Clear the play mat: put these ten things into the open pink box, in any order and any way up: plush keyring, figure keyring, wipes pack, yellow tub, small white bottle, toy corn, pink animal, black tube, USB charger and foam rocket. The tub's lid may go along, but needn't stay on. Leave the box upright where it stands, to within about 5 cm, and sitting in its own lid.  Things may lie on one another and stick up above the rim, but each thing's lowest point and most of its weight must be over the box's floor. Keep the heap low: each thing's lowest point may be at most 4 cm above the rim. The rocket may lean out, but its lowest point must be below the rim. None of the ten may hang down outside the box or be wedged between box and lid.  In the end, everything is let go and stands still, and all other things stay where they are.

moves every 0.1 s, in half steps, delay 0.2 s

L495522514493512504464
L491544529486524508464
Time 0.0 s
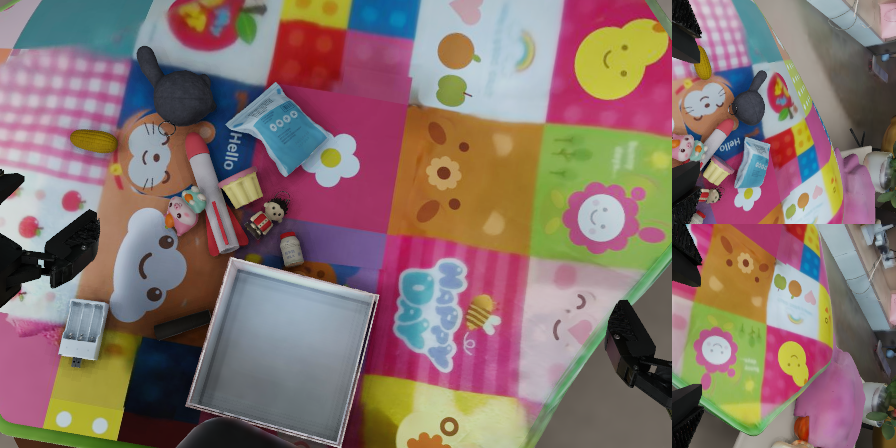C576 R588726288492559581600502509082e568711168 L427724314536559573590500456082e411714200

L487560543476542519468
L486570549467556525480
L480568551470562533494
L481564546472564536500
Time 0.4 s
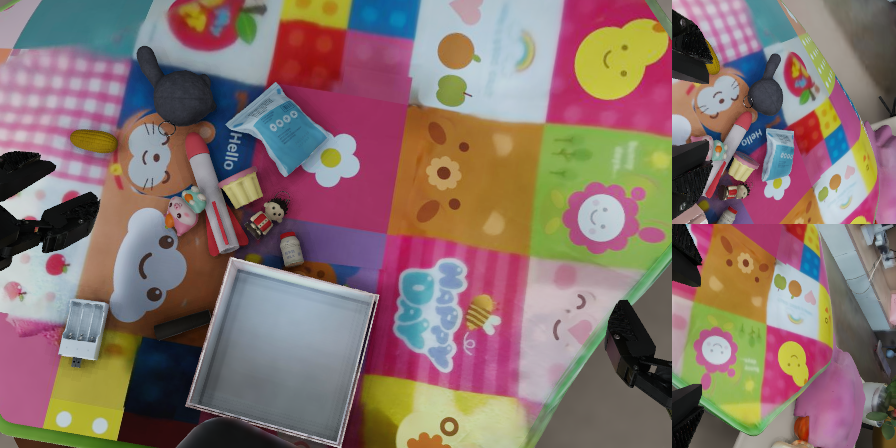C576 R588726288492559581600502509082e568711168 L426734319545571555578499437050e399709210

L482562542475564540500
L480560543478562543500
L481562544485562545500
L482562548490564546500
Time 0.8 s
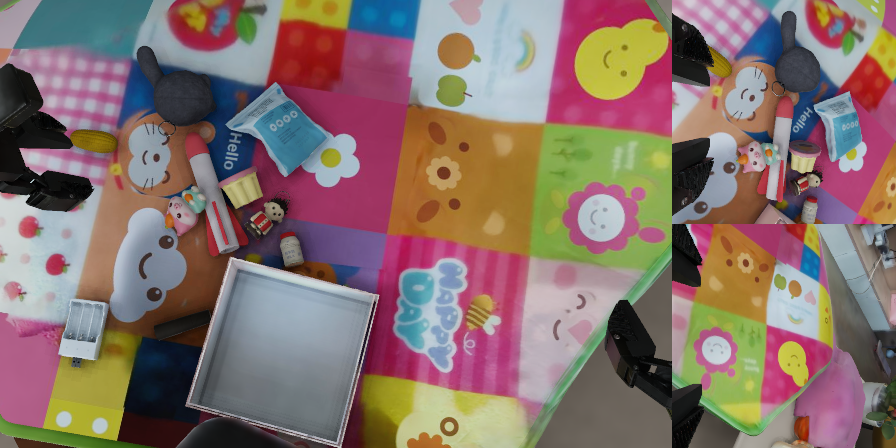C576 R588726288492559581600502509082e568711168 L422747328541589519542500409047e381693236

L483564554493564545500
L485566560499562544500
L486558556502546532500
L487548551502530522500
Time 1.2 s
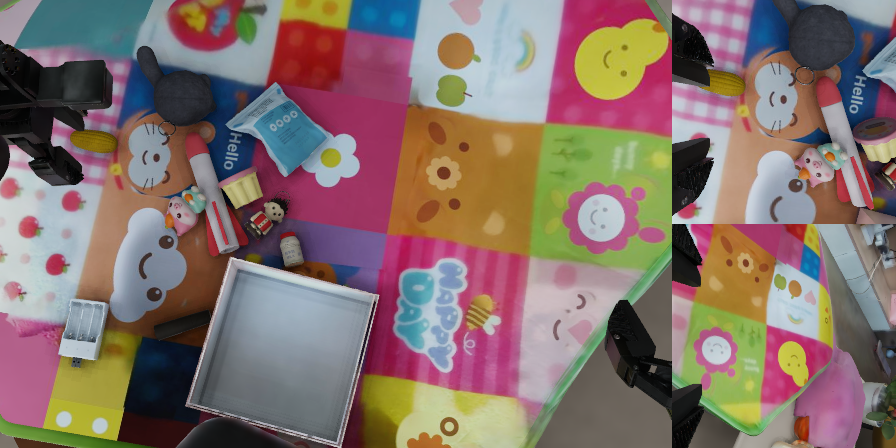C576 R588726288492559581600502509082e568711168 L418761338513599500497501400047e386686256

L490524532501512510500
L501506510
hold
hold
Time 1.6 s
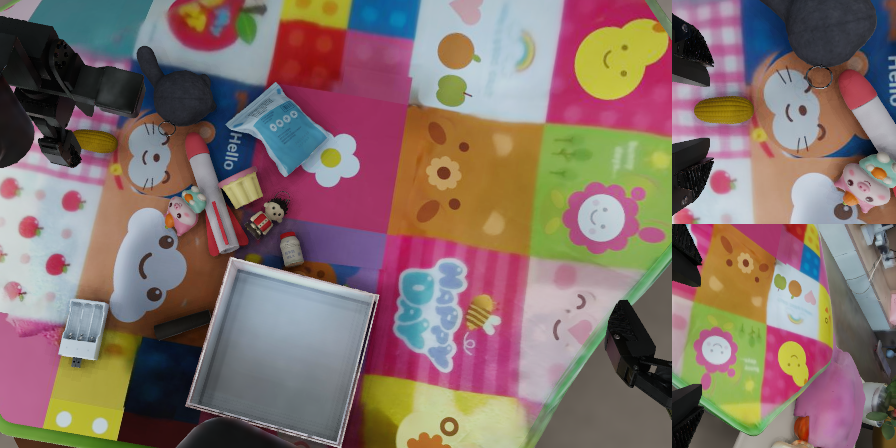C576 R588726288492559581600502509082e568711168 L416769346500600500479500402047e395687265

hold
L502524501500500500507
L504550501500498500507
L503554497500498500506
L503548495
L499534496
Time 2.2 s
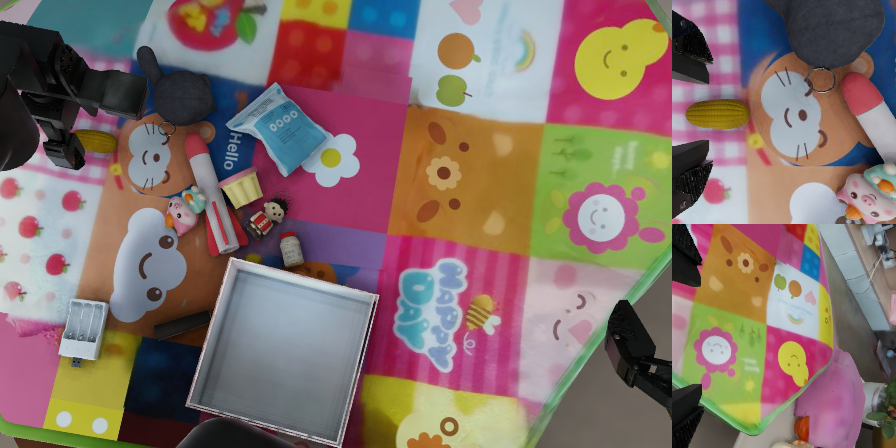C576 R588726288492559581600502509082e568711168 L416775346500600501480501402053e397688266

L501524496
L499508498500500500460
L502500499500500500460
L500498500500500500460
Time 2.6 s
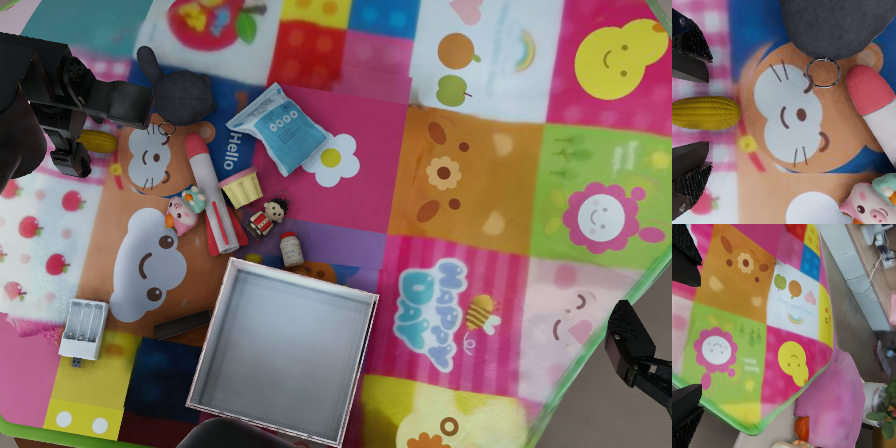C576 R588726288492559581600502509082e568711168 L416780346500600501480501402050e399689266

L498500499498500501471
L498500499498500501474
L500500500500500500474
L502500499500500500474
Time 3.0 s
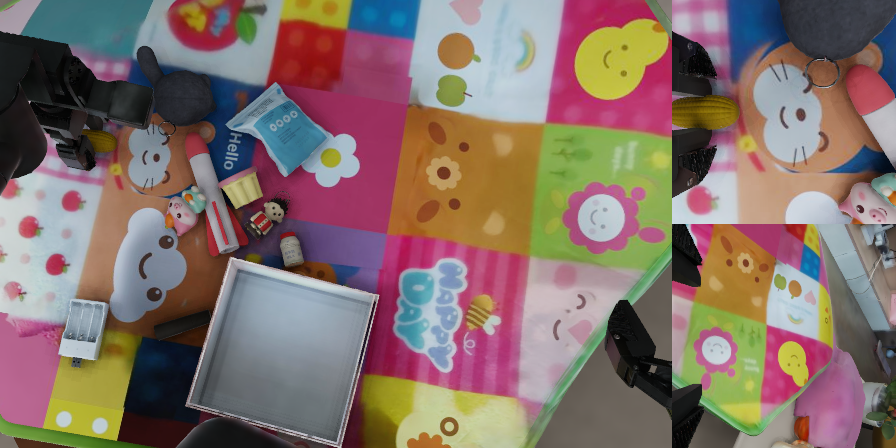C576 R588726288492559581600502509082e568711168 L416780346500600500481500402027e400689266

hold
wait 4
L500476500
L500450500
L504408499
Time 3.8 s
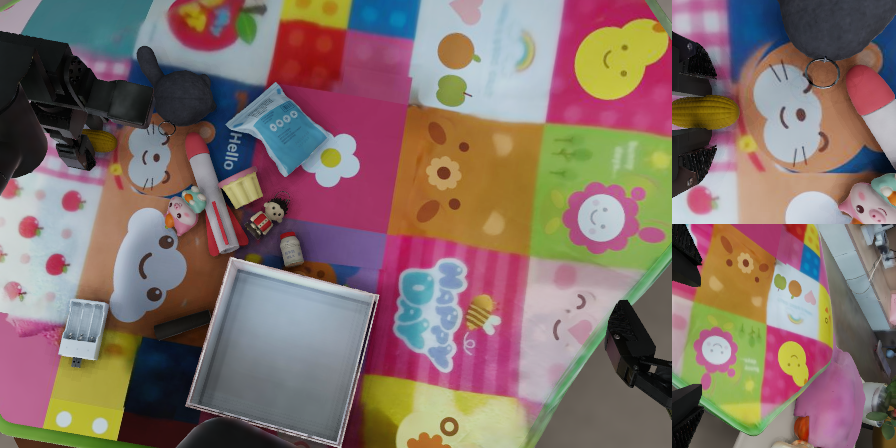C576 R588726288492559581600502509082e568711168 L416779346500600500480500402027e399689266

L508384492
L536396465504510499490
L558422439502516499490
L580466410500522500490
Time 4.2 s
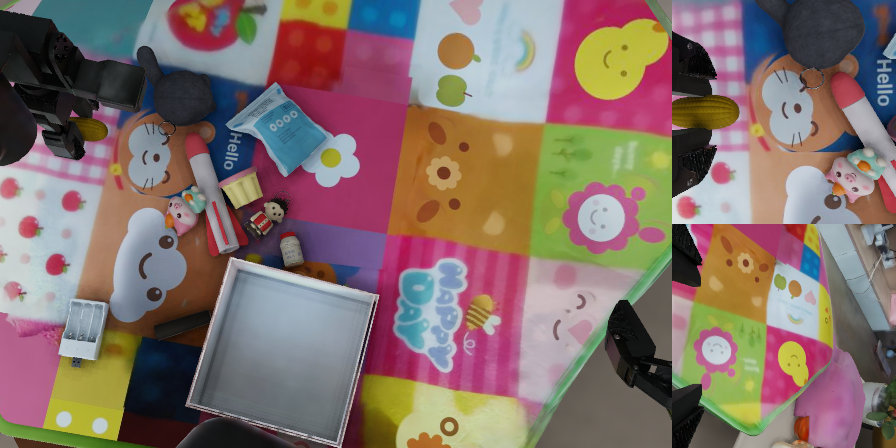C576 R588726288492559581600502509082e568711168 L418761344500600500480500402027e393686263

L586488404502524499490e471496470
L589502393500528500490e477496477
L587502394498530501490
L590504395498532501490
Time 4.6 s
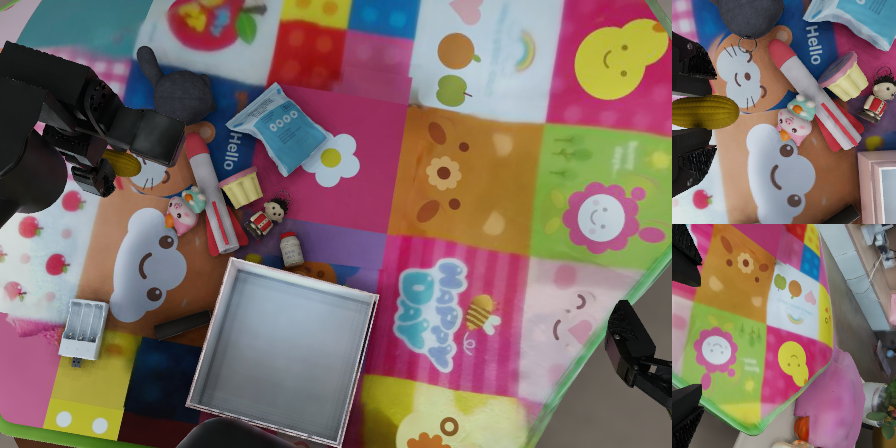C576 R588726288492559581600502509082e568711168 L434754327500600501466501406027e386686257

L590502395500532500490
L594502394500530500490
L594502394498528501490e522514511
L594504394498526499490e530514519
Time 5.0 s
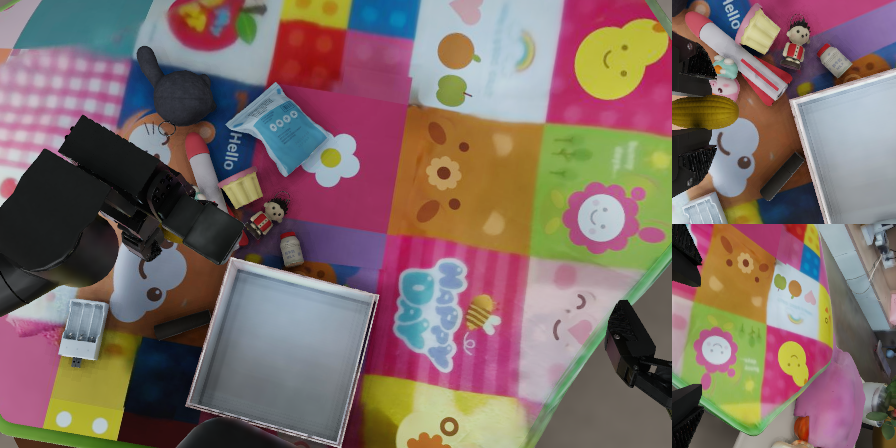C576 R588726288492559581600502509082e568711168 L454754304499600501445501417027e387689255

L590504397500526500490
L580538410500520500490
L569570424499514498490
L537592451e528526495
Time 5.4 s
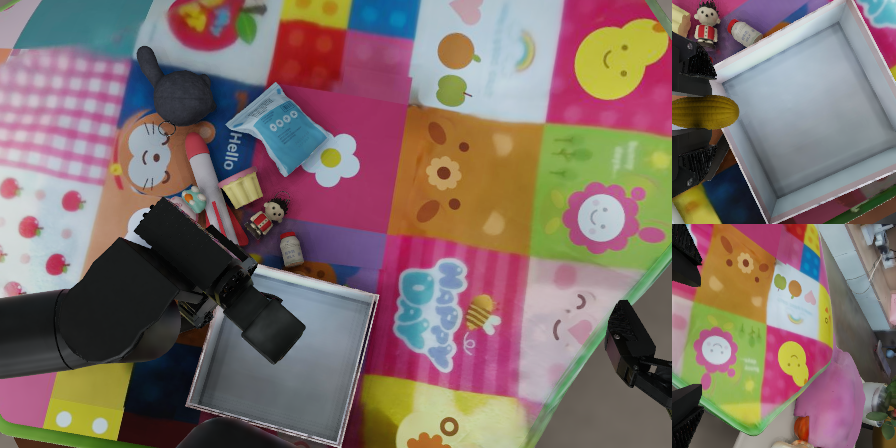C576 R588726288492559581600502509082e568711168 L470755287500600501434500425027e393693256

L514594474e515514496
L497570497
L499546496
L501528496
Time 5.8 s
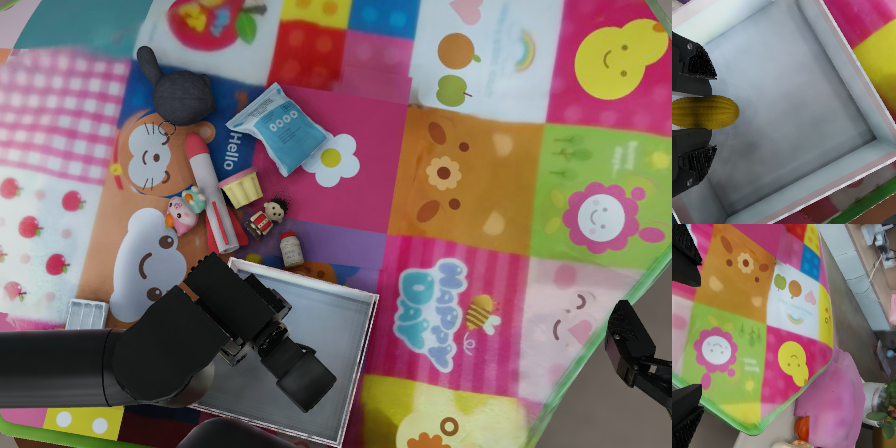C576 R588726288492559581600502509082e568711168 L476772279500600501431501428027e398698255

L501520496
L501510498500500500514
L501504498500500500511
L502502499500500500509e501492510
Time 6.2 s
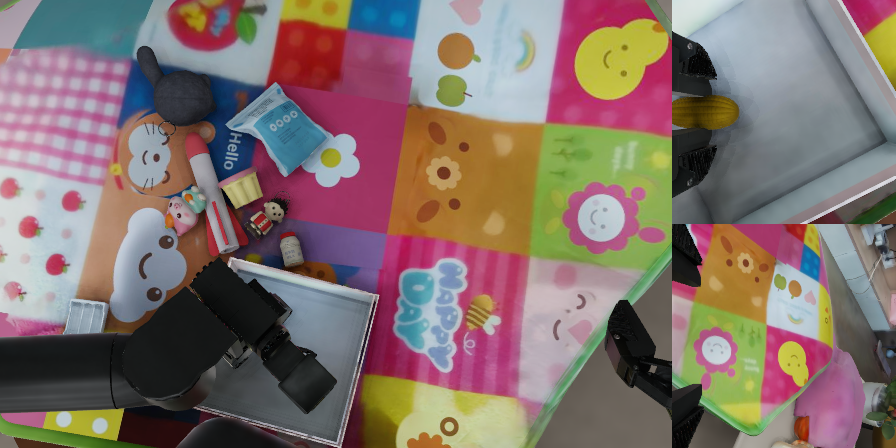C576 R588726288492559581600502509082e568711168 L476777279500600501431500428027e399700254

Le499492511
hold
hold
hold
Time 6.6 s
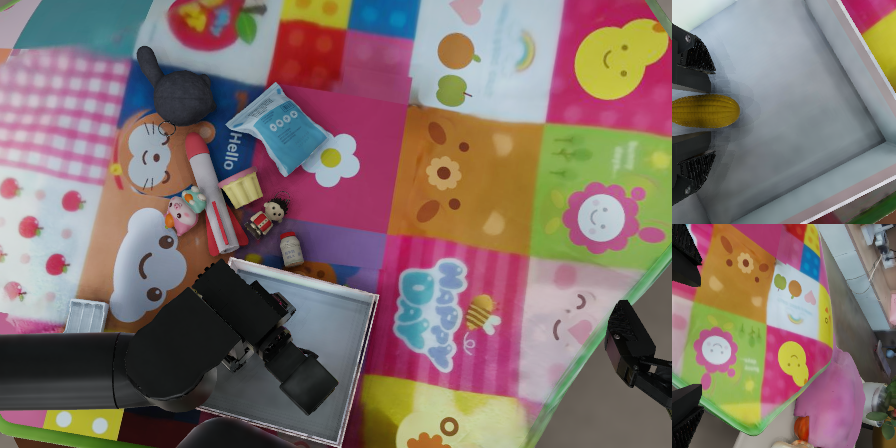C576 R588726288492559581600502509082e568711168 L477778278500600500431500428036e399699255

hold
L498470501
L498440501
L489416505496480493500
L477410508493460488500
L463436510489446482500
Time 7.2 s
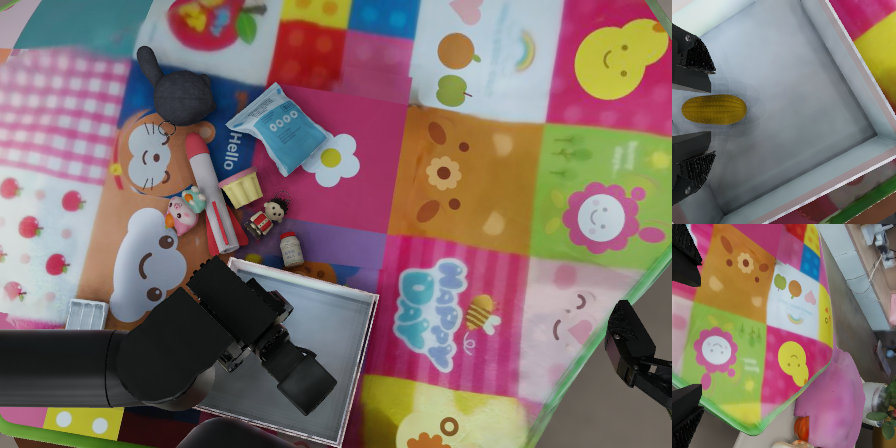C576 R588726288492559581600502509082e568711168 L476770278500600499432500426036e398697256

L458466505489442480500e449478470
L445490504490434478500e441484441
L442500507493428475500
L433514504495426474500
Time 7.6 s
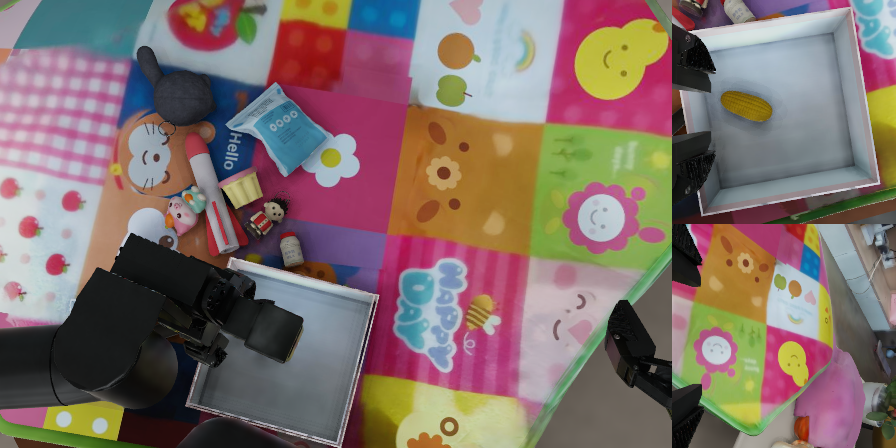C576 R588726288492559581600502509082e568711168 L469759280515599495465501406036e389694250

L430518502497426474500
L434526499497444480500
L441532497498460486500
L466522497498480494500
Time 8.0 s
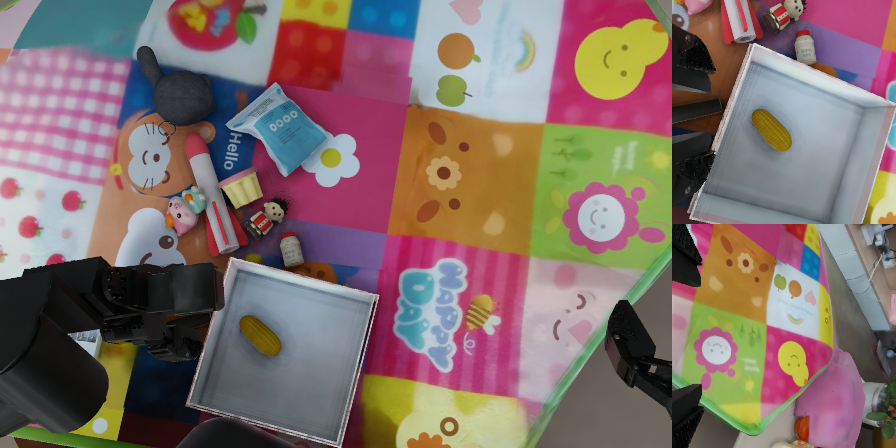C576 R588726288492559581600502509082e568711168 L455762283534594507518501402036e380695226

L486510493498492499500
hold
hold
hold
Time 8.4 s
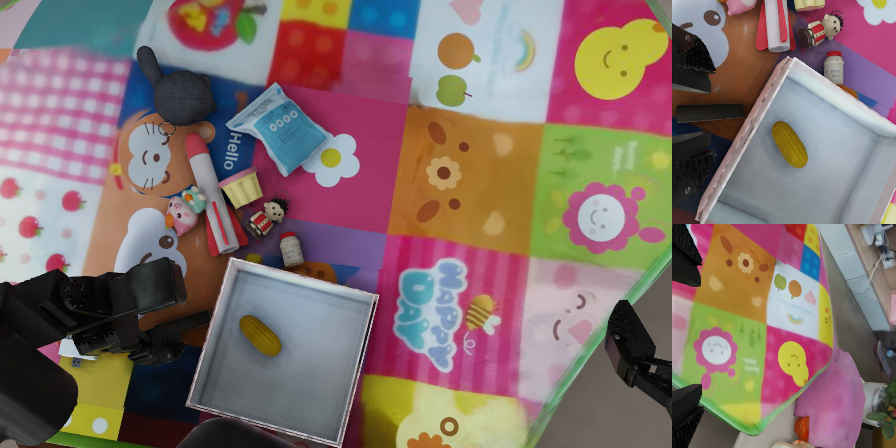C576 R588726288492559581600502509082e568711168 L451764283536593510527501404036e380696215

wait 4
L500522500500496500500
L500542500500492500500
L501558496
L501562496
L499550496
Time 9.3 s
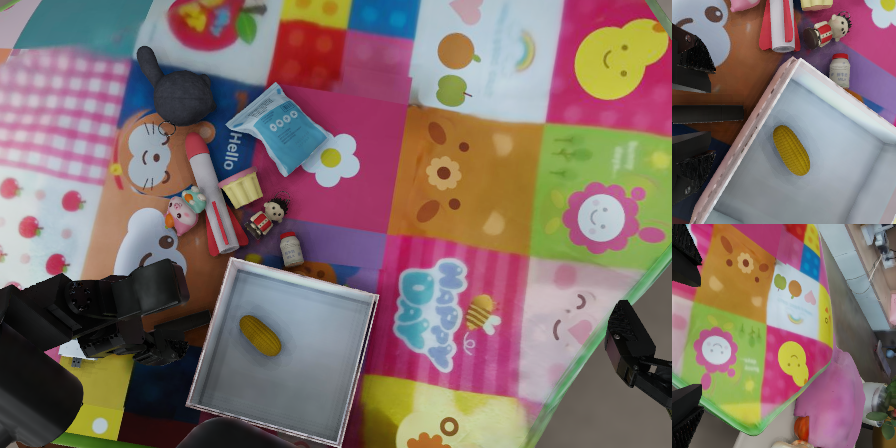C576 R588726288492559581600502509082e568711168 L451770283536593512530501405036e382698214

L499536496
L499522498
L499516498
L501506498500500500464
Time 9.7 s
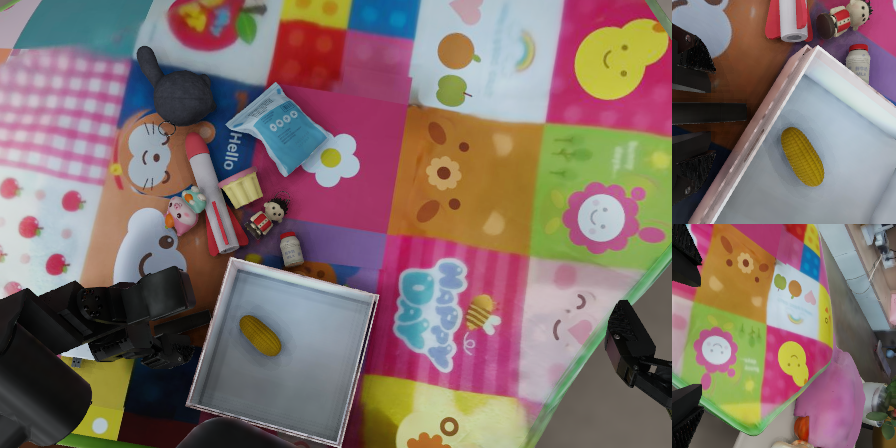C576 R588726288492559581600502509082e568711168 L451778283536593512530500405036e384700212

L501500498500500500464
L499498498500500500472
L500498500500500500482
L500500500500500500482
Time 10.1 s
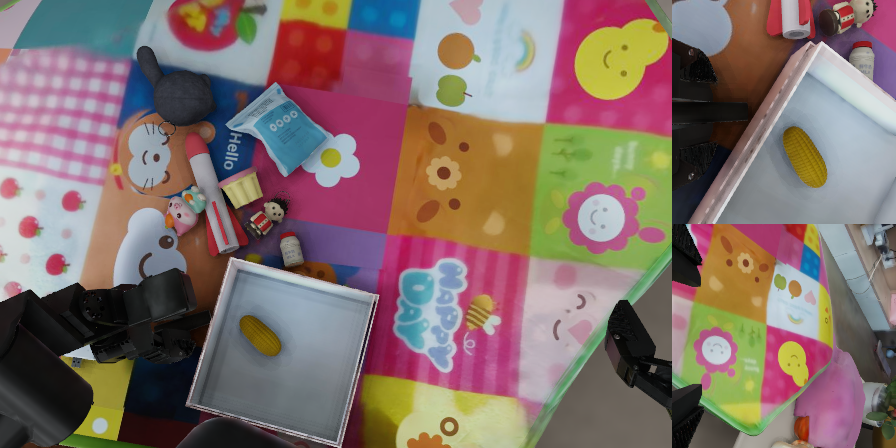C576 R588726288492559581600502509082e568711168 L451779282536593512530500405019e384700211

L500500500500500500482
L494474502
L488448503
L492412502500512500490
L499390498500522500490
L537404490504544499490
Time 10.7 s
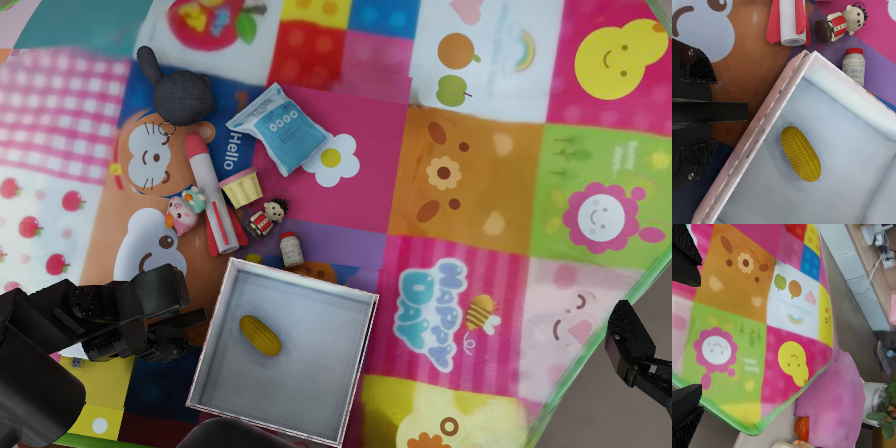C576 R588726288492559581600502509082e568711168 L450770281536593509528499404019e381697215

L570434477504560499490
L592468463501572498490
L594486464501576498490
L593500463499576498490
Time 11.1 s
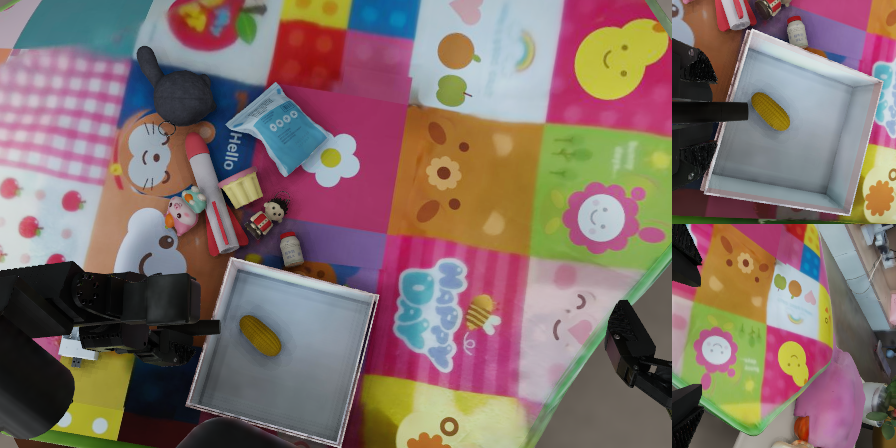C576 R588726288492559581600502509082e568711168 L460756278539592498496500400019e377692225

L598504463501574498490
L602530462501566498490
L605554459499558498490
L574576468498532501490
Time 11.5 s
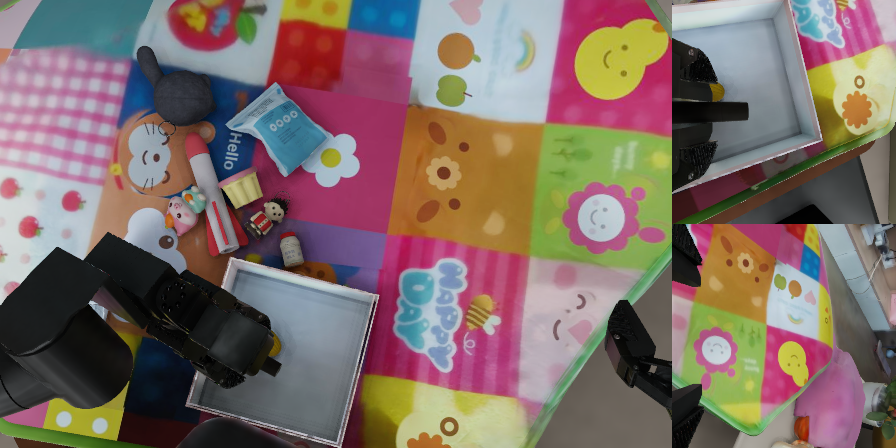C576 R588726288492559581600502509082e568711168 L479757269534591478446500416019e385696240

L543588482501510502490
L512574493
L504550491
L499530498
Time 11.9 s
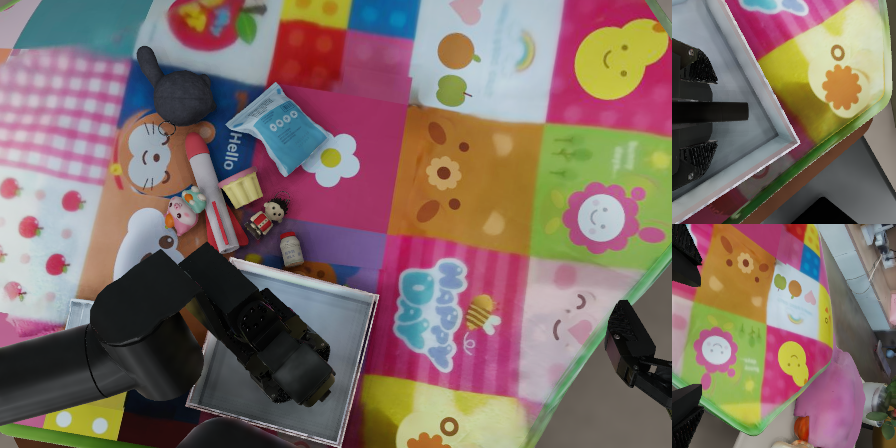C576 R588726288492559581600502509082e568711168 L493773264529591472431500428019e398703246

L499522496
L499512498500500500514
L499506498500500500511
L499502498500502500509
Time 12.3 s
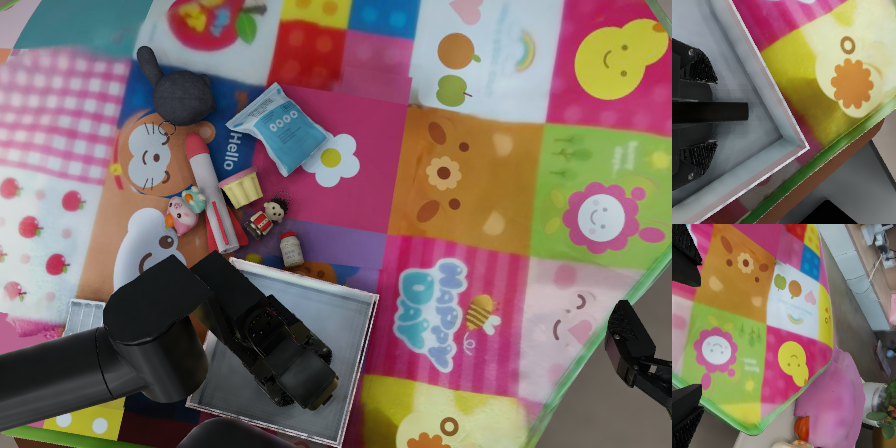C576 R588726288492559581600502509082e568711168 L492777264529592472431500428020e399704245

hold
hold
hold
hold
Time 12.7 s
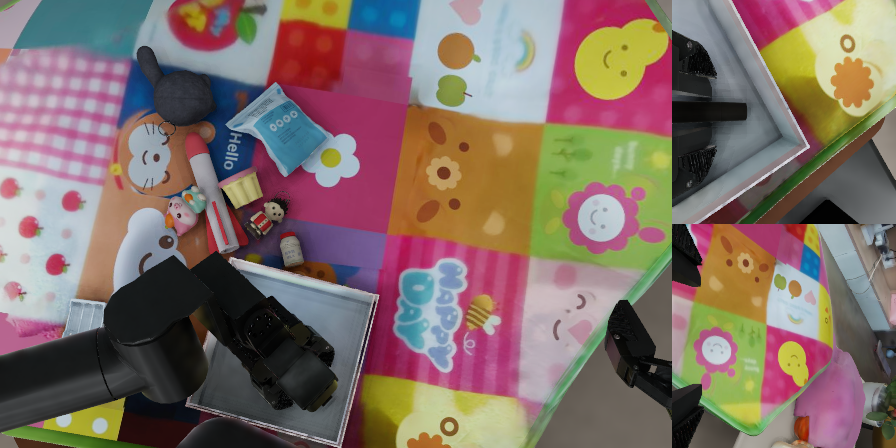C576 R588726288492559581600502509082e568711168 L492777264529592472430500428028e398704245

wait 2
L500476500
L500450500
L483420507502504499538
L462404512505510503538
L421432523512524507530
L391466527515536508513
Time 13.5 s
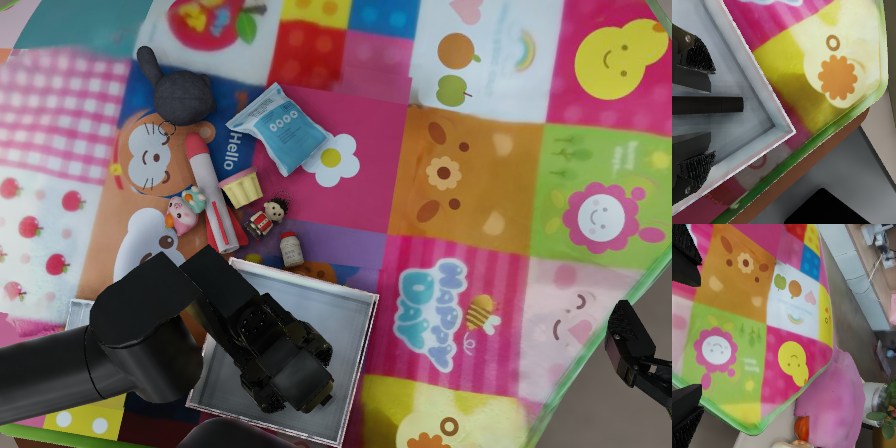C576 R588726288492559581600502509082e568711168 L488764263526592471428499431054e394700247

L367498527518544512500
L367508529520550511500
L367514527522552511500
L367516527525554510500
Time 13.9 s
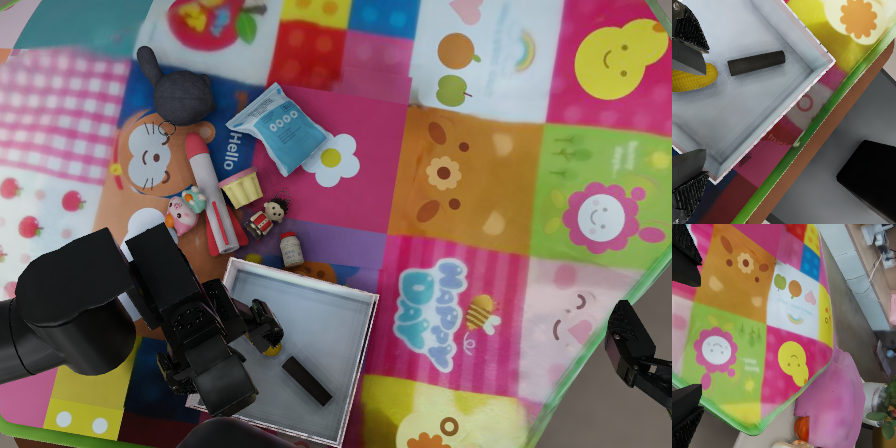C576 R588726288492559581600502509082e568711168 L465761268512596476409501458066e381686247

L364516526525554508500
L366516526522550506500
L368522525519542503500
L373526522517538502500
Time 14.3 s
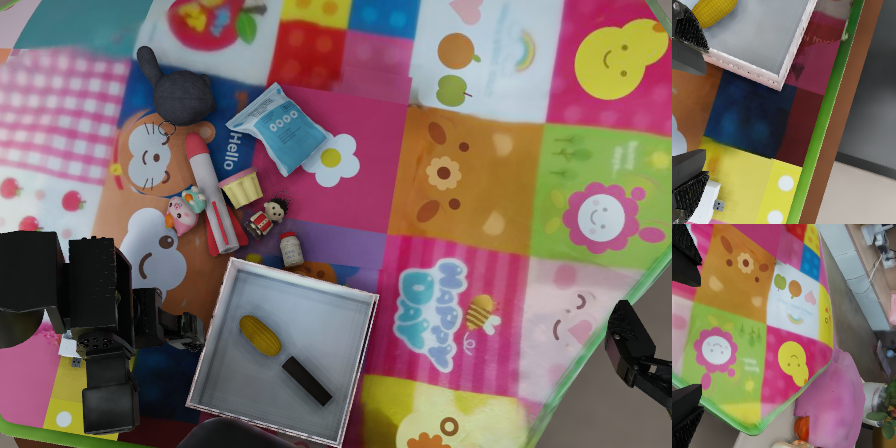C576 R588726288492559581600502509082e568711168 L442763273502599489400501491066e371672244

L398530515511524503500
L427530507505514503500
L467518499
L487506497
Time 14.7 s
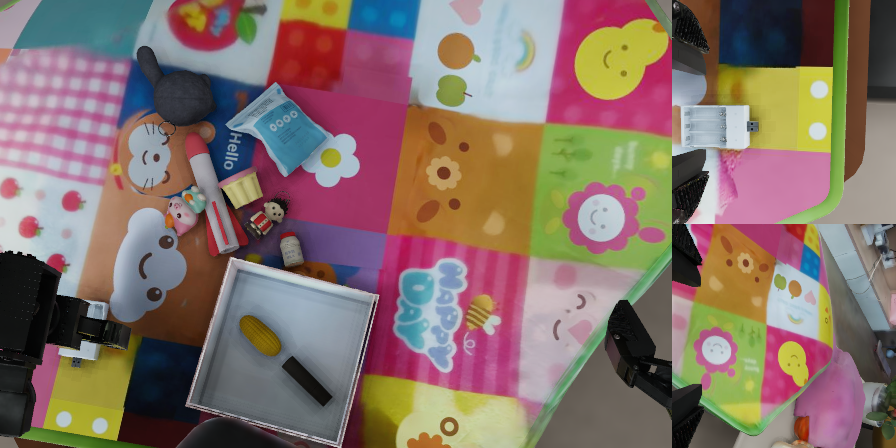C576 R588726288492559581600502509082e568711168 L421769277500600500401500514066e365660239

hold
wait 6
L501524502500496500500
L501548504500492500500
L500554500500494500500
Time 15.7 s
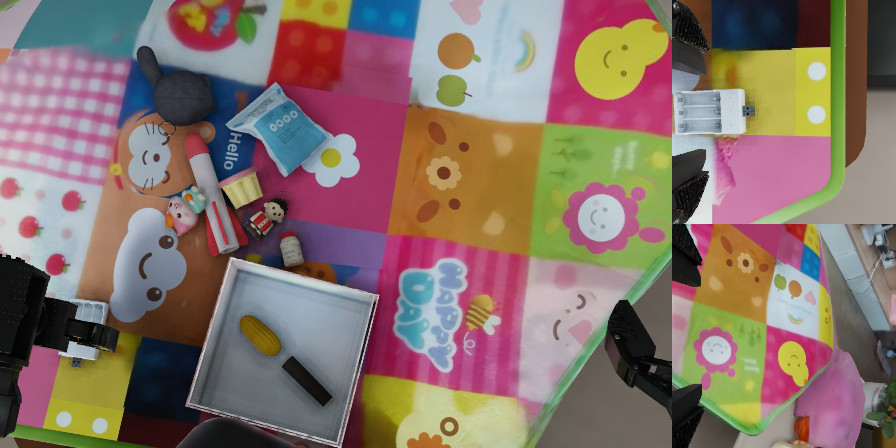C576 R588726288492559581600502509082e568711168 L418772278500600501401500515066e365660239

L499546498
L498530499
L500520500
L499508502500498500460
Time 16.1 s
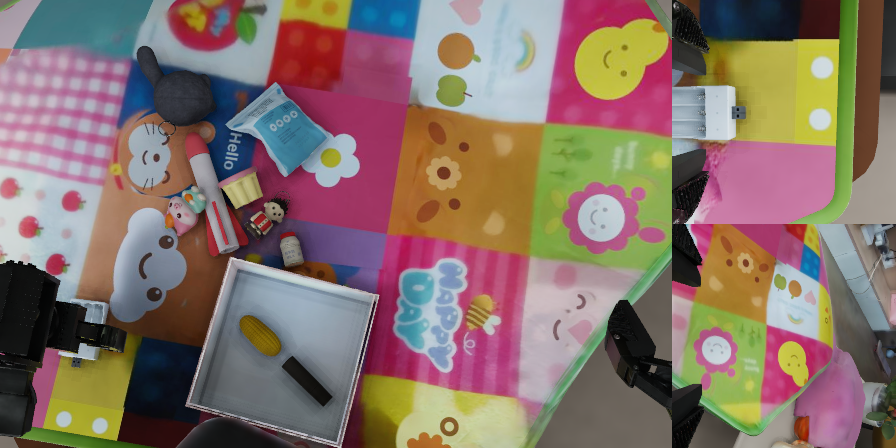C576 R588726288492559581600502509082e568711168 L418780277500600500401500513066e366665240

L501500502500498500460
L499496502500498500460
L499498502500500500460
L497498505500500500460
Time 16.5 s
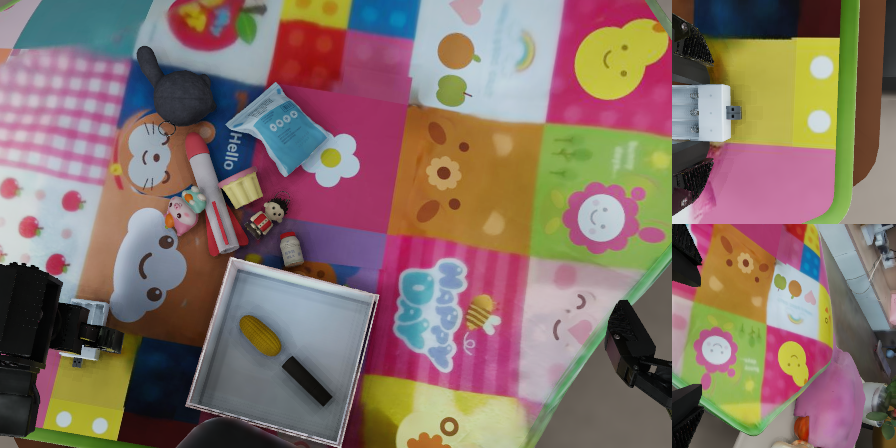C576 R588726288492559581600502509082e568711168 L418782277500600500401500512048e367666240

L497498505500500500460
L500498506
L501498504
hold
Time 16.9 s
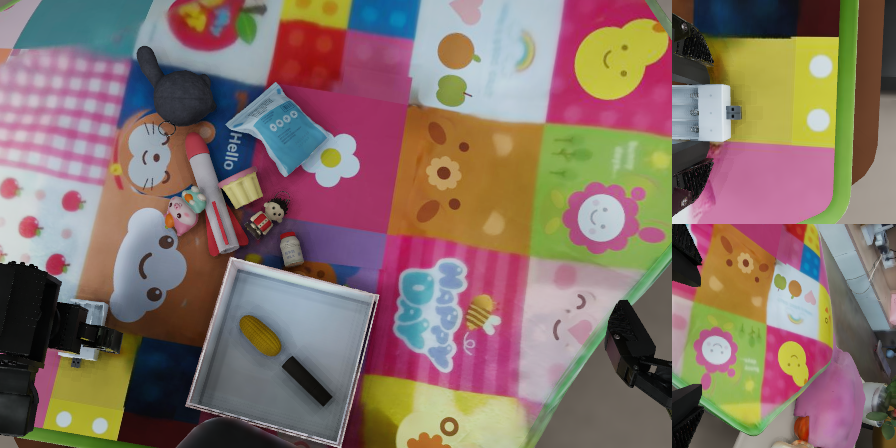C576 R588726288492559581600502509082e568711168 L418781277500600500401500512048e367666240

hold
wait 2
L500474500
L500448500
L515410502502504501490
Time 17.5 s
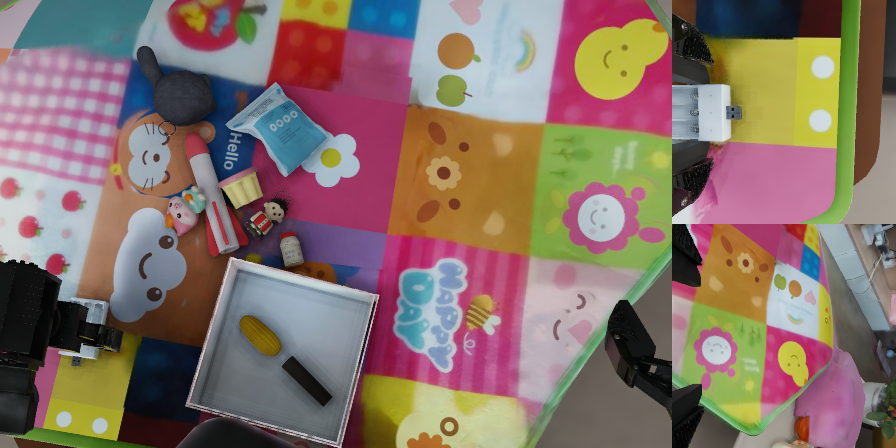C576 R588726288492559581600502509082e568711168 L418780277500600499401501512048e366664240

L532386502502510501490
L578406506501522498490
L608436508502530499490
L642470503501536496490
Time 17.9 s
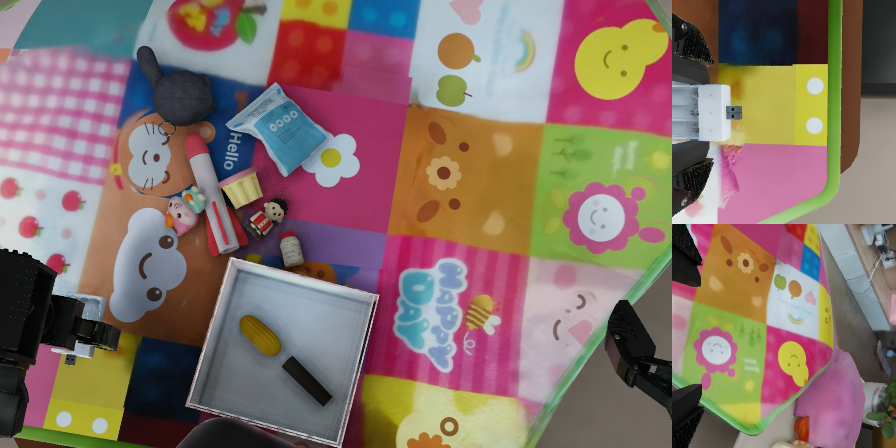C576 R588726288492559581600502509082e568711168 L424761277498600500402498519048e367662242

L646490504501540496490
L645500500499540496490
L643502501499540498490e610592572
L643502501499540498490e619572574
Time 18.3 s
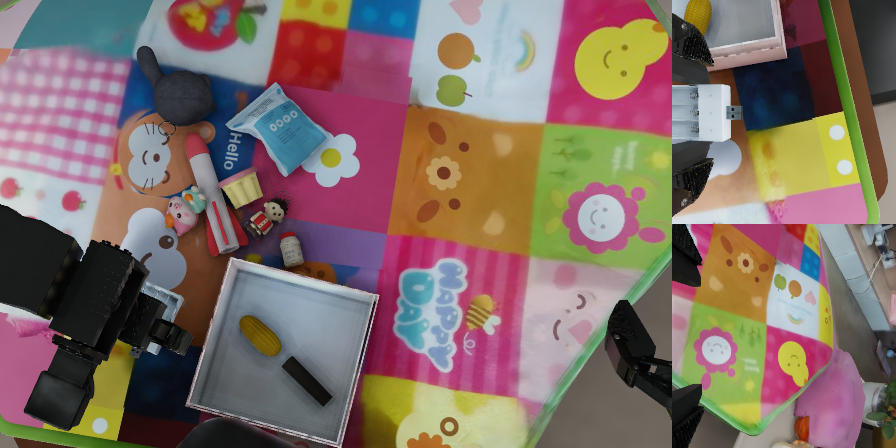C576 R588726288492559581600502509082e568711168 L452758278499600500410500545048e380678254

L645504499499538498490
L631528502500530500490
L622554500500522500490
L581576499500512500490e584516527
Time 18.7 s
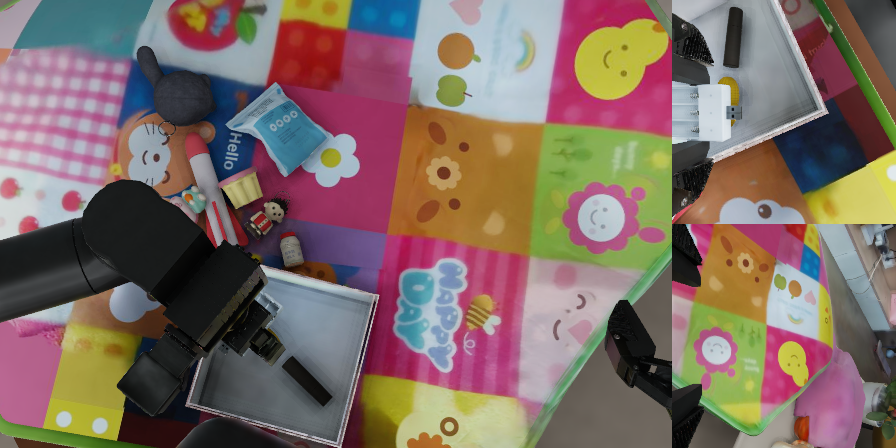C576 R588726288492559581600502509082e568711168 L476759279500600500423500564048e400690266

L547588496e553512511
L509572504
L503550495
L498530494
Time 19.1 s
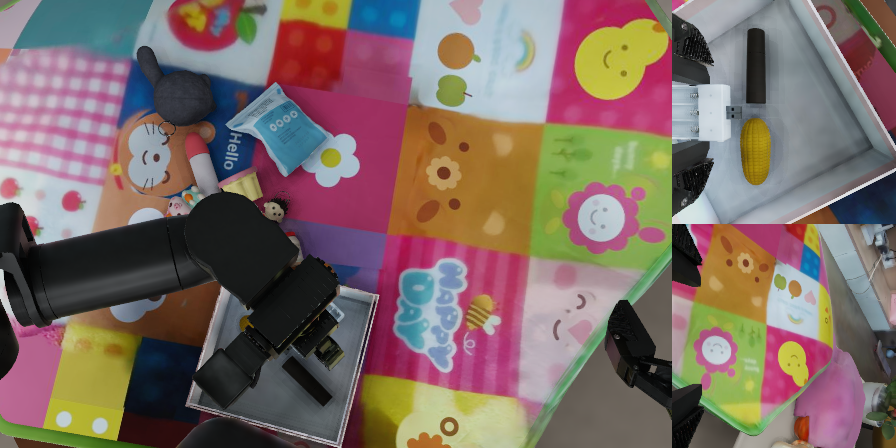C576 R588726288492559581600502509082e568711168 L491775279500600501428500569048e416695270

L498522494
L500512494498500501514
L500506494498500501511
L500502494498500501509
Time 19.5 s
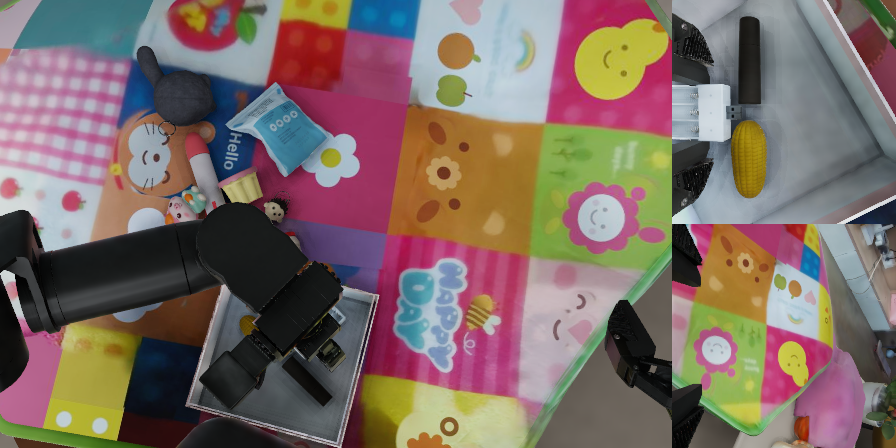C576 R588726288492559581600502509082e568711168 L491779279500600501428500569048e418696269

L499502496
L499502496
L497502497
hold
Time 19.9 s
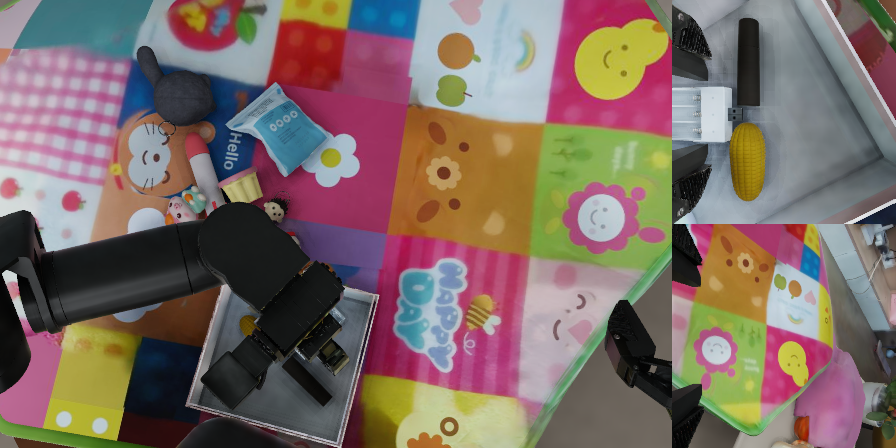C576 R588726288492559581600502509082e568711168 L492779279500600500428500569057e418696270

hold
L500472500
L498444501
L498414525498480501495
L494400547493458506495
L492428570489440507500
L491464583487432506500e492458531
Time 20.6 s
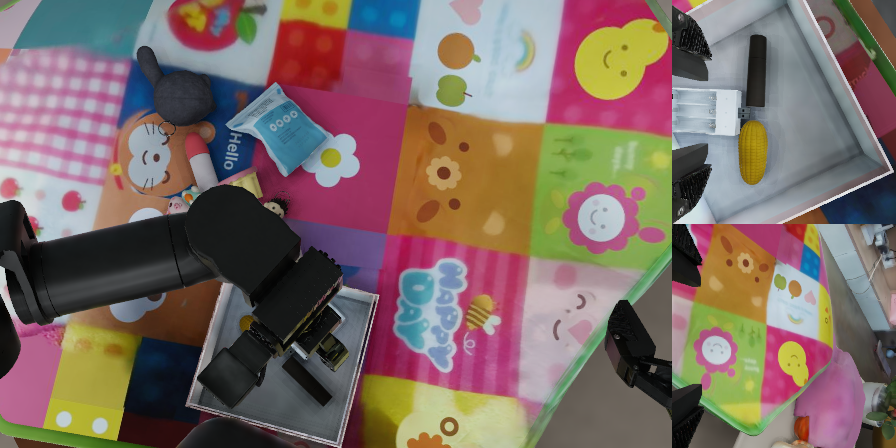C576 R588726288492559581600502509082e568711168 L490767280498600497422500562056e416693272

L481494592483426507500e495460528
L479502601483426507500
L483516585486444504500
L492520570492464500500
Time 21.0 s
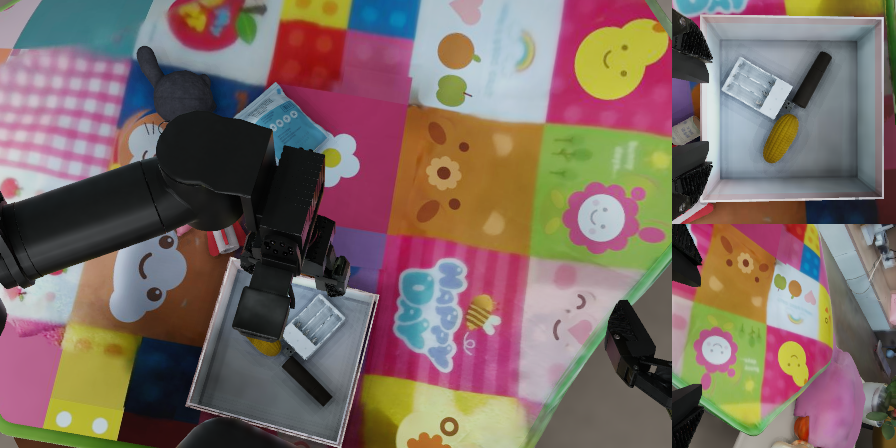C576 R588726288492559581600502509082e568711168 L488761296498599484402501518053e415687276

L498512540498482499500
L500500516500494500500e502488508
L503496503e498488507
L499498504
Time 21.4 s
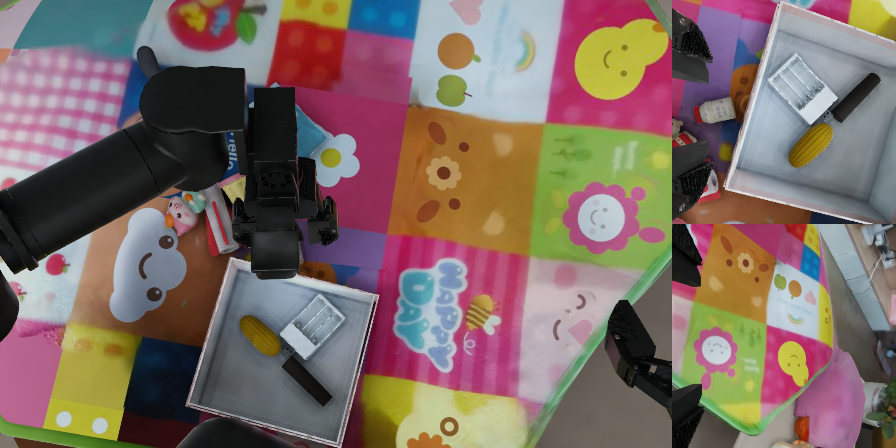C576 R588726288492559581600502509082e568711168 L486764307501598479400500496053e418686278

hold
hold
hold
L500522500
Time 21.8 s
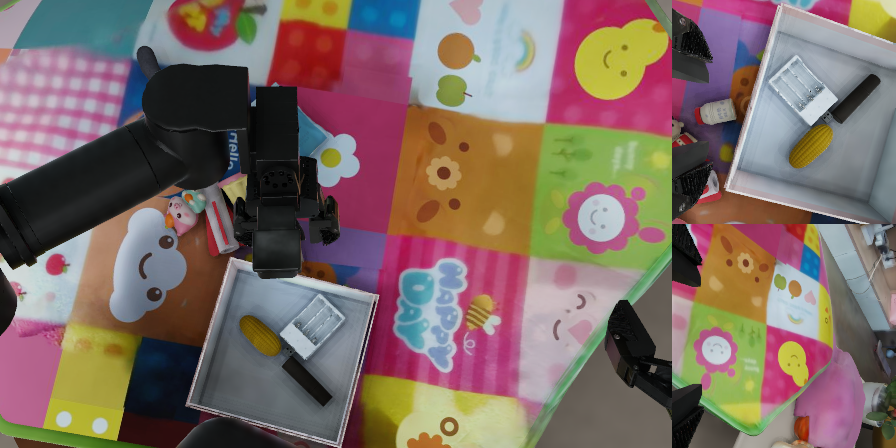C576 R588726288492559581600502509082e568711168 L486764307501598479400500496053e418685278

L499544496
L499564490
L499572490
L500558494
L498540494
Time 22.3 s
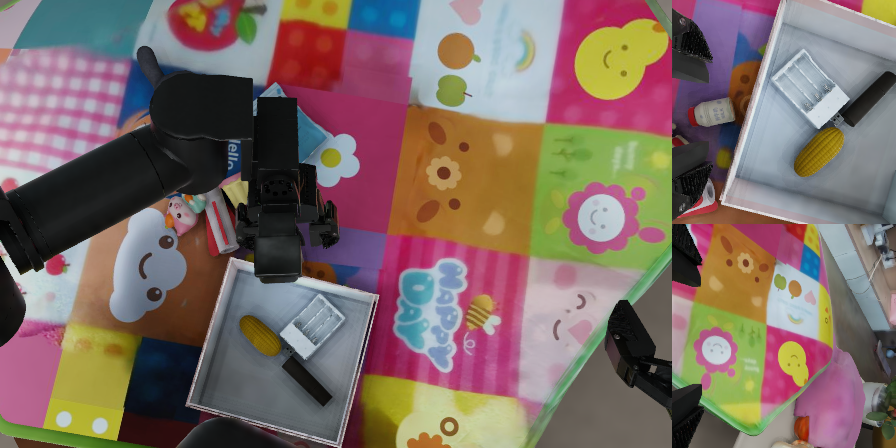C576 R588726288492559581600502509082e568711168 L486773307501598480400500495053e420686278

L501524496
L501518496
L503508495500500500460
L503500495500500500460
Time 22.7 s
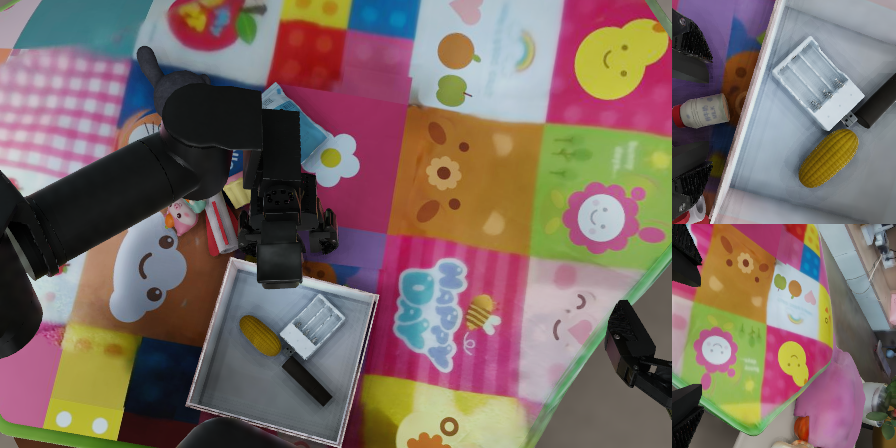C576 R588726288492559581600502509082e568711168 L486780307501598480400500495053e423688277

L501498496500502500460
L499500496498500501472
L499500498498500501474
L499500498500500500474
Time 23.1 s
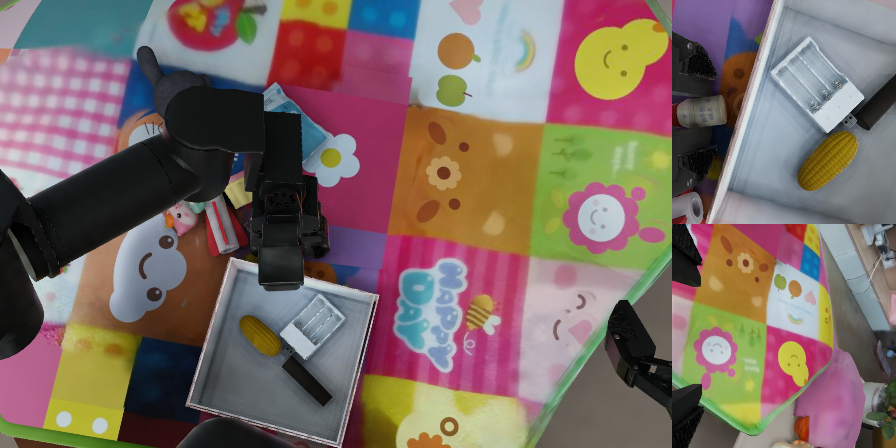C576 R588726288492559581600502509082e568711168 L486780307501598480400500495027e423688277

L499500498500502500474
hold
hold
hold
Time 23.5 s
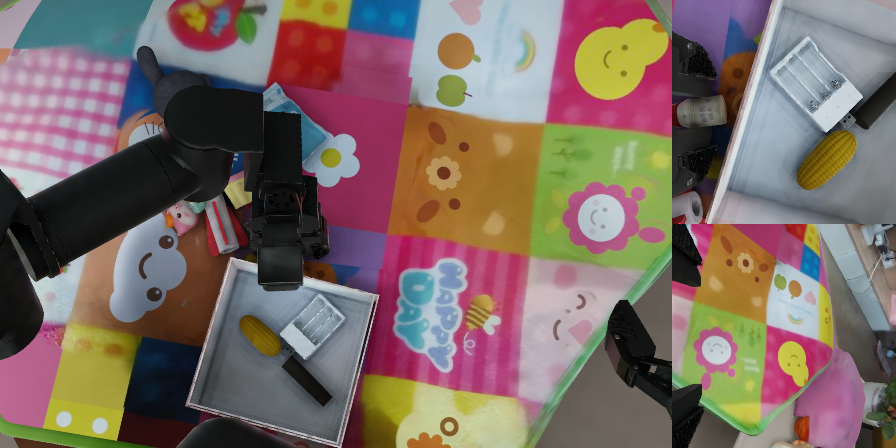C576 R588726288492559581600502509082e568711168 L486780307501598479400500496027e423688277

hold
L502470499
L502442499
L502396506
L499368504502502499490
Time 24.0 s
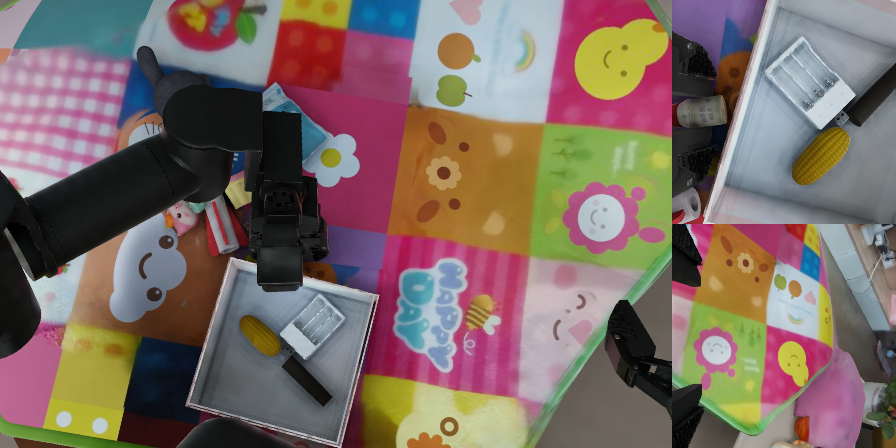C576 R588726288492559581600502509082e568711168 L486775306500598478400499496027e420687278

L496382476503518497490
L489410445503534497490
L480480416500538500490e460478498
L479536406500536500490e469492492
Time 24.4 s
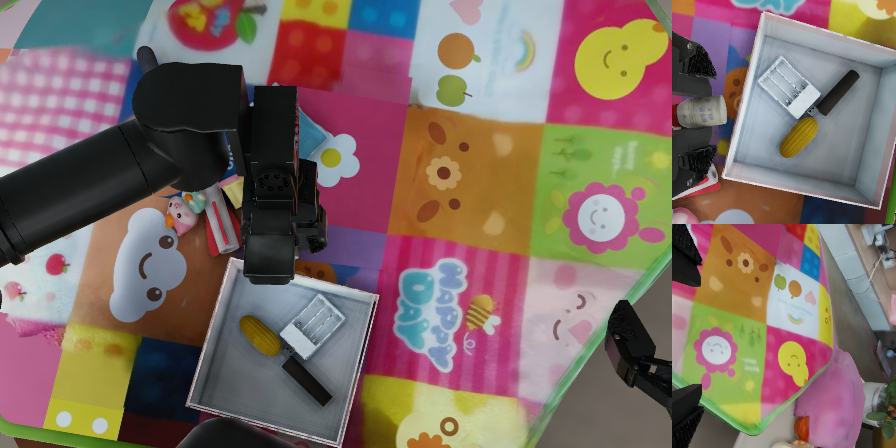C576 R588726288492559581600502509082e568711168 L485753300498598479400500508027e413683278

L479586435501522502490
L490608470500506500490
L494588491
L496560493
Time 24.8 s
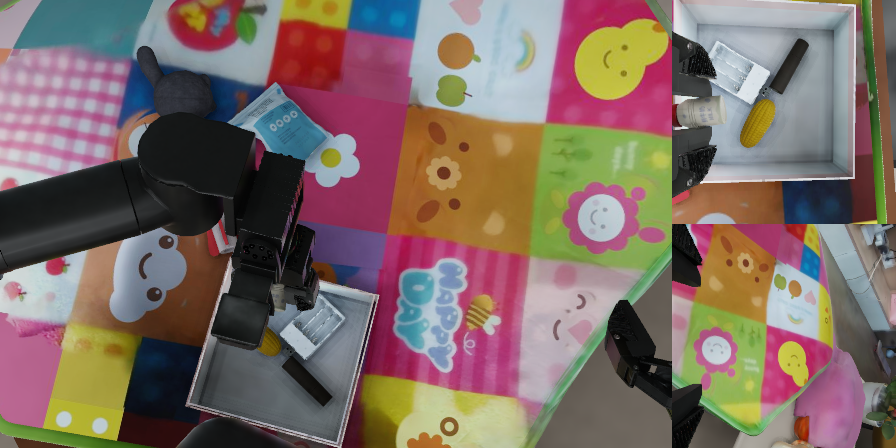C576 R588726288492559581600502509082e568711168 L483763288496598481403500524027e410682277

L499532498
L499522496
L499512498498500501514
L499506498498500501511
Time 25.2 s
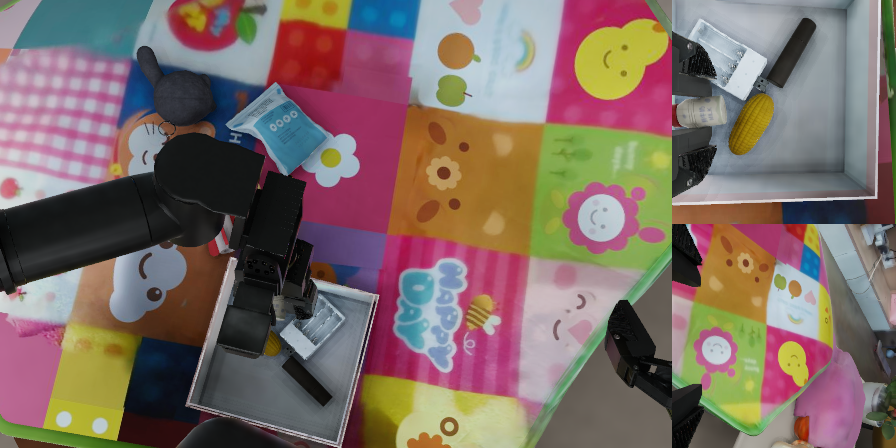C576 R588726288492559581600502509082e568711168 L482774288495598480403500523027e412686275

L500502500500500500509
hold
hold
hold
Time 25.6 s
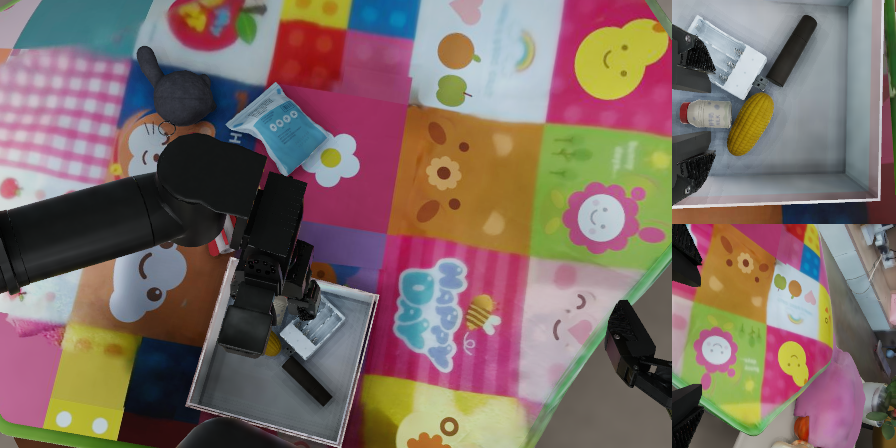C576 R588726288492559581600502509082e568711168 L482775288495598480403500524036e413687275

L500474500
L500450500
L485426523508504498537
L469414539514510496537
L438440570528520490529
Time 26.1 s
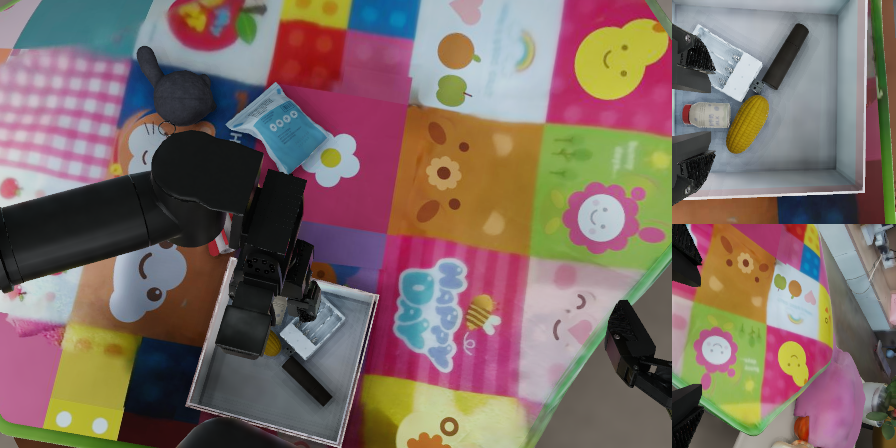C576 R588726288492559581600502509082e568711168 L481767287495598481403500525043e408684275

L417472591540528485513
L398494598545532484500
L402496599548536479500
L404518590542532478500
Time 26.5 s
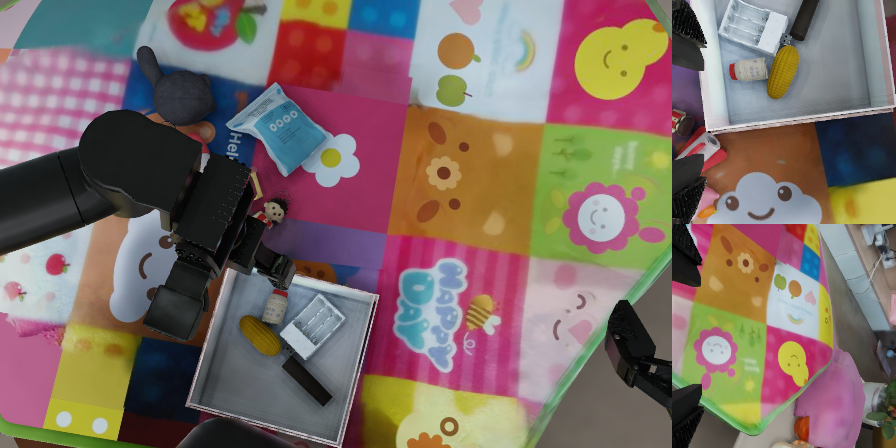C576 R588726288492559581600502509082e568711168 L467760303504600506410501543073e394676271

L408540583536528480500
L434550555522518488500
L453548533513510494500
L481528513505504497500
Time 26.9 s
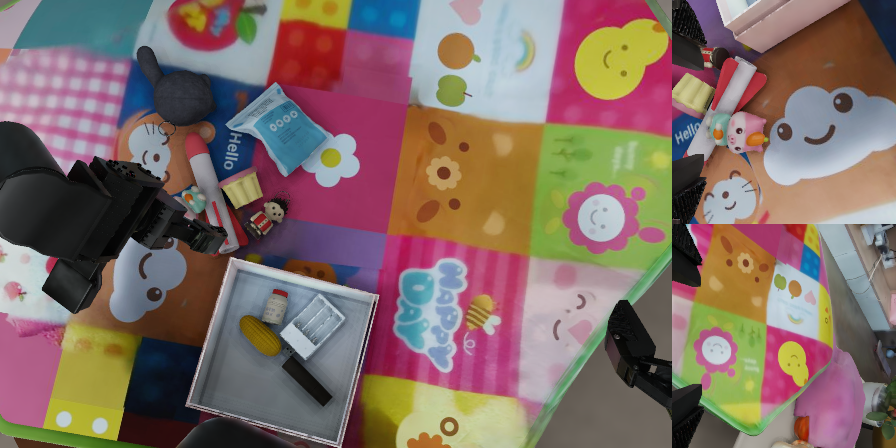C576 R588726288492559581600502509082e568711168 L451766320522594528421501561073e381671262

L486512502
hold
hold
L504524499501508502500
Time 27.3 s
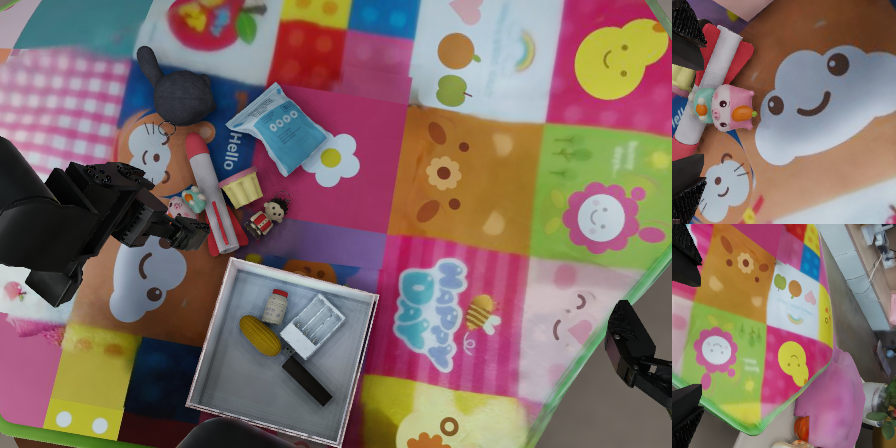C576 R588726288492559581600502509082e568711168 L449770321524593529422500563073e379672259

L511548495501516502500
L512554491498510501500
L504546493
L501532498
L501522496
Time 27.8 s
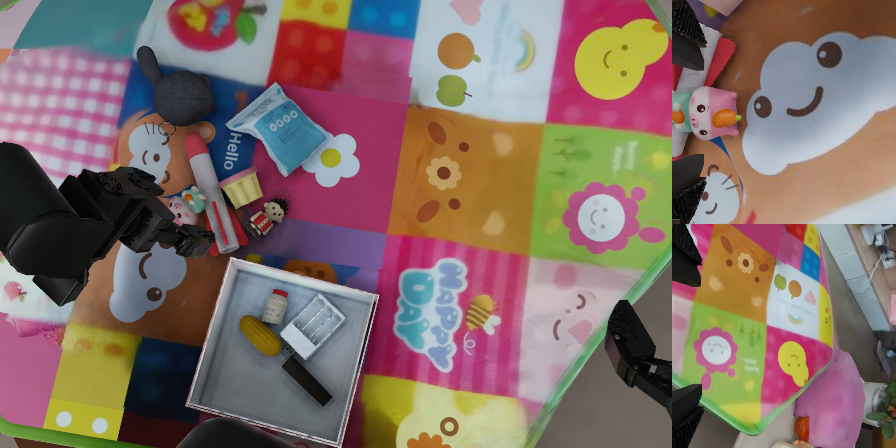C576 R588726288492559581600502509082e568711168 L450777321525593528426500568073e381674260

L501508498500500500460
L500500500500500500460
L502498499500500500460
L502498499500500500460
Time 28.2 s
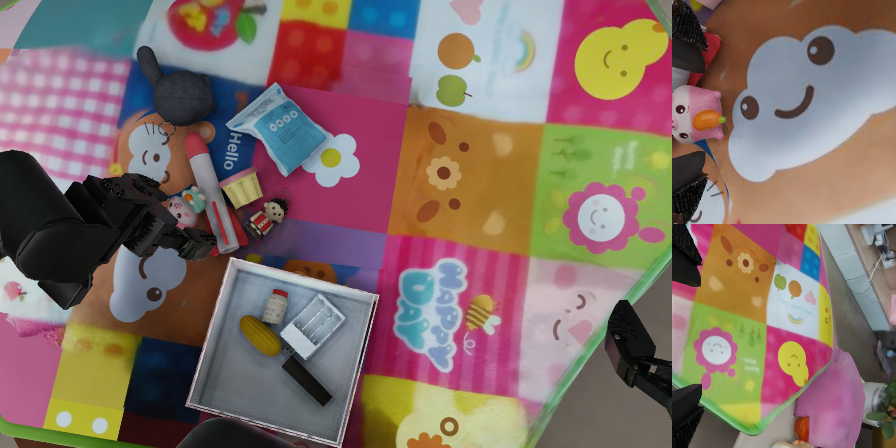C576 R588726288492559581600502509082e568711168 L450781320525593528426500567052e382676260

L500498500500500500460
L500498500500500500460
L500470500500502500460
L500442500
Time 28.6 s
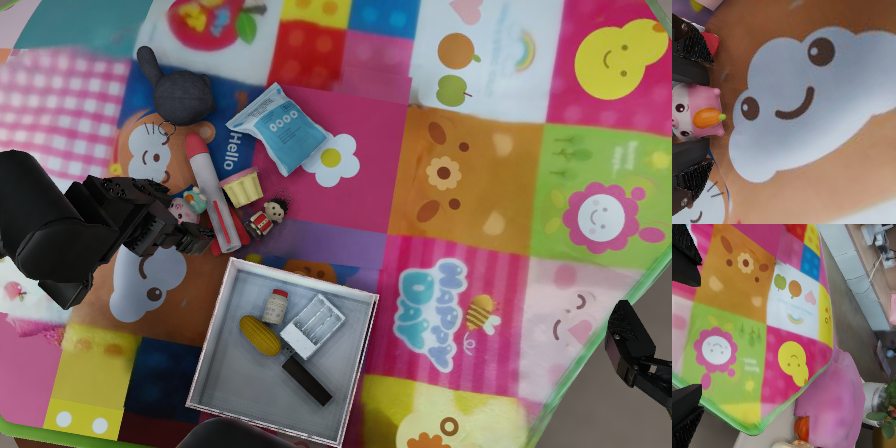C576 R588726288492559581600502509082e568711168 L450781320525593527426500567048e382675260

L508402490501494502490
L517378471497488505490
L541402429489482507490
L555438403484474510490
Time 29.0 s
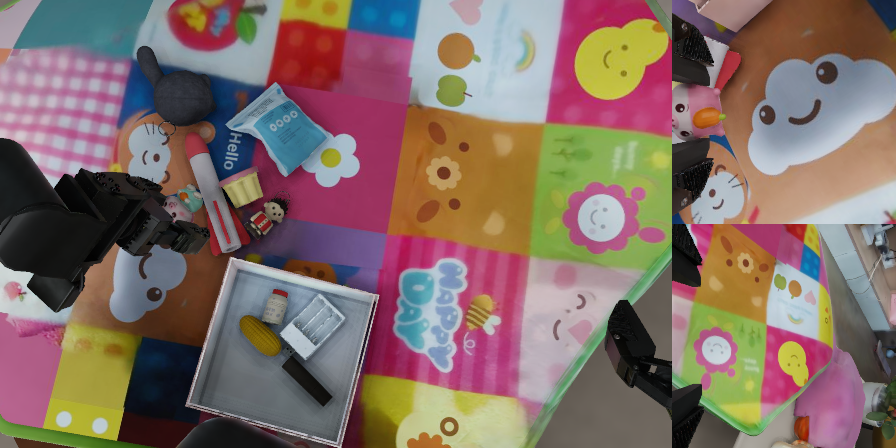C576 R588726288492559581600502509082e568711168 L451768317523594526424500565048e380672260

L567478372478470512490
L569498363474466511490e534560503
L569510355472468510490e538570496
L570508359473468507490
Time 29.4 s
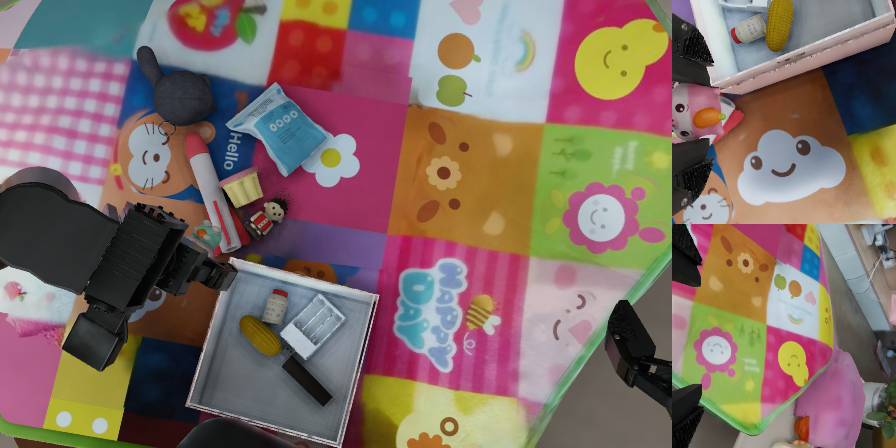C576 R588726288492559581600502509082e568711168 L460756298509598519412499548048e382674261

L565526365477472506490
L562546367478478504490
L543576404486488502490
L527594437494498500490
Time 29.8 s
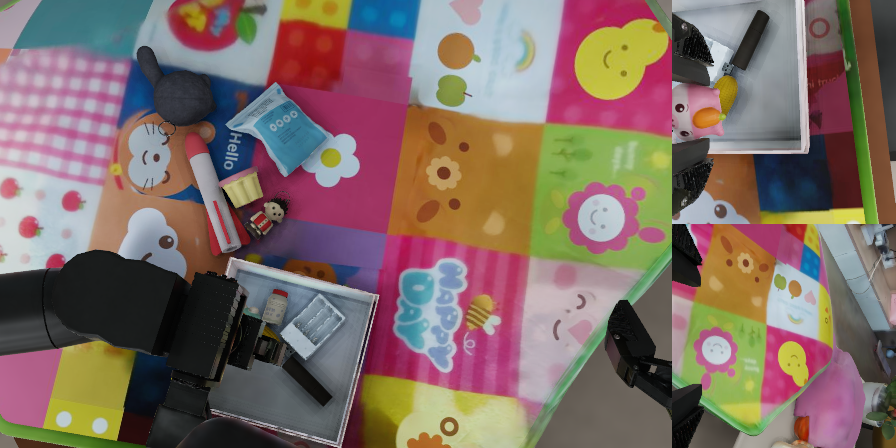C576 R588726288492559581600502509082e568711168 L475762268500600502403500525048e390688259

L507582471
L502556485
L501534498
L501522496
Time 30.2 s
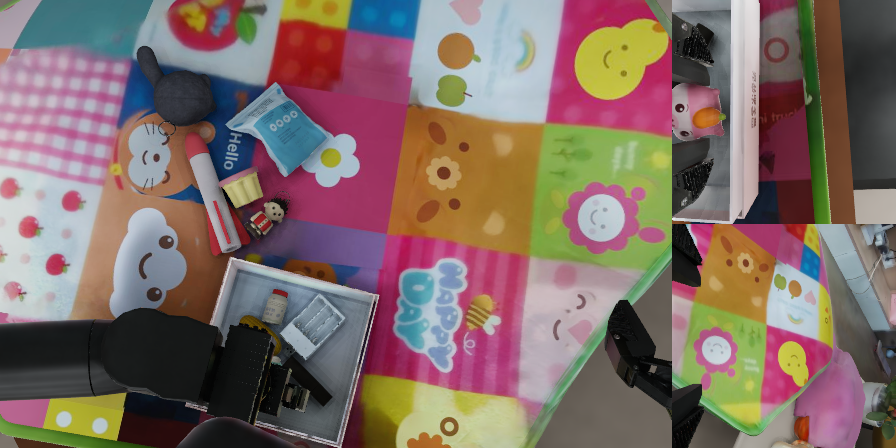C576 R588726288492559581600502509082e568711168 L478776261500600500403500524048e395696255

L501510496500500500514
L501504498500500500511
L501502498500500500509e502496508
Le502494508
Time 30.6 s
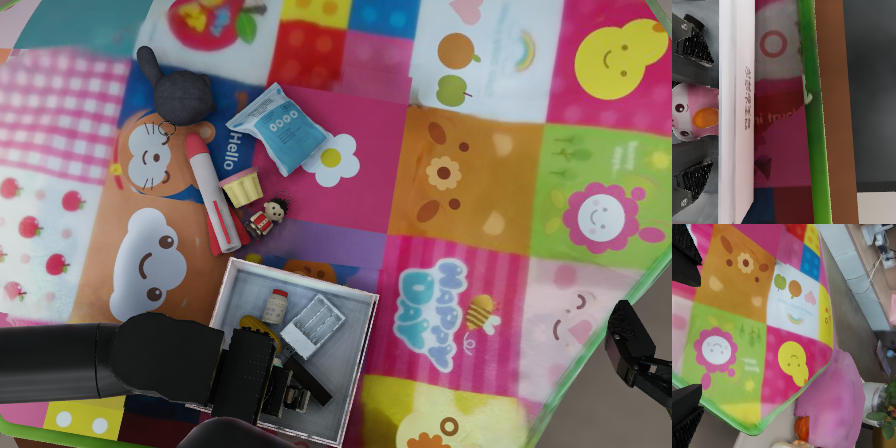C576 R588726288492559581600502509082e568711168 L478779261500600500403500524054e396696255

hold
hold
hold
hold
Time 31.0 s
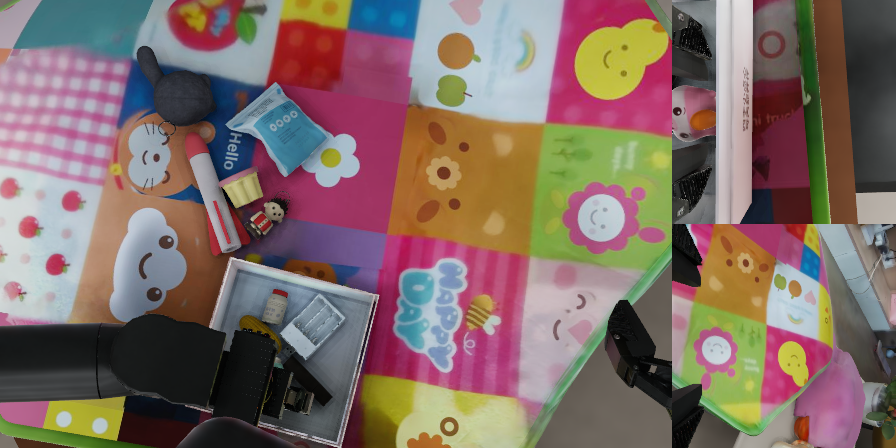C576 R588726288492559581600502509082e568711168 L478779260500600500403500524057e396696256

hold
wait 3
L501474502
L499448502
L493420529502494499489
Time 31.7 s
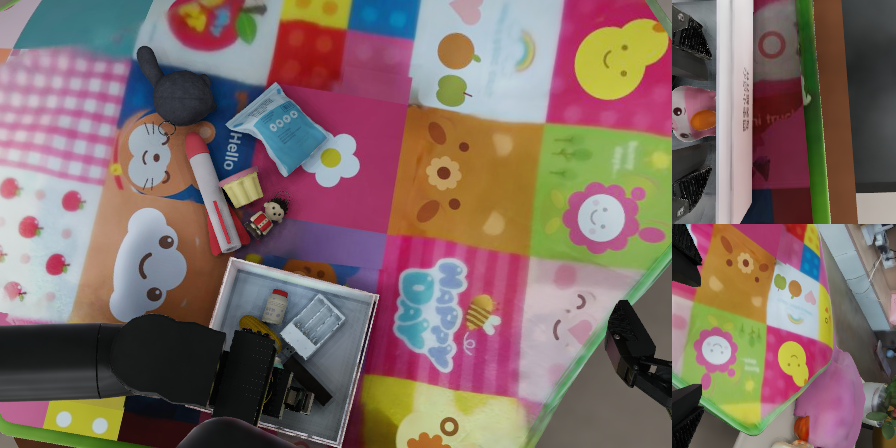C576 R588726288492559581600502509082e568711168 L478778260500600499403500524057e395695256

L485404552502490499489
L476430595502482499491
L467464625502476499500
L457488642502468501500
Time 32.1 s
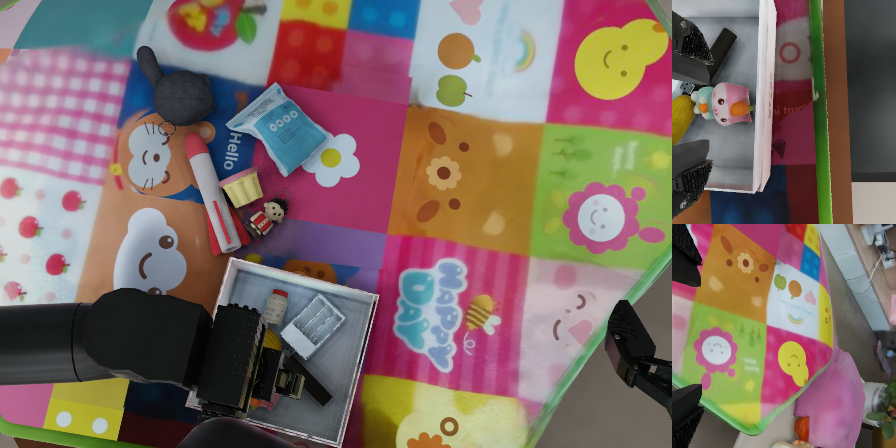C576 R588726288492559581600502509082e568711168 L476762268501600499402501518048e392690259

L457494642502466501500
L458496638502466501500
L460496637502466499500
L462498636502466499500
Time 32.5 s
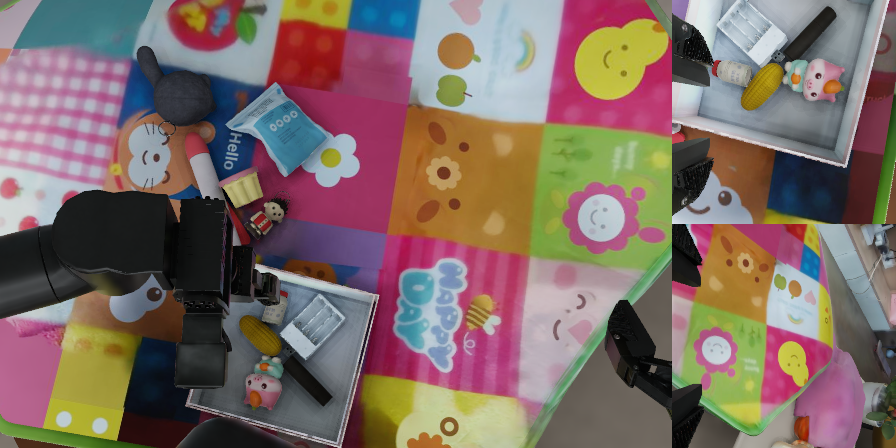C576 R588726288492559581600502509082e568711168 L468761292500600499400500498047e391684263

L460498637502468499500
L464514630502472499500
L465528625500474500500
L476538587500484500500
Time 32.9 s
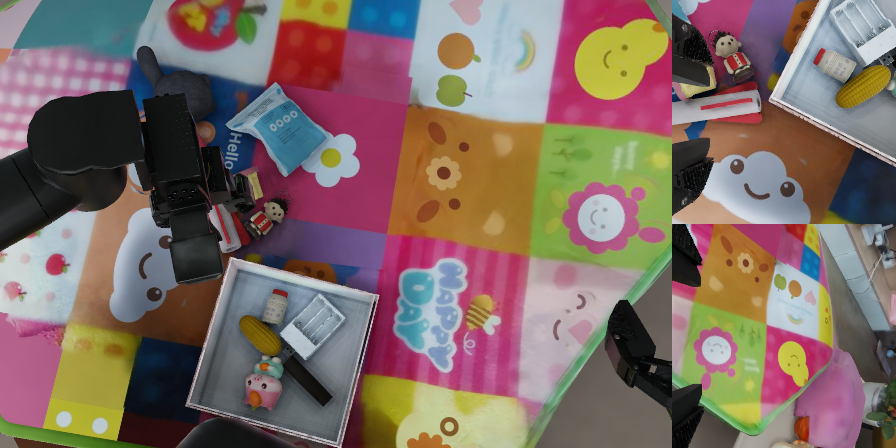C576 R588726288492559581600502509082e568711168 L460762319500600500403500475047e395681269

L483540559501490502500
L494528522
L500510506
hold
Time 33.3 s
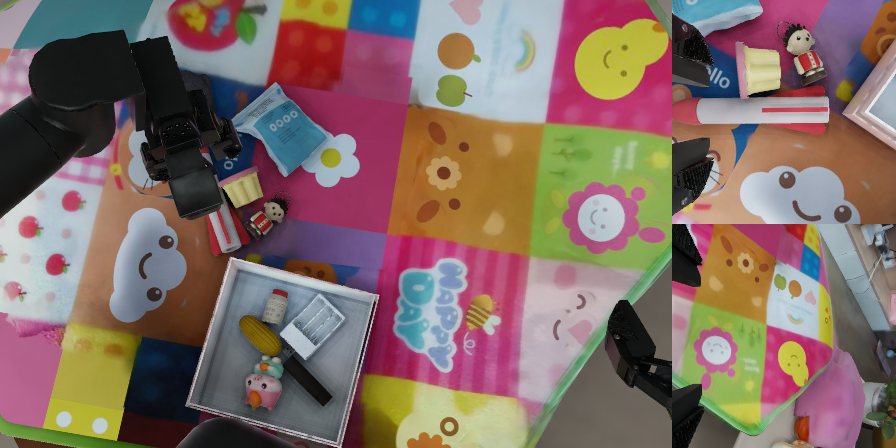C576 R588726288492559581600502509082e568711168 L455769335500600500406500465047e403681275

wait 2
L500524500500502500507
L500548500500502500507
L499554496498500501506
L500548494
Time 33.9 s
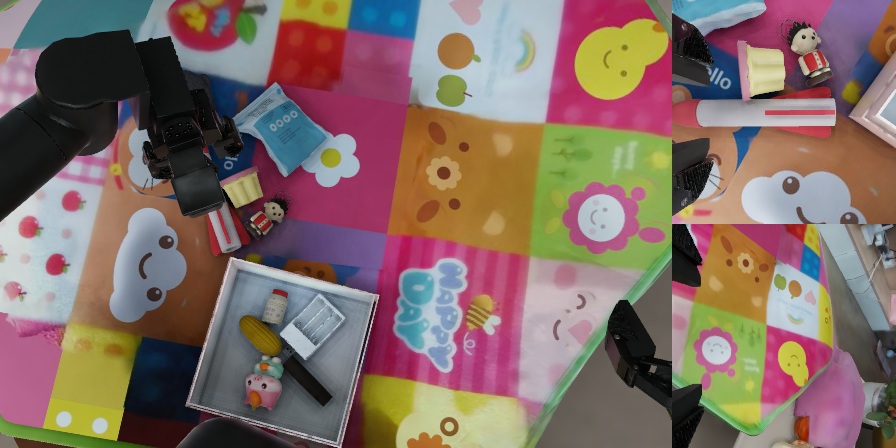C576 R588726288492559581600502509082e568711168 L455772336500600501406500465050e405682275

L499532496
L499522496
L499510496500500500460
L499502496500500500460
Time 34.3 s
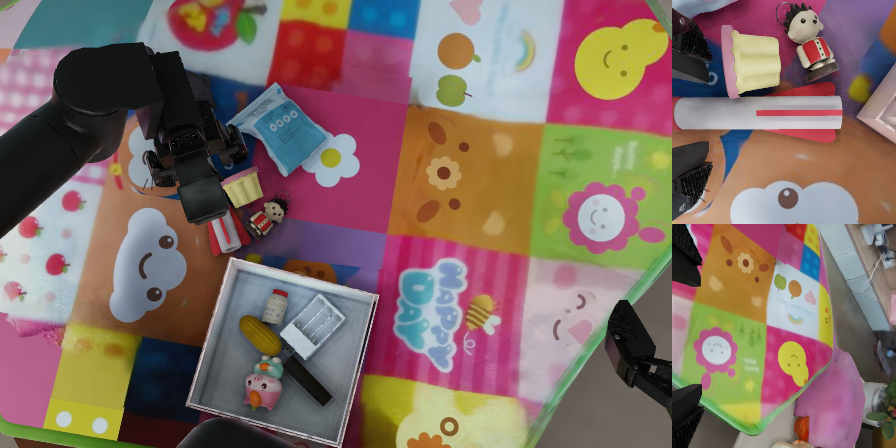C576 R588726288492559581600502509082e568711168 L455780336500600500406500465053e409684276

L499500496500500500460
L498500499500500500471
L498500499500500500473
L498502499500500500474
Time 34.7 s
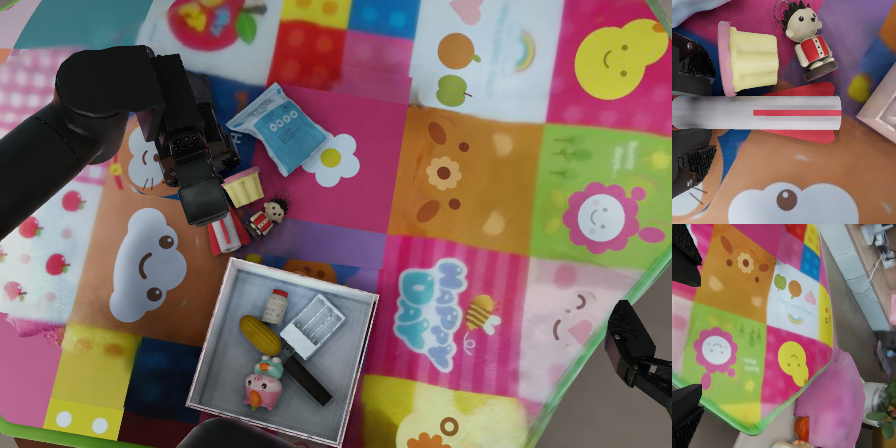C576 R588726288492559581600502509082e568711168 L456780336500600500406500465027e409684275

L498502499500500500474
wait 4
L500474500
L500450500
L501410504
L503382503500498500490
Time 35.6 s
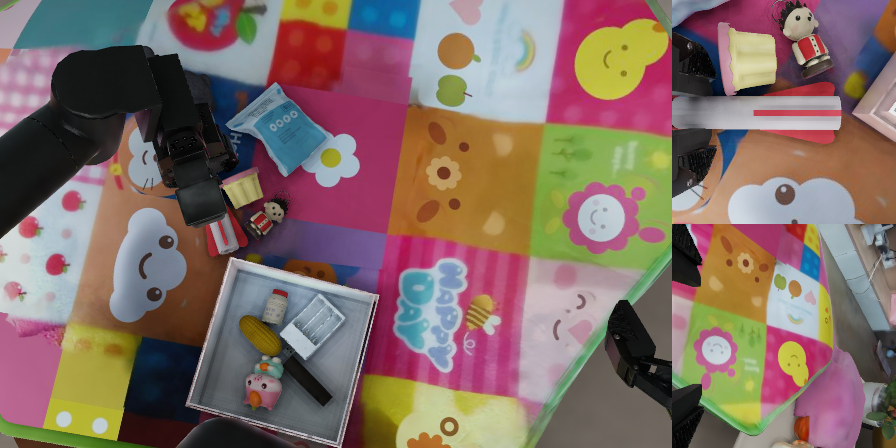C576 R588726288492559581600502509082e568711168 L455776335500600500406500466027e406683275

L516388481502490499490
L527410453502484499490
L544456410499480498490
L552488387499474498490
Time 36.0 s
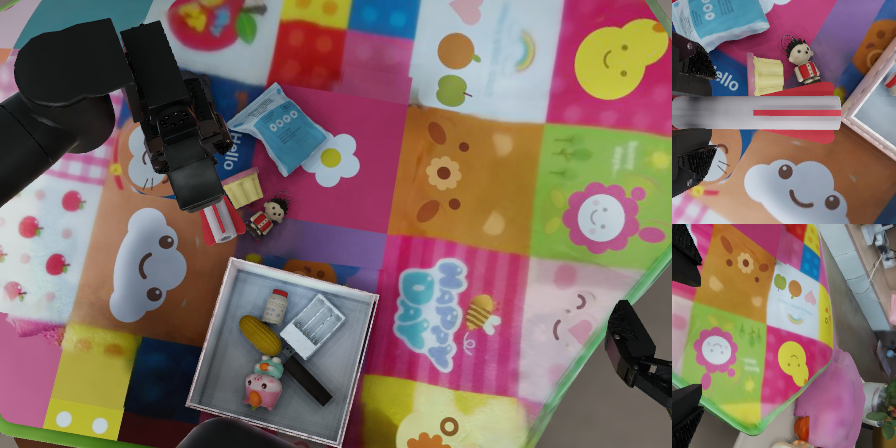C576 R588726288492559581600502509082e568711168 L457755330499600500409500459027e399680272

L557506371498472501490
L557506371498472501490
L558506370498474499490
L560508368498474499490
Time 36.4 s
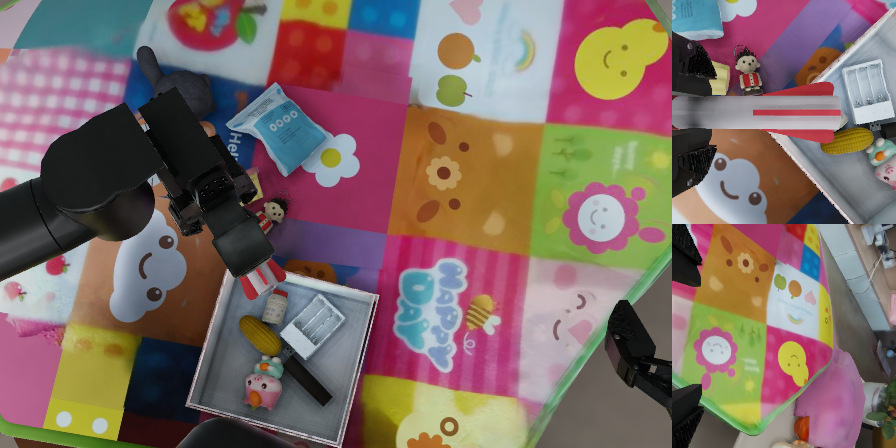C576 R588726288492559581600502509082e568711168 L466753311499600501418500443027e395685266

L554526378498478499490e528534490
L551544389498484499490e534530497
L527564433
L517578462
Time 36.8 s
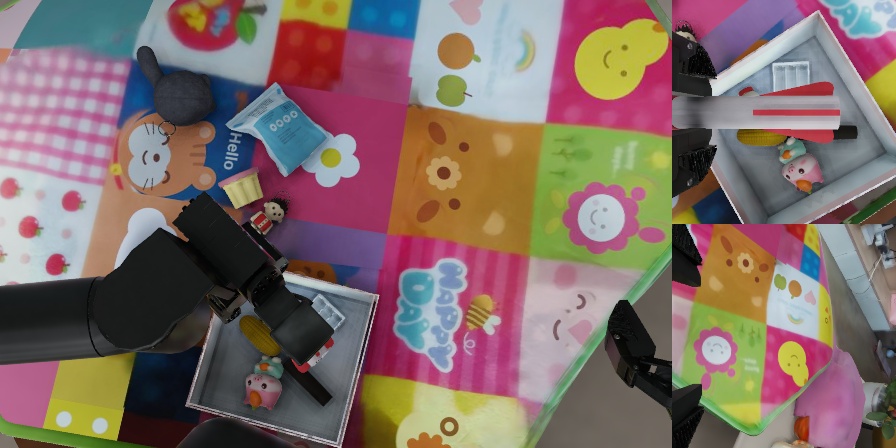C576 R588726288492559581600502509082e568711168 L477757288500600501430501429027e399693261

L500566485
L499546490e502500501
L501528498e501494510
L498516501
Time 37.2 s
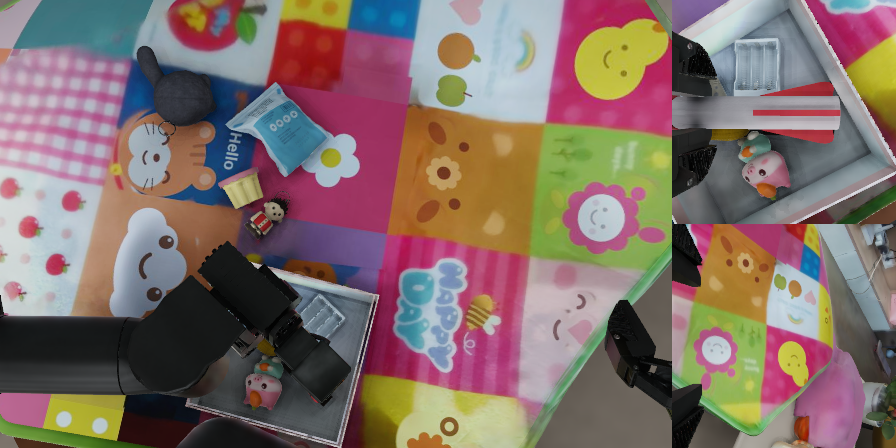C576 R588726288492559581600502509082e568711168 L480769281500600500431500428027e402697259

L501508502500500500514
L500504500500500500511
L500502500500500500510
hold
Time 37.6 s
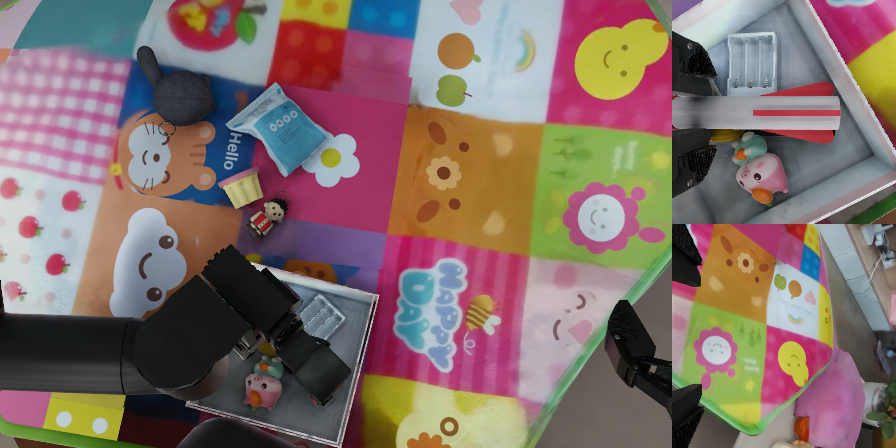C576 R588726288492559581600502509082e568711168 L480772281500600500431500428030e402697260

hold
hold
hold
L499474504500502500534
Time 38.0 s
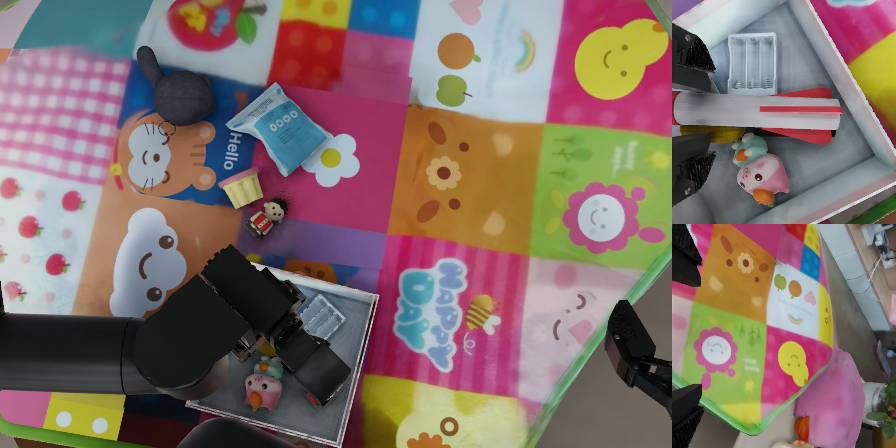C576 R588726288492559581600502509082e568711168 L480772281500600501431500428037e402697260

L497444511500504500534
L489434561502512499527
L480440603502522499511
L470466643504528499500e479432547
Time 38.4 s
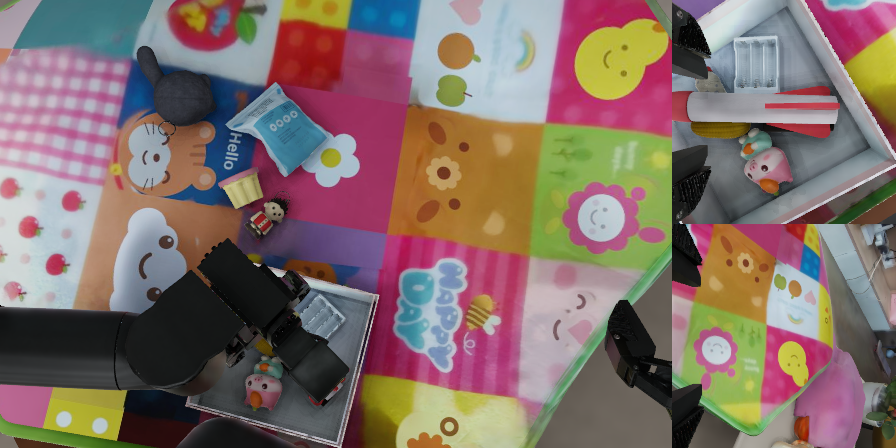C576 R588726288492559581600502509082e568711168 L479765283500600499427499432068e401693263

L467490654504532499500e494438547
L463508655502530501500
L466516650502528501500
L475520616502518499500
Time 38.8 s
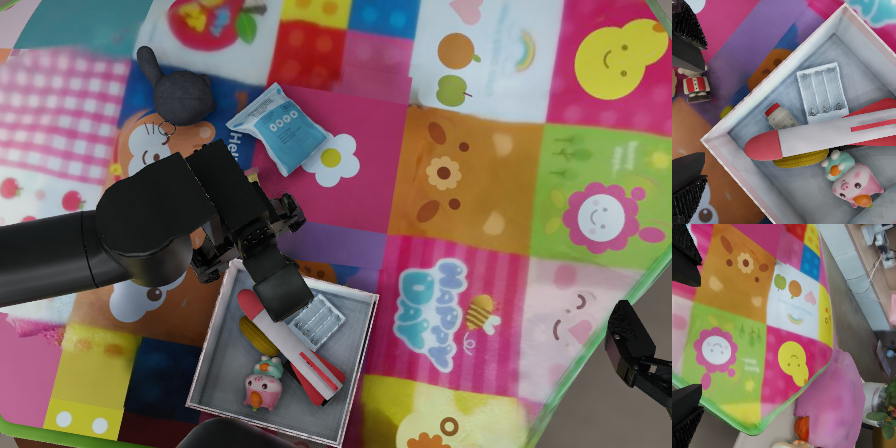C576 R588726288492559581600502509082e568711168 L474763307500600499415500448071e399684270

L481526584502508499500
L492518539
L497504513
L503496503
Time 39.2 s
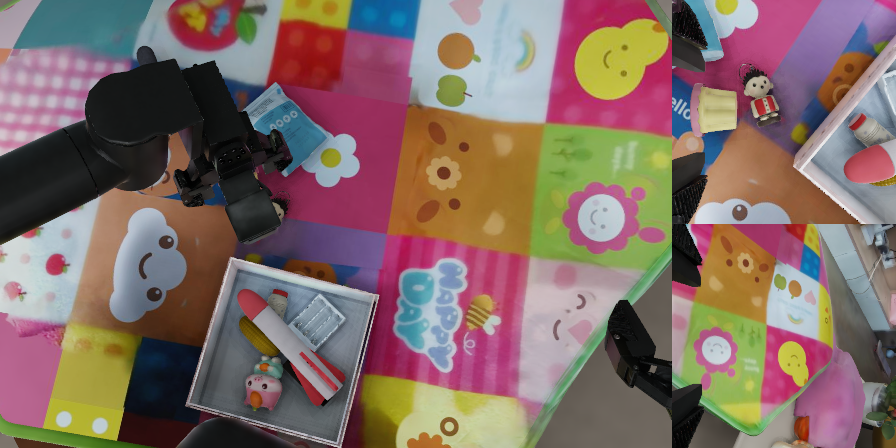C576 R588726288492559581600502509082e568711168 L469767327501600500409501458071e405680276

L502496501
L502496501
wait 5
L500526500500504500500
L498554501
L495562497
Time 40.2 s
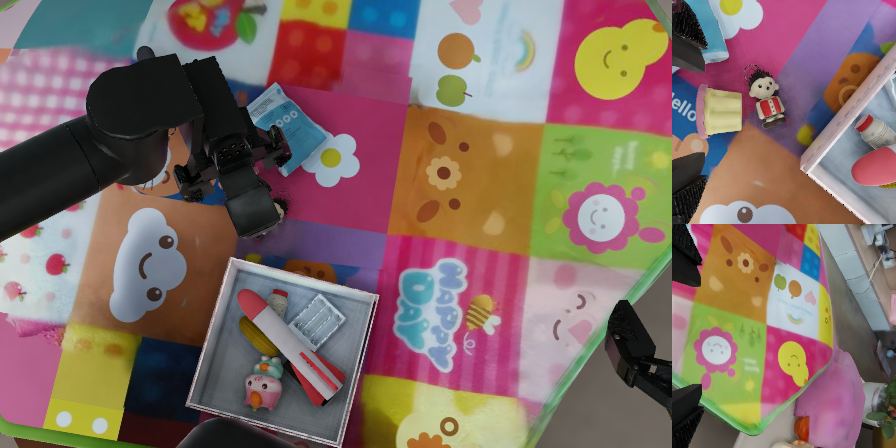C576 R588726288492559581600502509082e568711168 L469768329501600501409501459071e406680277

L497554495
L499536498
L499526496
L498512499498500501460
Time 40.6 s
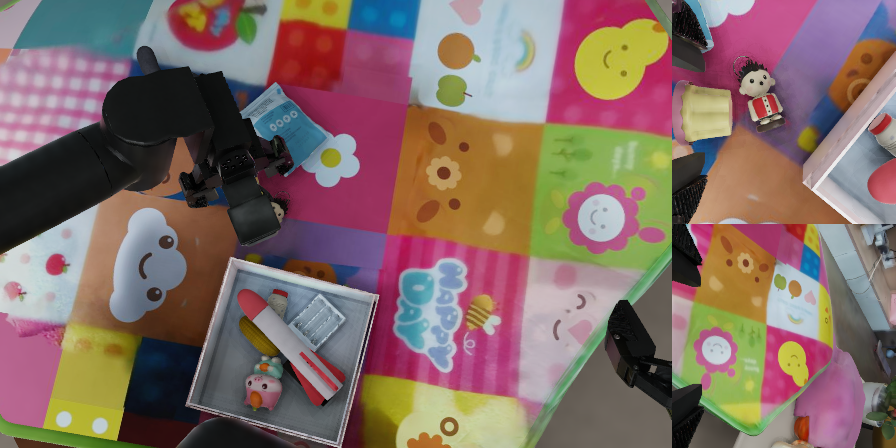C576 R588726288492559581600502509082e568711168 L469778329501600501408501460071e409682277

L499502498498500501460
L499498498500500500460
L500500500500500500460
L496500501501500502460
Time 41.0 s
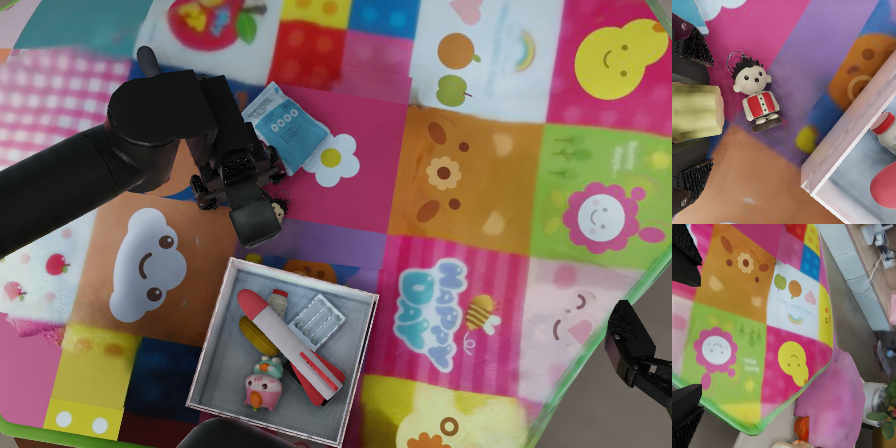C576 R588726288492559581600502509082e568711168 L470779328501600500408500460047e410683277

L496502501501500502460
L500500500500500500460
hold
hold
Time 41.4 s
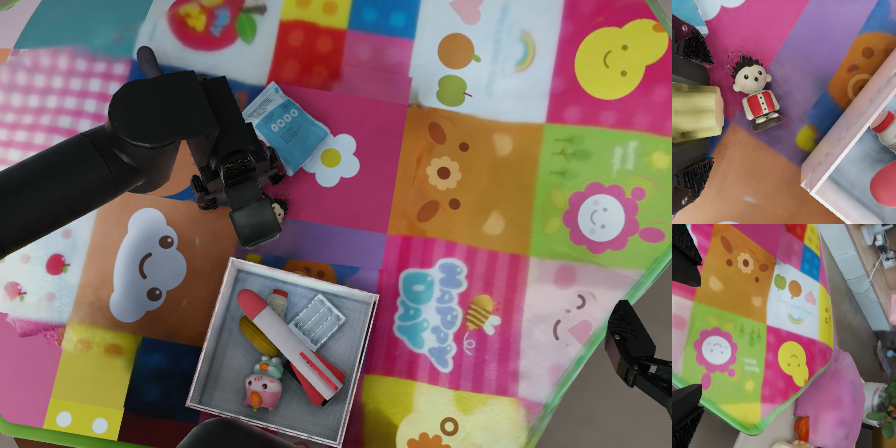C576 R588726288492559581600502509082e568711168 L469779328500600500408500460047e410683277

L501472502
L500444500
L499400504
L499372502502502499490
L517380477503522497490
L530404449501542498490
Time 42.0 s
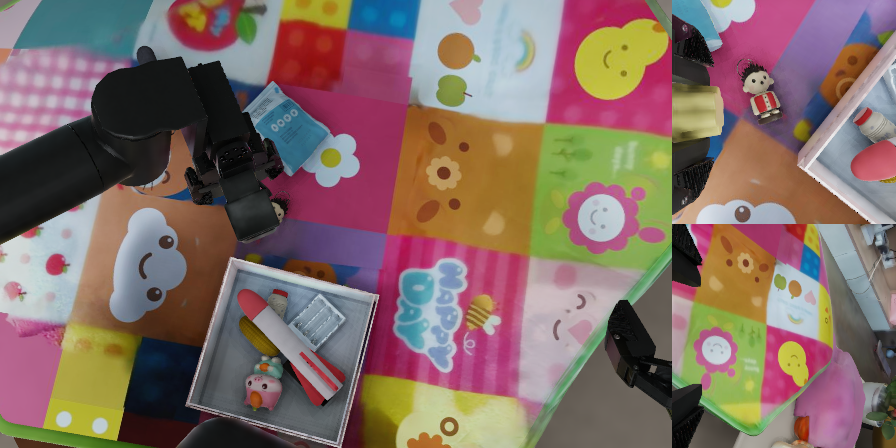C576 R588726288492559581600502509082e568711168 L469762327499600499408499461047e405678277

L544452410500562500490
L552484393502572499490
L556506375501578502490
L558506377499578502490
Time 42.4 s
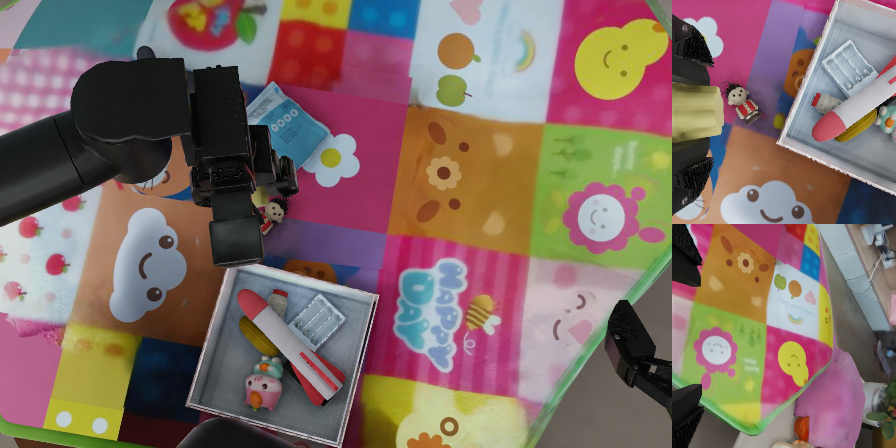C576 R588726288492559581600502509082e568711168 L477750312501600500400501500047e403674278

L556522386498564501490
L551540395500552500490
L531574430500528500490
L514596461498510501490
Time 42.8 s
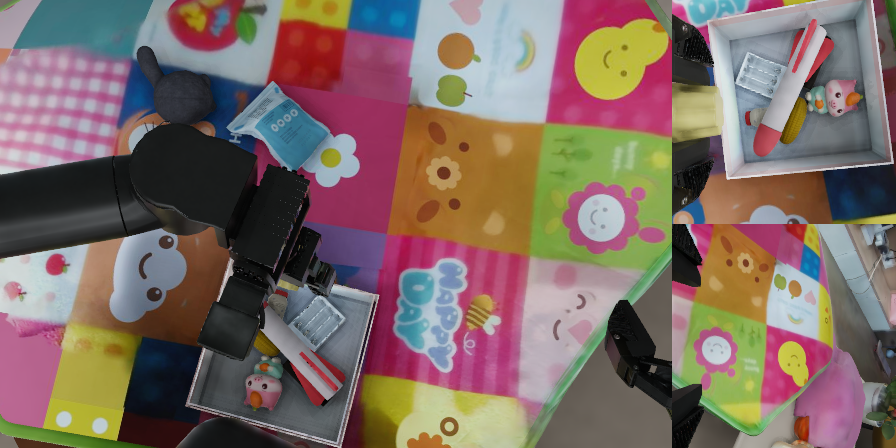C576 R588726288492559581600502509082e568711168 L487753292500600501409500541047e407676279

L496584486
L497558490
L499532496
L497522497
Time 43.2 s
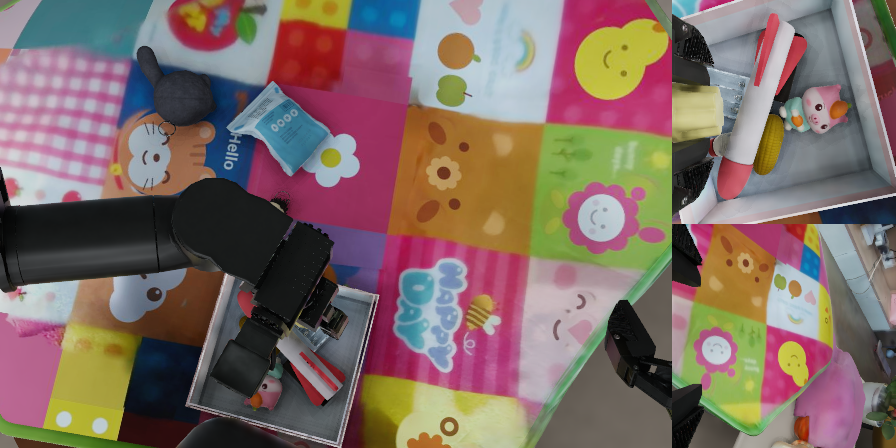C576 R588726288492559581600502509082e568711168 L491769286500600500412500548047e412683278

L499512496500500500514
L499506496500500500511
L499502496498500501509
L499502496
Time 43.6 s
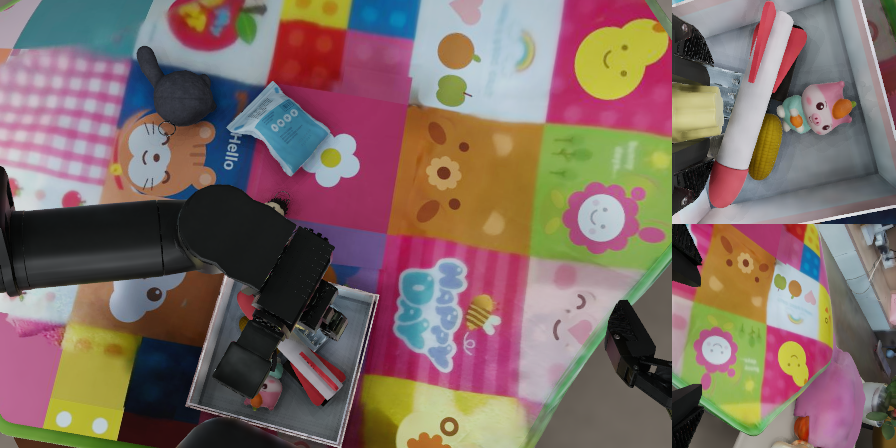C576 R588726288492559581600502509082e568711168 L490772286500600501412500548053e413684277

hold
hold
hold
L499476502
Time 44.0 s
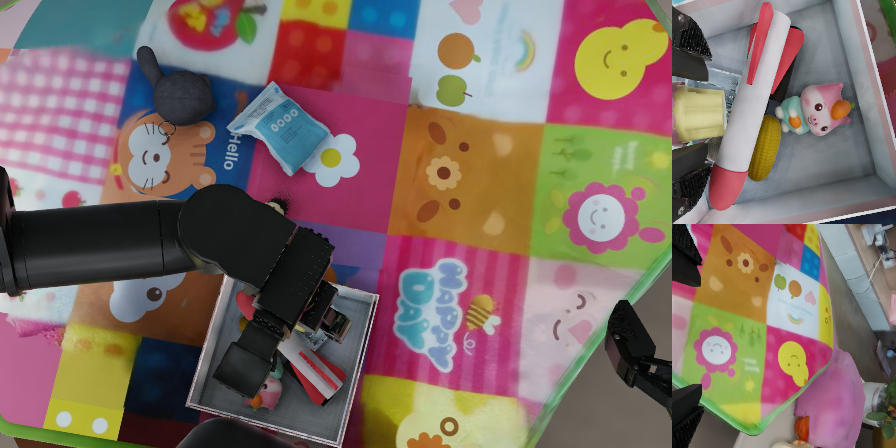C576 R588726288492559581600502509082e568711168 L490772285500600500412500548056e413684277

L499452504
L492436539505506497494
L485434566511510493494
L474466602516514491495
L471500622520520489500
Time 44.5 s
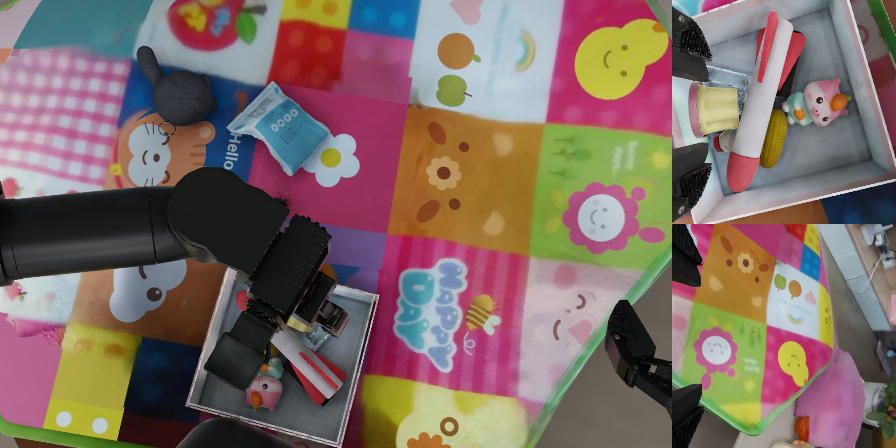C576 R588726288492559581600502509082e568711168 L489764288501600501414500551054e411680279

L460528629518518489500
L461534624516516490500
L469534593511510495500e502504499
L478528566508504498500e508508500
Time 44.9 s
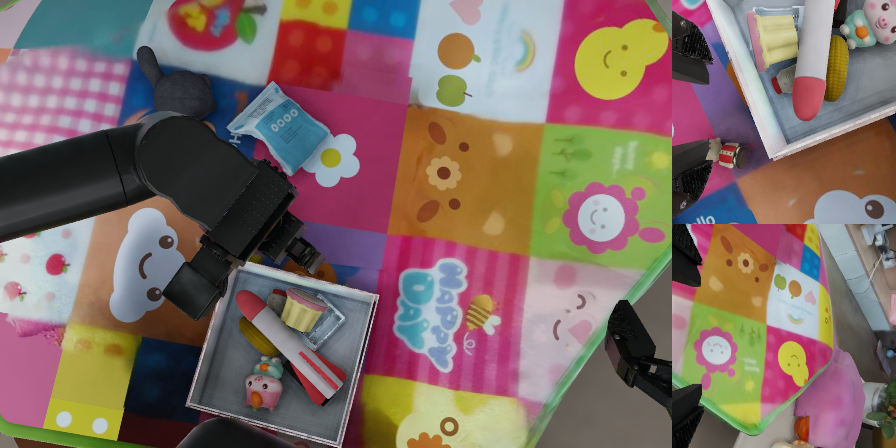C576 R588726288492559581600502509082e568711168 L484765311511599512422501563051e408675281

L495518526
L496506509
hold
hold
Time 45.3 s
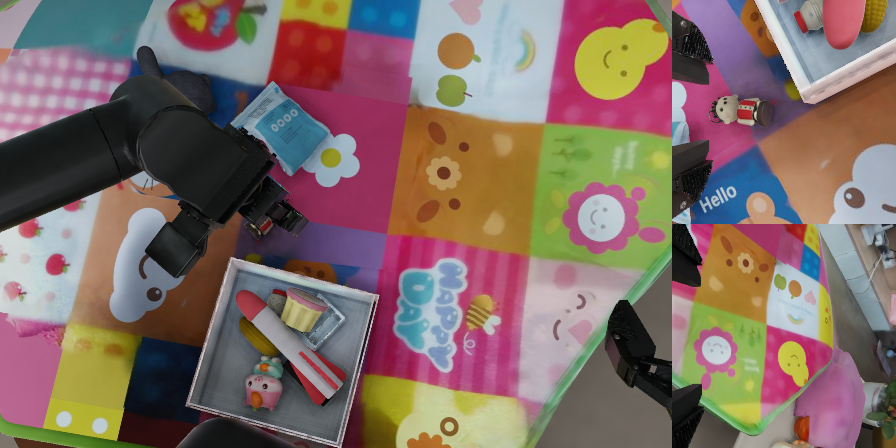C576 R588726288492559581600502509082e568711168 L480769322513598516424500565051e409675281

L501524498500506500500
L503548497500512500500
L500554494498508501500
L499546498
L500532500
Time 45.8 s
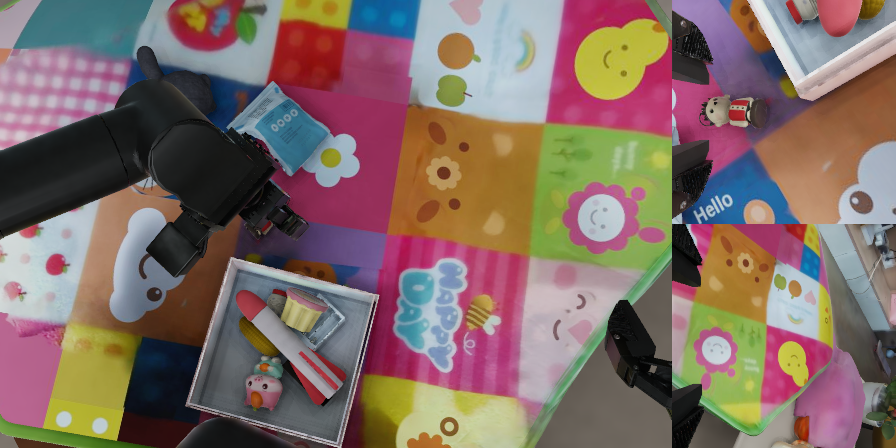C576 R588726288492559581600502509082e568711168 L481775322515598515428500569051e411677281

L499522498
L499508498500500500460
L500498500500500500460
L500496500500500500460
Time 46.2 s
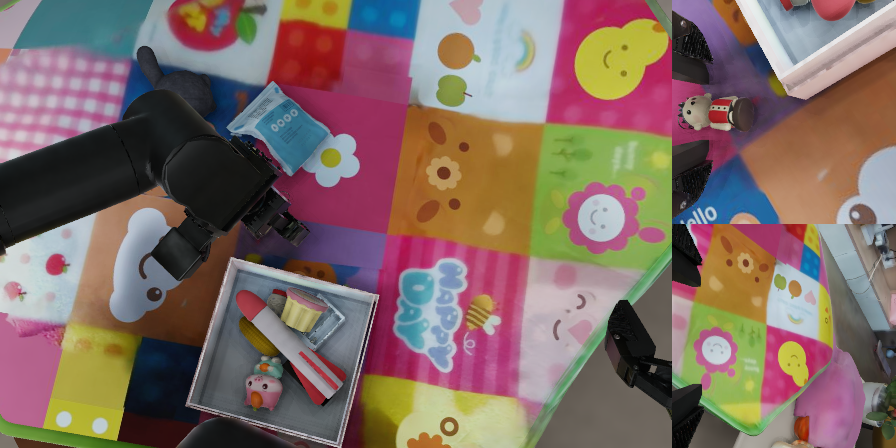C576 R588726288492559581600502509082e568711168 L481781322515598515428500569044e413679280

L499498502500500500470
L499498502502500499470
L499498502502500499470
hold
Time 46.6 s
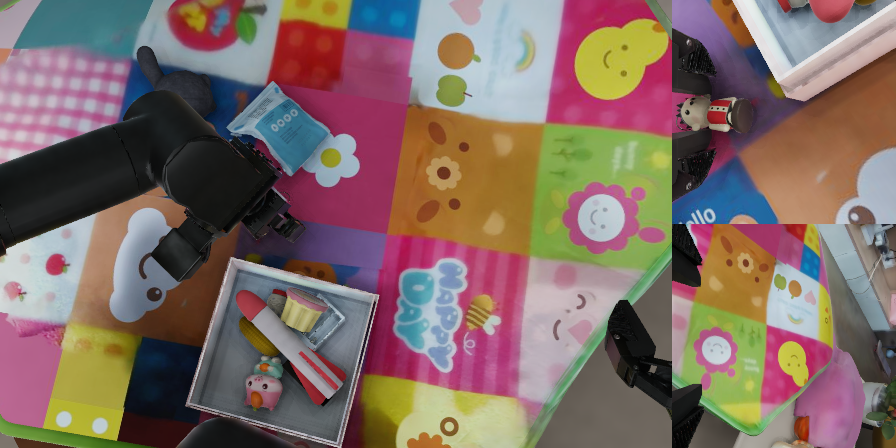C576 R588726288492559581600502509082e568711168 L481781322515598515428500570031e413679280

hold
hold
L500476500
L500450500
L501410498500498500490
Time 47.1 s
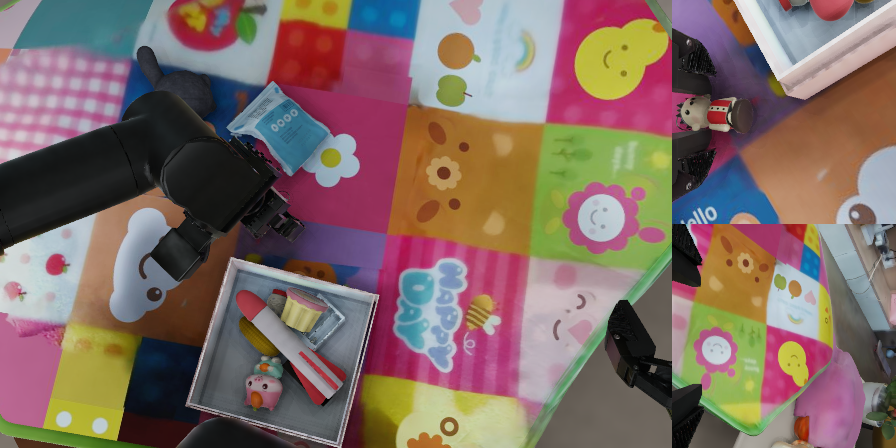C576 R588726288492559581600502509082e568711168 L481780322515598515428500570031e412678280

L502384493
L508388459501492498490
L509404427501486498490
L509448388498484499490
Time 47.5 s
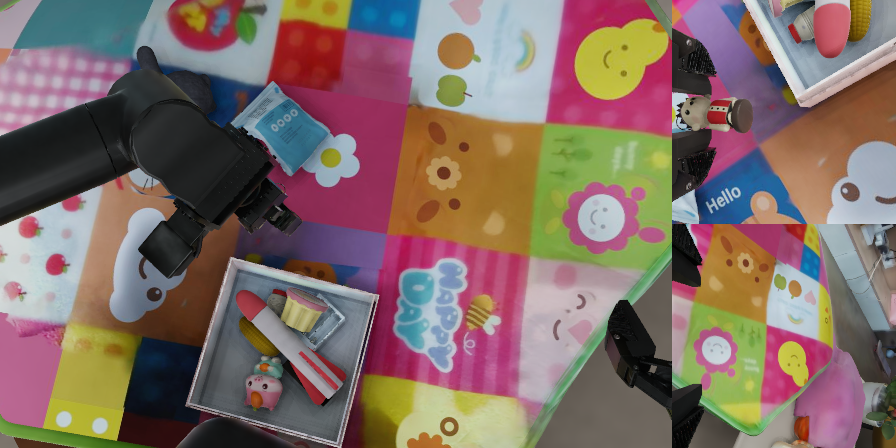C576 R588726288492559581600502509082e568711168 L481762319513598515426500568031e407674281

L511480371498484499490
L509502357498484499490
L509508355498484499490e474556449
L510522359496486501490e486564446
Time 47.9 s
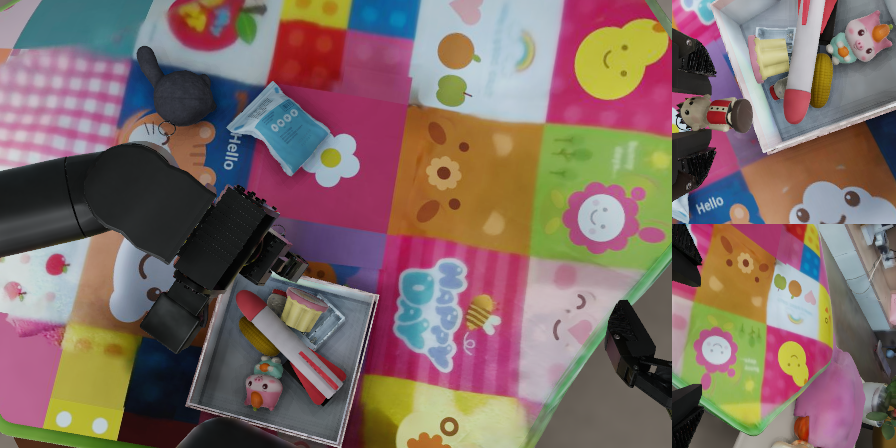C576 R588726288492559581600502509082e568711168 L482752299512598518418499557031e398675275

L511534363496486499490
L509552394498494499490
L506568422
L504558460
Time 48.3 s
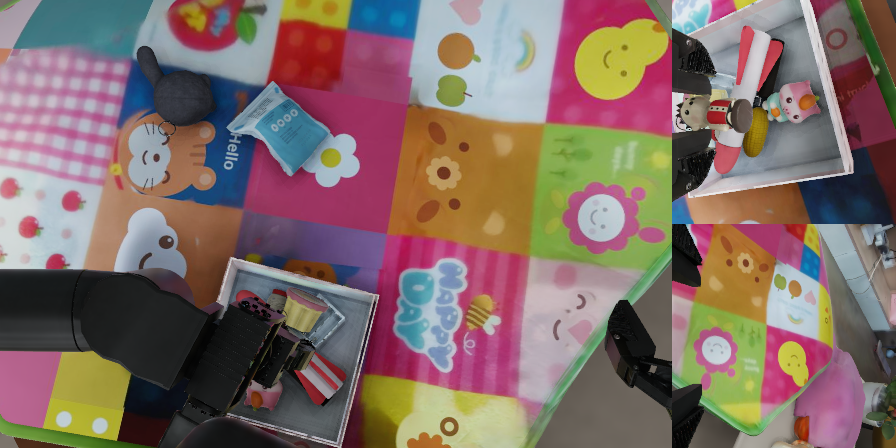C576 R588726288492559581600502509082e568711168 L484757274510598520412499548031e395686266

L501544479
L500526494
L500520494
L503510495498500499514
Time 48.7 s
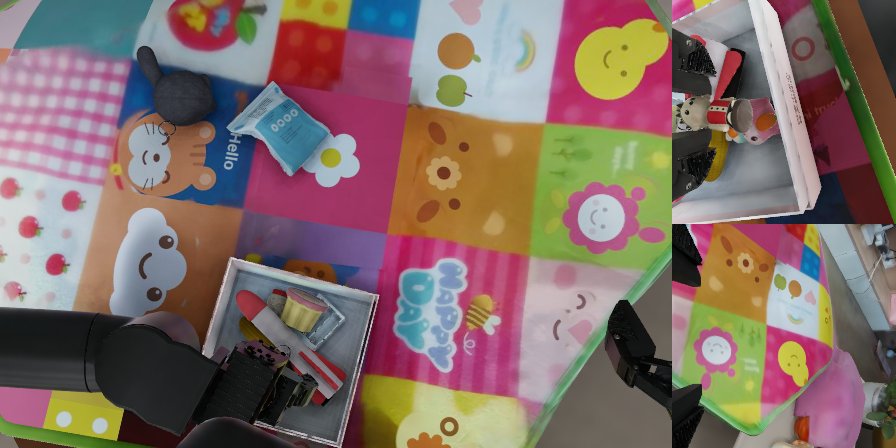C576 R588726288492559581600502509082e568711168 L484767267510598519413499549031e395691261

L501504496498500501511
L501500498500500500509
hold
hold
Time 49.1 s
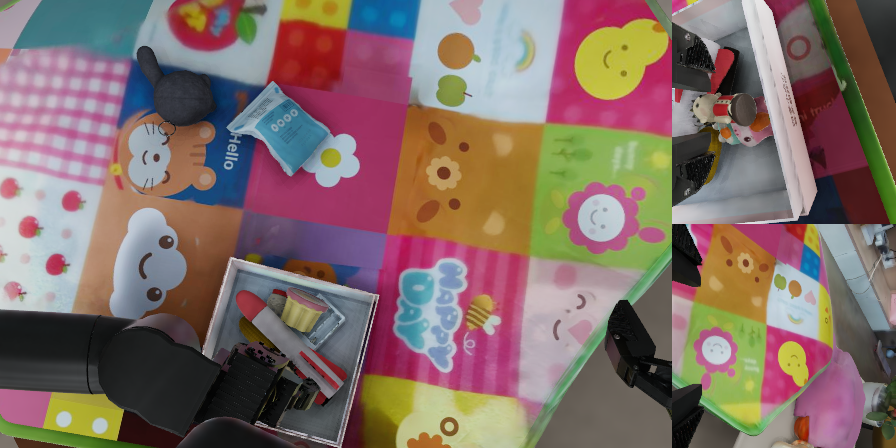C576 R588726288492559581600502509082e568711168 L484768267510598518413500548039e396692261

hold
hold
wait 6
L499474504498498501500
L499448511498496501500
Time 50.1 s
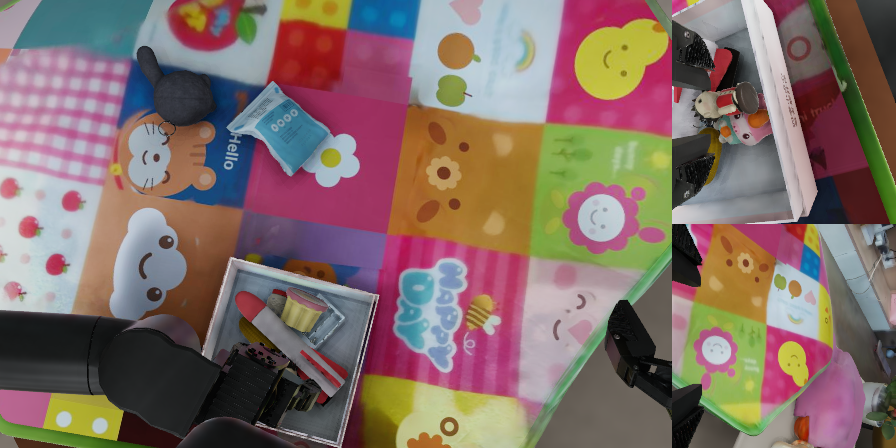C576 R588726288492559581600502509082e568711168 L484768267510598519413500548040e396691261

L496438561499480498540
L491444598498468499540
L486474634496452499534
L487500646493444496517
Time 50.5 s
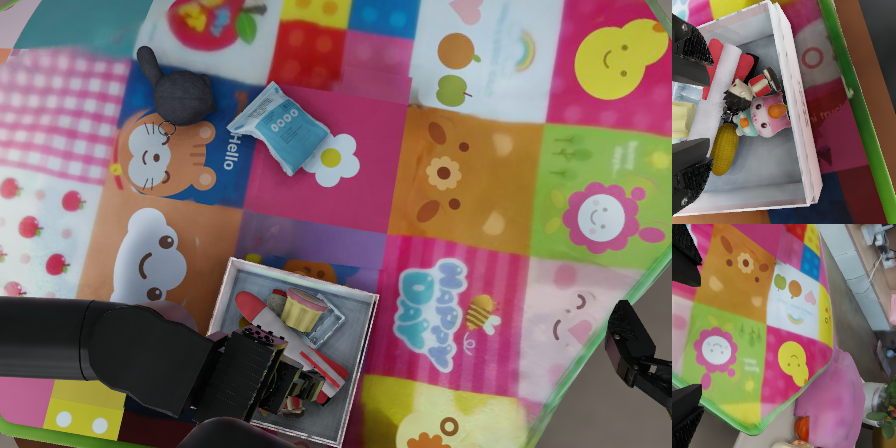C576 R588726288492559581600502509082e568711168 L484760271509598516409502541056e395689263

L486514649490436494506
L487514646490432494500
L489514646492432492500
L489514644493430489500
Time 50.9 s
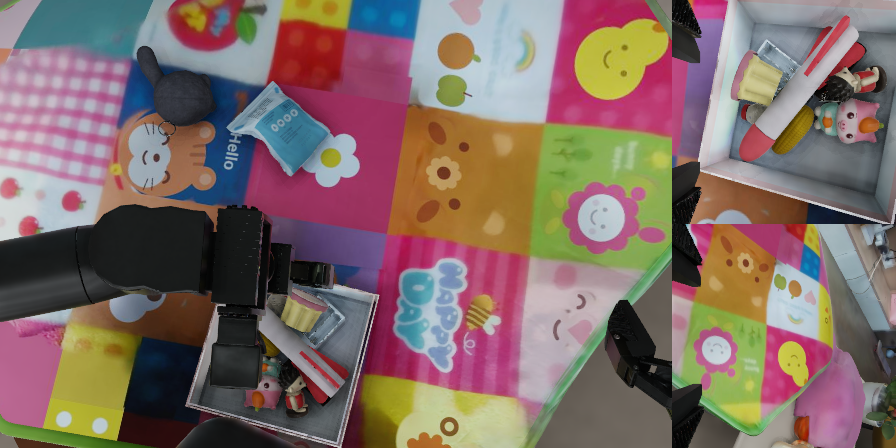C576 R588726288492559581600502509082e568711168 L482760299506599512400506501083e398687267

L487514644495432489500
L489514644495436489500
L490518641495444489500
L491524637497450490500
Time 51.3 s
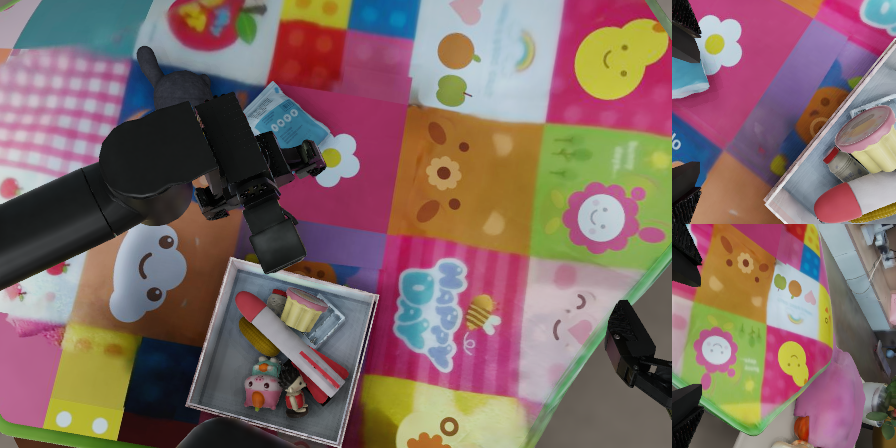C576 R588726288492559581600502509082e568711168 L480764327508599510412512454083e406688271

L493526605500466494500
L497526575499480496500
L500514537499492498500
L498500515
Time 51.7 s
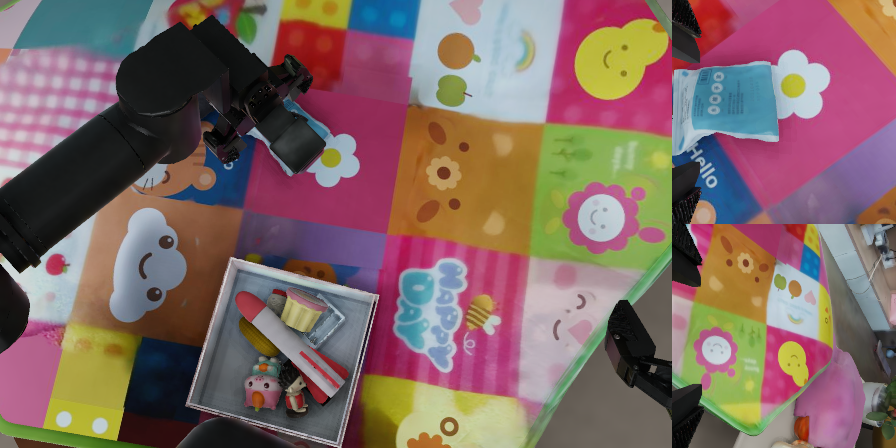C576 R588726288492559581600502509082e568711168 L479770350511599511430516431083e419687277

L499498502
hold
hold
L499498502
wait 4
L499524504500494500500
L502548508500490500500
L506554500498494501500
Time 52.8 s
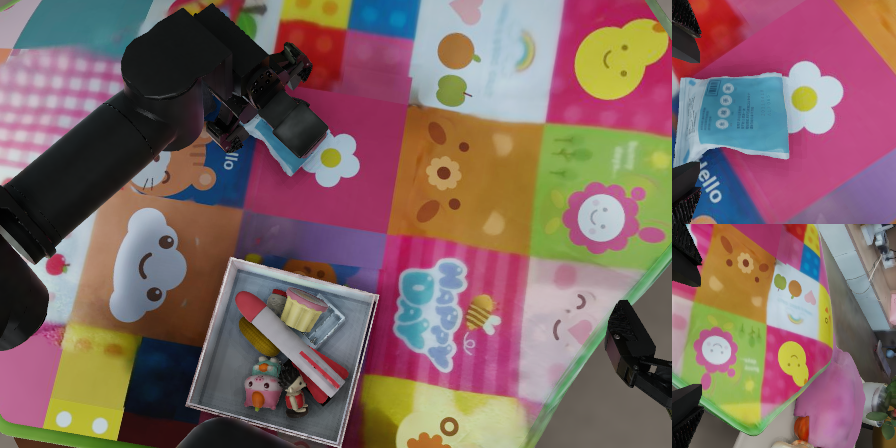C576 R588726288492559581600502509082e568711168 L479771354511599512432516429083e424687279

L507548496
L504532499
L502520501
L504504501500500500460
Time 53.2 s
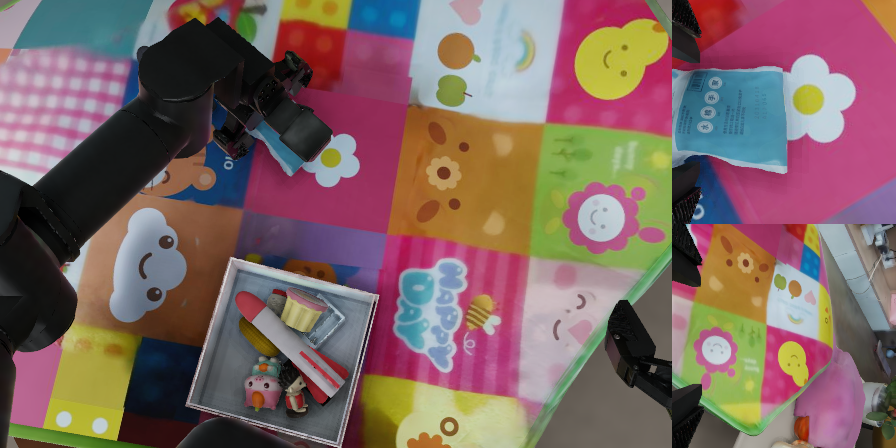C576 R588726288492559581600502509082e568711168 L479781355511599512434516426083e430688279

L504496499500500500460
L504496499500500500460
L499502498500500500460
L499504498498500501460
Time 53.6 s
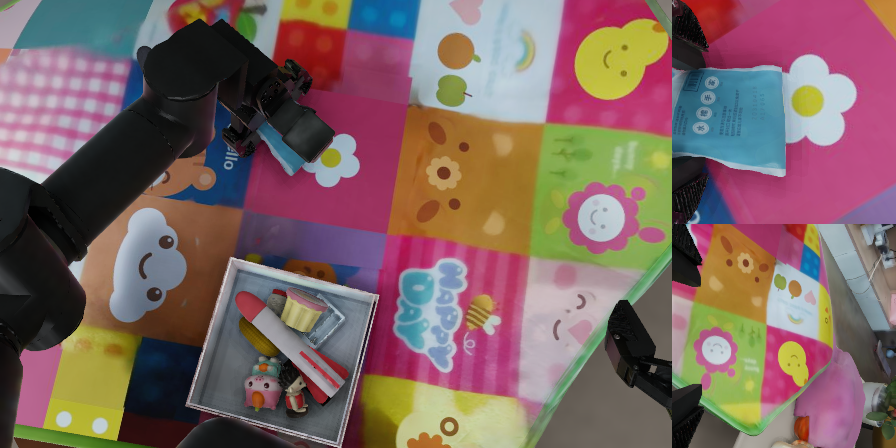C576 R588726288492559581600502509082e568711168 L480781355511599512434516426066e432687279

L499504496498500501460
L499502496500500500460
hold
hold
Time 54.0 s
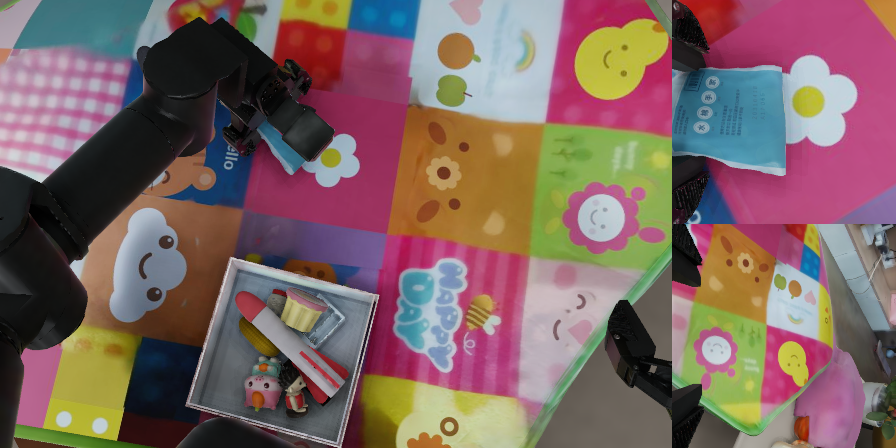C576 R588726288492559581600502509082e568711168 L480781355511599512434516426066e432687279

hold
hold
L499474498
L499448498
L503402497500506500490
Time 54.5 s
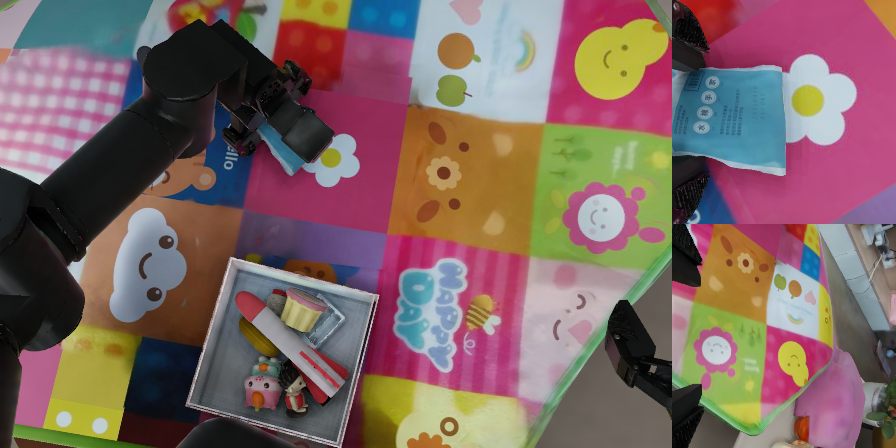C576 R588726288492559581600502509082e568711168 L479780354510599511434515426066e429687279

L503372489500514500490
L504380453502530499490
L501406413501540502490
L500454376497550505490
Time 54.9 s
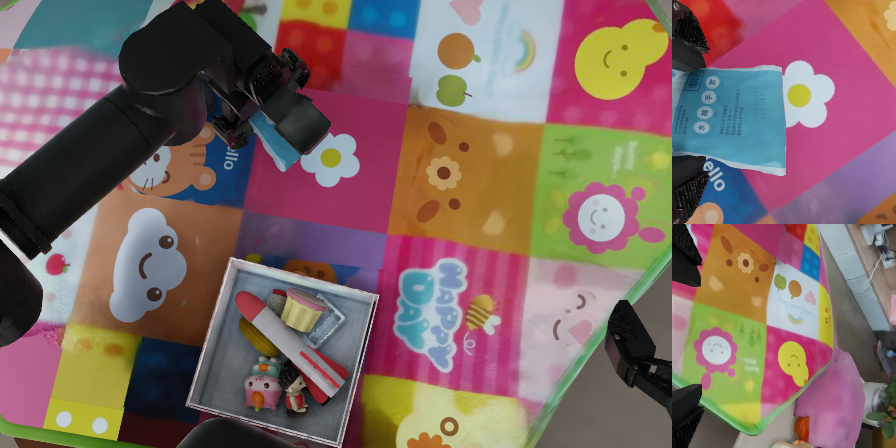C576 R588726288492559581600502509082e568711168 L479760349510599509426513434066e418685278

L499482366497556505490
L495498358498560507490
L495498358498562507490
L497498358498562509490
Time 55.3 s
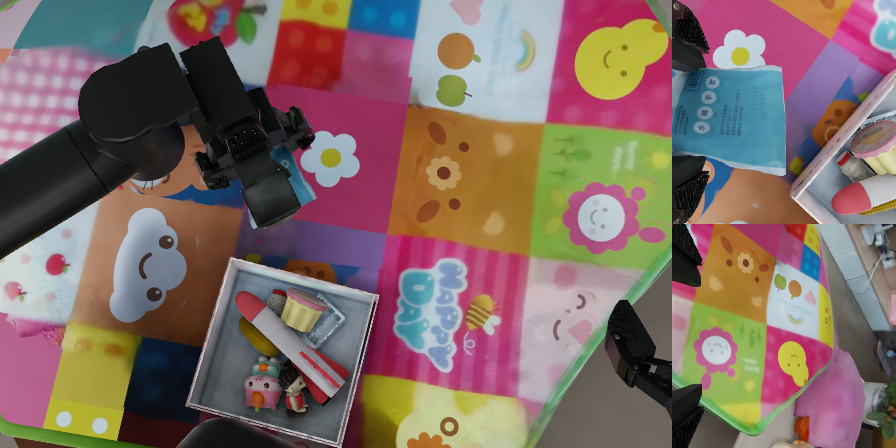C576 R588726288492559581600502509082e568711168 L479754326508600504408509461066e405684274

L495500358498558509490
L497504358500552506490
L495508358502548506490
L497530381501536504490
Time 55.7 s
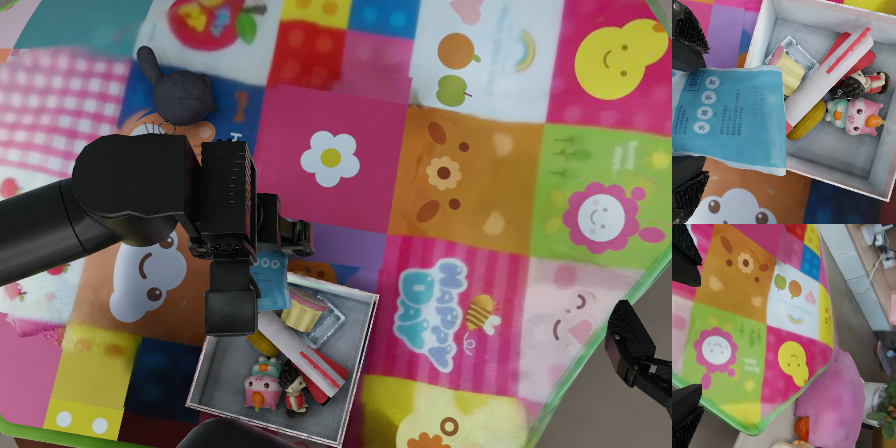C576 R588726288492559581600502509082e568711168 L478754298503600500400503502066e398684269

L499550403499522502490
L499550442498510501490
L500540471e499502498
L500526494e502494506
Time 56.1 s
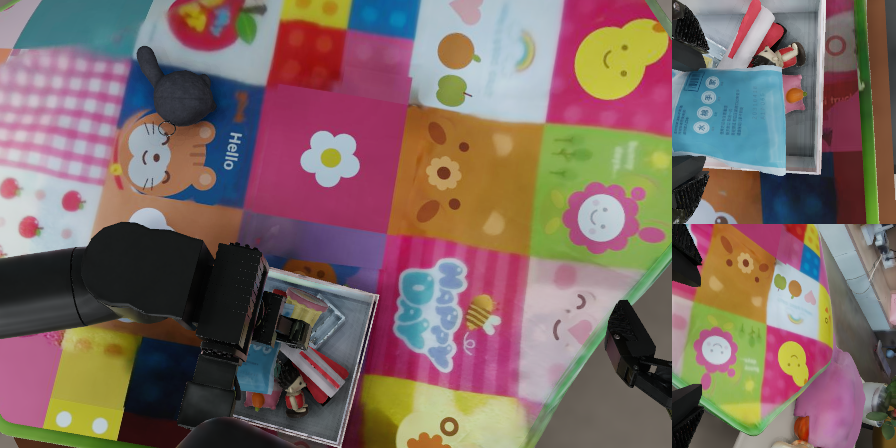C576 R588726288492559581600502509082e568711168 L477761277500600500403500523066e395687264

L498516501
L501506504502500499514
L503500503502500499511
L504498501500500500509
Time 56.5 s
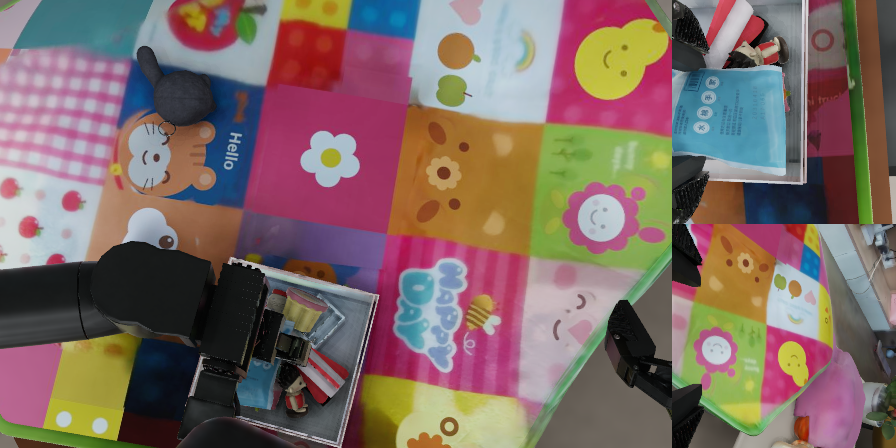C576 R588726288492559581600502509082e568711168 L476767274500600500403500524066e395688264

L504498501
L504498501
L502496501
L502498501
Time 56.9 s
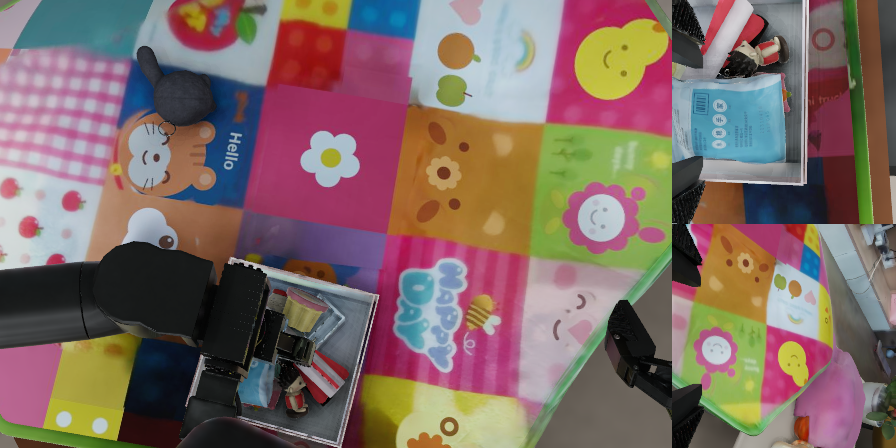C576 R588726288492559581600502509082e568711168 L476767274499600500403500524076e395688264

hold
hold
hold
L498474507502498499473
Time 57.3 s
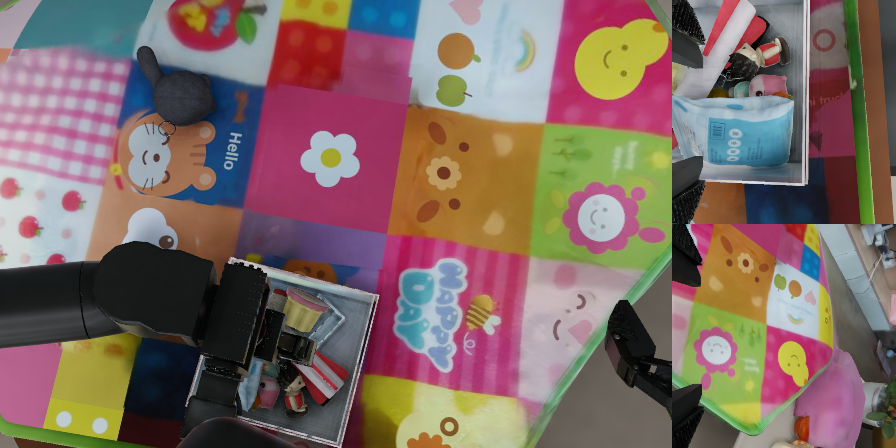C576 R588726288492559581600502509082e568711168 L477767275500600500403500524076e395688264

L493448514502496499473
L475446563508488498476
L458458605510482497488
L444480631514476498500
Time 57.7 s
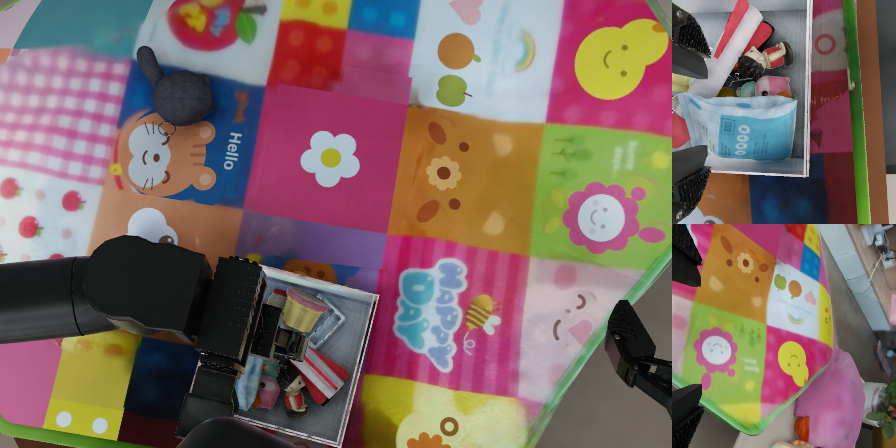C576 R588726288492559581600502509082e568711168 L475760278501600501402500521051e393685264

L444494637516472498500
L441504636516468500500
L441502636517468502500
L441502636517466502500
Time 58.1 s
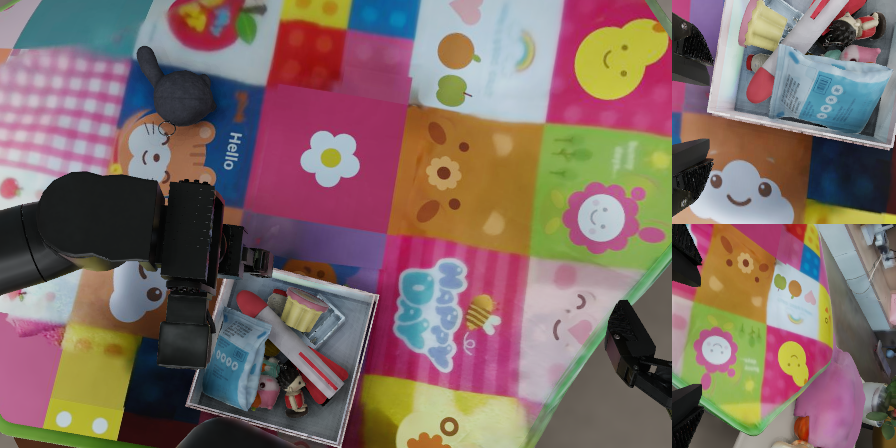C576 R588726288492559581600502509082e568711168 L466758301501599510400501505049e389679265

L441502636517466502500
L445504635518466504500
L445504635518466504500
L446502632516468504500
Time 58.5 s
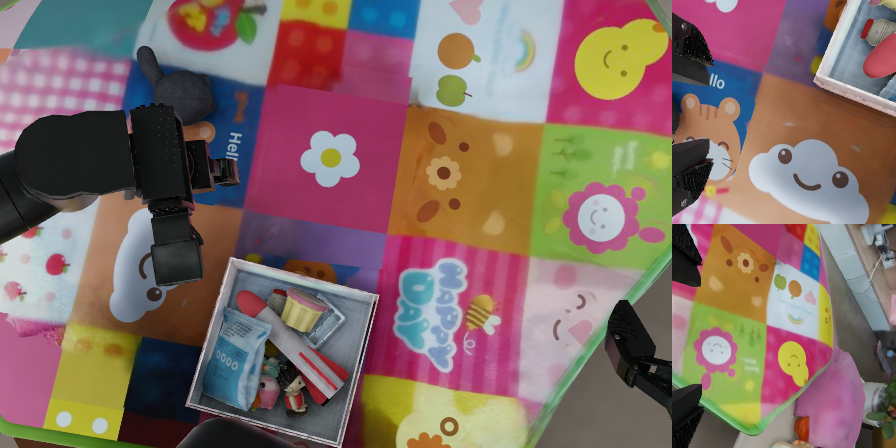C576 R588726288492559581600502509082e568711168 L452759332494597523402500478049e391677268

L443502633514470505500
L448508632514474505500
L447516628512478505500e578502543
L459524596507486504500
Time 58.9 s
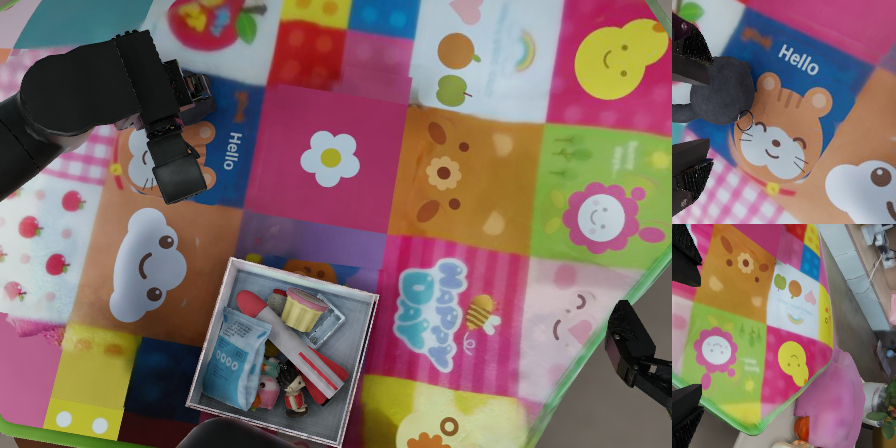C576 R588726288492559581600502509082e568711168 L441760359486594531409500458049e401678275

L472528565502490501500
L486516533
L494504510
hold
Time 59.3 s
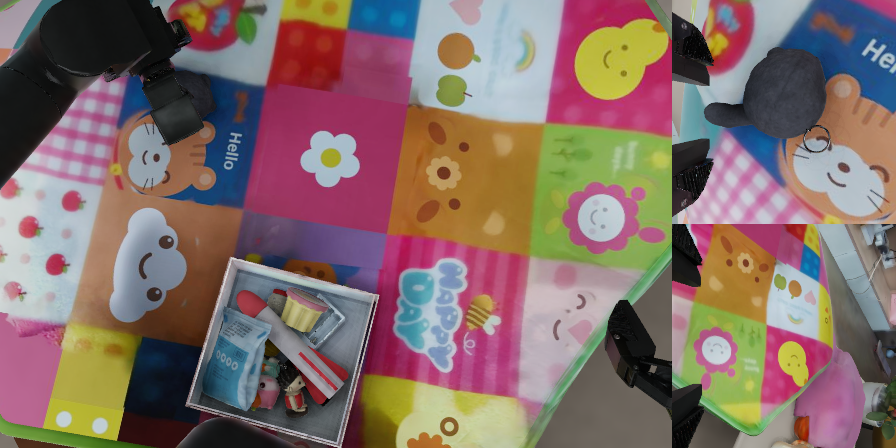C576 R588726288492559581600502509082e568711168 L436765373482593533412500452049e412677281

hold
hold
L499524498
L496548499
L495556495
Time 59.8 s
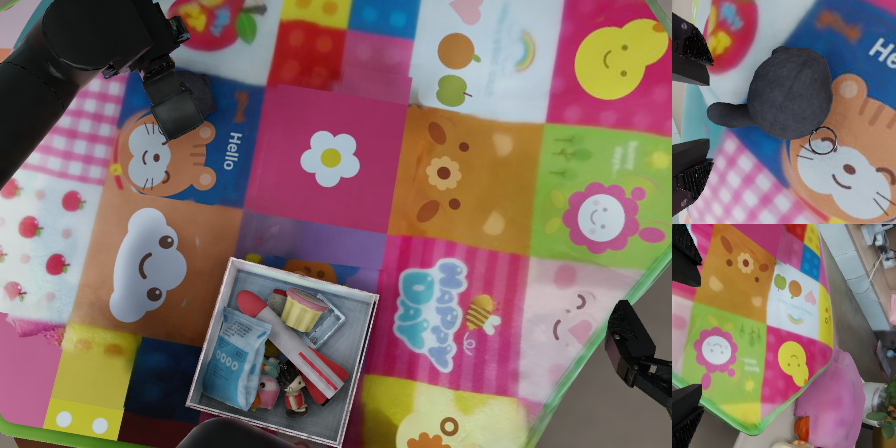C576 R588726288492559581600502509082e568711168 L435765374482593533412500452049e414677282

L496550493
L498532494
L499522496
L498510499500500500460
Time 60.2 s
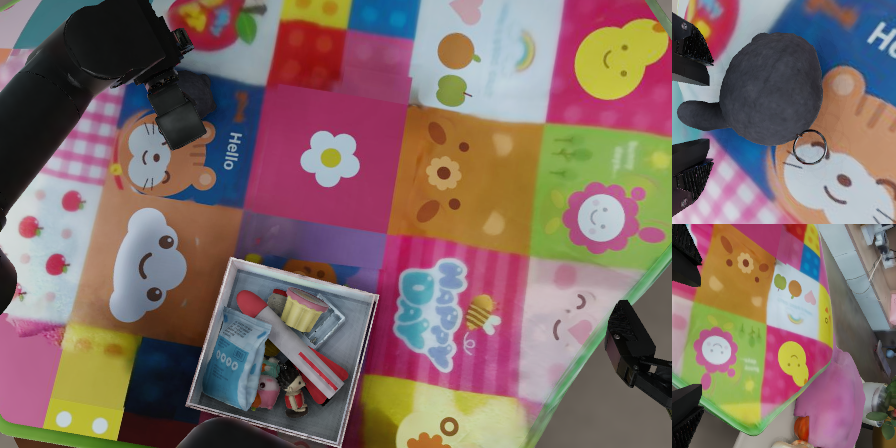C576 R588726288492559581600502509082e568711168 L435775374482593533412500452049e419679282

L499500498500500500460
L499498498500500500460
L496500499500498500476
L496500499500498500477
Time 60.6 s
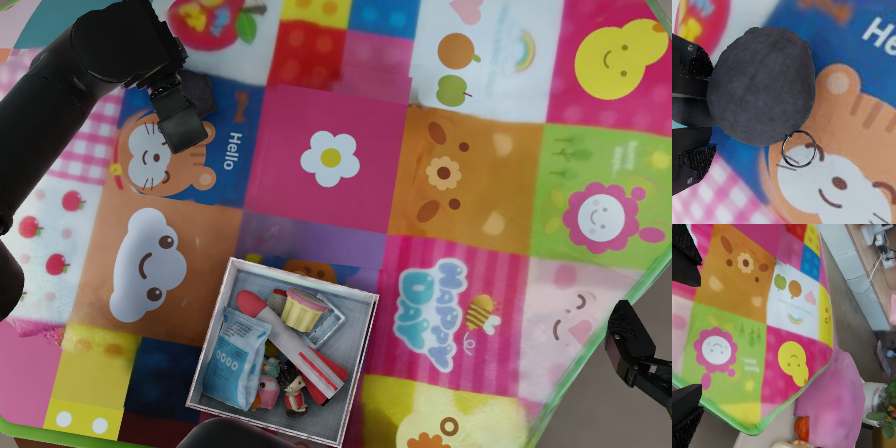C576 R588726288492559581600502509082e568711168 L435776374482593533412500452024e420680282

L498502499500500500477
L497502497
L498502499
hold
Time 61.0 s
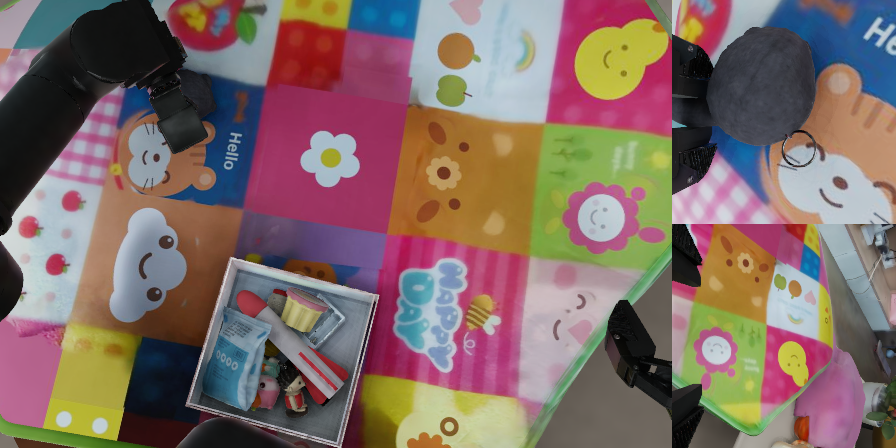C576 R588726288492559581600502509082e568711168 L435776374482593533412500452024e420680282

hold
hold
hold
L502472499
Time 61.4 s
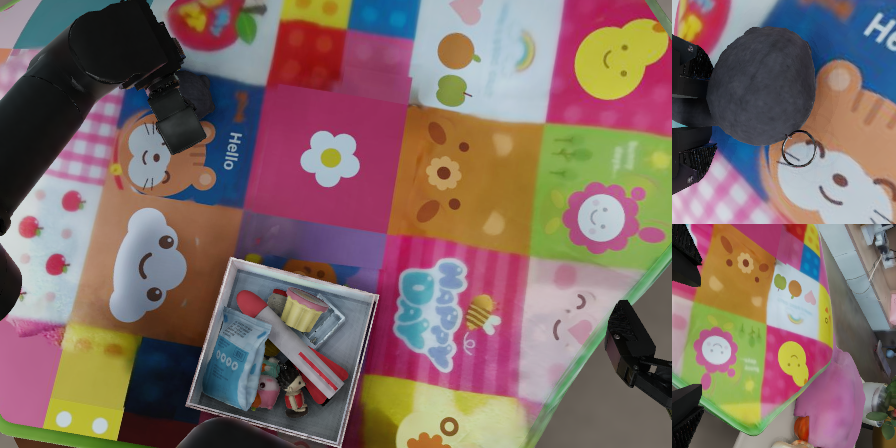C576 R588726288492559581600502509082e568711168 L435776374482593533412500452023e419680282

L500444500
L501404496500502500490
L505376488502506499490
L530384457503514497490
L545408422502520499490
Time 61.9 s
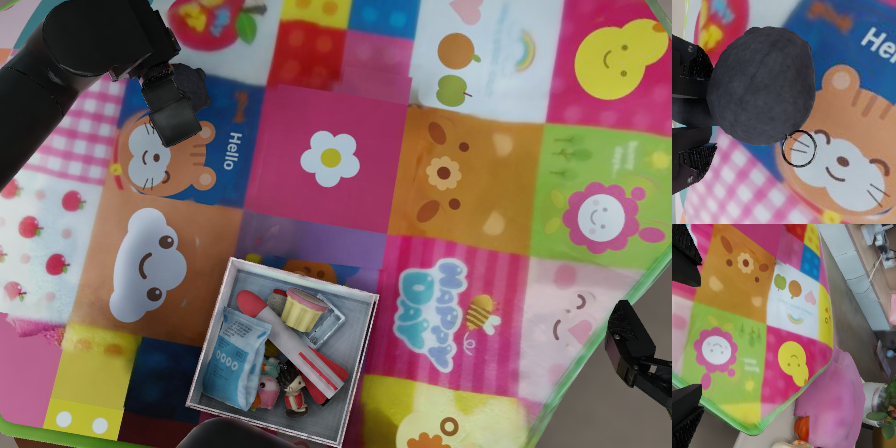C576 R588726288492559581600502509082e568711168 L435760371482593533411499454023e409677279

L564458390500526500490
L569486380502528499490
L567504370500530500490
L565506373500530500490
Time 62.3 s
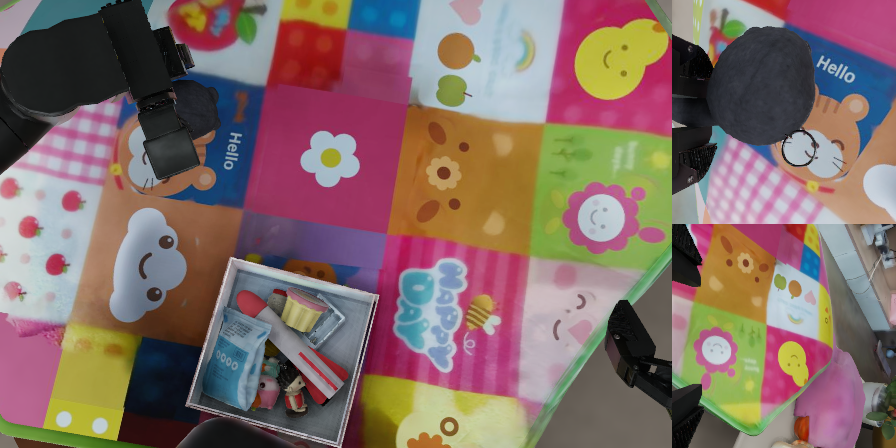C576 R588726288492559581600502509082e568711168 L447747353488592537405500469023e395676272

L565506373501530502490e475524461
L567506372501532502490e482526465
L570506374500532500490
L566504375500532500490
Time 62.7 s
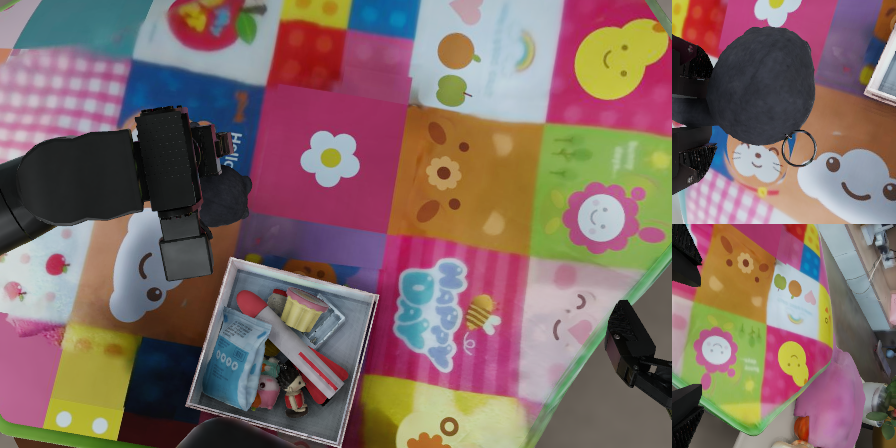C576 R588726288492559581600502509082e568711168 L459748331495592539401500488023e389679265

L567506370500530500490
L567506372500528500490
L573510371498526501490
L571514371498522499490
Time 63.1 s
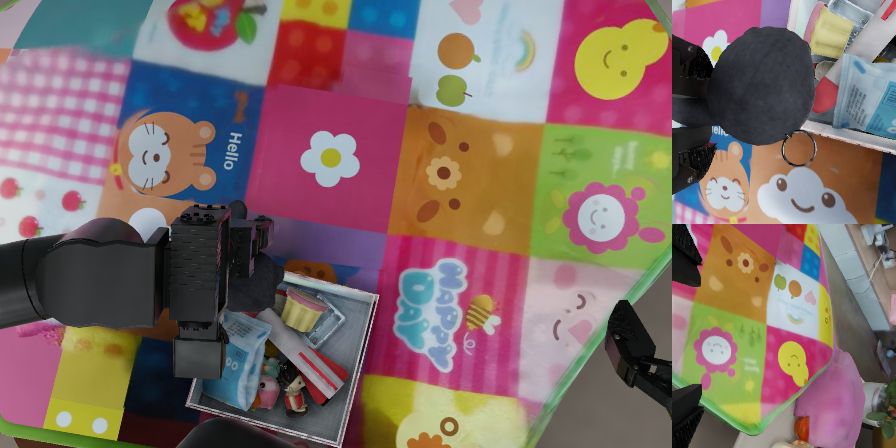C576 R588726288492559581600502509082e568711168 L473748306503591541400500509023e389684261

L560538391499516498490
L545560411498510501490
L523560446
L507550473
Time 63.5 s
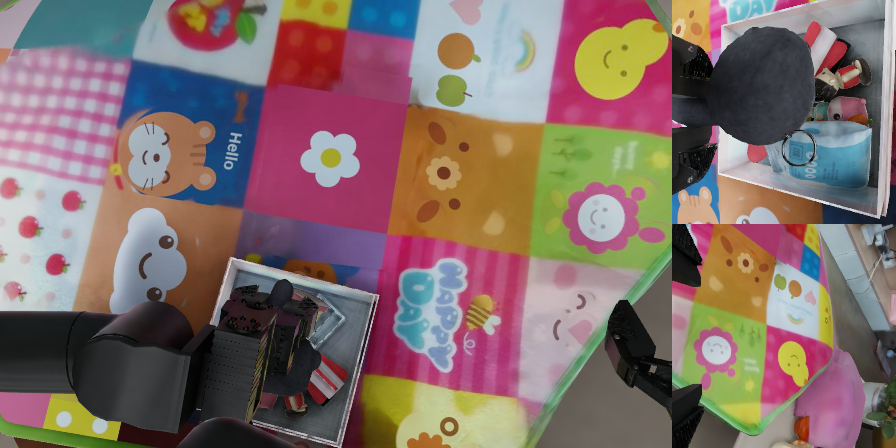C576 R588726288492559581600502509082e568711168 L486752285510591541403500522023e394693258

L500532494
L500524494
L501512498500500500514
L499506496500500500511
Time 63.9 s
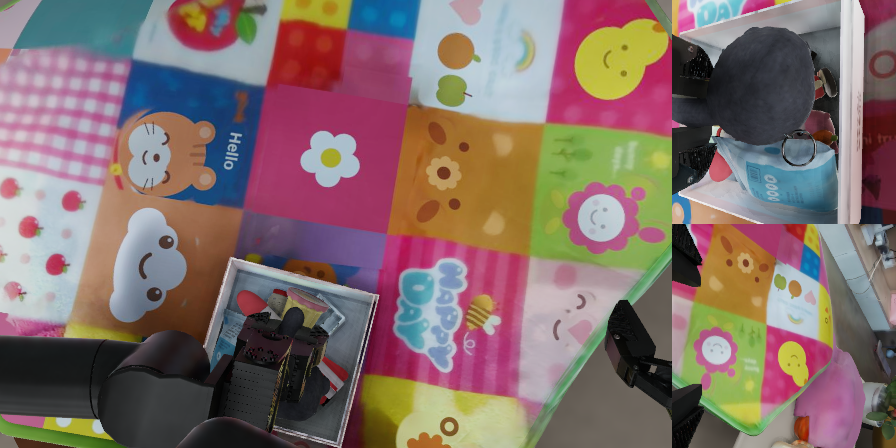C576 R588726288492559581600502509082e568711168 L488761280509591540403500524023e397697255

L499502498499500498509
hold
hold
hold
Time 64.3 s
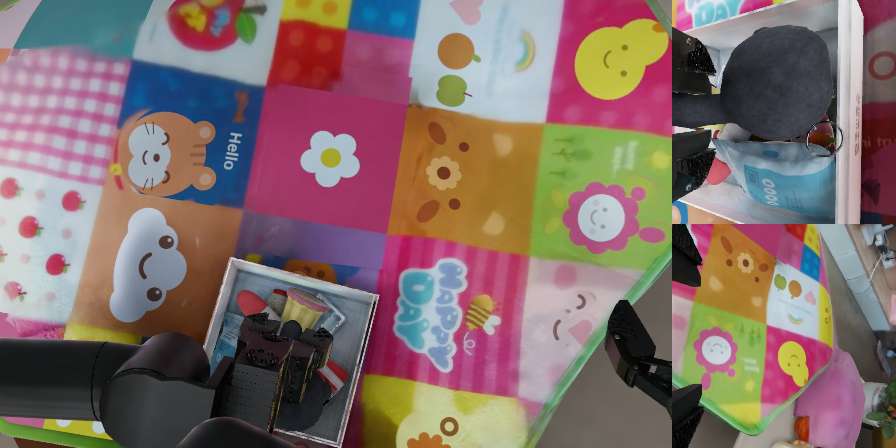C576 R588726288492559581600502509082e568711168 L488762280510591540403500524032e397697255

hold
hold
L498474499
L498446501
L471416508502500499540
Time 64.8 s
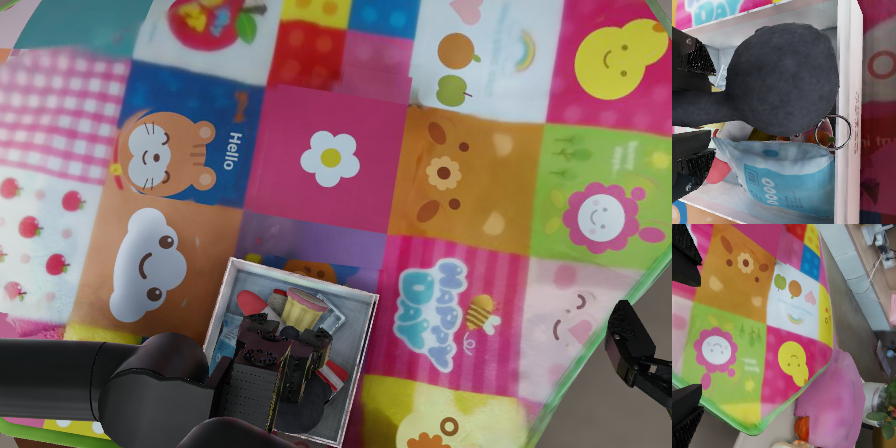C576 R588726288492559581600502509082e568711168 L488761279510591539403500524033e396696255

L442402514502500499540
L403424516502500501540
L380452518504500501524
L392476512502500501512
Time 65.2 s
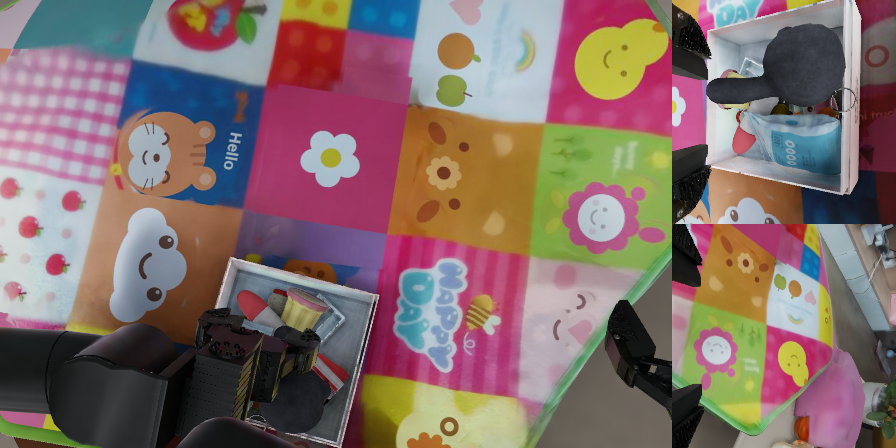C576 R588726288492559581600502509082e568711168 L477745279510592539403501524070e386686254

L418482510501500502505
L460490505
L485494506
hold
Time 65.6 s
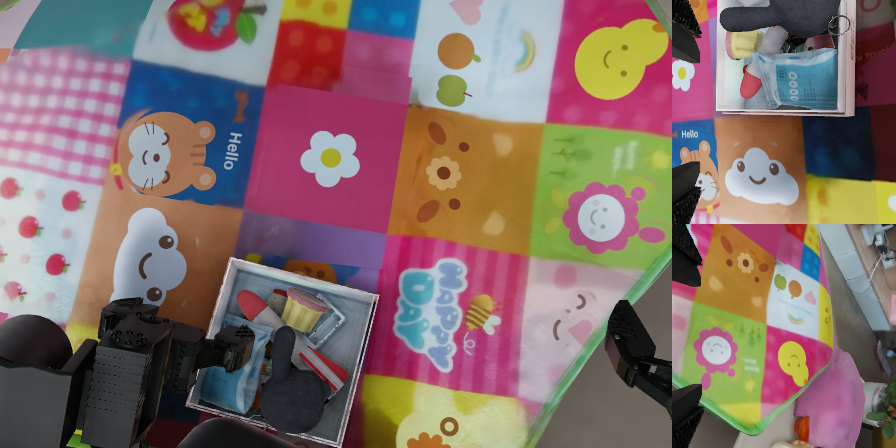C576 R588726288492559581600502509082e568711168 L461741281510592539403500524083e372671248

hold
hold
hold
hold
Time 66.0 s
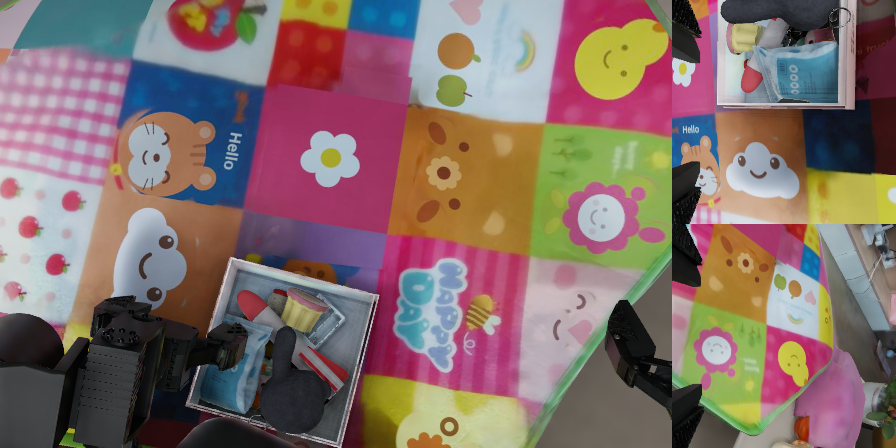C576 R588726288492559581600502509082e568711168 L460741281510592539403500524083e371669247

hold
hold
hold
hold
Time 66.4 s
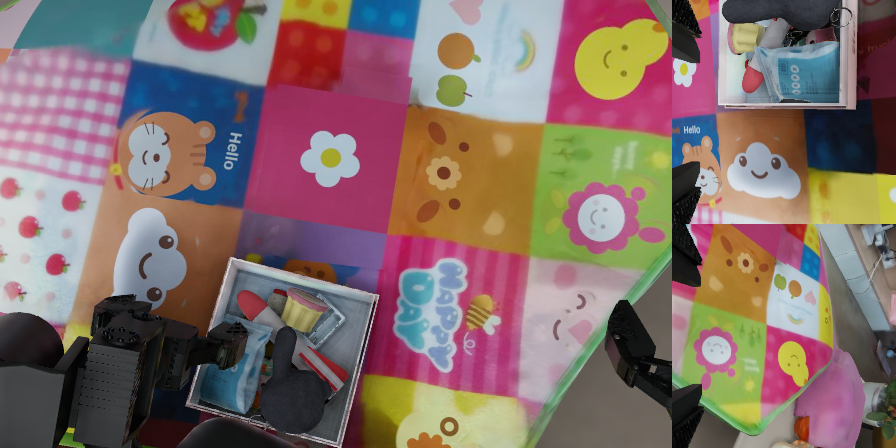C576 R588726288492559581600502509082e568711168 L460741281510591539403500524083e371669247

hold
hold
hold
hold
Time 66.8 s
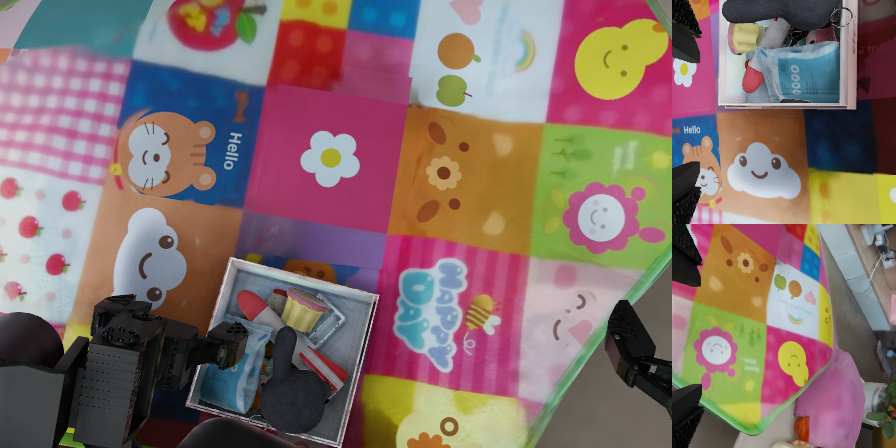C576 R588726288492559581600502509082e568711168 L460741281510591539403500524083e371669247

done
